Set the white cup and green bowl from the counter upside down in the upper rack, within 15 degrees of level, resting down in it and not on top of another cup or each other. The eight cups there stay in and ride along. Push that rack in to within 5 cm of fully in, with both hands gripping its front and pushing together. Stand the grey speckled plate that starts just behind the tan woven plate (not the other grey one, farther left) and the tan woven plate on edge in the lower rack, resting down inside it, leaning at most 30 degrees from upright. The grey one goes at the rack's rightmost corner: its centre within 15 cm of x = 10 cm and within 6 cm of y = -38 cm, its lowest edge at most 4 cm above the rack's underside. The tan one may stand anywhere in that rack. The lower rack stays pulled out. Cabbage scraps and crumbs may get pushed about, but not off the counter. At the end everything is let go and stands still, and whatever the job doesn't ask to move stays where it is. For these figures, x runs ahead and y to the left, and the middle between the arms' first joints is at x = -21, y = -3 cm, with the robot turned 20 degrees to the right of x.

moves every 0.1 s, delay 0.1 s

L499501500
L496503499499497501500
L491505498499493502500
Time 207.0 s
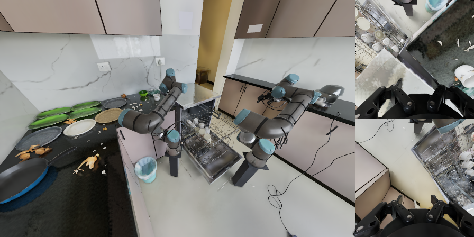C537 R703623476505588548401497515088 L486622510506588548401498516088

L484508497498487503500
L477511496498482505500
L471513494498477506500
L465514493499473508500
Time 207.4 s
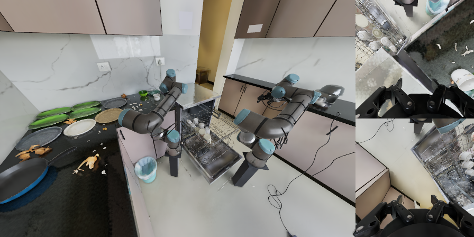C537 R703623476505588548401497515088 L483623509500588547400496507088

L460513493501470509500
L455511493503468511500
L452507493506466512500
L450503494510466513500
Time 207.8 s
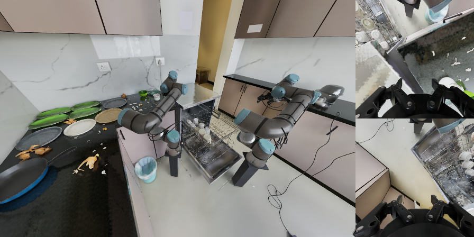C537 R703623476505588548401497515088 L474627508482588544402489483088

L450497496513466514500
L451492498517467515500
L453486500520469515500
L457481502523472515500
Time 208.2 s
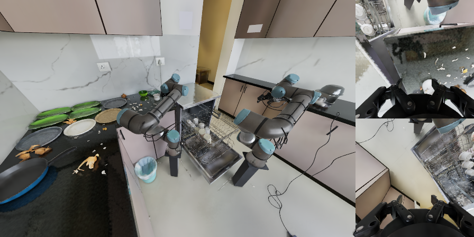C537 R703623476505588548401497515088 L460626506457579544415480452088

L461477505525475514500
L467474507527479513500
L472472509527482512500
L478471510527486511500
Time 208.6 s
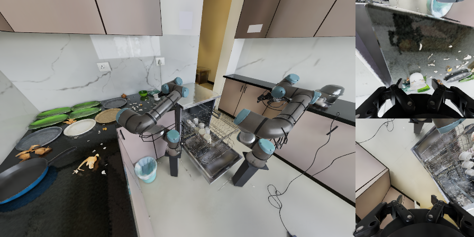C537 R703623476505588548401497515088 L452622507441565547428482433088

L484471510526489509500
L488473510524492508500
L492476509521495506500
L495480508517497505500
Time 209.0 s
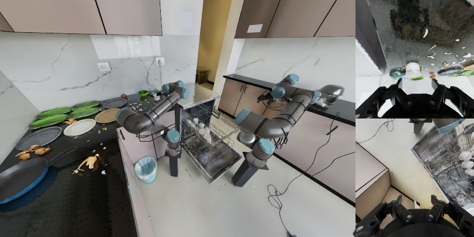C537 R703623476505588548401497515088 L447614510430547553437493423088

L497486506513498503500
L499491504508499502500
L499495502505500501500
L500497501
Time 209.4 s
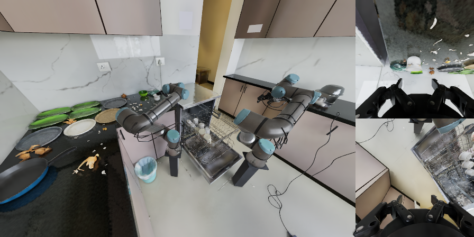C537 R703623476505588548401497515088 L446611511428540556438499421088

hold
hold
hold
hold
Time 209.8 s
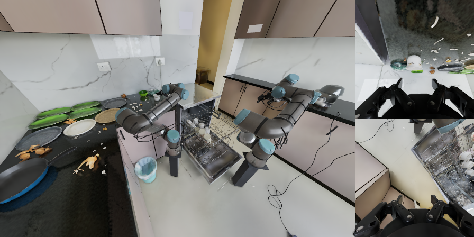C537 R703623476505588548401497515088 L446611511428539557438500422088

hold
L498504502
L497508504
L495513506
L494517507
L493520508
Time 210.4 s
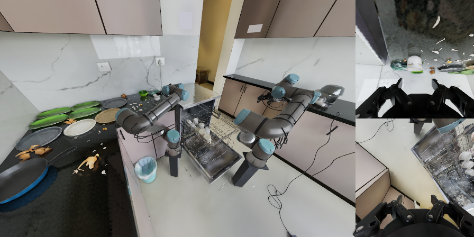C537 R703623476505588548401497515088 L446613512428539557438500422088

L494516507
L494517507
L494517508
L493519508
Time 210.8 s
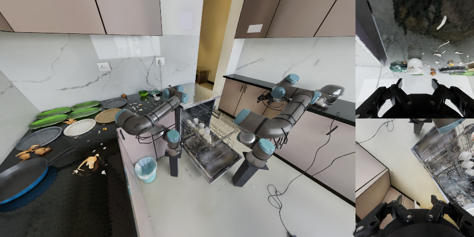C537 R703623476505588548401497515088 L444617514428539557438500422088

L495515507
L494516507
L493517508
L493518508
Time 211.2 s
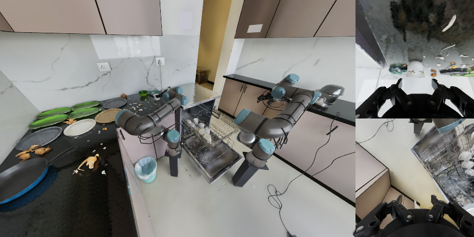C537 R703623476505588548401497515088 L443620515428539557438500422088

L494515507
L493514507
L493513507
L492513508
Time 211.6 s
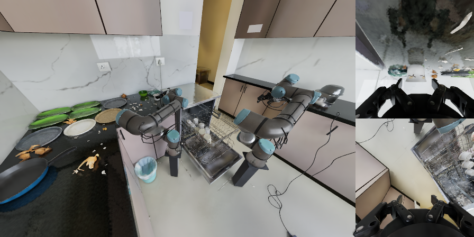C537 R703623476505588548401497515088 L442624517428539557438500422088

L492512508
L492511507
L492510507
L493508506
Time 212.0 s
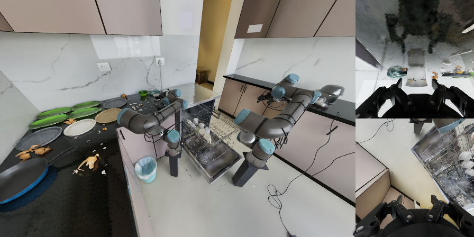C537 R703623476505588548401497515088 L440627519428539557438500422088

L493507506
L494506506
L494506505
L495505505
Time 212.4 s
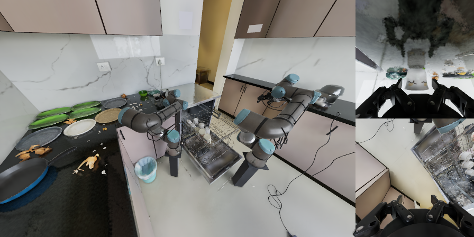C537 R703623476505588548401497515088 L438629520428539557438500422088

L495505504
L495504504
L496504504
L496504503
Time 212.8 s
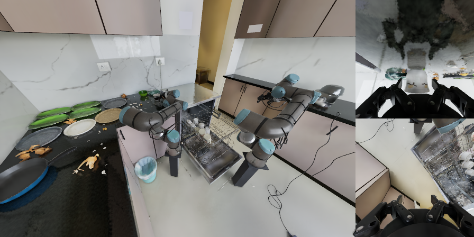C537 R703623476505588548401497515088 L437629521428539557438500422088

L497503503
L497503502
L497502502
L497502502
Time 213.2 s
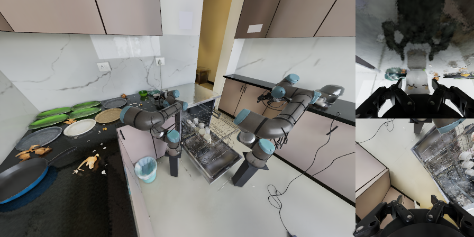C537 R703623476505588548401497515088 L436630522428539557438500422088

L497502503
L497502503
L497503503
L497503503
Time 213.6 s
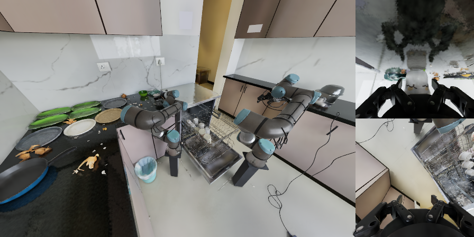C537 R703623476505588548401497515088 L435630522428539557438500422088

L497503503
L497502503
L498502502
L498502501
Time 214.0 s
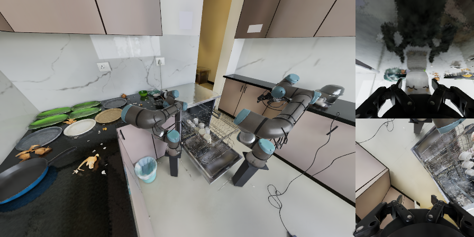C537 R703623476505588548401497515088 L435631523428539557438500422088

hold
hold
hold
hold
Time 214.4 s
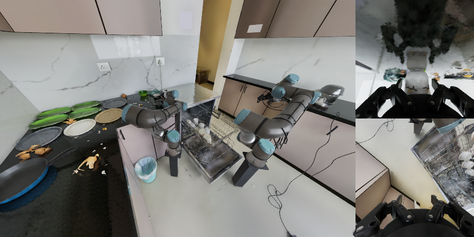C537 R703623476505588548401497515088 L434631523428539557438500422088

hold
hold
hold
L500499500500500500460
L500499500500500500460
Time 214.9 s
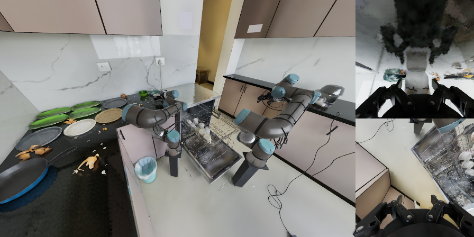C537 R703623476505588548401497515088 L434631523428539557438500422088

L500499500500500500460
hold
L500499500500500500460
L500499500500500500460
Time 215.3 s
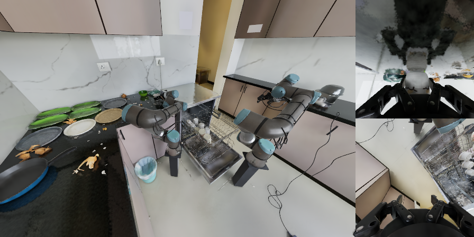C537 R703623476505588548401497515088 L434631523428539557438500422073

L501493500500500500460
L501488500500500500460
L513475500498504499490
L524464501496508499490
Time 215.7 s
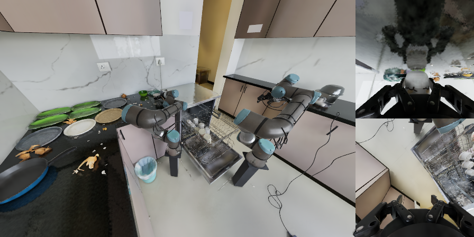C537 R703623476505588548401497515088 L434630523428539557438499422073

L541457500493513498490
L554453500491518497490
L563451499489521497490
L569450499488523496490
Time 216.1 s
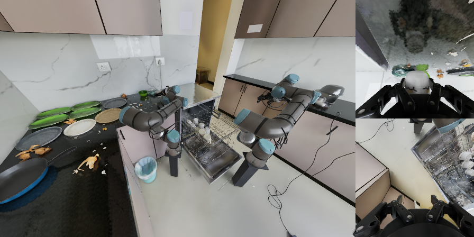C537 R703623476505588548401497515088 L445619524436544563429496430073

L562456498489521497490
L555462498490519497490
L538474498493514498490
L524484499496509499490
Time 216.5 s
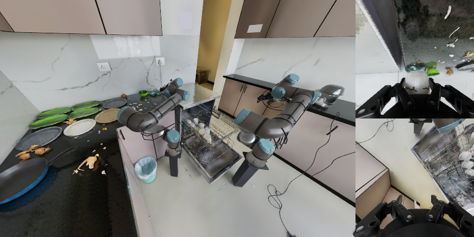C537 R703623476505588548401497515088 L459609524448552568418493443073

L513491499498505499490
L507496500
L503498500
L502499500
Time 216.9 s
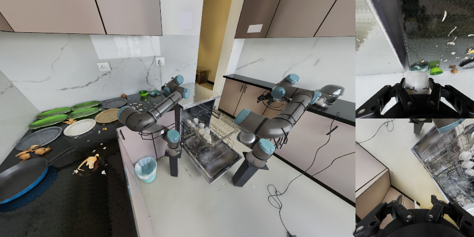C537 R703623476505588548401497515088 L462607523451553569416493447073

hold
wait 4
L503501501499501501490
L515504505496505505490
L533507510491512510490
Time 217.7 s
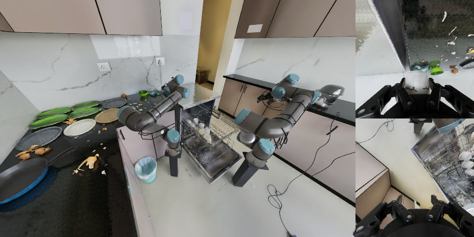C537 R703623476505588548401497515088 L463606523452553569415492447073

L556511515485521517490
L579515518479530523490
L602520517474538530490
L622524512471545536490
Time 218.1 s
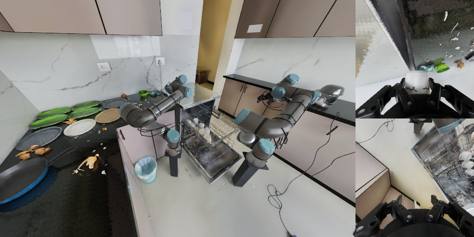C537 R703623476505588548401497515088 L474609527456556570410477462073

L599520507477537530490
L610522500476541534490
L620525491475545538490
L636529480473552545490
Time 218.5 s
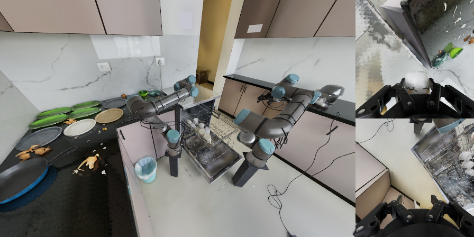C537 R703623476505588548401497515088 L504614529465561571416446505073

L610524481478542537490
L616526470478546540490
L617528459479548542490
L593522465484538534490
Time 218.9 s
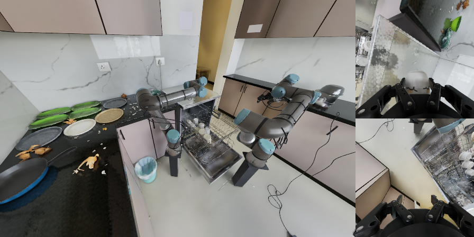C537 R703623476505588548401497515088 L533621524472565571448428546073

L598524455483541537490
L597525447484543539490
L599527438484545541490
L594527433486545541490
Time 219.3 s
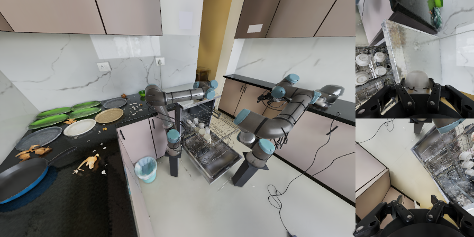C537 R703623476505588548401497515088 L557627513477567571492426567073

L583524435488541538490
L567520442491534532490
L548515456493525524490
L531510471496516516490
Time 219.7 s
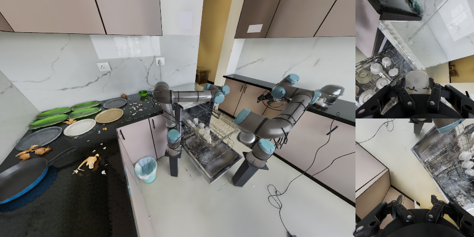C537 R703623476505588548401497515088 L574632500479567571532436570073

L518506483497510509490
L509504491499505505490
L504502496499503502490
L502501498
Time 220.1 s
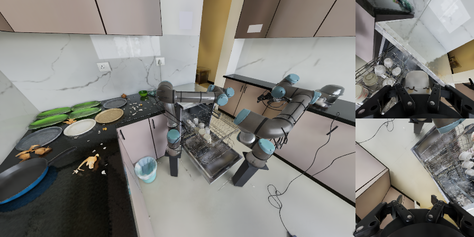C537 R703623476505588548401497515088 L580633494480567571546442567073

hold
hold
hold
hold
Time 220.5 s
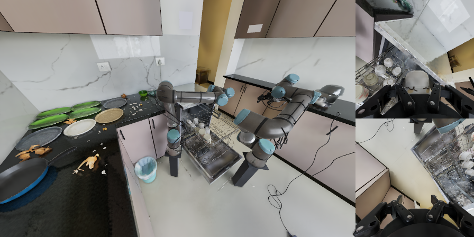C537 R703623476505588548401497515088 L581633494481567571546442567073

hold
L502504503501500502490
L508514512503500507490
L516530525505501514490
L524551541508502523490
L529572556509503531490
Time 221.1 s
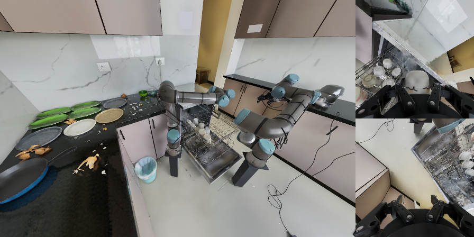C537 R703623476505588548401497515088 L583638498476564573551444565073

L529593570510504538490
L522578558508503531490
L516592564507504535490
L509604568506505538490
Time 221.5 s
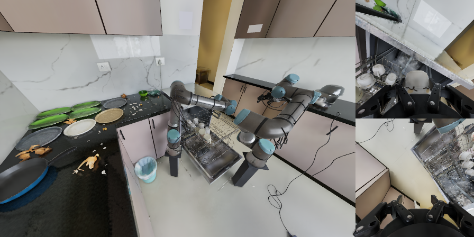C537 R703623476505588548401497515088 L589658512462550578567456560073

L505585554504504530490
L498596558503505534490
L491602558502505534490
L484606557501505535490
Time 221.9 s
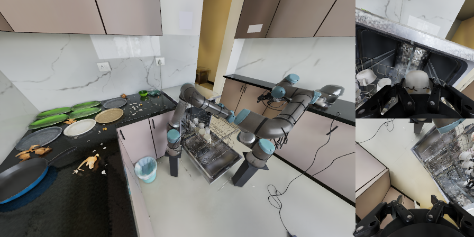C537 R703623476505588548401497515088 L590677525454537581578472556073

L481600552500505533490
L482580540499503526490
L486554526499502517490
L491532515499501510490
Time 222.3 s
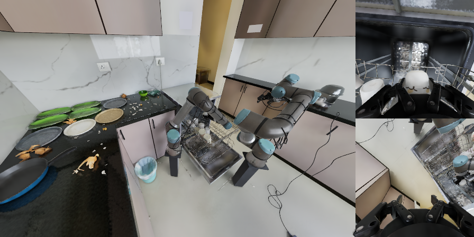C537 R703623476505588548401497515088 L586700537449524583584494553073

L495517508499501505490
L498508504
L499504503
L500502502
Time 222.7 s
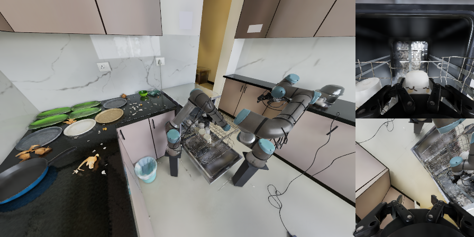C537 R703623476505588548401497515088 L585706540449521583585500553073

L500501501
hold
hold
hold
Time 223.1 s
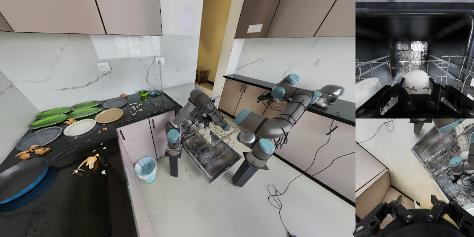C537 R703623476505588548401497515088 L585707540449521583585500552073

hold
L500501500
hold
L500502500
L500503500
L500504500
L500504500
L500504500
L500505500
L500504499
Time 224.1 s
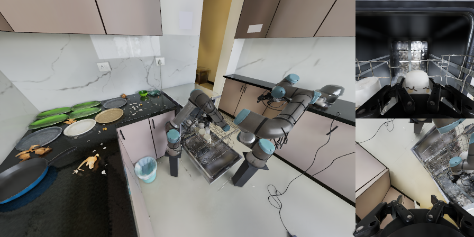C537 R703623476505588548401497515088 L585708540449521583585500552073

L500505499
L500504499
L500505499
L500505500
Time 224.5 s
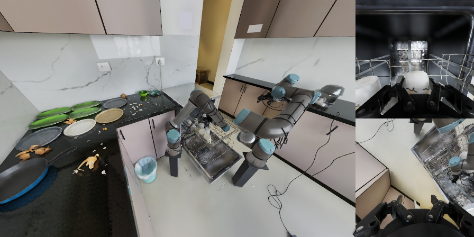C537 R703623476505588548401497515088 L585708540449521583585500552073

L500505500
L500504500
L499504499
L499504499
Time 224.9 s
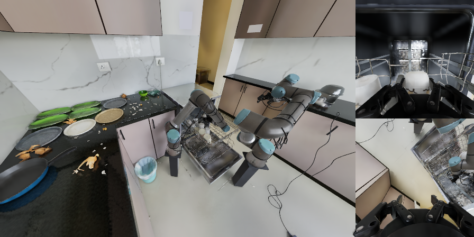C537 R703623476505588548401497515088 L585709540449521583585500552073

L499505499
L499505499
L500500500
L500500500
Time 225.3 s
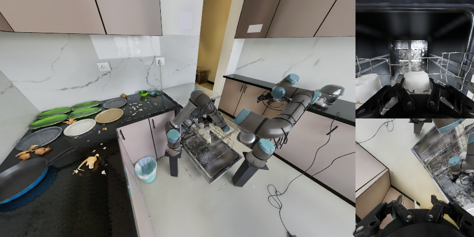C537 R703623476505588548401497515088 L585710540449521583585500552073

hold
hold
hold
hold
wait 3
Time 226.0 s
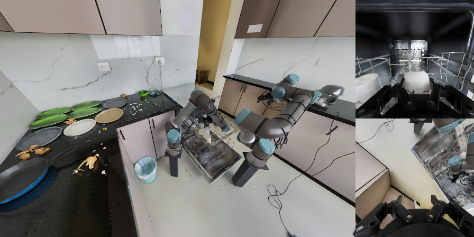C537 R703623476505588548401497515088 L585710540449521583585500552073

hold
hold
L500500500500500500515
L500499500500500500515
L500499500500500500515
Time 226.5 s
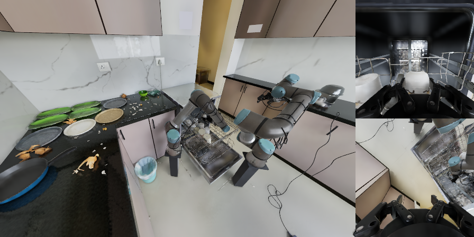C537 R703623476505588548401497515088 L585710540449521583585500552073

L500499500500500500515
L500499500500500500515
hold
hold
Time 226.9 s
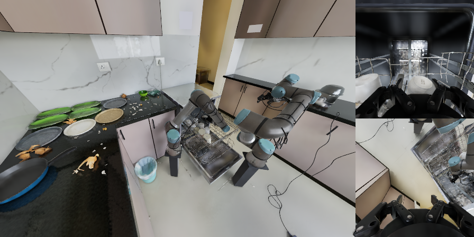C537 R703623476505588548401497515088 L585710540449521583585500552088

hold
L502497497
L505495494
L509489489
L513484484
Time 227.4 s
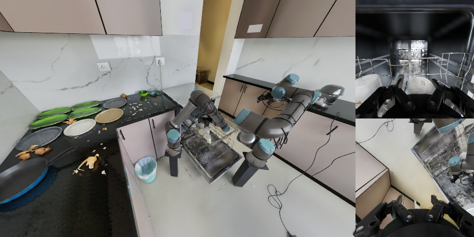C537 R703623476505588548401497515088 L585709539449521583585501553088

L516477480500500499500
L517471477501500498500
L513459474501501494495
L509448473501501489495
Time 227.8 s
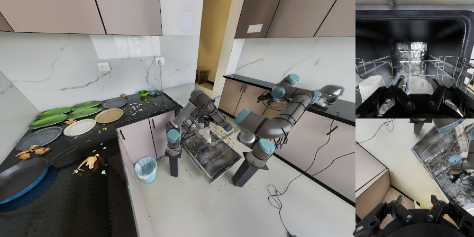C537 R703623476505588548401497515088 L589704535449521583585500552088

L500435473501502483489
L492426474501502478489
L486420476502502475484
L483416477502502473487
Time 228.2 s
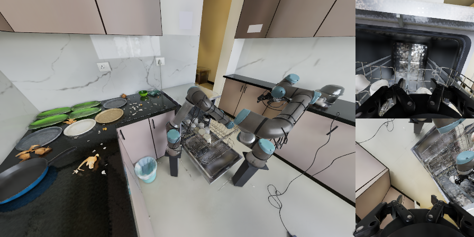C537 R703623476505588548401497515088 L589687528454528584585486551080

L481415477502502472484
L480414477502502471487
L479414477502502470484
L484435483502502477488
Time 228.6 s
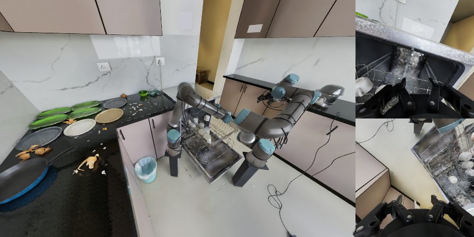C537 R703623476505588548401497515088 L585666523463536585580466549067

L484435483502502477490
L484433483502502477487
L483426481502502475490
L482420479502502473487
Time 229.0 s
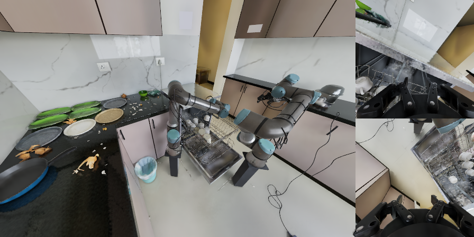C537 R703623476505588548401497515088 L581649519472541587572450547058

L481416478502502472487
L480415478502502471484
L480413478502503471488
L485434483501502477487
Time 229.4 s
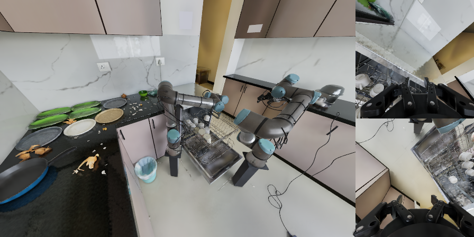C537 R703623476505588548401497515088 L577629514483545588559433545044

L487444486501502481491
L489453488501501484493
L493467491500501489500
L495478494500501492500
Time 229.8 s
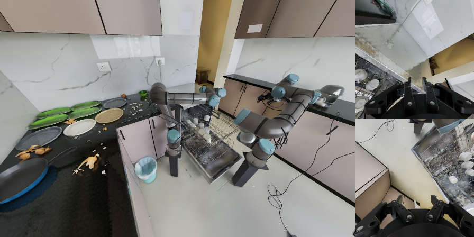C537 R703623476505588548401497515088 L573615510492546589549424544035

L498488496500500496500
L499494498
L501498499
hold
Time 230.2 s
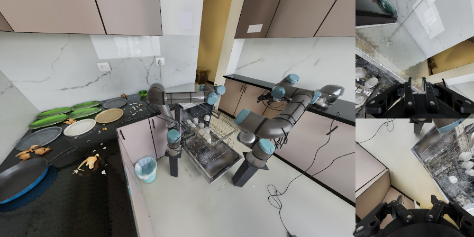C537 R703623476505588548401497515088 L573612510493546589546423544035

hold
hold
hold
L499501503500499499500
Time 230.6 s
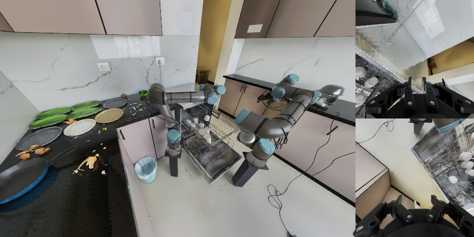C537 R703623476505588548401497515088 L573612509493546589546423544035

L493500511500496497500
L484499523501490492500
L472497539502482488500
L459496555504474482500
L444495571506467477500
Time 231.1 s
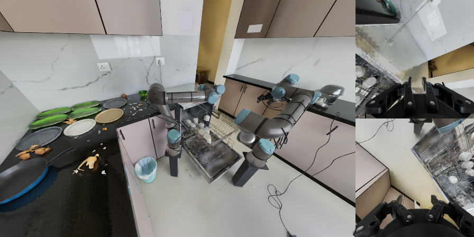C537 R703623476505588548401497515088 L569612516488546588536419547035

L428495584508460473500
L410496594511454470500
L425497575509463476500
L410497579512460474500
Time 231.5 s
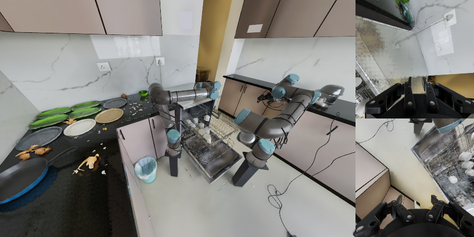C537 R703623476505588548401497515088 L554611533472545585506413548035

L392498581515456473500
L410498564513465478500
L388499569517459476500
L368500569521454475500
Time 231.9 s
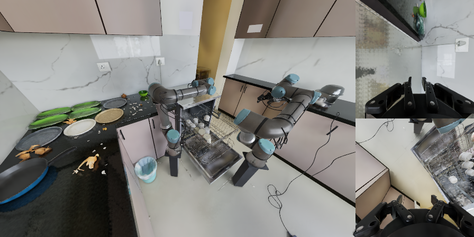C537 R703623476505588548401497515088 L530611553452544576470411533035

L390500554518462480500
L367502555522457478500
L399501538517468484500
L374503537521462483500
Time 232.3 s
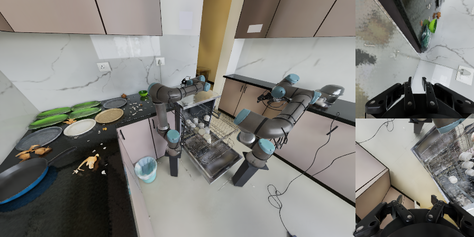C537 R703623476505588548401497515088 L501611567436543564447415504035

L350504533525457482500
L375504525521464486500
L353505519525460486500
L391504511519470490500
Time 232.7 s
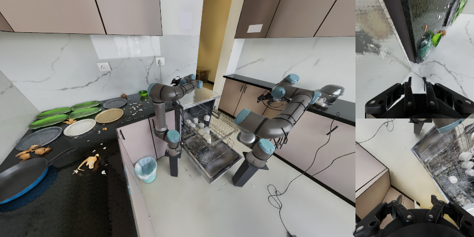C537 R703623476505588548401497515088 L470612574424542549440425471035

L371505504523466490500
L356506496526462490500
L381505494521469493500
L370506486523467493500
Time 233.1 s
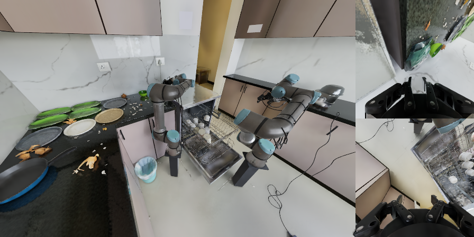C537 R703623476505588548401497515088 L443613575416541536445437445035

L369507479524467495500
L397506481519474496500
L396506476519474497500
L404506474517476498500
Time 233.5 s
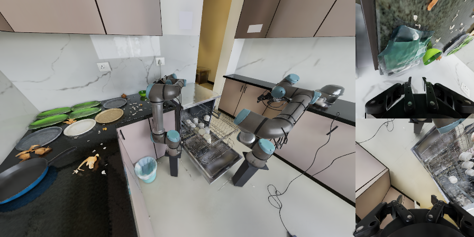C537 R703623476505588548401497515088 L411615571411540519462453421035

L413505474516478498500
L430504477513483499500
L453503483509488500500
L472501489505493500500
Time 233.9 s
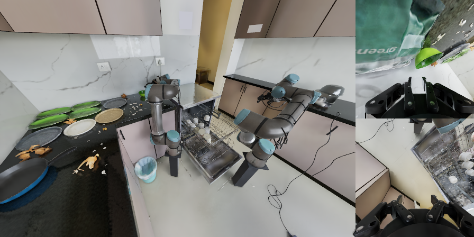C537 R703623476505588548401497515088 L394616566409540510474463411035

L485500494502496500500
L492500497
L496500498
L498500499
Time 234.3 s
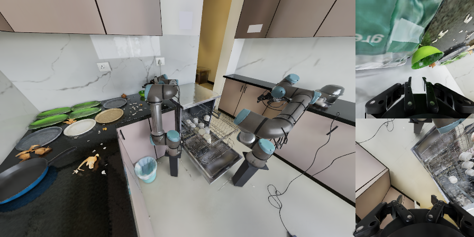C537 R703623476505588548401497515088 L389616564409540507478465409035

hold
hold
hold
hold
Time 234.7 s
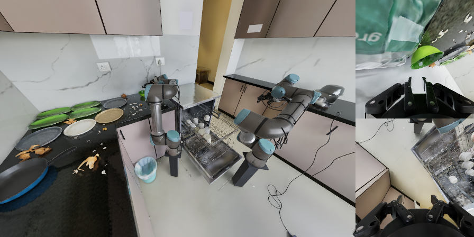C537 R703623476505588548401497515088 L388616564408540506479465409035

hold
L500504500
L500508500
L500514500
L500519500
L500520500
L500521499
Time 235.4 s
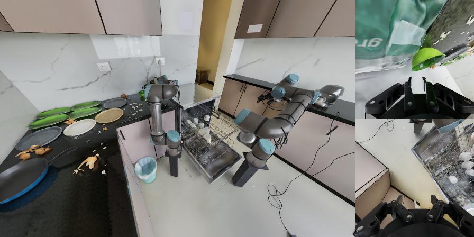C537 R703623476505588548401497515088 L388620564408540506479466409035

L500523499
L500521499
L500520500
L500519500
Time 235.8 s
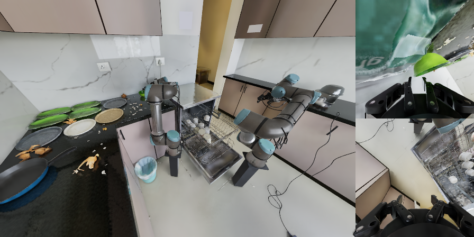C537 R703623476505588548401497515088 L388624564408540506479466409035

L500514500
L500510500
L500507500500500500464
L500504500500500500464
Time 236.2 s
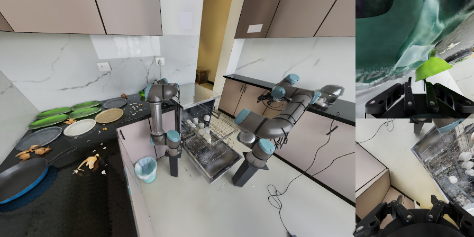C537 R703623476505588548401497515088 L388627564408540506479466409035

L500503500500500500464
L500503500
L500503500500500500472
L500503500499500500486
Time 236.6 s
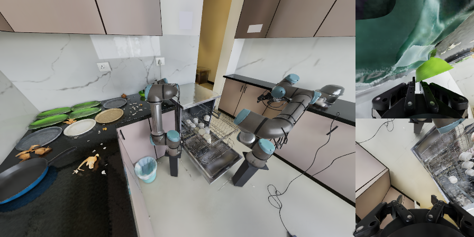C537 R703623476505588548401497515088 L388627564408540507479466408010

L500503499499500500493
L500503499499500500493
L501497499499500500493
L501491499
L514477496499504497493
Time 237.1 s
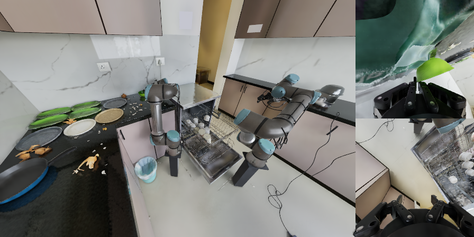C537 R703623476505588548401497515088 L388627564408540506479465409007

L527464492500508493493
L544454487501513489493
L558449483500517486493
L567448480500520483493
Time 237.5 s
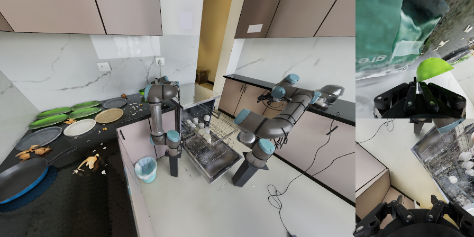C537 R703623476505588548401497515088 L395619562412545513470467410007

L572449478500522482493
L556461482500517486493
L549467484500515488493
L541472486500513490493
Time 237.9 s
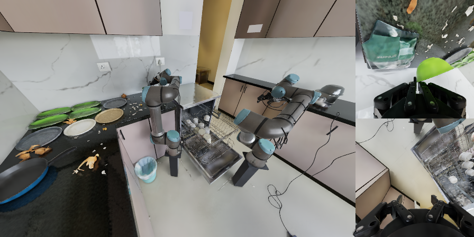C537 R703623476505588548401497515088 L410608557422557526452472417007

L530479490500509493493
L520486493500506495493
L512491496500503497493
L506495498
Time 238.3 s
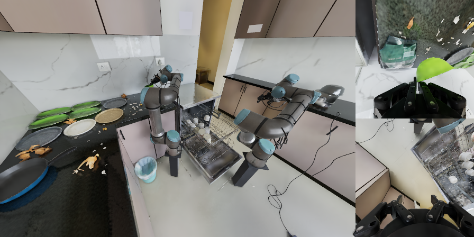C537 R703623476505588548401497515088 L417604555427561531445475420007

L503497499
L502498499
hold
hold
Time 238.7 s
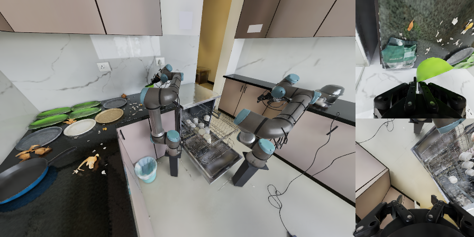C537 R703623476505588548401497515088 L418603555428561531445475420007

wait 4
L503501502499502501493
L515503505496506502493
L533507510490512504493
L556512514483520506493
L581517517476528508493
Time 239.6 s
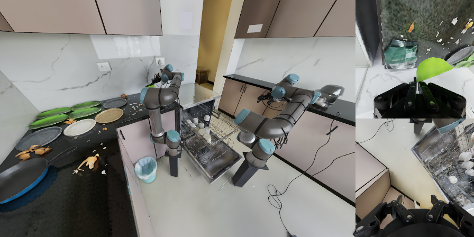C537 R703623476505588548401497515088 L421603556428561533442473424007

L605521517470536511493
L626524514464544515493
L603519509471536513493
L615521503468541516493
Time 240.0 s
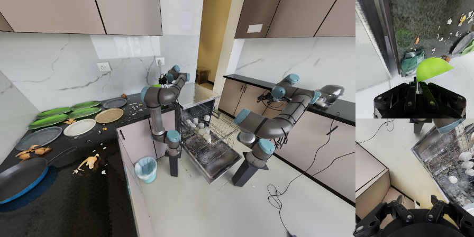C537 R703623476505588548401497515088 L448608561434564538426450456007

L627522494465546519493
L603518493471538516493
L619521484467545521493
L630522473464551525493
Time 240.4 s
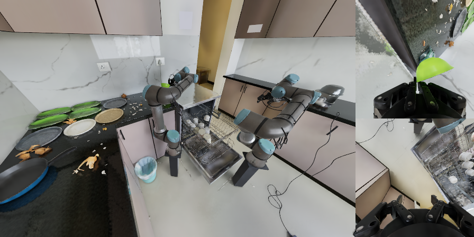C537 R703623476505588548401497515088 L475613560439566543426433497007

L605518475471542521493
L618519464467548526493
L624519451465553530493
L599515458472543525493
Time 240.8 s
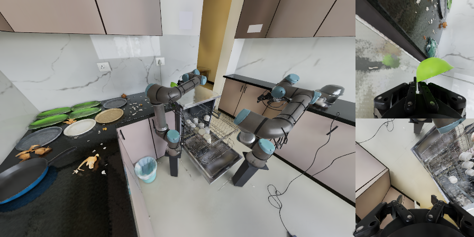C537 R703623476505588548401497515088 L503618554443567548448426542007

L606515446470548530493
L607514435470552534493
L584511446476542528493
L587511436475546532493
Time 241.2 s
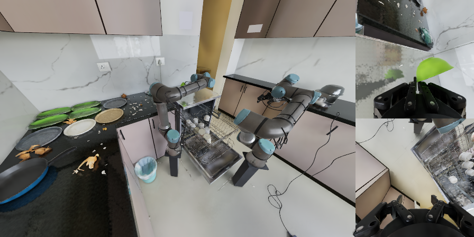C537 R703623476505588548401497515088 L526621543447566553484431570007

L585510429475548535493
L586509420474552538493
L582508415475553541493
L573506415477551540493
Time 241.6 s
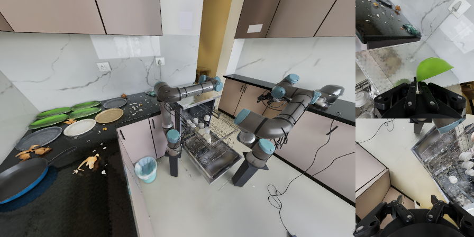C537 R703623476505588548401497515088 L547623527452564559532449580007

L561504421481546538493
L549503431485540533493
L537502444488532527493
L525501459492523520493
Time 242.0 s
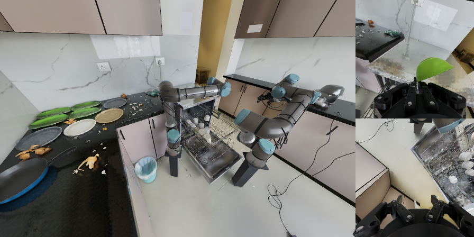C537 R703623476505588548401497515088 L565624506458560568575482563007

L515501473495515513493
L508500484497508508493
L504500492499504504493
L502500496
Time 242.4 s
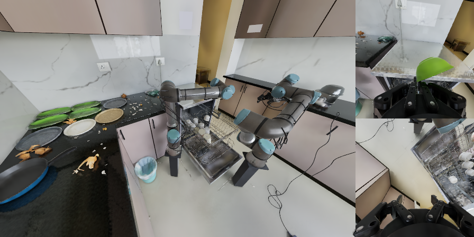C537 R703623476505588548401497515088 L568624500460559570583492554007

hold
hold
hold
hold
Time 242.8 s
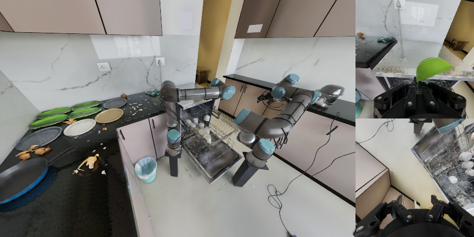C537 R703623476505588548401497515088 L569624499460559570584493554007

hold
L503504500499500501493
L513515500497499505493
L526532500495497509493
L541555500492495515493
L554579501489493520493
L561602501486492525493
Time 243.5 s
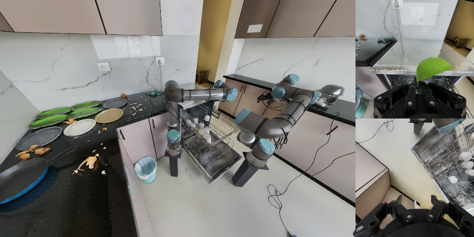C537 R703623476505588548401497515088 L574631499455558568583501555007

L562624502484490528493
L547601502487492522493
L542613502486491522493
L534621501486490522493
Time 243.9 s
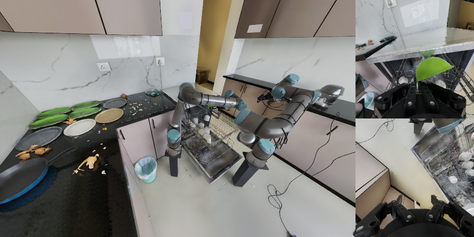C537 R703623476505588548401497515088 L590659500437554556576527559007

L525597501489492518493
L520605500489492518493
L513603500489492518493
L509599500490492516493
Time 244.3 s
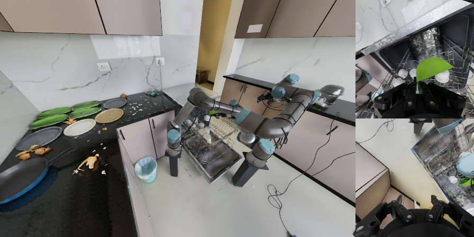C537 R703623476505588548401497515088 L596684500425548546566544561007

L504582499491493513493
L502557500494495509493
L500535500496497505493
L500519500498498503493
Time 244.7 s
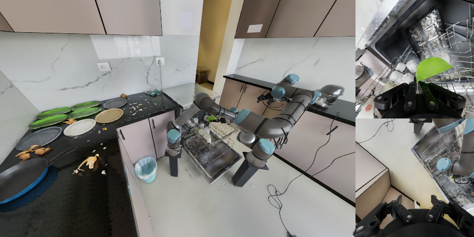C537 R703623476505588548401497515088 L597701500419543540558554561007

L499509500
L499504500
L499502500
hold
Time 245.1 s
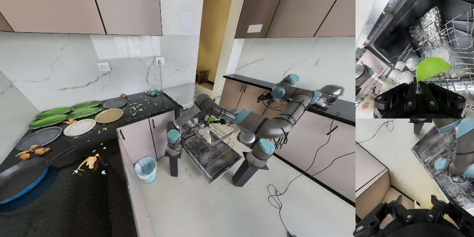C537 R703623476505588548401497515088 L597704500418542538557556561007

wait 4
L500500500
L500501500
L500502500
L500503500
L500504500
L500504500
L500505500
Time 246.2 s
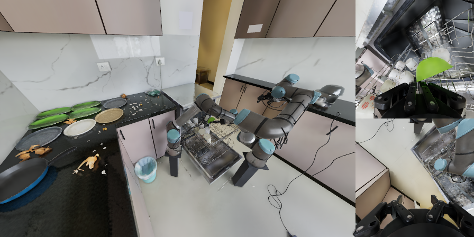C537 R703623476505588548401497515088 L597705500417542538556556561007

L500505500
L500505500
L500505500
L500505500
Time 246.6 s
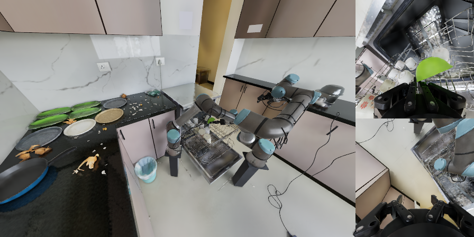C537 R703623476505588548401497515088 L597706500417542538556556561007

L500504500
L500503500
hold
hold
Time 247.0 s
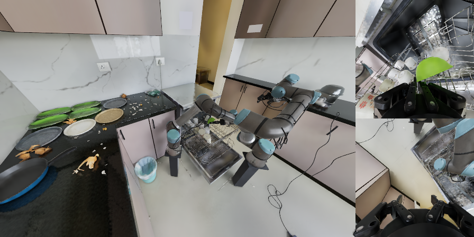C537 R703623476505588548401497515088 L597707500417542538556556561007

hold
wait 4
L500499500500500500518
L500499500500500500518
L500499500500500500518
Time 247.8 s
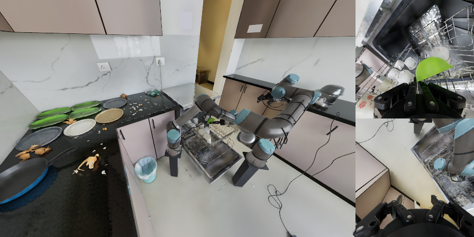C537 R703623476505588548401497515088 L597707500417542538556556561007

L500499500500500500518
L502500499499500498515
L505502497498500496500
L510504495496500491500
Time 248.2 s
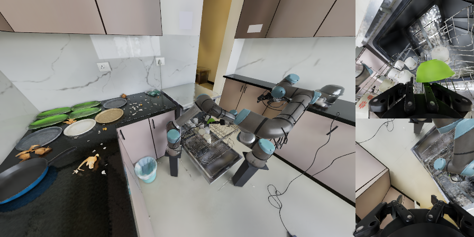C537 R703623476505588548401497515088 L597707500417542538556556561025

L514505493494500487500
L518507492493500485500
L520507491492500483500
L521508490492500482500
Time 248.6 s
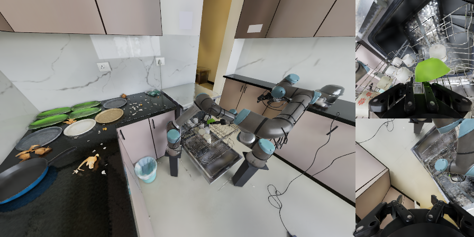C537 R703623476505588548401497515088 L601709498422552536562553558025

L521508490492500482500
L522498490492500483500
L523488489493500484500
L507471482498497485500
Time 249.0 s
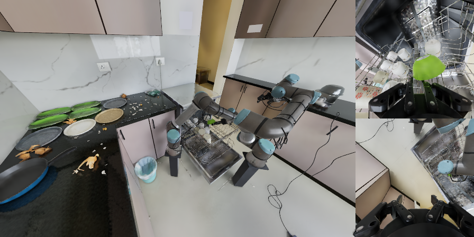C537 R703623476505588548401497515088 L606710496431565532569547555025

L491457475504493485500
L472450467509489484500
L458447461513485483500
L449447457516483482500
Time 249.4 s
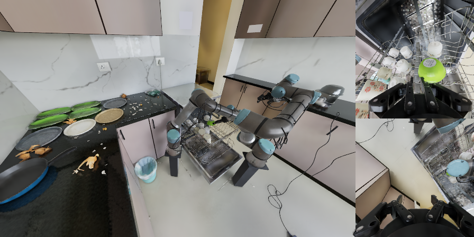C537 R703623476505588548401497515088 L604702491437571530571538559025

L444448455517481481500
L441449454517481481500
L440450454518481481500
L439450454518481481500
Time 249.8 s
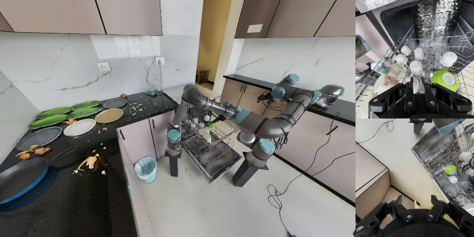C537 R703623476505588548401497515088 L592689480443576532566519573025

L439451454518481481500
L438451454518480481505
L438451455517480481505
L438451455517480481506
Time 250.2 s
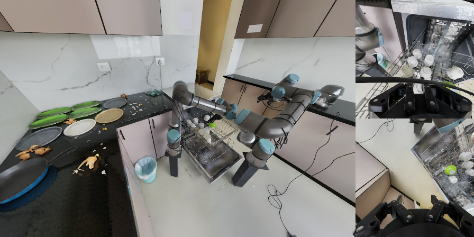C537 R703623476505588548401497515088 L578677469450579535554497584025

L439450455517481481506
L439450455517481481505
L439450455518481481500
L445457461516483483500
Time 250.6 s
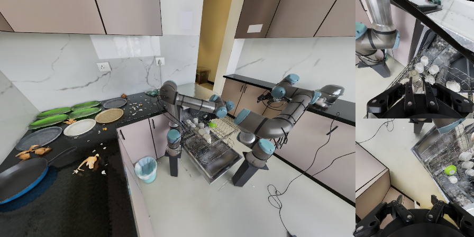C537 R703623476505588548401497515088 L561663456457581540536474590030

L452463467514485485500
L466475477509490490500
L479484486506493493500
L488491492503496496500
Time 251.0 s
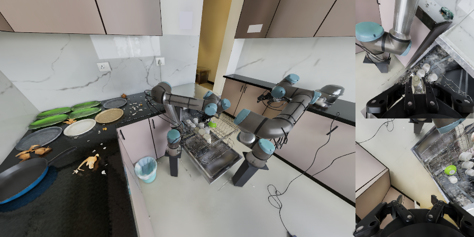C537 R703623476505588548401497515088 L552655449461581544523462590032

L494496496
L497498498
hold
hold
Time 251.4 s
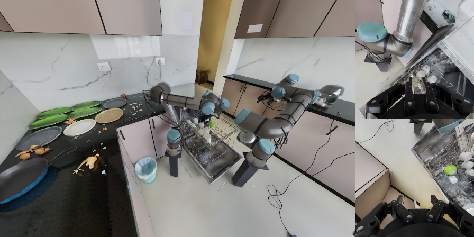C537 R703623476505588548401497515088 L550654448462581545520460589032

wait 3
R499502500
R495506500499502502500
R490513501498504504500
R483523501497507507500
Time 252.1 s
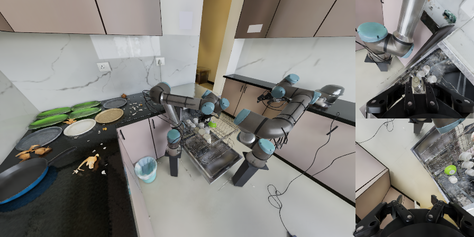C537 R703624476505588548401497515088 L549654448462581545520460589032

R476532501496510510500
R469542500495513512500
R462550498493516514500
R456556495492518515500
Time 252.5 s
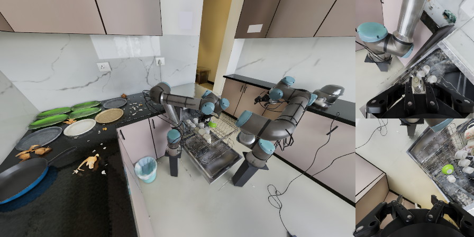C537 R698630476502589545403490523088 L549654448462581545520460589032

R451562492490520516500
R447567489489522516500
R444570485488523516500
R442572481487524514500
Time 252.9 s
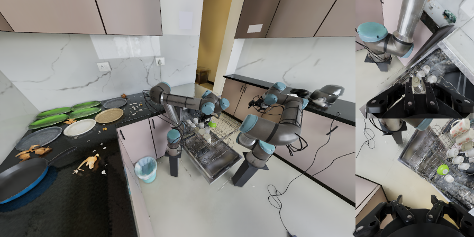C537 R687645475496592538410480539088 L549654448462581545520460589032

R442573476486525513500
R443572472486525511500
R446570469486525510500
R450567467487524508500
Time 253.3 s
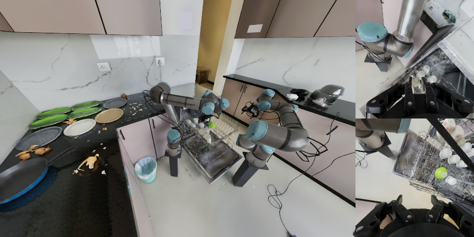C537 R671664469492596527425476561088 L549654448462581545520460589032

R454562466487522506500
R459557466488521505500
R465550467489518503500
R471543470491516502500
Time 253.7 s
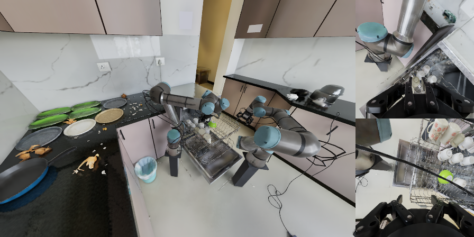C537 R661679461491598518438480576088 L549654448462581545520460589032

R477535475493513501500
R484525482495509501500
R490516488497506500500
R494509493498503500500
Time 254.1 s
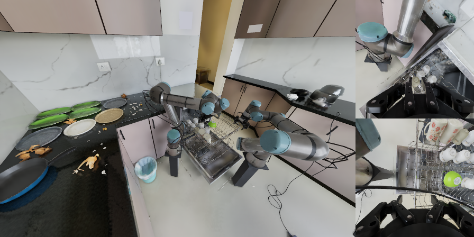C537 R655686455492599514447484583088 L549654448462581545520460589032

R497505496
R498503498
R499502499
hold
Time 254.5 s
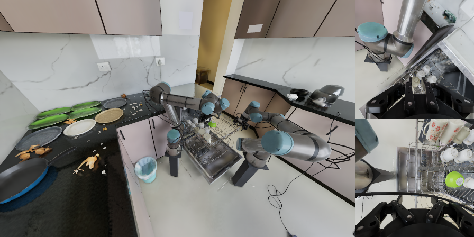C537 R655688454492599513448485584088 L549654448462581545520460589032

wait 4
L505502498500499499500
L517507492501496497500
L535515482503490493500
L556526471505484489500
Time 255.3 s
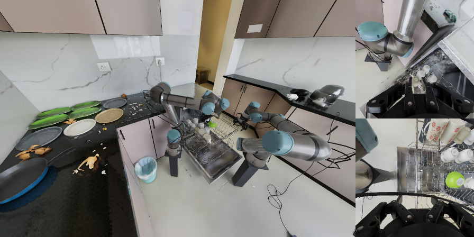C537 R655688454492599513448485584088 L552655447463582544518459590032

L574538460506478486500
L589550450507473483500
L597561444508470481500
L576551455506476485500
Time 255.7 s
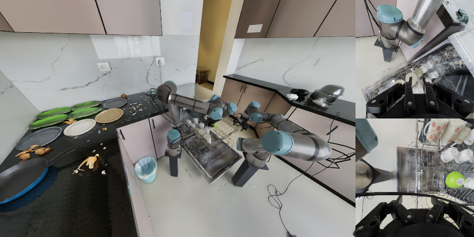C537 R655688454492599513448485584088 L570664437465584542495454588032

L575556454506475485500
L571560455505475485500
L570563454505475485500
L563560458505477486500
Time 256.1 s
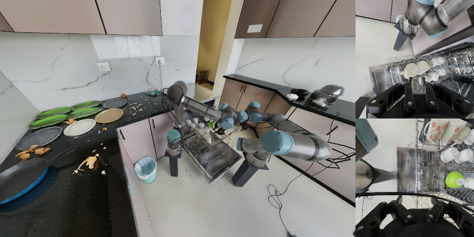C537 R655688454492599513448485584088 L588677426467586539471451582032

L549549467504481490500
L532534478503487493500
L519521487501492496500
L509511493501496498500
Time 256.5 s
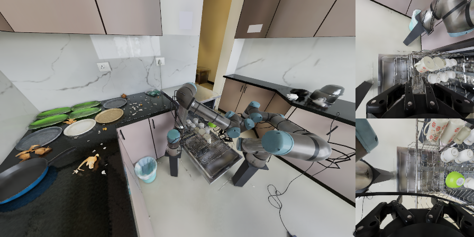C537 R655688454492599513448485584088 L599688419469587537455452575032

L505506496
L502503498
L501502499
hold
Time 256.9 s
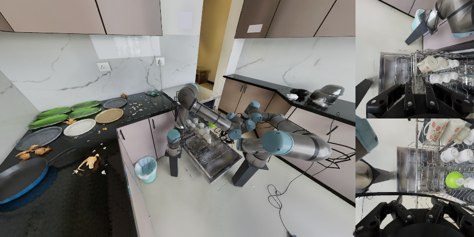C537 R655688454492599513448485584088 L600690418469588537454452575032

hold
hold
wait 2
R500503500500500500460 L499502501
R500507500500500500460 L498505502
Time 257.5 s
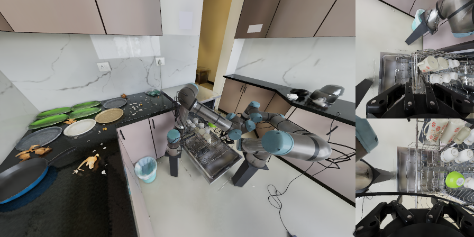C537 R655688454492599513448485584088 L600690418469587537454452574032

R500510501500500500460 L497508503
R499513501 L496510504
R499513501500500500460 L496511505
R499513501500500500472 L496511505
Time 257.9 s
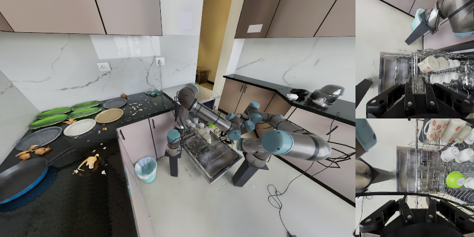C537 R655690455492599513448485584048 L600691418469588537454452575032

R499512501500500500485 L496510505
R499511500500500500485 L496509504
R499510500 L497508504
R499509500 L497508504
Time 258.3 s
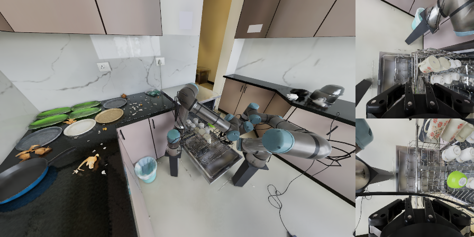C537 R654692455492599513448484584033 L599693419469588537454452575032

R499508500 L497507503
R499508500 L497506503
R500507500 L498506503
R500507500 L498505503
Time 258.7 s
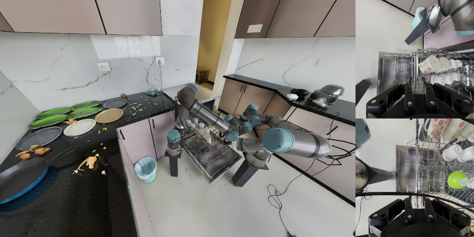C537 R654694455492599514448484584033 L599695420469588537454452575032

R500506500 L498505503
R500506500 L498505503
R499506500 L498504502
R499505500 L498504502
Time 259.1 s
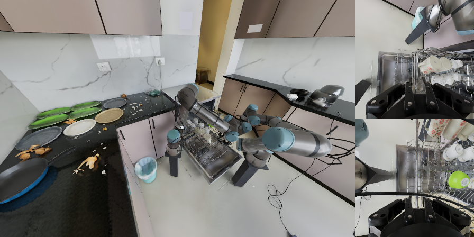C537 R654695455492599514448484584033 L598696420469588537454452575032

R499505501 L498503502
R499504501 L498503503
R499504501 L498503503
R499503501 L498503504
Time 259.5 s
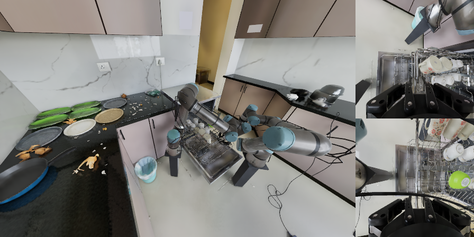C537 R654696455492599514448484584033 L598697421469588537454452575032

R499503502500500500475 L497502504500500500476
R498502502500500500475 L497501504500500500476
R498502502500500500475 L497501503500500500476
R499502501 L498500503
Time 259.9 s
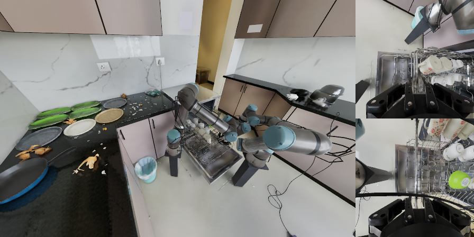C537 R654696456492599514448484584019 L597698422469587537454452574025

R499501500499500500489 L499500502500500500483
hold
hold
hold
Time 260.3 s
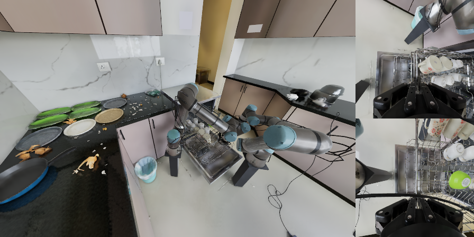C537 R653696456492599513448484584008 L597698422469587537454452574008

hold
hold
hold
hold
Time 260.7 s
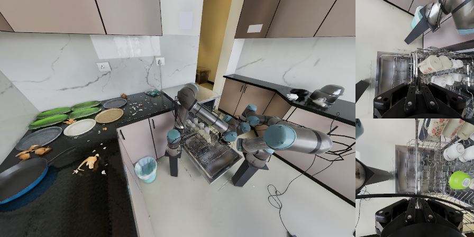C537 R653696456492599513448485584008 L597698422469587537454452574008

hold
R500500501501500500492 L500499500500500500492
R500500501501500500492 L500499500500500500492
R500500501501500500492 L500500500500500500492
hold
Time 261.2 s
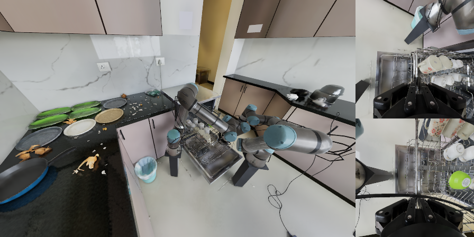C537 R653696456492599513448485584008 L597698422469587537454452574008

R499501501 L499500501
R499501502 L498500502
R497501506 L497500506
R495501509500500501493 L495500509
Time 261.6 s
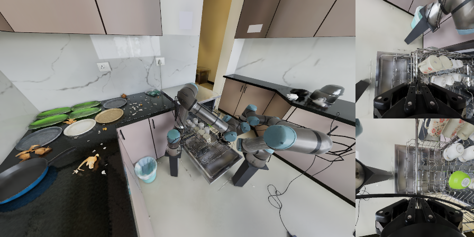C537 R653696457492599514448484584007 L597698422469587537454452574007

R492501513501500502493 L492500513501501499493
R491501516 L490500516
R489501518501500502493 L489500518
R488501519501500502493 L488500519
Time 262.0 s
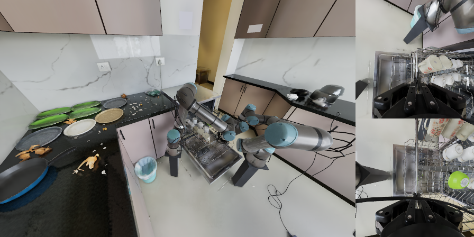C537 R651696459491598515448482583008 L595698425469587538454451574007

R488501520502500502493 L488500520501501500493
R488501520 L487500521
R487501521502500502493 L487500521502501500493
R487501520502500502493 L487500521
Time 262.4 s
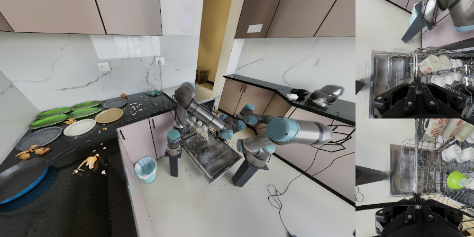C537 R648696465489598517448480583008 L592698431470587539454451574007

R487501520501500503493 L487500521
R487501520501500503493 L487500521
R487500521501500503493 L487500521
R487500521 L487500521501500500493
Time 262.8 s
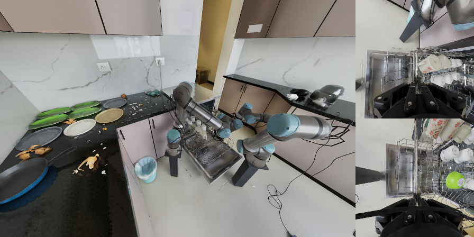C537 R645696469487597518448477583008 L589698435470587540455450574007

R487501521502500502493 L487500521
R487501521 L487500521502500501493
R487501521502500502493 L487500522
R487501521502500502493 L487500521
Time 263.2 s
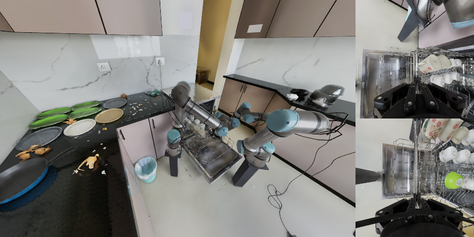C537 R642696474485597520449475582008 L586698440470586541455449573007

R487501521502500503493 L487500521
R487501521502500503493 L487500521501500501493
R487501521502500503493 L487499521
R487501521 L487499521501500501493
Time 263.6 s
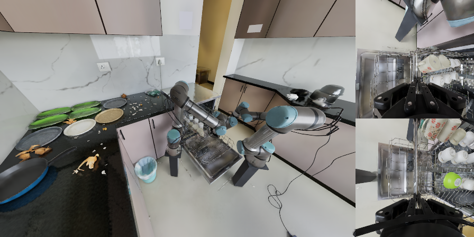C537 R639696480482596522449472581008 L582698446469585542455448573007

R487501521501500502493 L487499521501500501493
R487501521501500502493 L487499521501499501493
R487501521502500502493 L487499522501499502493
R487501521 L487500521
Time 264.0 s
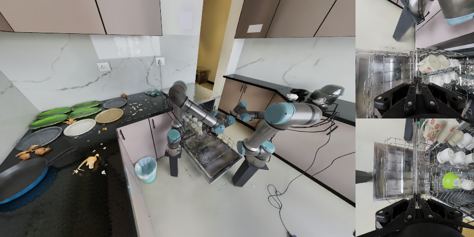C537 R636696484481595524450470581008 L580698450468585542455447572007

R487501521502500502493 L487500521
R487501521 L487500521501500502493
R487501521502499502493 L487500521
R487501521502499503493 L487499521501500502493
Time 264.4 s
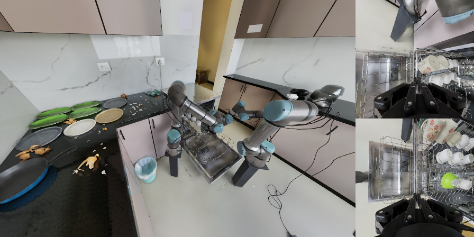C537 R632696490479594526450467580007 L576698456467584543456446572007

R487501521502499503493 L487499522
R487501521502500503493 L486499522501499501493
R487501521 L486500522501499501493
R487501521501500502493 L487500521
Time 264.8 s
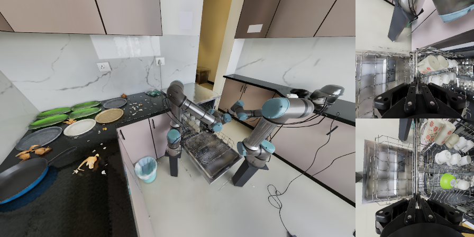C537 R629696495476593527451464579007 L573697461465583543456445571007

R487501521501500502493 L487500521502499502493
R487501521 L486499522
R487501521502500502493 L486499522
R487501521 L486499522
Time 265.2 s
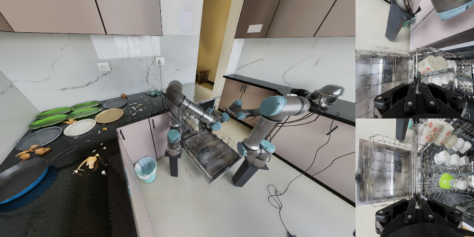C537 R626696500475592529451462579007 L570697466464582544456444570007

R487501521502500502493 L486500522501500502493
R487501521502500502493 L486500522
R486501521502499503493 L486499522
R487501521502499503493 L486499522501499502493
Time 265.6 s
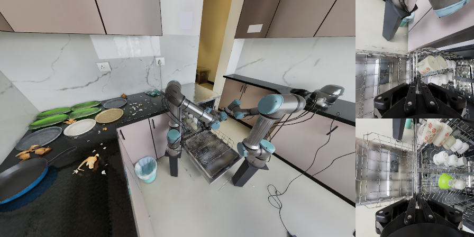C537 R623696505473592530452460578007 L567697470463582544457443570007

R487501521502499503493 L486499522
R487501521 L486499522
R487501521502500502493 L486499522
R487501521 L486500522501500501493
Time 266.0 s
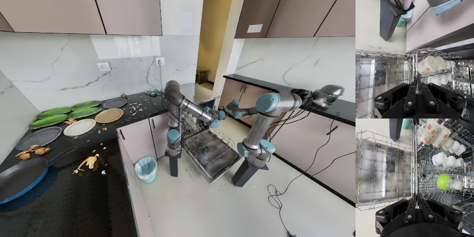C537 R620696510471590532452457577007 L564697475462581544457442569007

R486501521502500502493 L486500522
R486501521 L486499522502500501493
R486501522502500502493 L486499523
R487501521 L486499522
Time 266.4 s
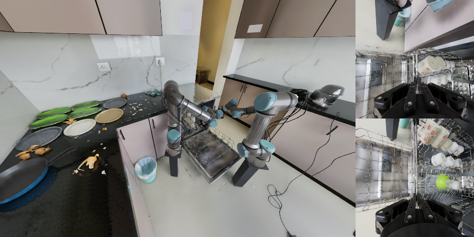C537 R617696515470589534453455576007 L561697480462581545457442569007

R487501521502500503493 L486499522
R487501521502500503493 L486499522
R486501521502499503493 L486499522501500501493
R486501521 L486499523
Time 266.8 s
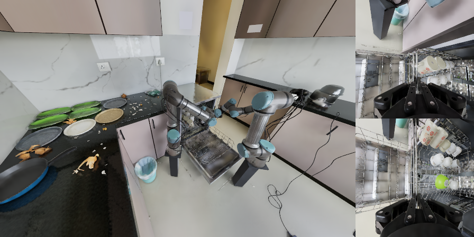C537 R614696520467588535454452575007 L558697486461580545457441569007

R486501522502499502493 L486499523502501501493
R486501522 L486499523
R486501522502500502493 L486499523
R487501521 L486499522
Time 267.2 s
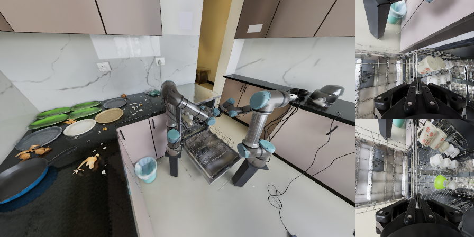C537 R610696526466586537454450574007 L554697491461580546458440568007

R487501521502500502493 L486499522
R487501521502500502493 L486499522502501499493
R486501521502499503493 L486500522
R486501521502499503493 L486500523
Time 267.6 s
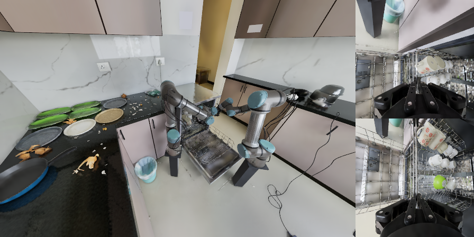C537 R607696531464585538455448573007 L551697496462580547458440568007

R486501521502499503493 L486500523502501499493
R486501521 L486500523
R486501521 L486499523502502499493
R487501521501500502493 L486500522
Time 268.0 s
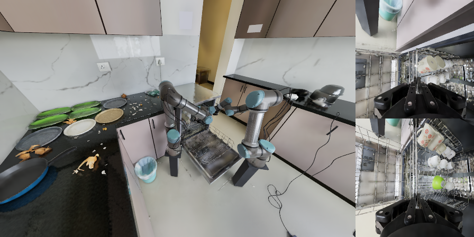C537 R604696536462583540455446571007 L548697501463579548458439568007

R487501521502500502493 L487499522502502498493
R487501520 L487500522502502498493
R487501519502500502493 L487500521502502498493
R488501518 L488500520502502498493
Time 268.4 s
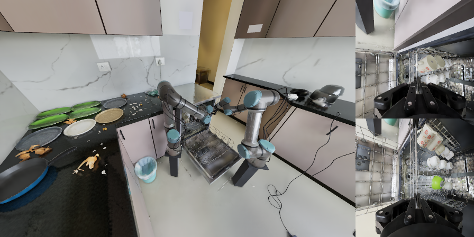C537 R601696541460582541456444570007 L545697506465579550458439568007

R489502517501500502493 L489499518502502498493
R490502515 L490499517502502498493
R491502514501499502493 L491499515502502498493
R492502512 L492499514
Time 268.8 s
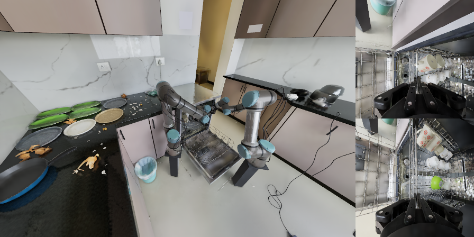C537 R599696545459581542457442569007 L543697510467579551458439568007

R493502511 L492499512
R493502510 L493500511501501499493
R494502509501500501493 L494500510
R494502508 L494500510501501499493
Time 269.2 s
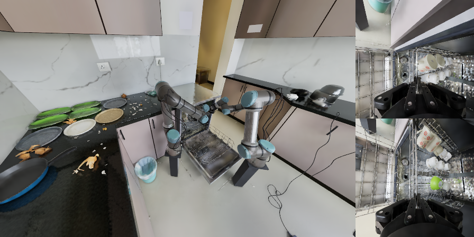C537 R597696547458580543457441569007 L541697512469579552458439568007

R495502507 L495500509
R495502506 L495499508
R496502506 L495499507501501499493
R496502505 L496499506
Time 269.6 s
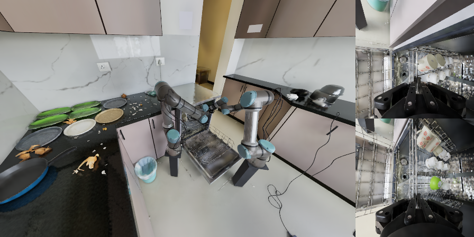C537 R596696549458579543458440568007 L541697514470580552458440568007

R497502504500500501528 L496499506501501499527
R497502504500500501527 L496500506501501499527
R497502504500500501528 L497500505501501499527
R497502504500500500528 L497500505501501500527
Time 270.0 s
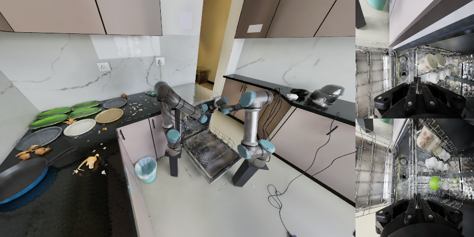C537 R595696550457579544458440568012 L540697515471580553458439568009

R497501504500500500516 L498500504501501499523
R497501504 L498500504501501500508
R497501504 L498500504
R497501504 L497500504
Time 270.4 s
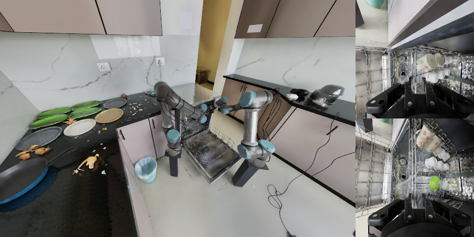C537 R595696551457579544458439568034 L539697516471579554459439567034

R497502503 L497501503500500499500
R497502503 L498501503
R497502503 L498501503
R497502503 L499501502
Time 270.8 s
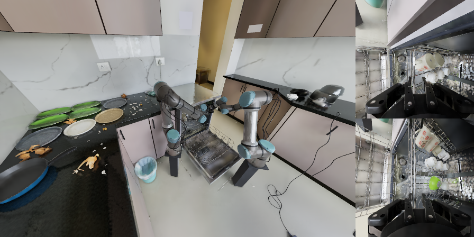C537 R594696552457579544458439568034 L538697517472579554458439567034

R498502502 L499501502
R498502501
R499502500
R499502500
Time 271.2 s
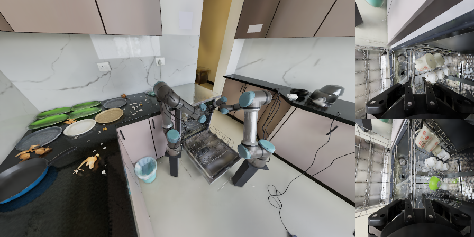C537 R594696552457579544458439568034 L538697518472579554458439567034

R499502500
hold
hold
hold
hold
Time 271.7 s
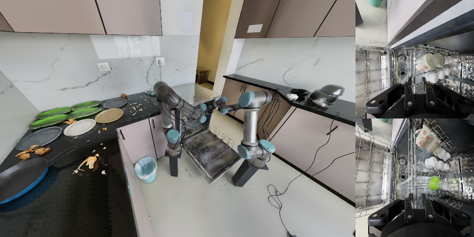C537 R594696552457579543458440568034 L538697518472579554458439567034

hold
R503494497 L502495496
R507488493 L504489492
R515474481 L510477481
R523463470 L517465471
R532453457 L524456458
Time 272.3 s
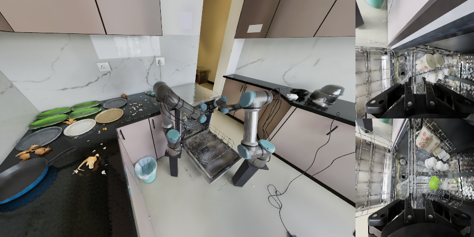C537 R596693550457579543458440568034 L539694515472579554458439568034

R538448447 L529450449
R547444446500500500505 L525444443496499499500
R538457458500500500505 L518455455496499499500
R543456462499500500505 L511451454493498499500
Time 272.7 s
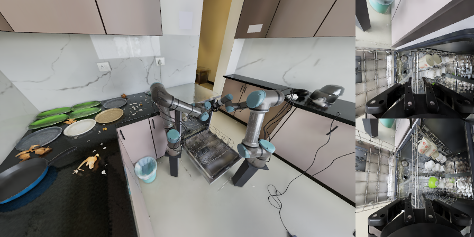C537 R605680538457579543458440568034 L546683503472580553458440568034

R551455469497500499513 L498447455487496499500
R561450473496500498508 L488440453482495499500
R569446477495500497515 L478434452477493499500
R555458483496500498515 L480447463481494500500
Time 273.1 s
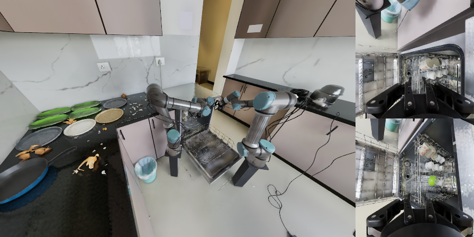C537 R618670531458581541457442570046 L546670492471586542455449573034

R557455485496500498508 L475445463479494500500
R560454485496500497515 L473444462477493500500
R566449484495500497508 L470438458475493499500
R572445484495500497515 L467433455473492499500
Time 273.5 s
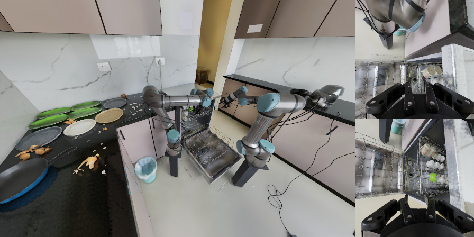C537 R632659528460583538456446572054 L540657483469592524451463579034

R557456487496500498515 L474447465479493499500
R558455486496500498508 L473445464478493499500
R546464489497500498515 L480458473483495499500
R538470491498500498508 L484467479487496499500
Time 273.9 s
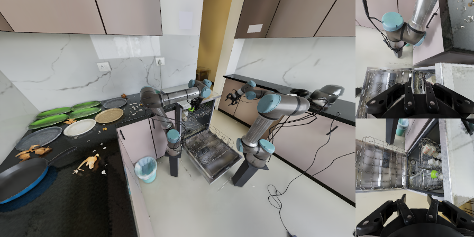C537 R647648525462586535455450574069 L533644474469595504446479581034

R531476492498500498507 L489476485491497499500
R526480494499500499507 L492483489494498500500
R523482494499500499500 L494487492495499500500
R522483495 L495489493496499500500
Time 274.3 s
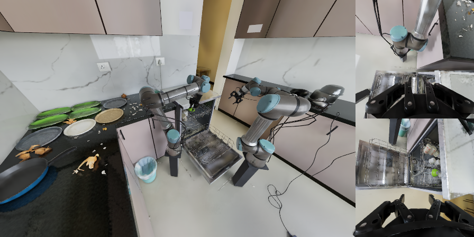C537 R654643523463587533454452575077 L530639471469595496444485582034

R521483495499500499500 L495490494496499500500
R520484495 L495490494496499500500
R520484496499500499508 L496492495497499500500
R520484496498500499508 L497494497
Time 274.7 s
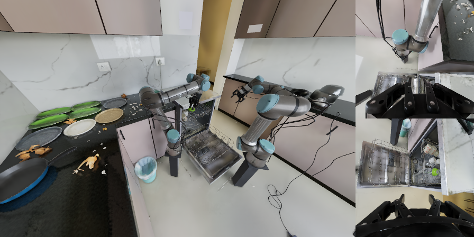C537 R659639522463587533454453575077 L529636469469595493443488582034

R520484496498500499508 L499496498
R519485495498500499508 L499498499
R519486496
R517487496
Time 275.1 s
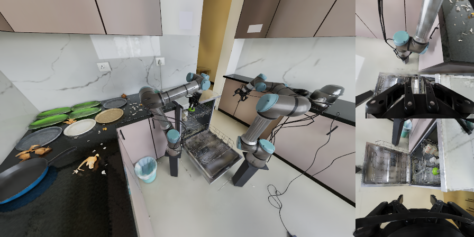C537 R663635521464588531454454576084 L529636469469595492443489581034

R516488496
R515489497499500499500
R513490497
R512491497
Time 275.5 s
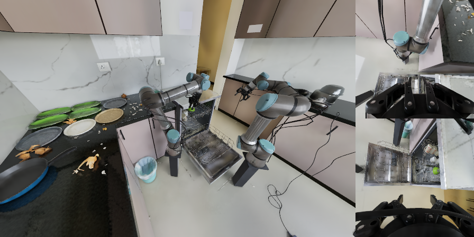C537 R667633520464588530453455576084 L529636469469595492443489581034

R511493498
R510493498
R509494498
R508494498
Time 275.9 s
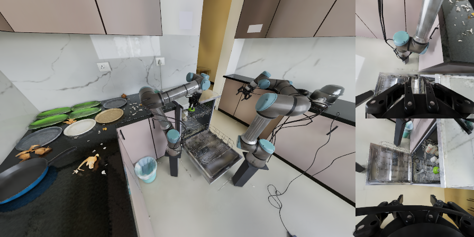C537 R669631520465589530453456576084 L529635469469595492443489581034

R507495499
R507495499500500499500
R506495499
R506496499
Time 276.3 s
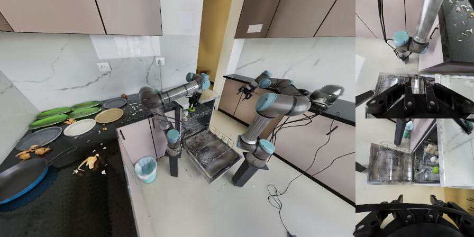C537 R671630520465589530453456576084 L529635469469595492443489581034

R505496499
R505497499
R504497499
R504497499
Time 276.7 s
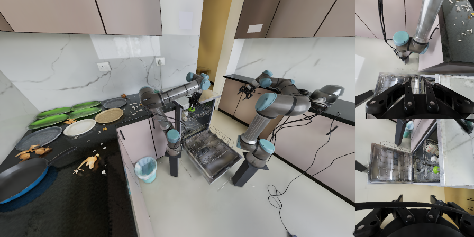C537 R672629519466589530453456576084 L529635469469595492443489581034

R504497499499500500500
R504497499
R504497499
R504497499
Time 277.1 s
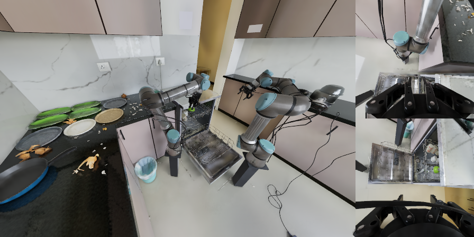C537 R673628519466589529453457577084 L529635469469595492443489581034

R504497499
R504497499
R504497500
R504498500
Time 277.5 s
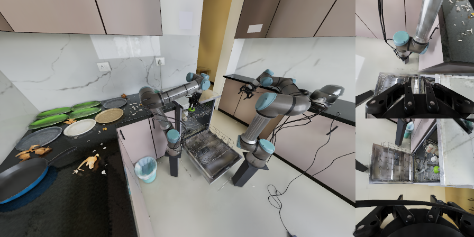C537 R674628519466589529453457577084 L529635469469595492443489581034

R503498500
R502499500
hold
hold
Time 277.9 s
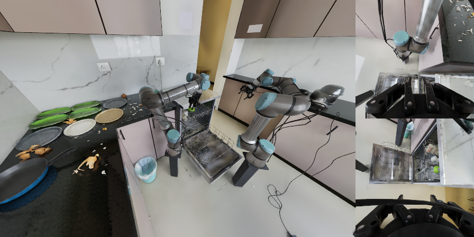C537 R674627519466589529453457577084 L529636469469595492443489581034

hold
L500499502
L499499507500498499500
L496498516500496498500
L493496527501493497500
L488495539501490496500
L481493551502487496500
L473492563503484495500
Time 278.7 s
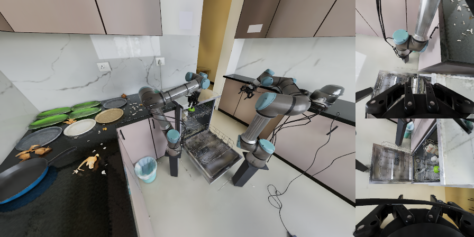C537 R675627519466589529453457577084 L527635476472595490438490578034

L462492573503482495500
L449491582504480494500
L434491588505478494500
L417491592506476495500
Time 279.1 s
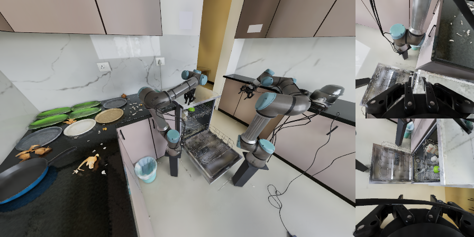C537 R674627519466589529453457577084 L517633493478597489426491567034

L399491592507475495500
L416494570506480497500
L402494566506480497500
L386494561507478498500
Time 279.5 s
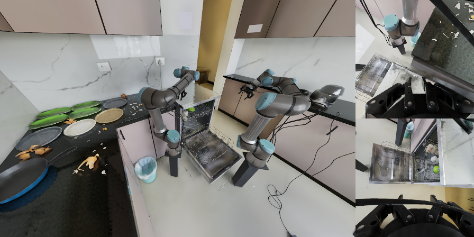C537 R674627519466589529453457577084 L496631513483598490415491551034

L406495546506483499500
L386495544506481500500
L367495537507479501500
L391496527505483501500
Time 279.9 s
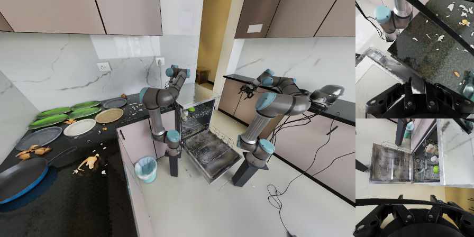C537 R674627519466589529453457577084 L471630525485599493407489536034

L371497521506481501500
L356497510506479502500
L382498505505483502500
L366498494505482503500
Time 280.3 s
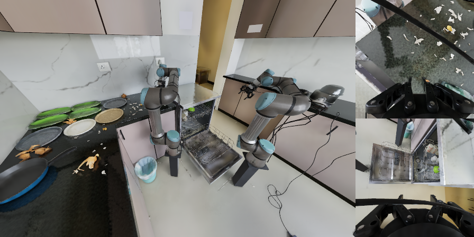C537 R674627519466589529453457577084 L439630530485599495403487520034

L357498481505481503500
L385498481504485503500
L375498470504484503500
L372499459504483504500
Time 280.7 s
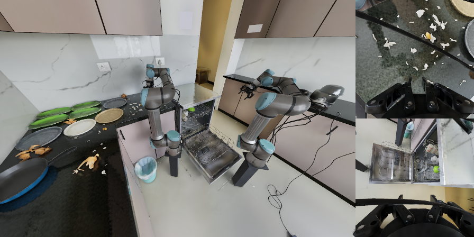C537 R674627519466589529453457577084 L409629526484599496401484506034

L399499465503487503500
L394500456503486504500
L397500450502486504500
L398500445502486504500
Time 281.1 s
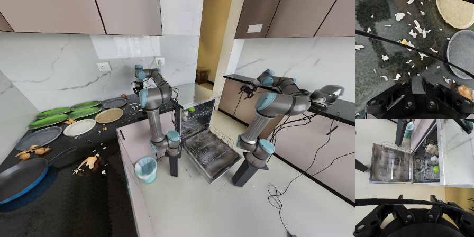C537 R674627519466589529453457577084 L383629517481598497402481493034

L405500443502487504500
L421500449501489503500
L441500460501492503500
L462500473500494502500
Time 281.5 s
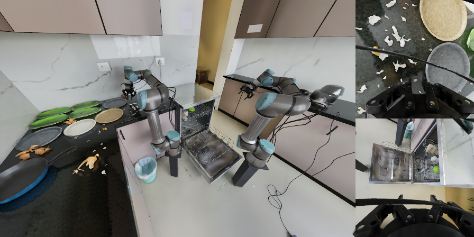C537 R674627519466589529453457577084 L364630505479598496404479484034

L478499484500497501500
L489499492
L494499496
L497499499
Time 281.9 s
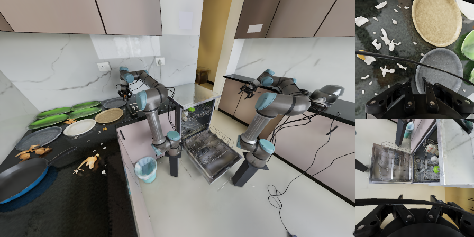C537 R674627519466589529453457577084 L357630500478597495405478481034

hold
hold
hold
hold
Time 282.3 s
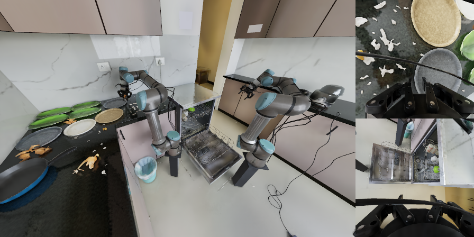C537 R674627519466589529453457577084 L356630500478597495405478481034

hold
L500503499
L499506497
L498512497
L497517496
L498516496
L498515497
L499514498
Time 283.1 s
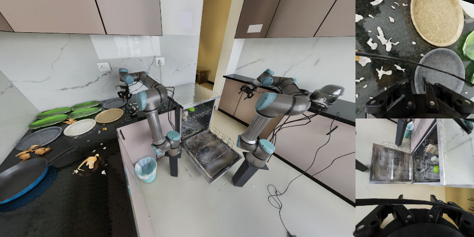C537 R674627519466589529453457577084 L355633499478597495404478481034

L500510499
L500506499
L501503499501500500466
L501501499501500500466
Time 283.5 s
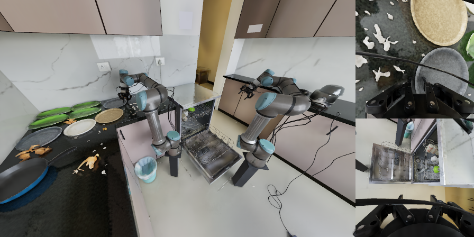C537 R674627519466589529453457577084 L355636499478597495404478481034

L501500499501500500466
hold
L500499500500500500473
L500500500500500500484
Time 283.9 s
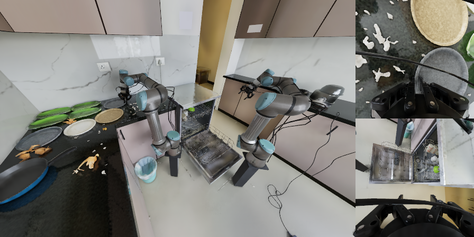C537 R674627519466589529453457577084 L355636499478597496404478480016

L500500500500500500484
L500500500500500500484
hold
L500499500
hold
L500497500
L500494500
L499490500
L499482500
L498475500
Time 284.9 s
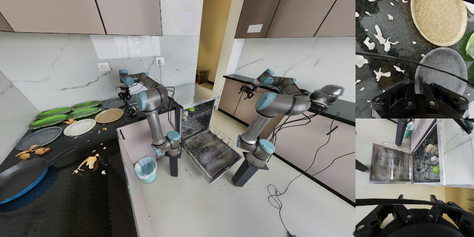C537 R674627519466589529453457577084 L355634499478597496404478480015

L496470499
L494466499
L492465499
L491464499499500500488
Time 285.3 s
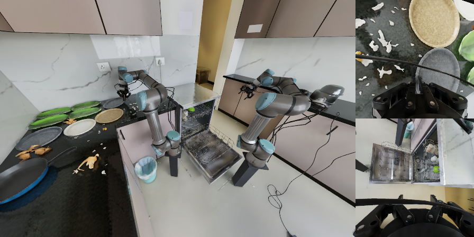C537 R674627519466589529453457577084 L354626499478598496404478480006

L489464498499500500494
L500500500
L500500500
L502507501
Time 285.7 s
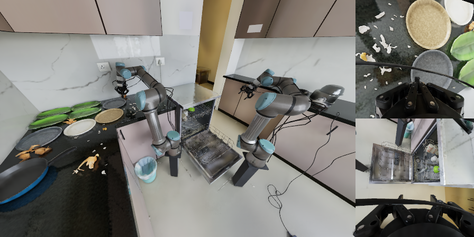C537 R674627519466589529453457577084 L353621498478598495404478481000

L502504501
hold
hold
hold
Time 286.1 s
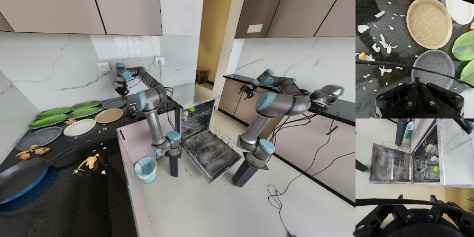C537 R674627519466589529453457577084 L353622498478598495404478481000

hold
L500503500501500500533
L500505499501500500533
L501508499501500500533
L501509499501500500533
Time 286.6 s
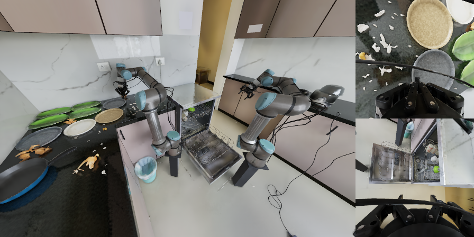C537 R674627519466589529453457577084 L353623499478597495404478481004

L501509498500500500526
L501509499500500500511
L500508499
L500507499
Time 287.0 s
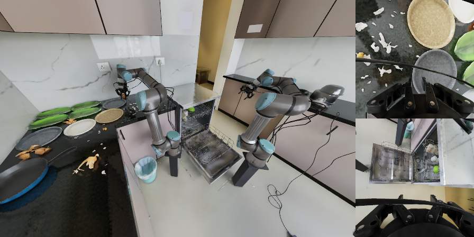C537 R674627519466589529453457577084 L354625498478598496404478480033

L500506499
L500506499
L500505499
L500505499
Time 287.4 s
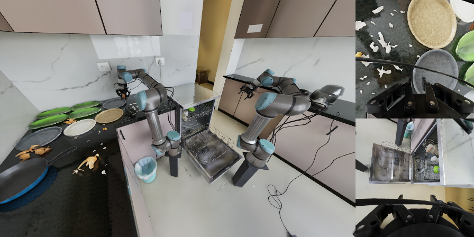C537 R674627519466589529453457577084 L354627498478597496404478480033

L500505499
L500505499
L500504499
L500504499
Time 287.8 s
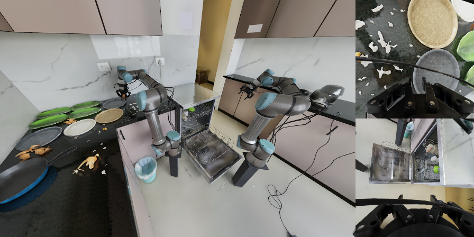C537 R674627519466589529453457577084 L354628498478597496404478480033

L501504499
L501504499
L500504499
L500504499
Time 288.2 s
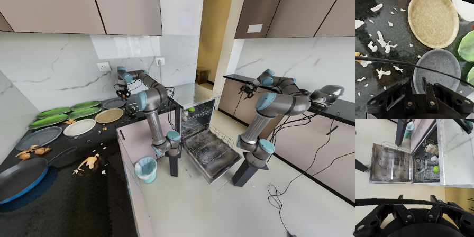C537 R674627519466589529453457577084 L354629498478597496404478480033

L500504499
L500503499
L500502499
hold
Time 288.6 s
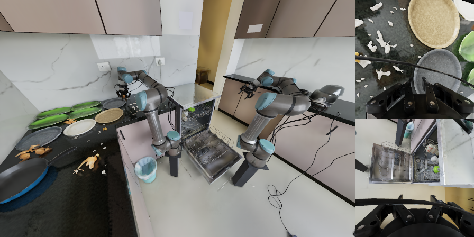C537 R674627519466589529453457577084 L354630498478597496404478480033

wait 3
L500503500
L500506500
L500512500
L500517500
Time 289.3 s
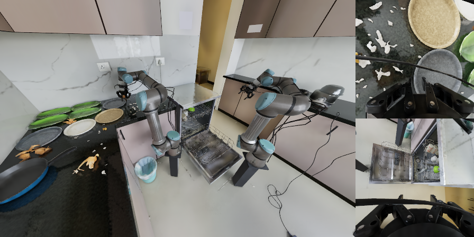C537 R674627519466589529453457577084 L354631498478597496404478480033

L500516500
L500515500
L500514501
L500510501
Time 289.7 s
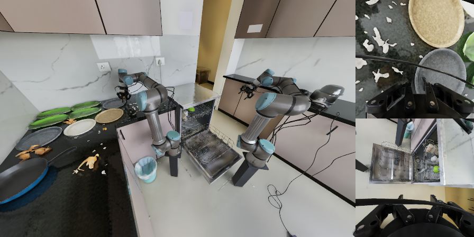C537 R674627519466589529453457577084 L354634498478597496404478480033

L500507501
L500504500500500501467
L500501500500500501467
L500500500500500501467
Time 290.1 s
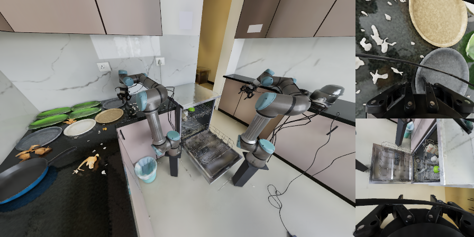C537 R674627519466589529453457577084 L354636497478597496405477480033

hold
L500499501500500500474
L501500501500500499483
L501500500500500499483
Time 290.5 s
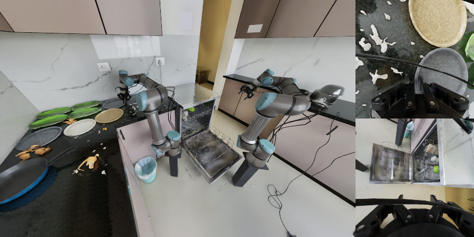C537 R674627519466589529453457577084 L354636498477597496405477480017

L501500500500500499483
hold
L499500500
L499499500
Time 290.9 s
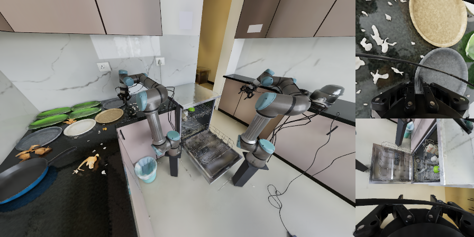C537 R674627519466589529453457577084 L354636498478597496405477480017

hold
L499495500
L499491499
L498482499
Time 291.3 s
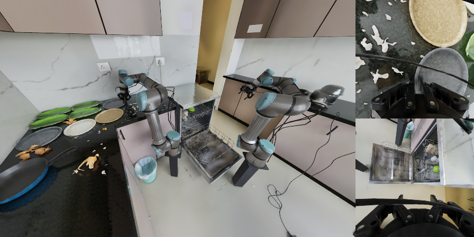C537 R674627519466589529453457577084 L354636498478598496404478480017

L498474499
L496468499
L494465498
L492463498
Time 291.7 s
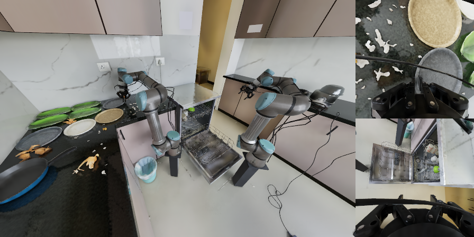C537 R674627519466589529453457577084 L353629498478598496404478480014

L491463497500500501486
L489463497500500501488
L488463497500500501488
L486463497500500501489
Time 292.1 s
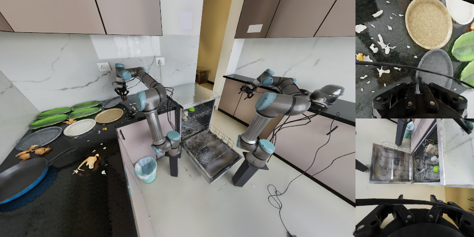C537 R674627519466589529453457577084 L351620497478597496405478480010

L484464496
L483464496
L482465495
L484461496
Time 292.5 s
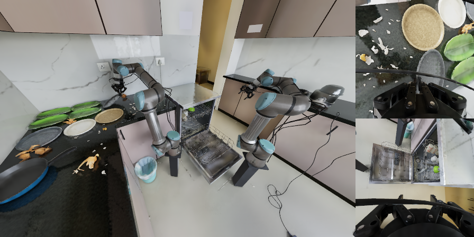C537 R674627519466589529453457577084 L348613496478597496405477480008

L487457496
L507452495500501506492
L525449493500502511493
L544447490500504518493
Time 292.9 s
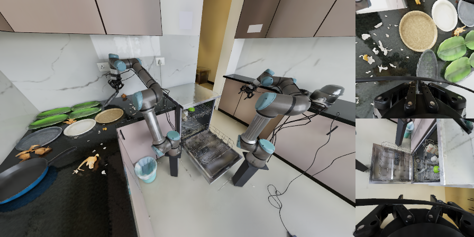C537 R674627519466589529453457577084 L346602495476597496405476481007

L559445488501505523493
L567445487501506525493
L571446486501506527493
L555459489501504521493
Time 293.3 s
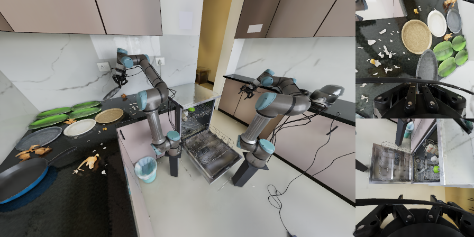C537 R674627519466589529453457577084 L358591494461592497409461484007

L555459489501504521493
L557458489501505522493
L554460489501504521493
L550463490501504519493
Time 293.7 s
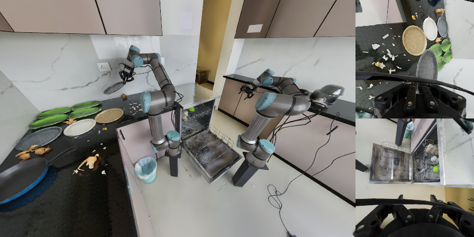C537 R674627519466589529453457577084 L373581491445584499417446487007

L536473492501503514493
L523482494500502509493
L512490496500501506493
L506495498500501503493
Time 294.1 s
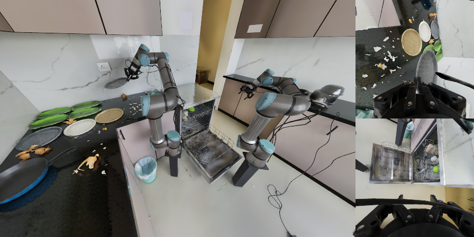C537 R674627519466589529453457577084 L383573489435576500425435490007

L503497498
L501498499
hold
hold
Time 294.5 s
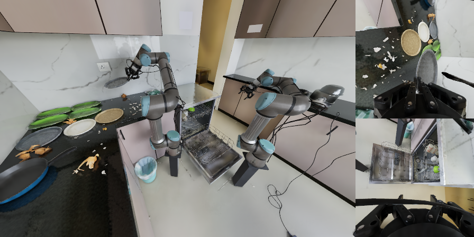C537 R674627519466589529453457577084 L384573489434575501425434490007

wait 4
L502501503
L511502511503501499493
L525503524506502497493
L543505540509503495493
L563507554513505493493
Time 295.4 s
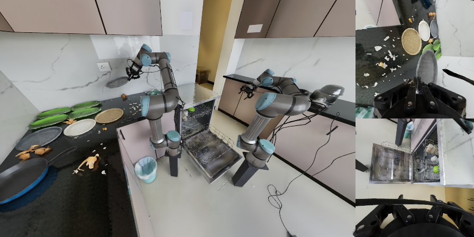C537 R674627519466589529453457577084 L386573491434575503425435489007

L584509565516506490493
L605510572519507487493
L587509557515506489493
L603509557516506486493
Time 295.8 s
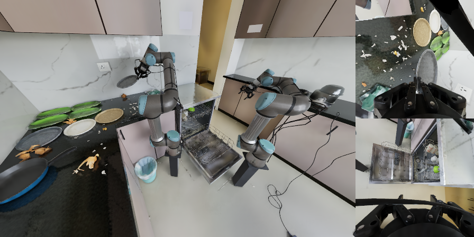C537 R674627519466589529453457577084 L407575508441579518419443485007

L620510555516506483493
L599508542512505486493
L620509541513506482493
L639509534512507479493
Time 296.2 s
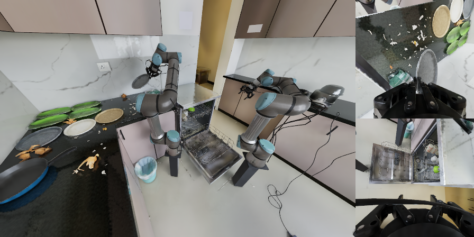C537 R674627519466589529453457577084 L432577521452583530412455483007

L614508524509505483493
L634508517509506479493
L649509506507506476493
L621507501505505480493
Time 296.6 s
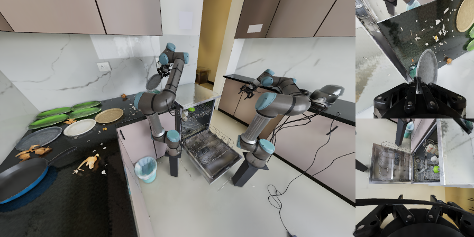C537 R674627519466589529453457577084 L462579527468586539405472484007

L637507489503505478493
L645507475501506476493
L616506476500504481493
L625506462497505479493
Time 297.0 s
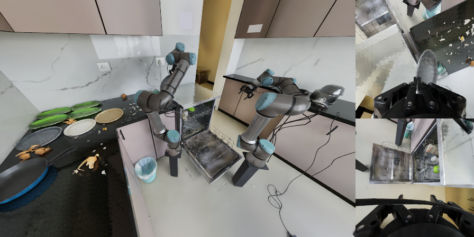C537 R674627519466589529453457577084 L491580526484589543402488487007

L628506449495505478493
L601504456495504482493
L605504444493504482493
L603504435491504482493
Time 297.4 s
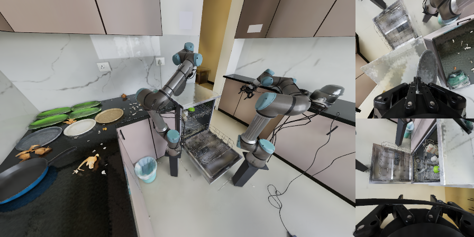C537 R674627519466589529453457577084 L523582515503591541401507492007

L603504424489504482493
L598503418488504483493
L586503418488504485493
L570502424488503488493
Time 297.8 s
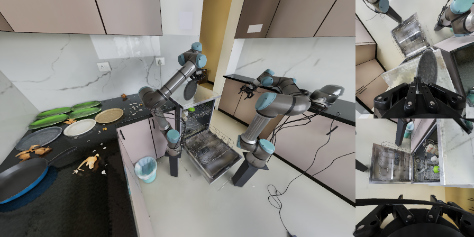C537 R674627519466589529453457577084 L548583498518593532402521494007

L554502436490503491493
L537501452492502494493
L523501469495501496493
L513500481497501498493
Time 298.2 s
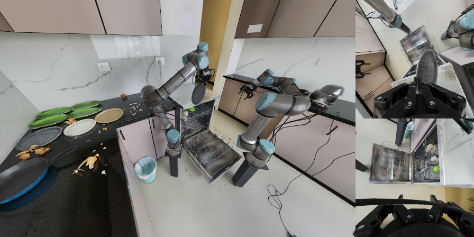C537 R674627519466589529453457577084 L560583484525594525404527494007

L507500490
L503500495
L502500497
hold
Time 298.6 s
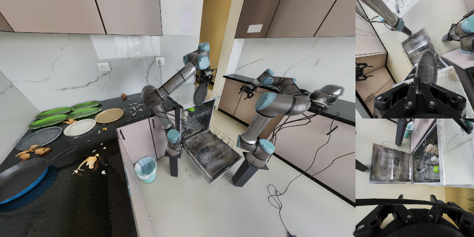C537 R674627519466589529453457577084 L561583482526594524404528495007

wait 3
L502501501
L511505504500499499493
L526511507500498499493
L544519512500497498493
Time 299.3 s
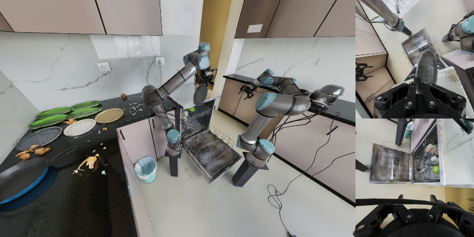C537 R674627519466589529453457577084 L563583482526594523404529494007

L562529516500496497493
L579540519500495496493
L593551522500494495493
L605562523500493494493
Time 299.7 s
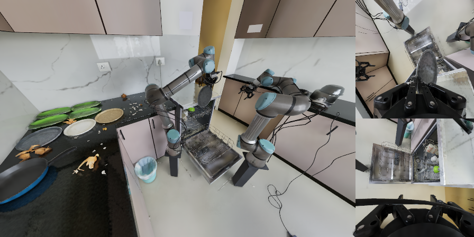C537 R674627519466589529453457577084 L579590486528593524405531491007

L613574522500492493493
L588561517500494494493
L591570515499493494493
L593580514499493493493
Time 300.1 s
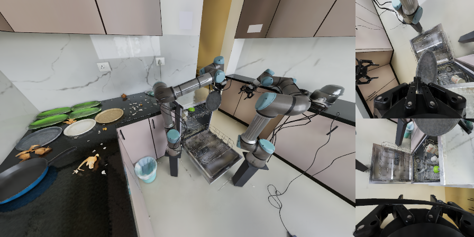C537 R674627519466589529453457577084 L601604490531592526408535486007

L601596512499492492493
L580579509499493494493
L581589507499492493493
L579598504499492493493
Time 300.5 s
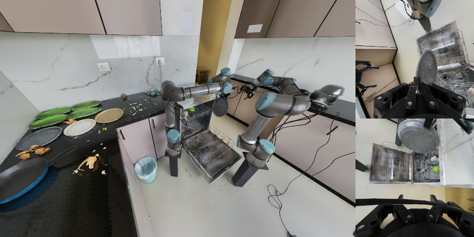C537 R674627519466589529453457577084 L625626493535590527411541479007

L561580503499494494493
L562592500499493493493
L560601498498493493493
L559614495498492492493
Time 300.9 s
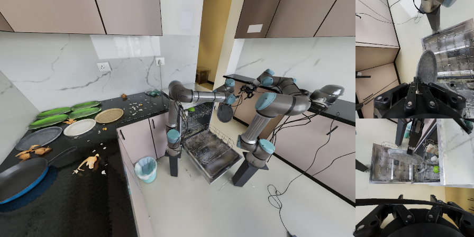C537 R674627519466589529453457577084 L641647494539588528415546474007

L545592495498493493493
L540597493498493493493
L534598491498493493493
L530604489498493492493
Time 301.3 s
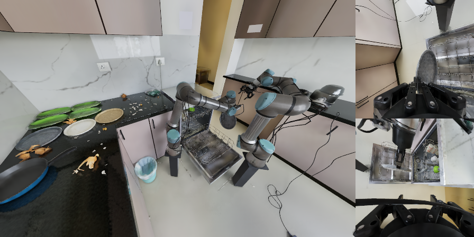C537 R674627519466589529453457577084 L652668492542586529419550469007

L525606487497492492493
L518602486497493492493
L511594487497493493493
L506582487498494494493
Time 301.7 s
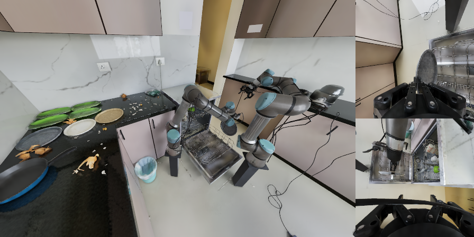C537 R674627519466589529453457577084 L659692490546584530425554463007

L502569489498495495493
L499555491498496496493
L498540494499497497493
L498526496499498498493
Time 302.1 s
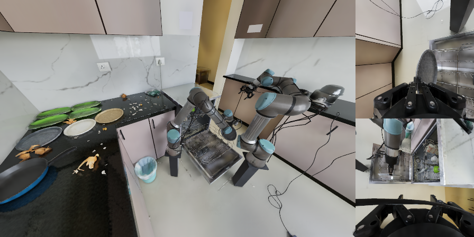C537 R674627519466589529453457577084 L660711486549582530430557458007

L498516498
L499509500
L499505500
L499503501
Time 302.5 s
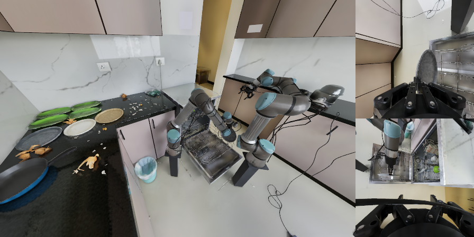C537 R674627519466589529453457577084 L660714486549582530431558457007

L499502501
L499501501
hold
hold
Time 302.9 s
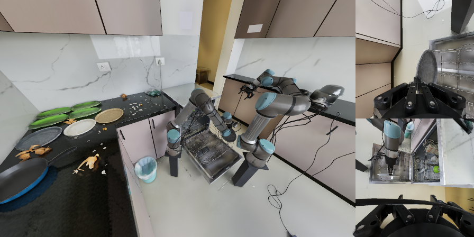C537 R674627519466589529453457577084 L660715486549582530431558457007

hold
L500504500
L500508499
L500509498
L500512497
L500513497
L500514496
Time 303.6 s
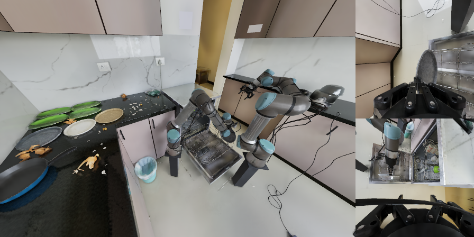C537 R674627519466589529453457577084 L659717486549582530431558457007

L501515496
L501515496
L500515496
L499516496
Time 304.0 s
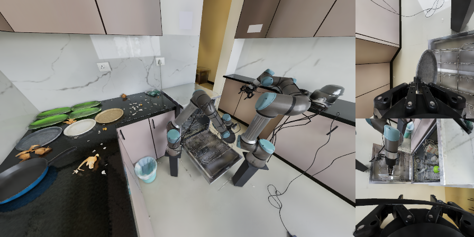C537 R674627519466589529453457577084 L659720485549582530431558457007

L498516496
L498516496
L498515497
L498515497
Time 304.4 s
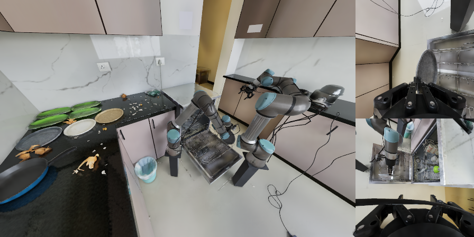C537 R674627519466589529453457577084 L659725484549582530431558457007

L499516497
L499516498
L499516498
L499515498
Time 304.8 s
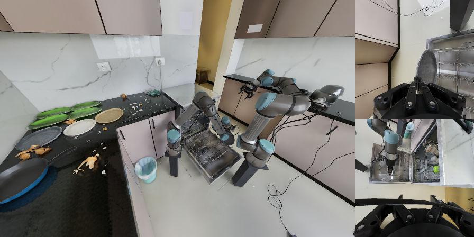C537 R674627519466589529453457577084 L658728484549582530431558457007

L499512498
L500511498
L500510498
L500510498
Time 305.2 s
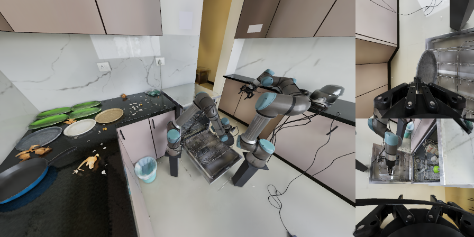C537 R674627519466589529453457577084 L658731484549582530431558457007

L500510498
L500509498
L500508499
L500508499
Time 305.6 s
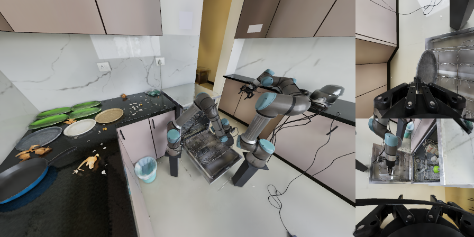C537 R674627519466589529453457577084 L658734484549582530431558457007

L500507499
L500506499
L500506499
L500504499
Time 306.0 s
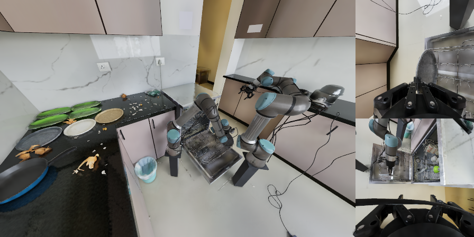C537 R674627519466589529453457577084 L658735484549582530431558457007

L500504499
L500504499
L501504499
L501504499
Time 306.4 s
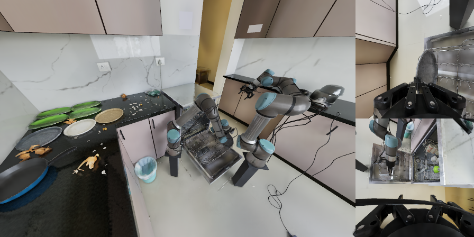C537 R674627519466589529453457577084 L658737484549582530431558457007

L501504499
L501504499
L501503499
L501503499
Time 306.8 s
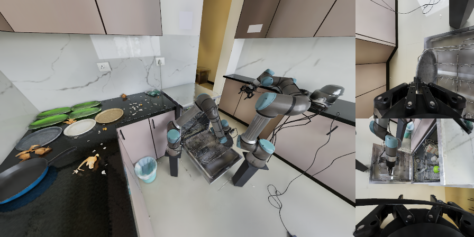C537 R674627519466589529453457577084 L658738484549582530430558457007

L501503499
L501503498
L501502498
L501501499
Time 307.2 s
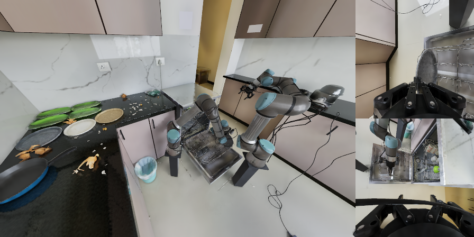C537 R674627519466589529453457577084 L657739484549582530431558457007

hold
hold
hold
L501500499500500500533
L501499499500500500533
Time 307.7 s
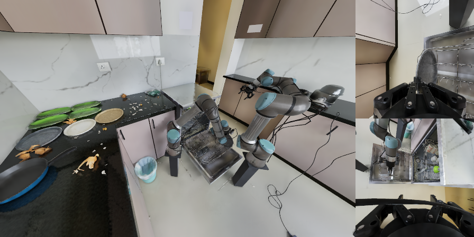C537 R674627519466589529453457577084 L658739483549582530431558457007

L501499499500500500533
L500500500500500500533
L500500500500500500528
L500500500500500500513
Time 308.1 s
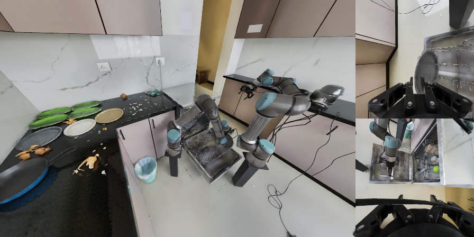C537 R674627519466589529453457577084 L658739483549582530431558457040

L496494498
L492488496
L483476492
L476464488
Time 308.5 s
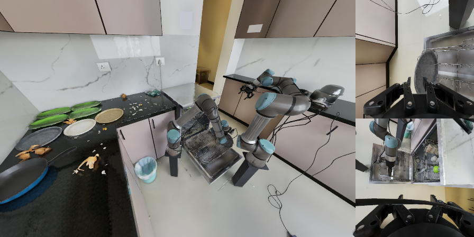C537 R674627519466589529453457577084 L657738483549582530431558457040

L464455487499501501500
L454449487
L442446489497502503500
L433446492496503504500
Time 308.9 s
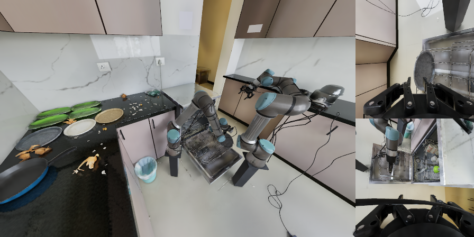C537 R674627519466589529453457577084 L650728480549582530430557457040

L426446494495504505500
L440459497496504504500
L438459498496504505500
L436459498496504505500
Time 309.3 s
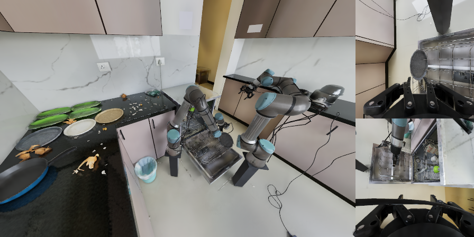C537 R674627519466589529453457577084 L632715478546585525427553457040

L429455498496504506500
L423451498495504506500
L439462498496504505500
L437461498496504505500
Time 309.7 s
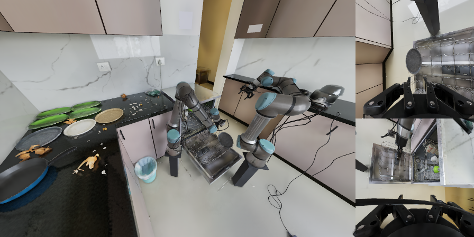C537 R674627519466589529453457577084 L616704478543588521423548458040

L435460498496504505500
L429455498495504505500
L423451498495504506500
L440462499496503504500
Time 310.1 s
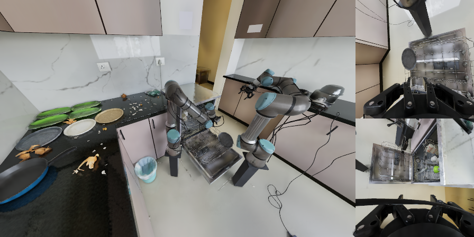C537 R674627519466589529453457577084 L603695477540590517420543459040

L438461498496504505500
L436460498495504505500
L429455498495504505500
L423451498495505506500
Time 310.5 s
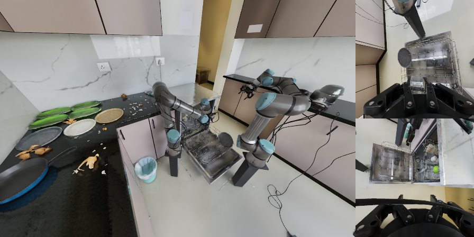C537 R674627519466589529453457577084 L588685477537592512417538460040

L440461498496504504500
L438460498496504504500
L436459498495504505500
L430454498495504505500
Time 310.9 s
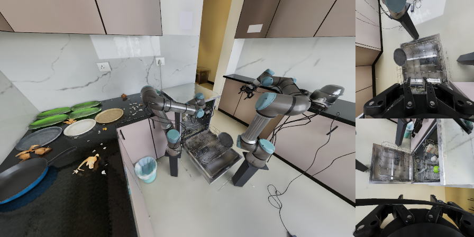C537 R674627519466589529453457577084 L572675476533594507414533461040

L424450497495504506495
L440460497496503504495
L438459497496504504495
L436458497496504505490
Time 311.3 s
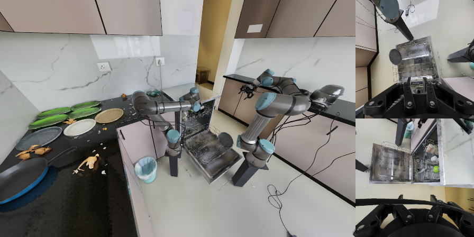C537 R674627519466589529453457577084 L554663476529596502411527463038

L430454498495504505500
L424450497495505506500
L440461498496503504500
L438459497496504504500
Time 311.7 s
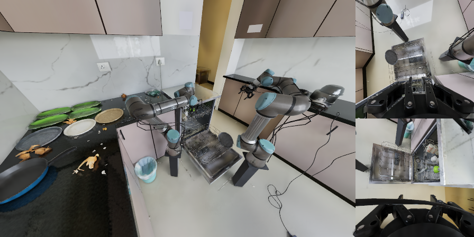C537 R674627519466589529453457577084 L537652476524597497409522465030

L436458497495504505500
L430454497495504505500
L424450497495504506500
L441461497496503504500
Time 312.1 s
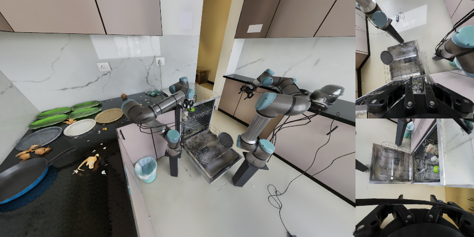C537 R674627519466589529453457577084 L522642475520598493407517467030

L439460497496504504500
L447465497496503504500
L450467498496503504500
L463476498497502503500
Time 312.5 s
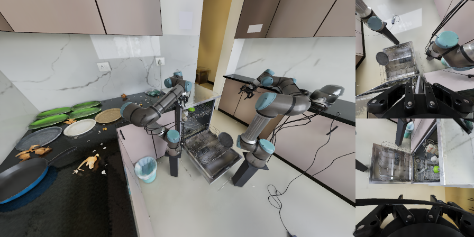C537 R674627519466589529453457577084 L509634475517598490406513469030

L476484499498502502500
L486491499
L493496500
L497498500
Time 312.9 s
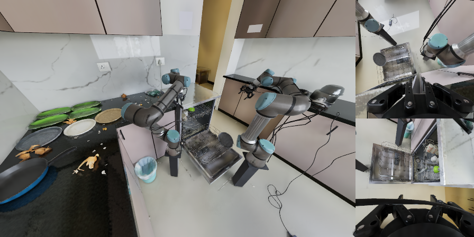C537 R674627519466589529453457577084 L502629474514598487405510470030

hold
hold
hold
hold
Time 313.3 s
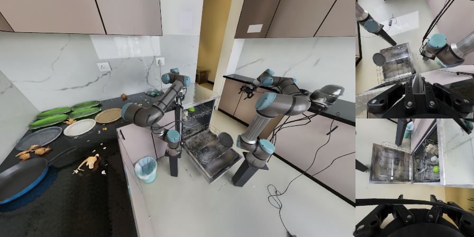C537 R674627519466589529453457577084 L501629474514598487405510471030

L498500502
L492500507502499500500
L482500515503499500500
L469500525505499501500
L454500534507500502500
L437499540509500503500
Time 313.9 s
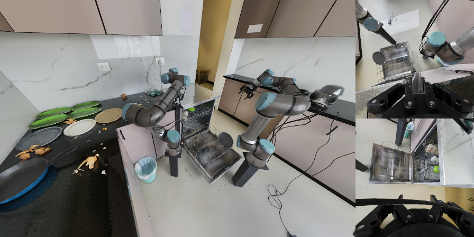C537 R674627519466589529453457577084 L498629477514598489405510470030

L419499543510500505500
L401499542510500507500
L383499537510500509500
L367500528509499511500
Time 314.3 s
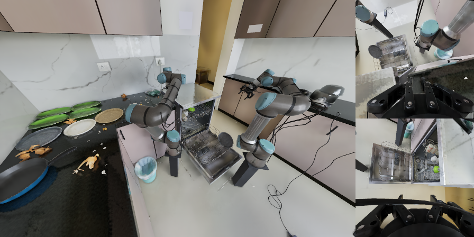C537 R674627519466589529453457577084 L477629488510600498405509471030

L393500517506499509500
L383500506505499510500
L374500493503499511500
L399500490502500509500
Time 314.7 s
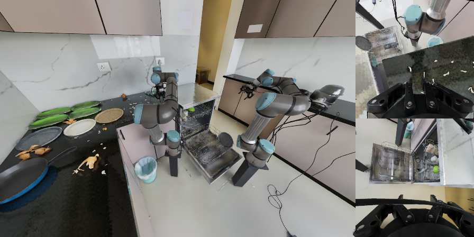C537 R674627519466589529453457577084 L451629492502600503404503471030

L385500478501500510500
L377500463499500511500
L401500467499499509500
L393501453498499509500
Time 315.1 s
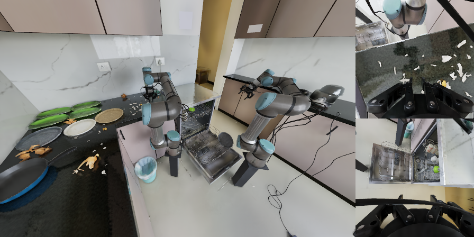C537 R674627519466589529453457577084 L424629488494600504404496471030

L391501440496499510500
L386501426495499510500
L411501438495499508500
L416501431494499507500
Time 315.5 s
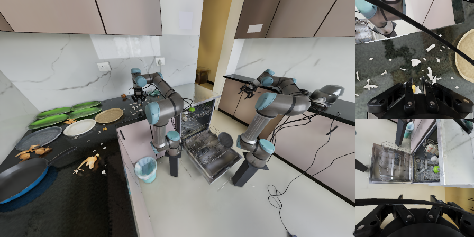C537 R674627519466589529453457577084 L398629475486599502405487470030

L425501430494499506500
L431501429494499505500
L441501434494499505500
L456500448495499503500
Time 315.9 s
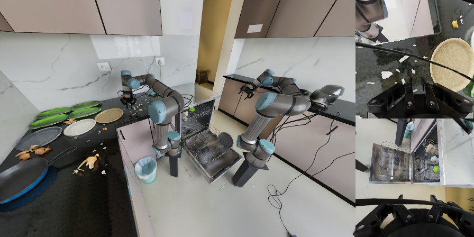C537 R674627519466589529453457577084 L377629457481598496407480470030

L472500465497499502500
L484500479
L492500489
L496500495
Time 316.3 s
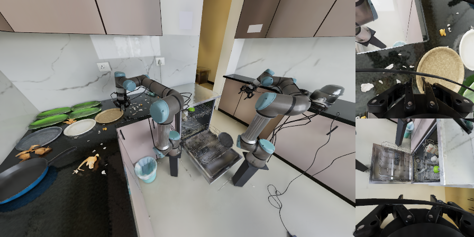C537 R674627519466589529453457577084 L371629448479598493407478470030

L498500498
hold
hold
hold
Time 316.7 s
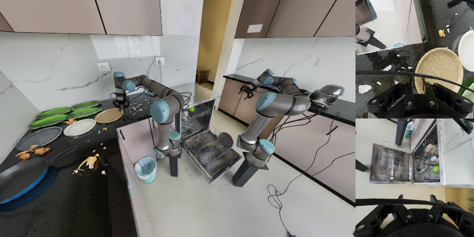C537 R674627519466589529453457577084 L370629448479597493407478470030

hold
L500503499
L499506498
L499512497
L499517495
L499516496
L500516497
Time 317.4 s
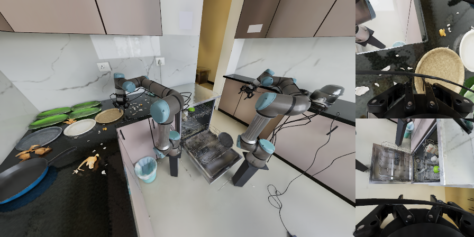C537 R674627519466589529453457577084 L370632447479597493407478470030

L500515498
L500511499
L501507499
L501504499500500500470
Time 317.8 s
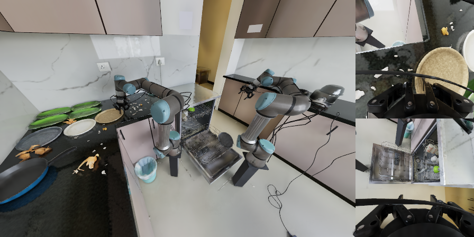C537 R674627519466589529453457577084 L369635447479597493407478470030

L501502499500500500470
L501501500500500500470
hold
L501500500500500500478
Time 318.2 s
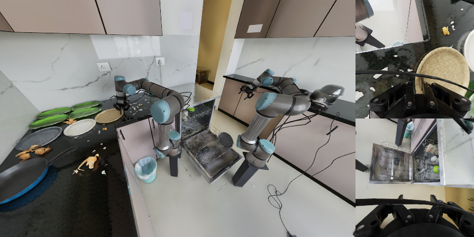C537 R674627519466589529453457577084 L369636446479597493407478470012

L501500500500500500488
L501500500500500500488
L500500500500500500488
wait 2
L500499500
L500498500
L499492500
L499487500
L498478500
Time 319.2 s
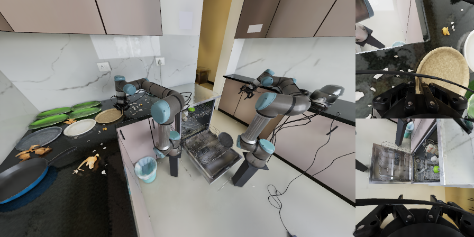C537 R674627519466589529453457577084 L370635446479597493407478470012

L497472499
L495466499
L493463498
L491461497
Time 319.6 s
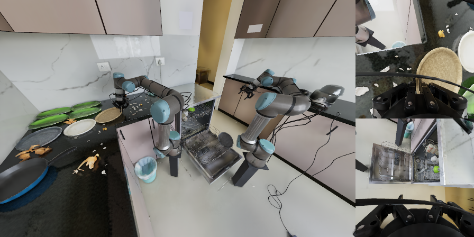C537 R674627519466589529453457577084 L369629446479597493407478470011

L490461497
L488461496
L487461496
L485462495
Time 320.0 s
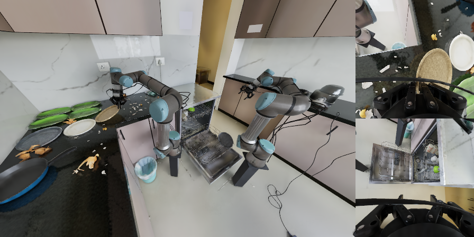C537 R674627519466589529453457577084 L367619445479597493407478470009

L483463494
L482463494
L481463494
L492456497502501502492
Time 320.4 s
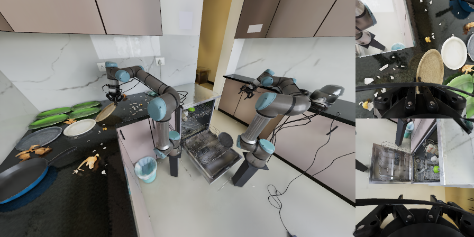C537 R674627519466589529453457577084 L363610444479597493407478470008

L503449500503502503493
L525445505508505507493
L544443510512507511493
L560442514515509514493
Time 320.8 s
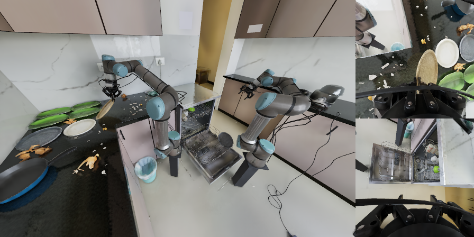C537 R674627519466589529453457577084 L365598445475597497407476471007

L569442516517510516493
L555457513514508513493
L548464511512507511493
L541470509511506510493
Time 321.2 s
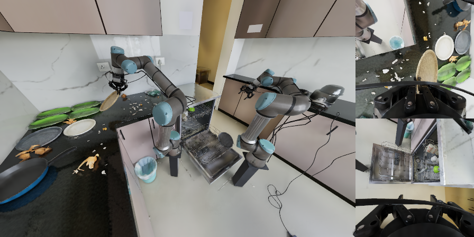C537 R674627519466589529453457577084 L379586448464593511409468475007

L529478506508504507493
L520485504505502505493
L511491502503501503493
L505496501
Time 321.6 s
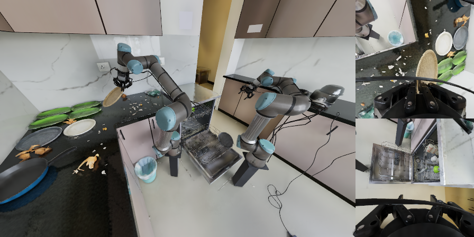C537 R674627519466589529453457577084 L386581450460590518410465475007

L502498500
hold
hold
hold
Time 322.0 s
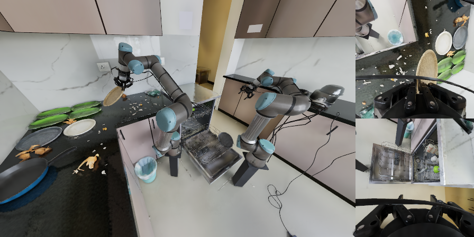C537 R674627519466589529453457577084 L387580450459589519410464475007

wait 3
L502500503
L508500513502503499493
L519501527504505498493
L534501543507509497493
L550502559509513495493
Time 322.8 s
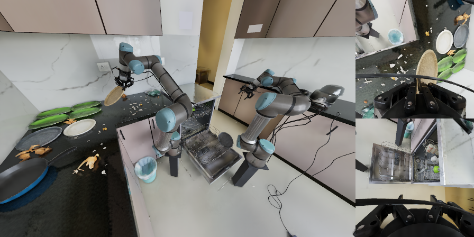C537 R674627519466589529453457577084 L389580454460589522409465477007

L568502572512517493493
L586503581513520491493
L605503584515523488493
L586503564511519490493
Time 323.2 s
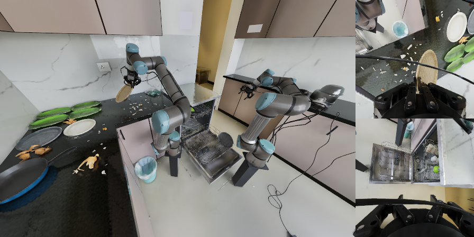C537 R674627519466589529453457577084 L406581471469588536405472487007

L600503561512521488493
L614503555511523485493
L594503542509519488493
L612503537508522484493
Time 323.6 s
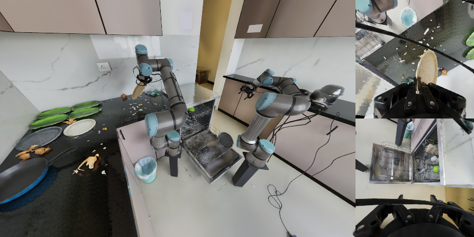C537 R674627519466589529453457577084 L430582487486586548402483502007

L626503528507525482493
L603503519506521485493
L618503510505524482493
L627503497503527480493
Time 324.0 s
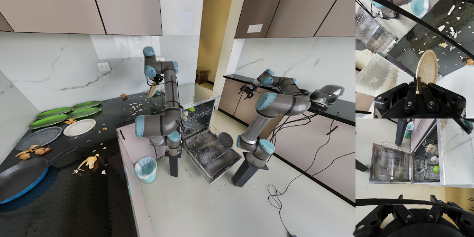C537 R674627519466589529453457577084 L456582494506584554402495520007

L602503494502522484493
L612503482500525482493
L615503469498527480493
L621504455495530479493
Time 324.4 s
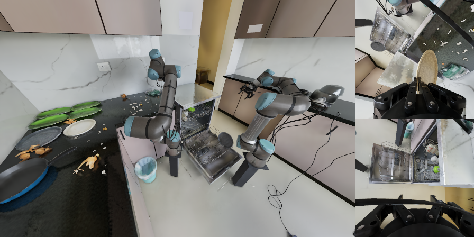C537 R674627519466589529453457577084 L484583492530580552408508539007

L595503460495525483493
L591503450493526483493
L583503443492526484493
L580503434491527484493
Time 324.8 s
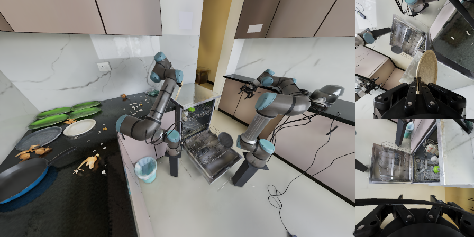C537 R674627519466589529453457577084 L506584483550576541420522556007

L573503430490527485493
L562503430489525487493
L549503436490522489493
L537502446491518492493
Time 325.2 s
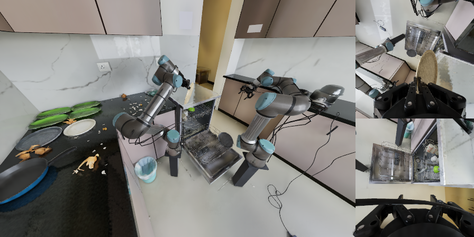C537 R674627519466589529453457577084 L526585466568571520440537570007

L525502460493513494493
L515501474495509497493
L508501485497505498493
L504500492499503499493
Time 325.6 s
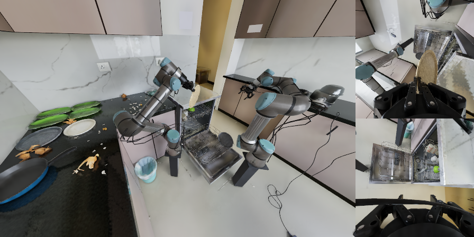C537 R674627519466589529453457577084 L531585457572569510449543574007

L502500496
L501500498
hold
hold
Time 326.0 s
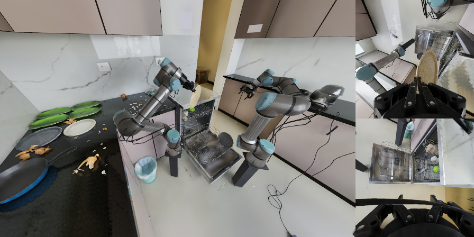C537 R674627519466589529453457577084 L532585456573568508450544575007

hold
L502501501499499500493
L509504507498498501493
L521509516496496501493
L535516527493493502493
L551525538491490503493
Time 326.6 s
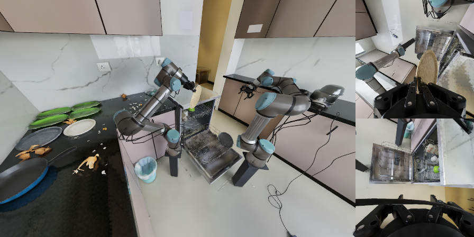C537 R674627519466589529453457577084 L534586457573568508449545573007

L566534546488487504493
L581545552486484505493
L593557554485481506493
L604569554484478506493
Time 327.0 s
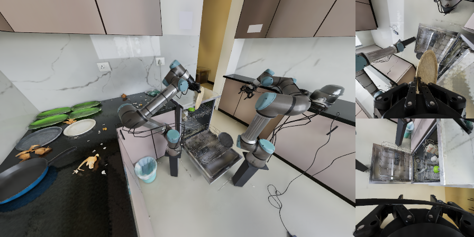C537 R674627519466589529453457577084 L548593467570571509441550564007

L583557540487483505493
L588567537487481504493
L593577532486479504493
L574564524489483503493
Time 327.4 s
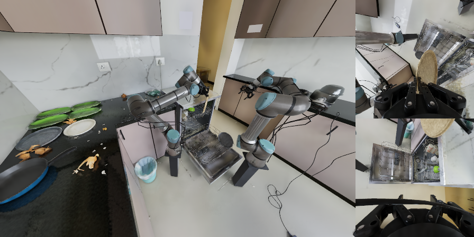C537 R674627519466589529453457577084 L573610480565576511429554545007

L583578521488480504493
L587590516488478504493
L570574511490482503493
L576588506490479503493
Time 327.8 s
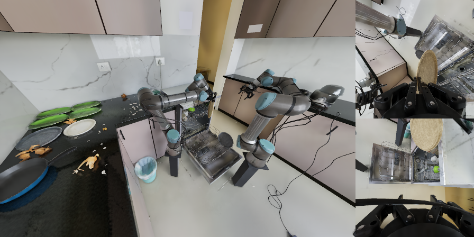C537 R674627519466589529453457577084 L591626484561578513422556529007

L577599500489477502493
L560581498492481501493
L562593492491479501493
L560601487491477500493
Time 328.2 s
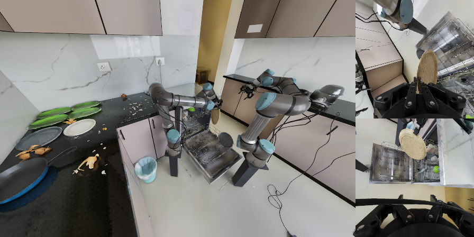C537 R674627519466589529453457577084 L610649485557581517418556508007

L560612481490475500493
L545591483492480500493
L540593479493479499493
L533593476493479498493
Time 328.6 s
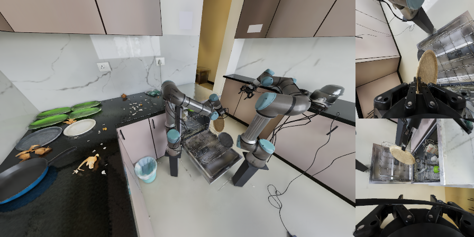C537 R674627519466589529453457577084 L623673481553582521418556489007

L529596473493478497493
L524596471493478497493
L518590472494479496493
L512580474495481496493
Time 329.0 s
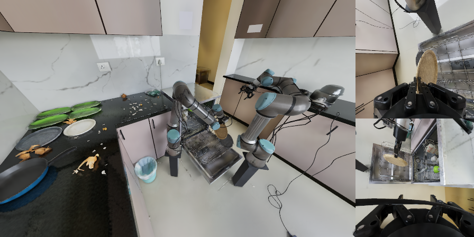C537 R674627519466589529453457577084 L630695475551582526423557471007

L507568478496483497493
L503554482497487497493
L501539487498490498493
L500525492499494499493
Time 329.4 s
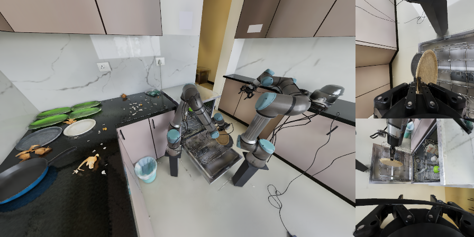C537 R674627519466589529453457577084 L632711469550581530429558460007

L500515496499496499493
L499508498
L499504500
L499503500
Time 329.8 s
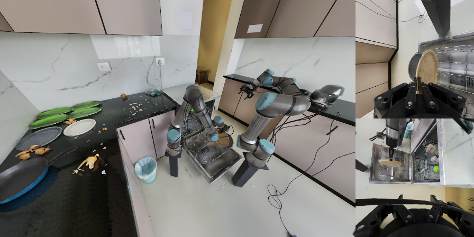C537 R674627519466589529453457577084 L632714468550581530431558457007

L500502501
hold
hold
hold
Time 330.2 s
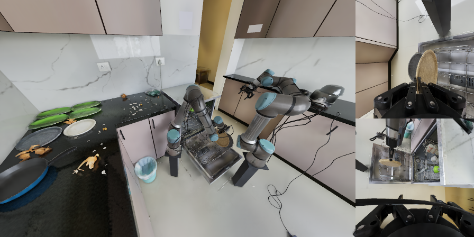C537 R674627519466589529453457577084 L632714468550581531431558457007

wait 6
L499504499
L499508499
L499509499
L499512499
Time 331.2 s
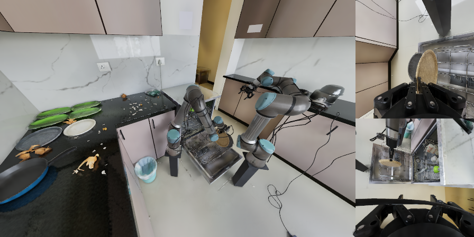C537 R674627519466589529453457577084 L632715468550581531431558457007

L499514499
L499515499
L498517499
L498516499
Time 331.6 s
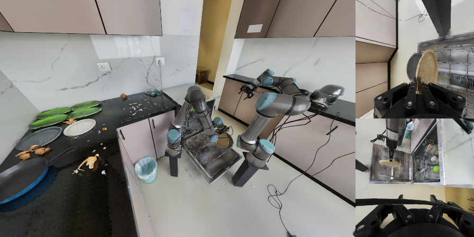C537 R674627519466589529453457577084 L632718468550581531431558457007

L498517499
L497517498
L497517498
L497517498
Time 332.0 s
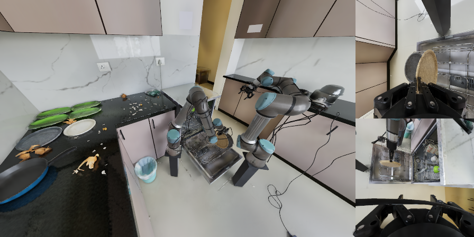C537 R674627519466589529453457577084 L631722468550581531431558457007

L497516497
L497516498
L497516498
L497517498
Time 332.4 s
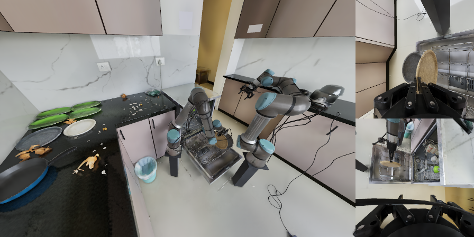C537 R674627519466589529453457577084 L631725468550581531431558457007

L498517498
L498516498
L498513499
L498512499
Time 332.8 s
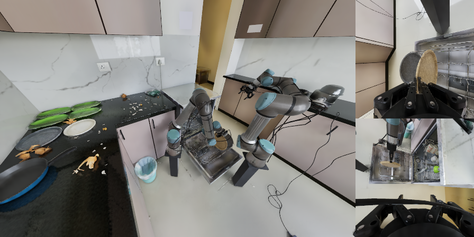C537 R674627519466589529453457577084 L630730467550581531431558457007

L499511499
L499511499
L499510499
L499510499
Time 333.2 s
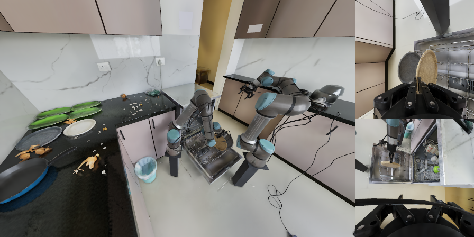C537 R674627519466589529453457577084 L630732467550581531431558457007

L499509499
L499508499
L499508499
L499507499
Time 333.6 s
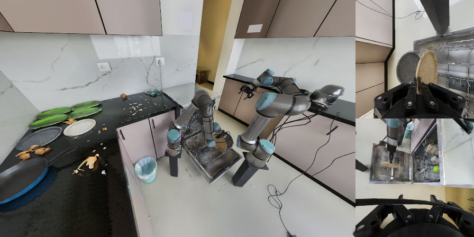C537 R674627519466589529453457577084 L630734467550581531431558457007

L499507499
L499505499
L499505499
L499504499
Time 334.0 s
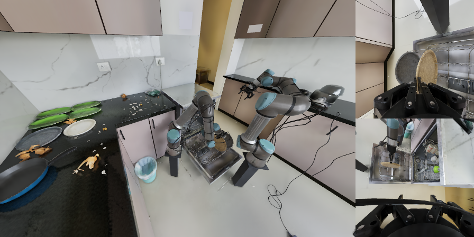C537 R674627519466589529453457577084 L630735467550581531431558457007

L499505499
L499505499
L500505499
L500505499
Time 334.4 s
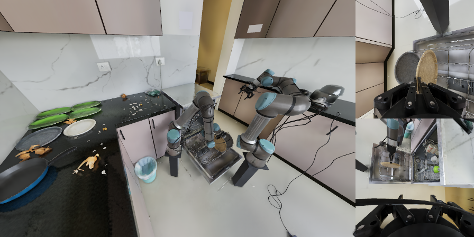C537 R674627519466589529453457577084 L630736467550581531431558457007

L500505499
L500504499
L500504499
L500504499
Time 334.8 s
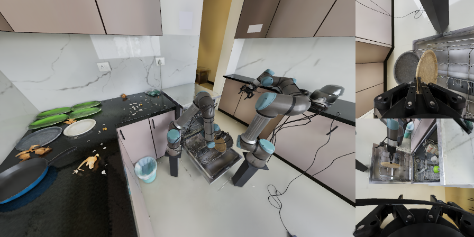C537 R674627519466589529453457577084 L630737467549581531431558457007

L500503499
L500502499
hold
hold
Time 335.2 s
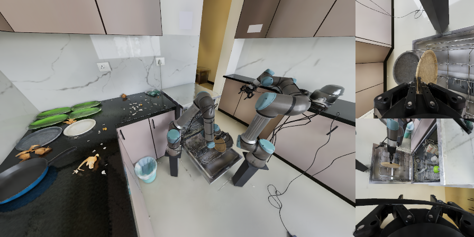C537 R674627519466589529453457577084 L630738467549581531431558457007

hold
L500500500500500500533
L500500500500500500533
L500500500500500500533
L500500500500500500533
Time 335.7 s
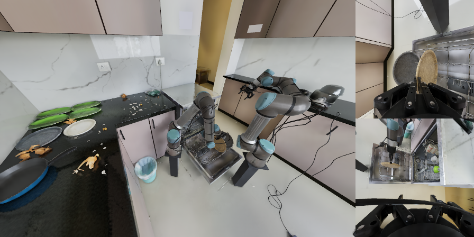C537 R674627519466589529453457577084 L630738467550581531431558457011

L500500500500500500528
L500500500500500501514
L496495498
L493490496
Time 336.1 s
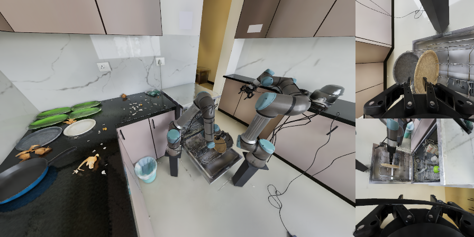C537 R674627519466589529453457577084 L630738467549582531431558457040

L487477492
L482467489
L478456487500500499510
L476447485500500499510
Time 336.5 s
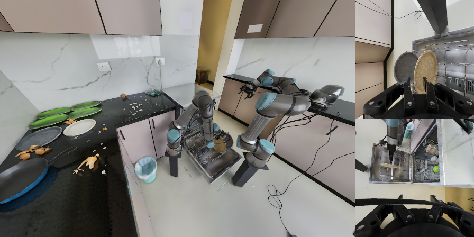C537 R674627519466589529453457577084 L627734465549582531431558457040

L477441486500500499525
L478437487500500500525
L481436489500500500536
L482436490500500500530
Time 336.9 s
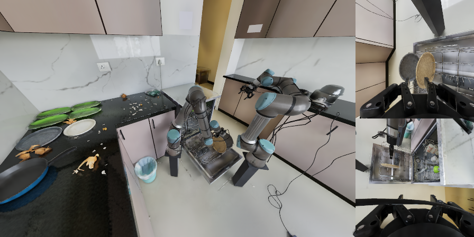C537 R674627519466589529453457577084 L621719461549582531431558457056

L485444492500500500532
L488452494500500500523
L492467496500500500517
L495479497500500500507
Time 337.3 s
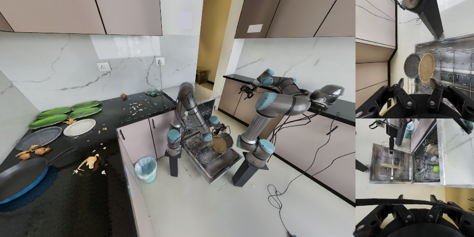C537 R674627519466589529453457577084 L618707460549582531431558457082

L497488499500500500505
L499494499
L499497500
L500498500
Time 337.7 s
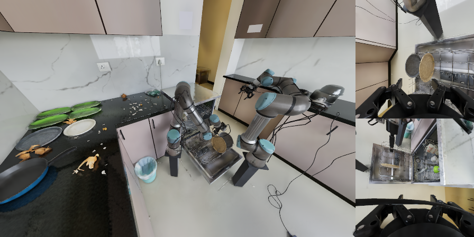C537 R674627519466589529453457577084 L617703459549582531431558457088

hold
hold
hold
hold
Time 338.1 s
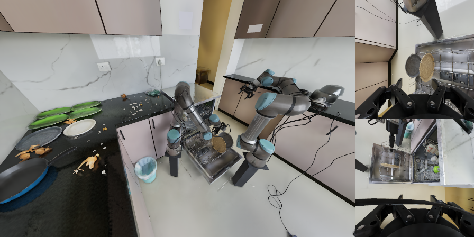C537 R674627519466589529453457577084 L617703459549582531431558457088

hold
hold
hold
hold
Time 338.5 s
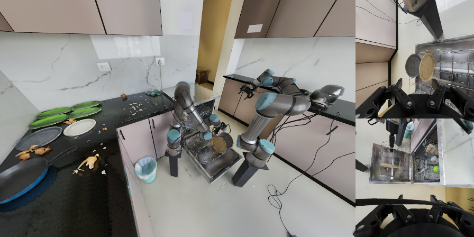C537 R674627519466589529453457577084 L617703459549582531431558457088

hold
hold
hold
hold
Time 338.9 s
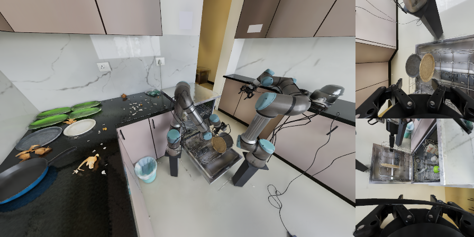C537 R674627519466589529453457577084 L617703459549582531431558457088

hold
hold
hold
hold
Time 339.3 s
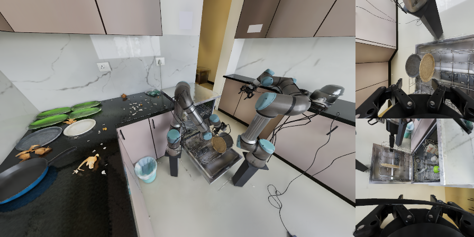C537 R674627519466589529453457577084 L617703459549582531431558457088

done
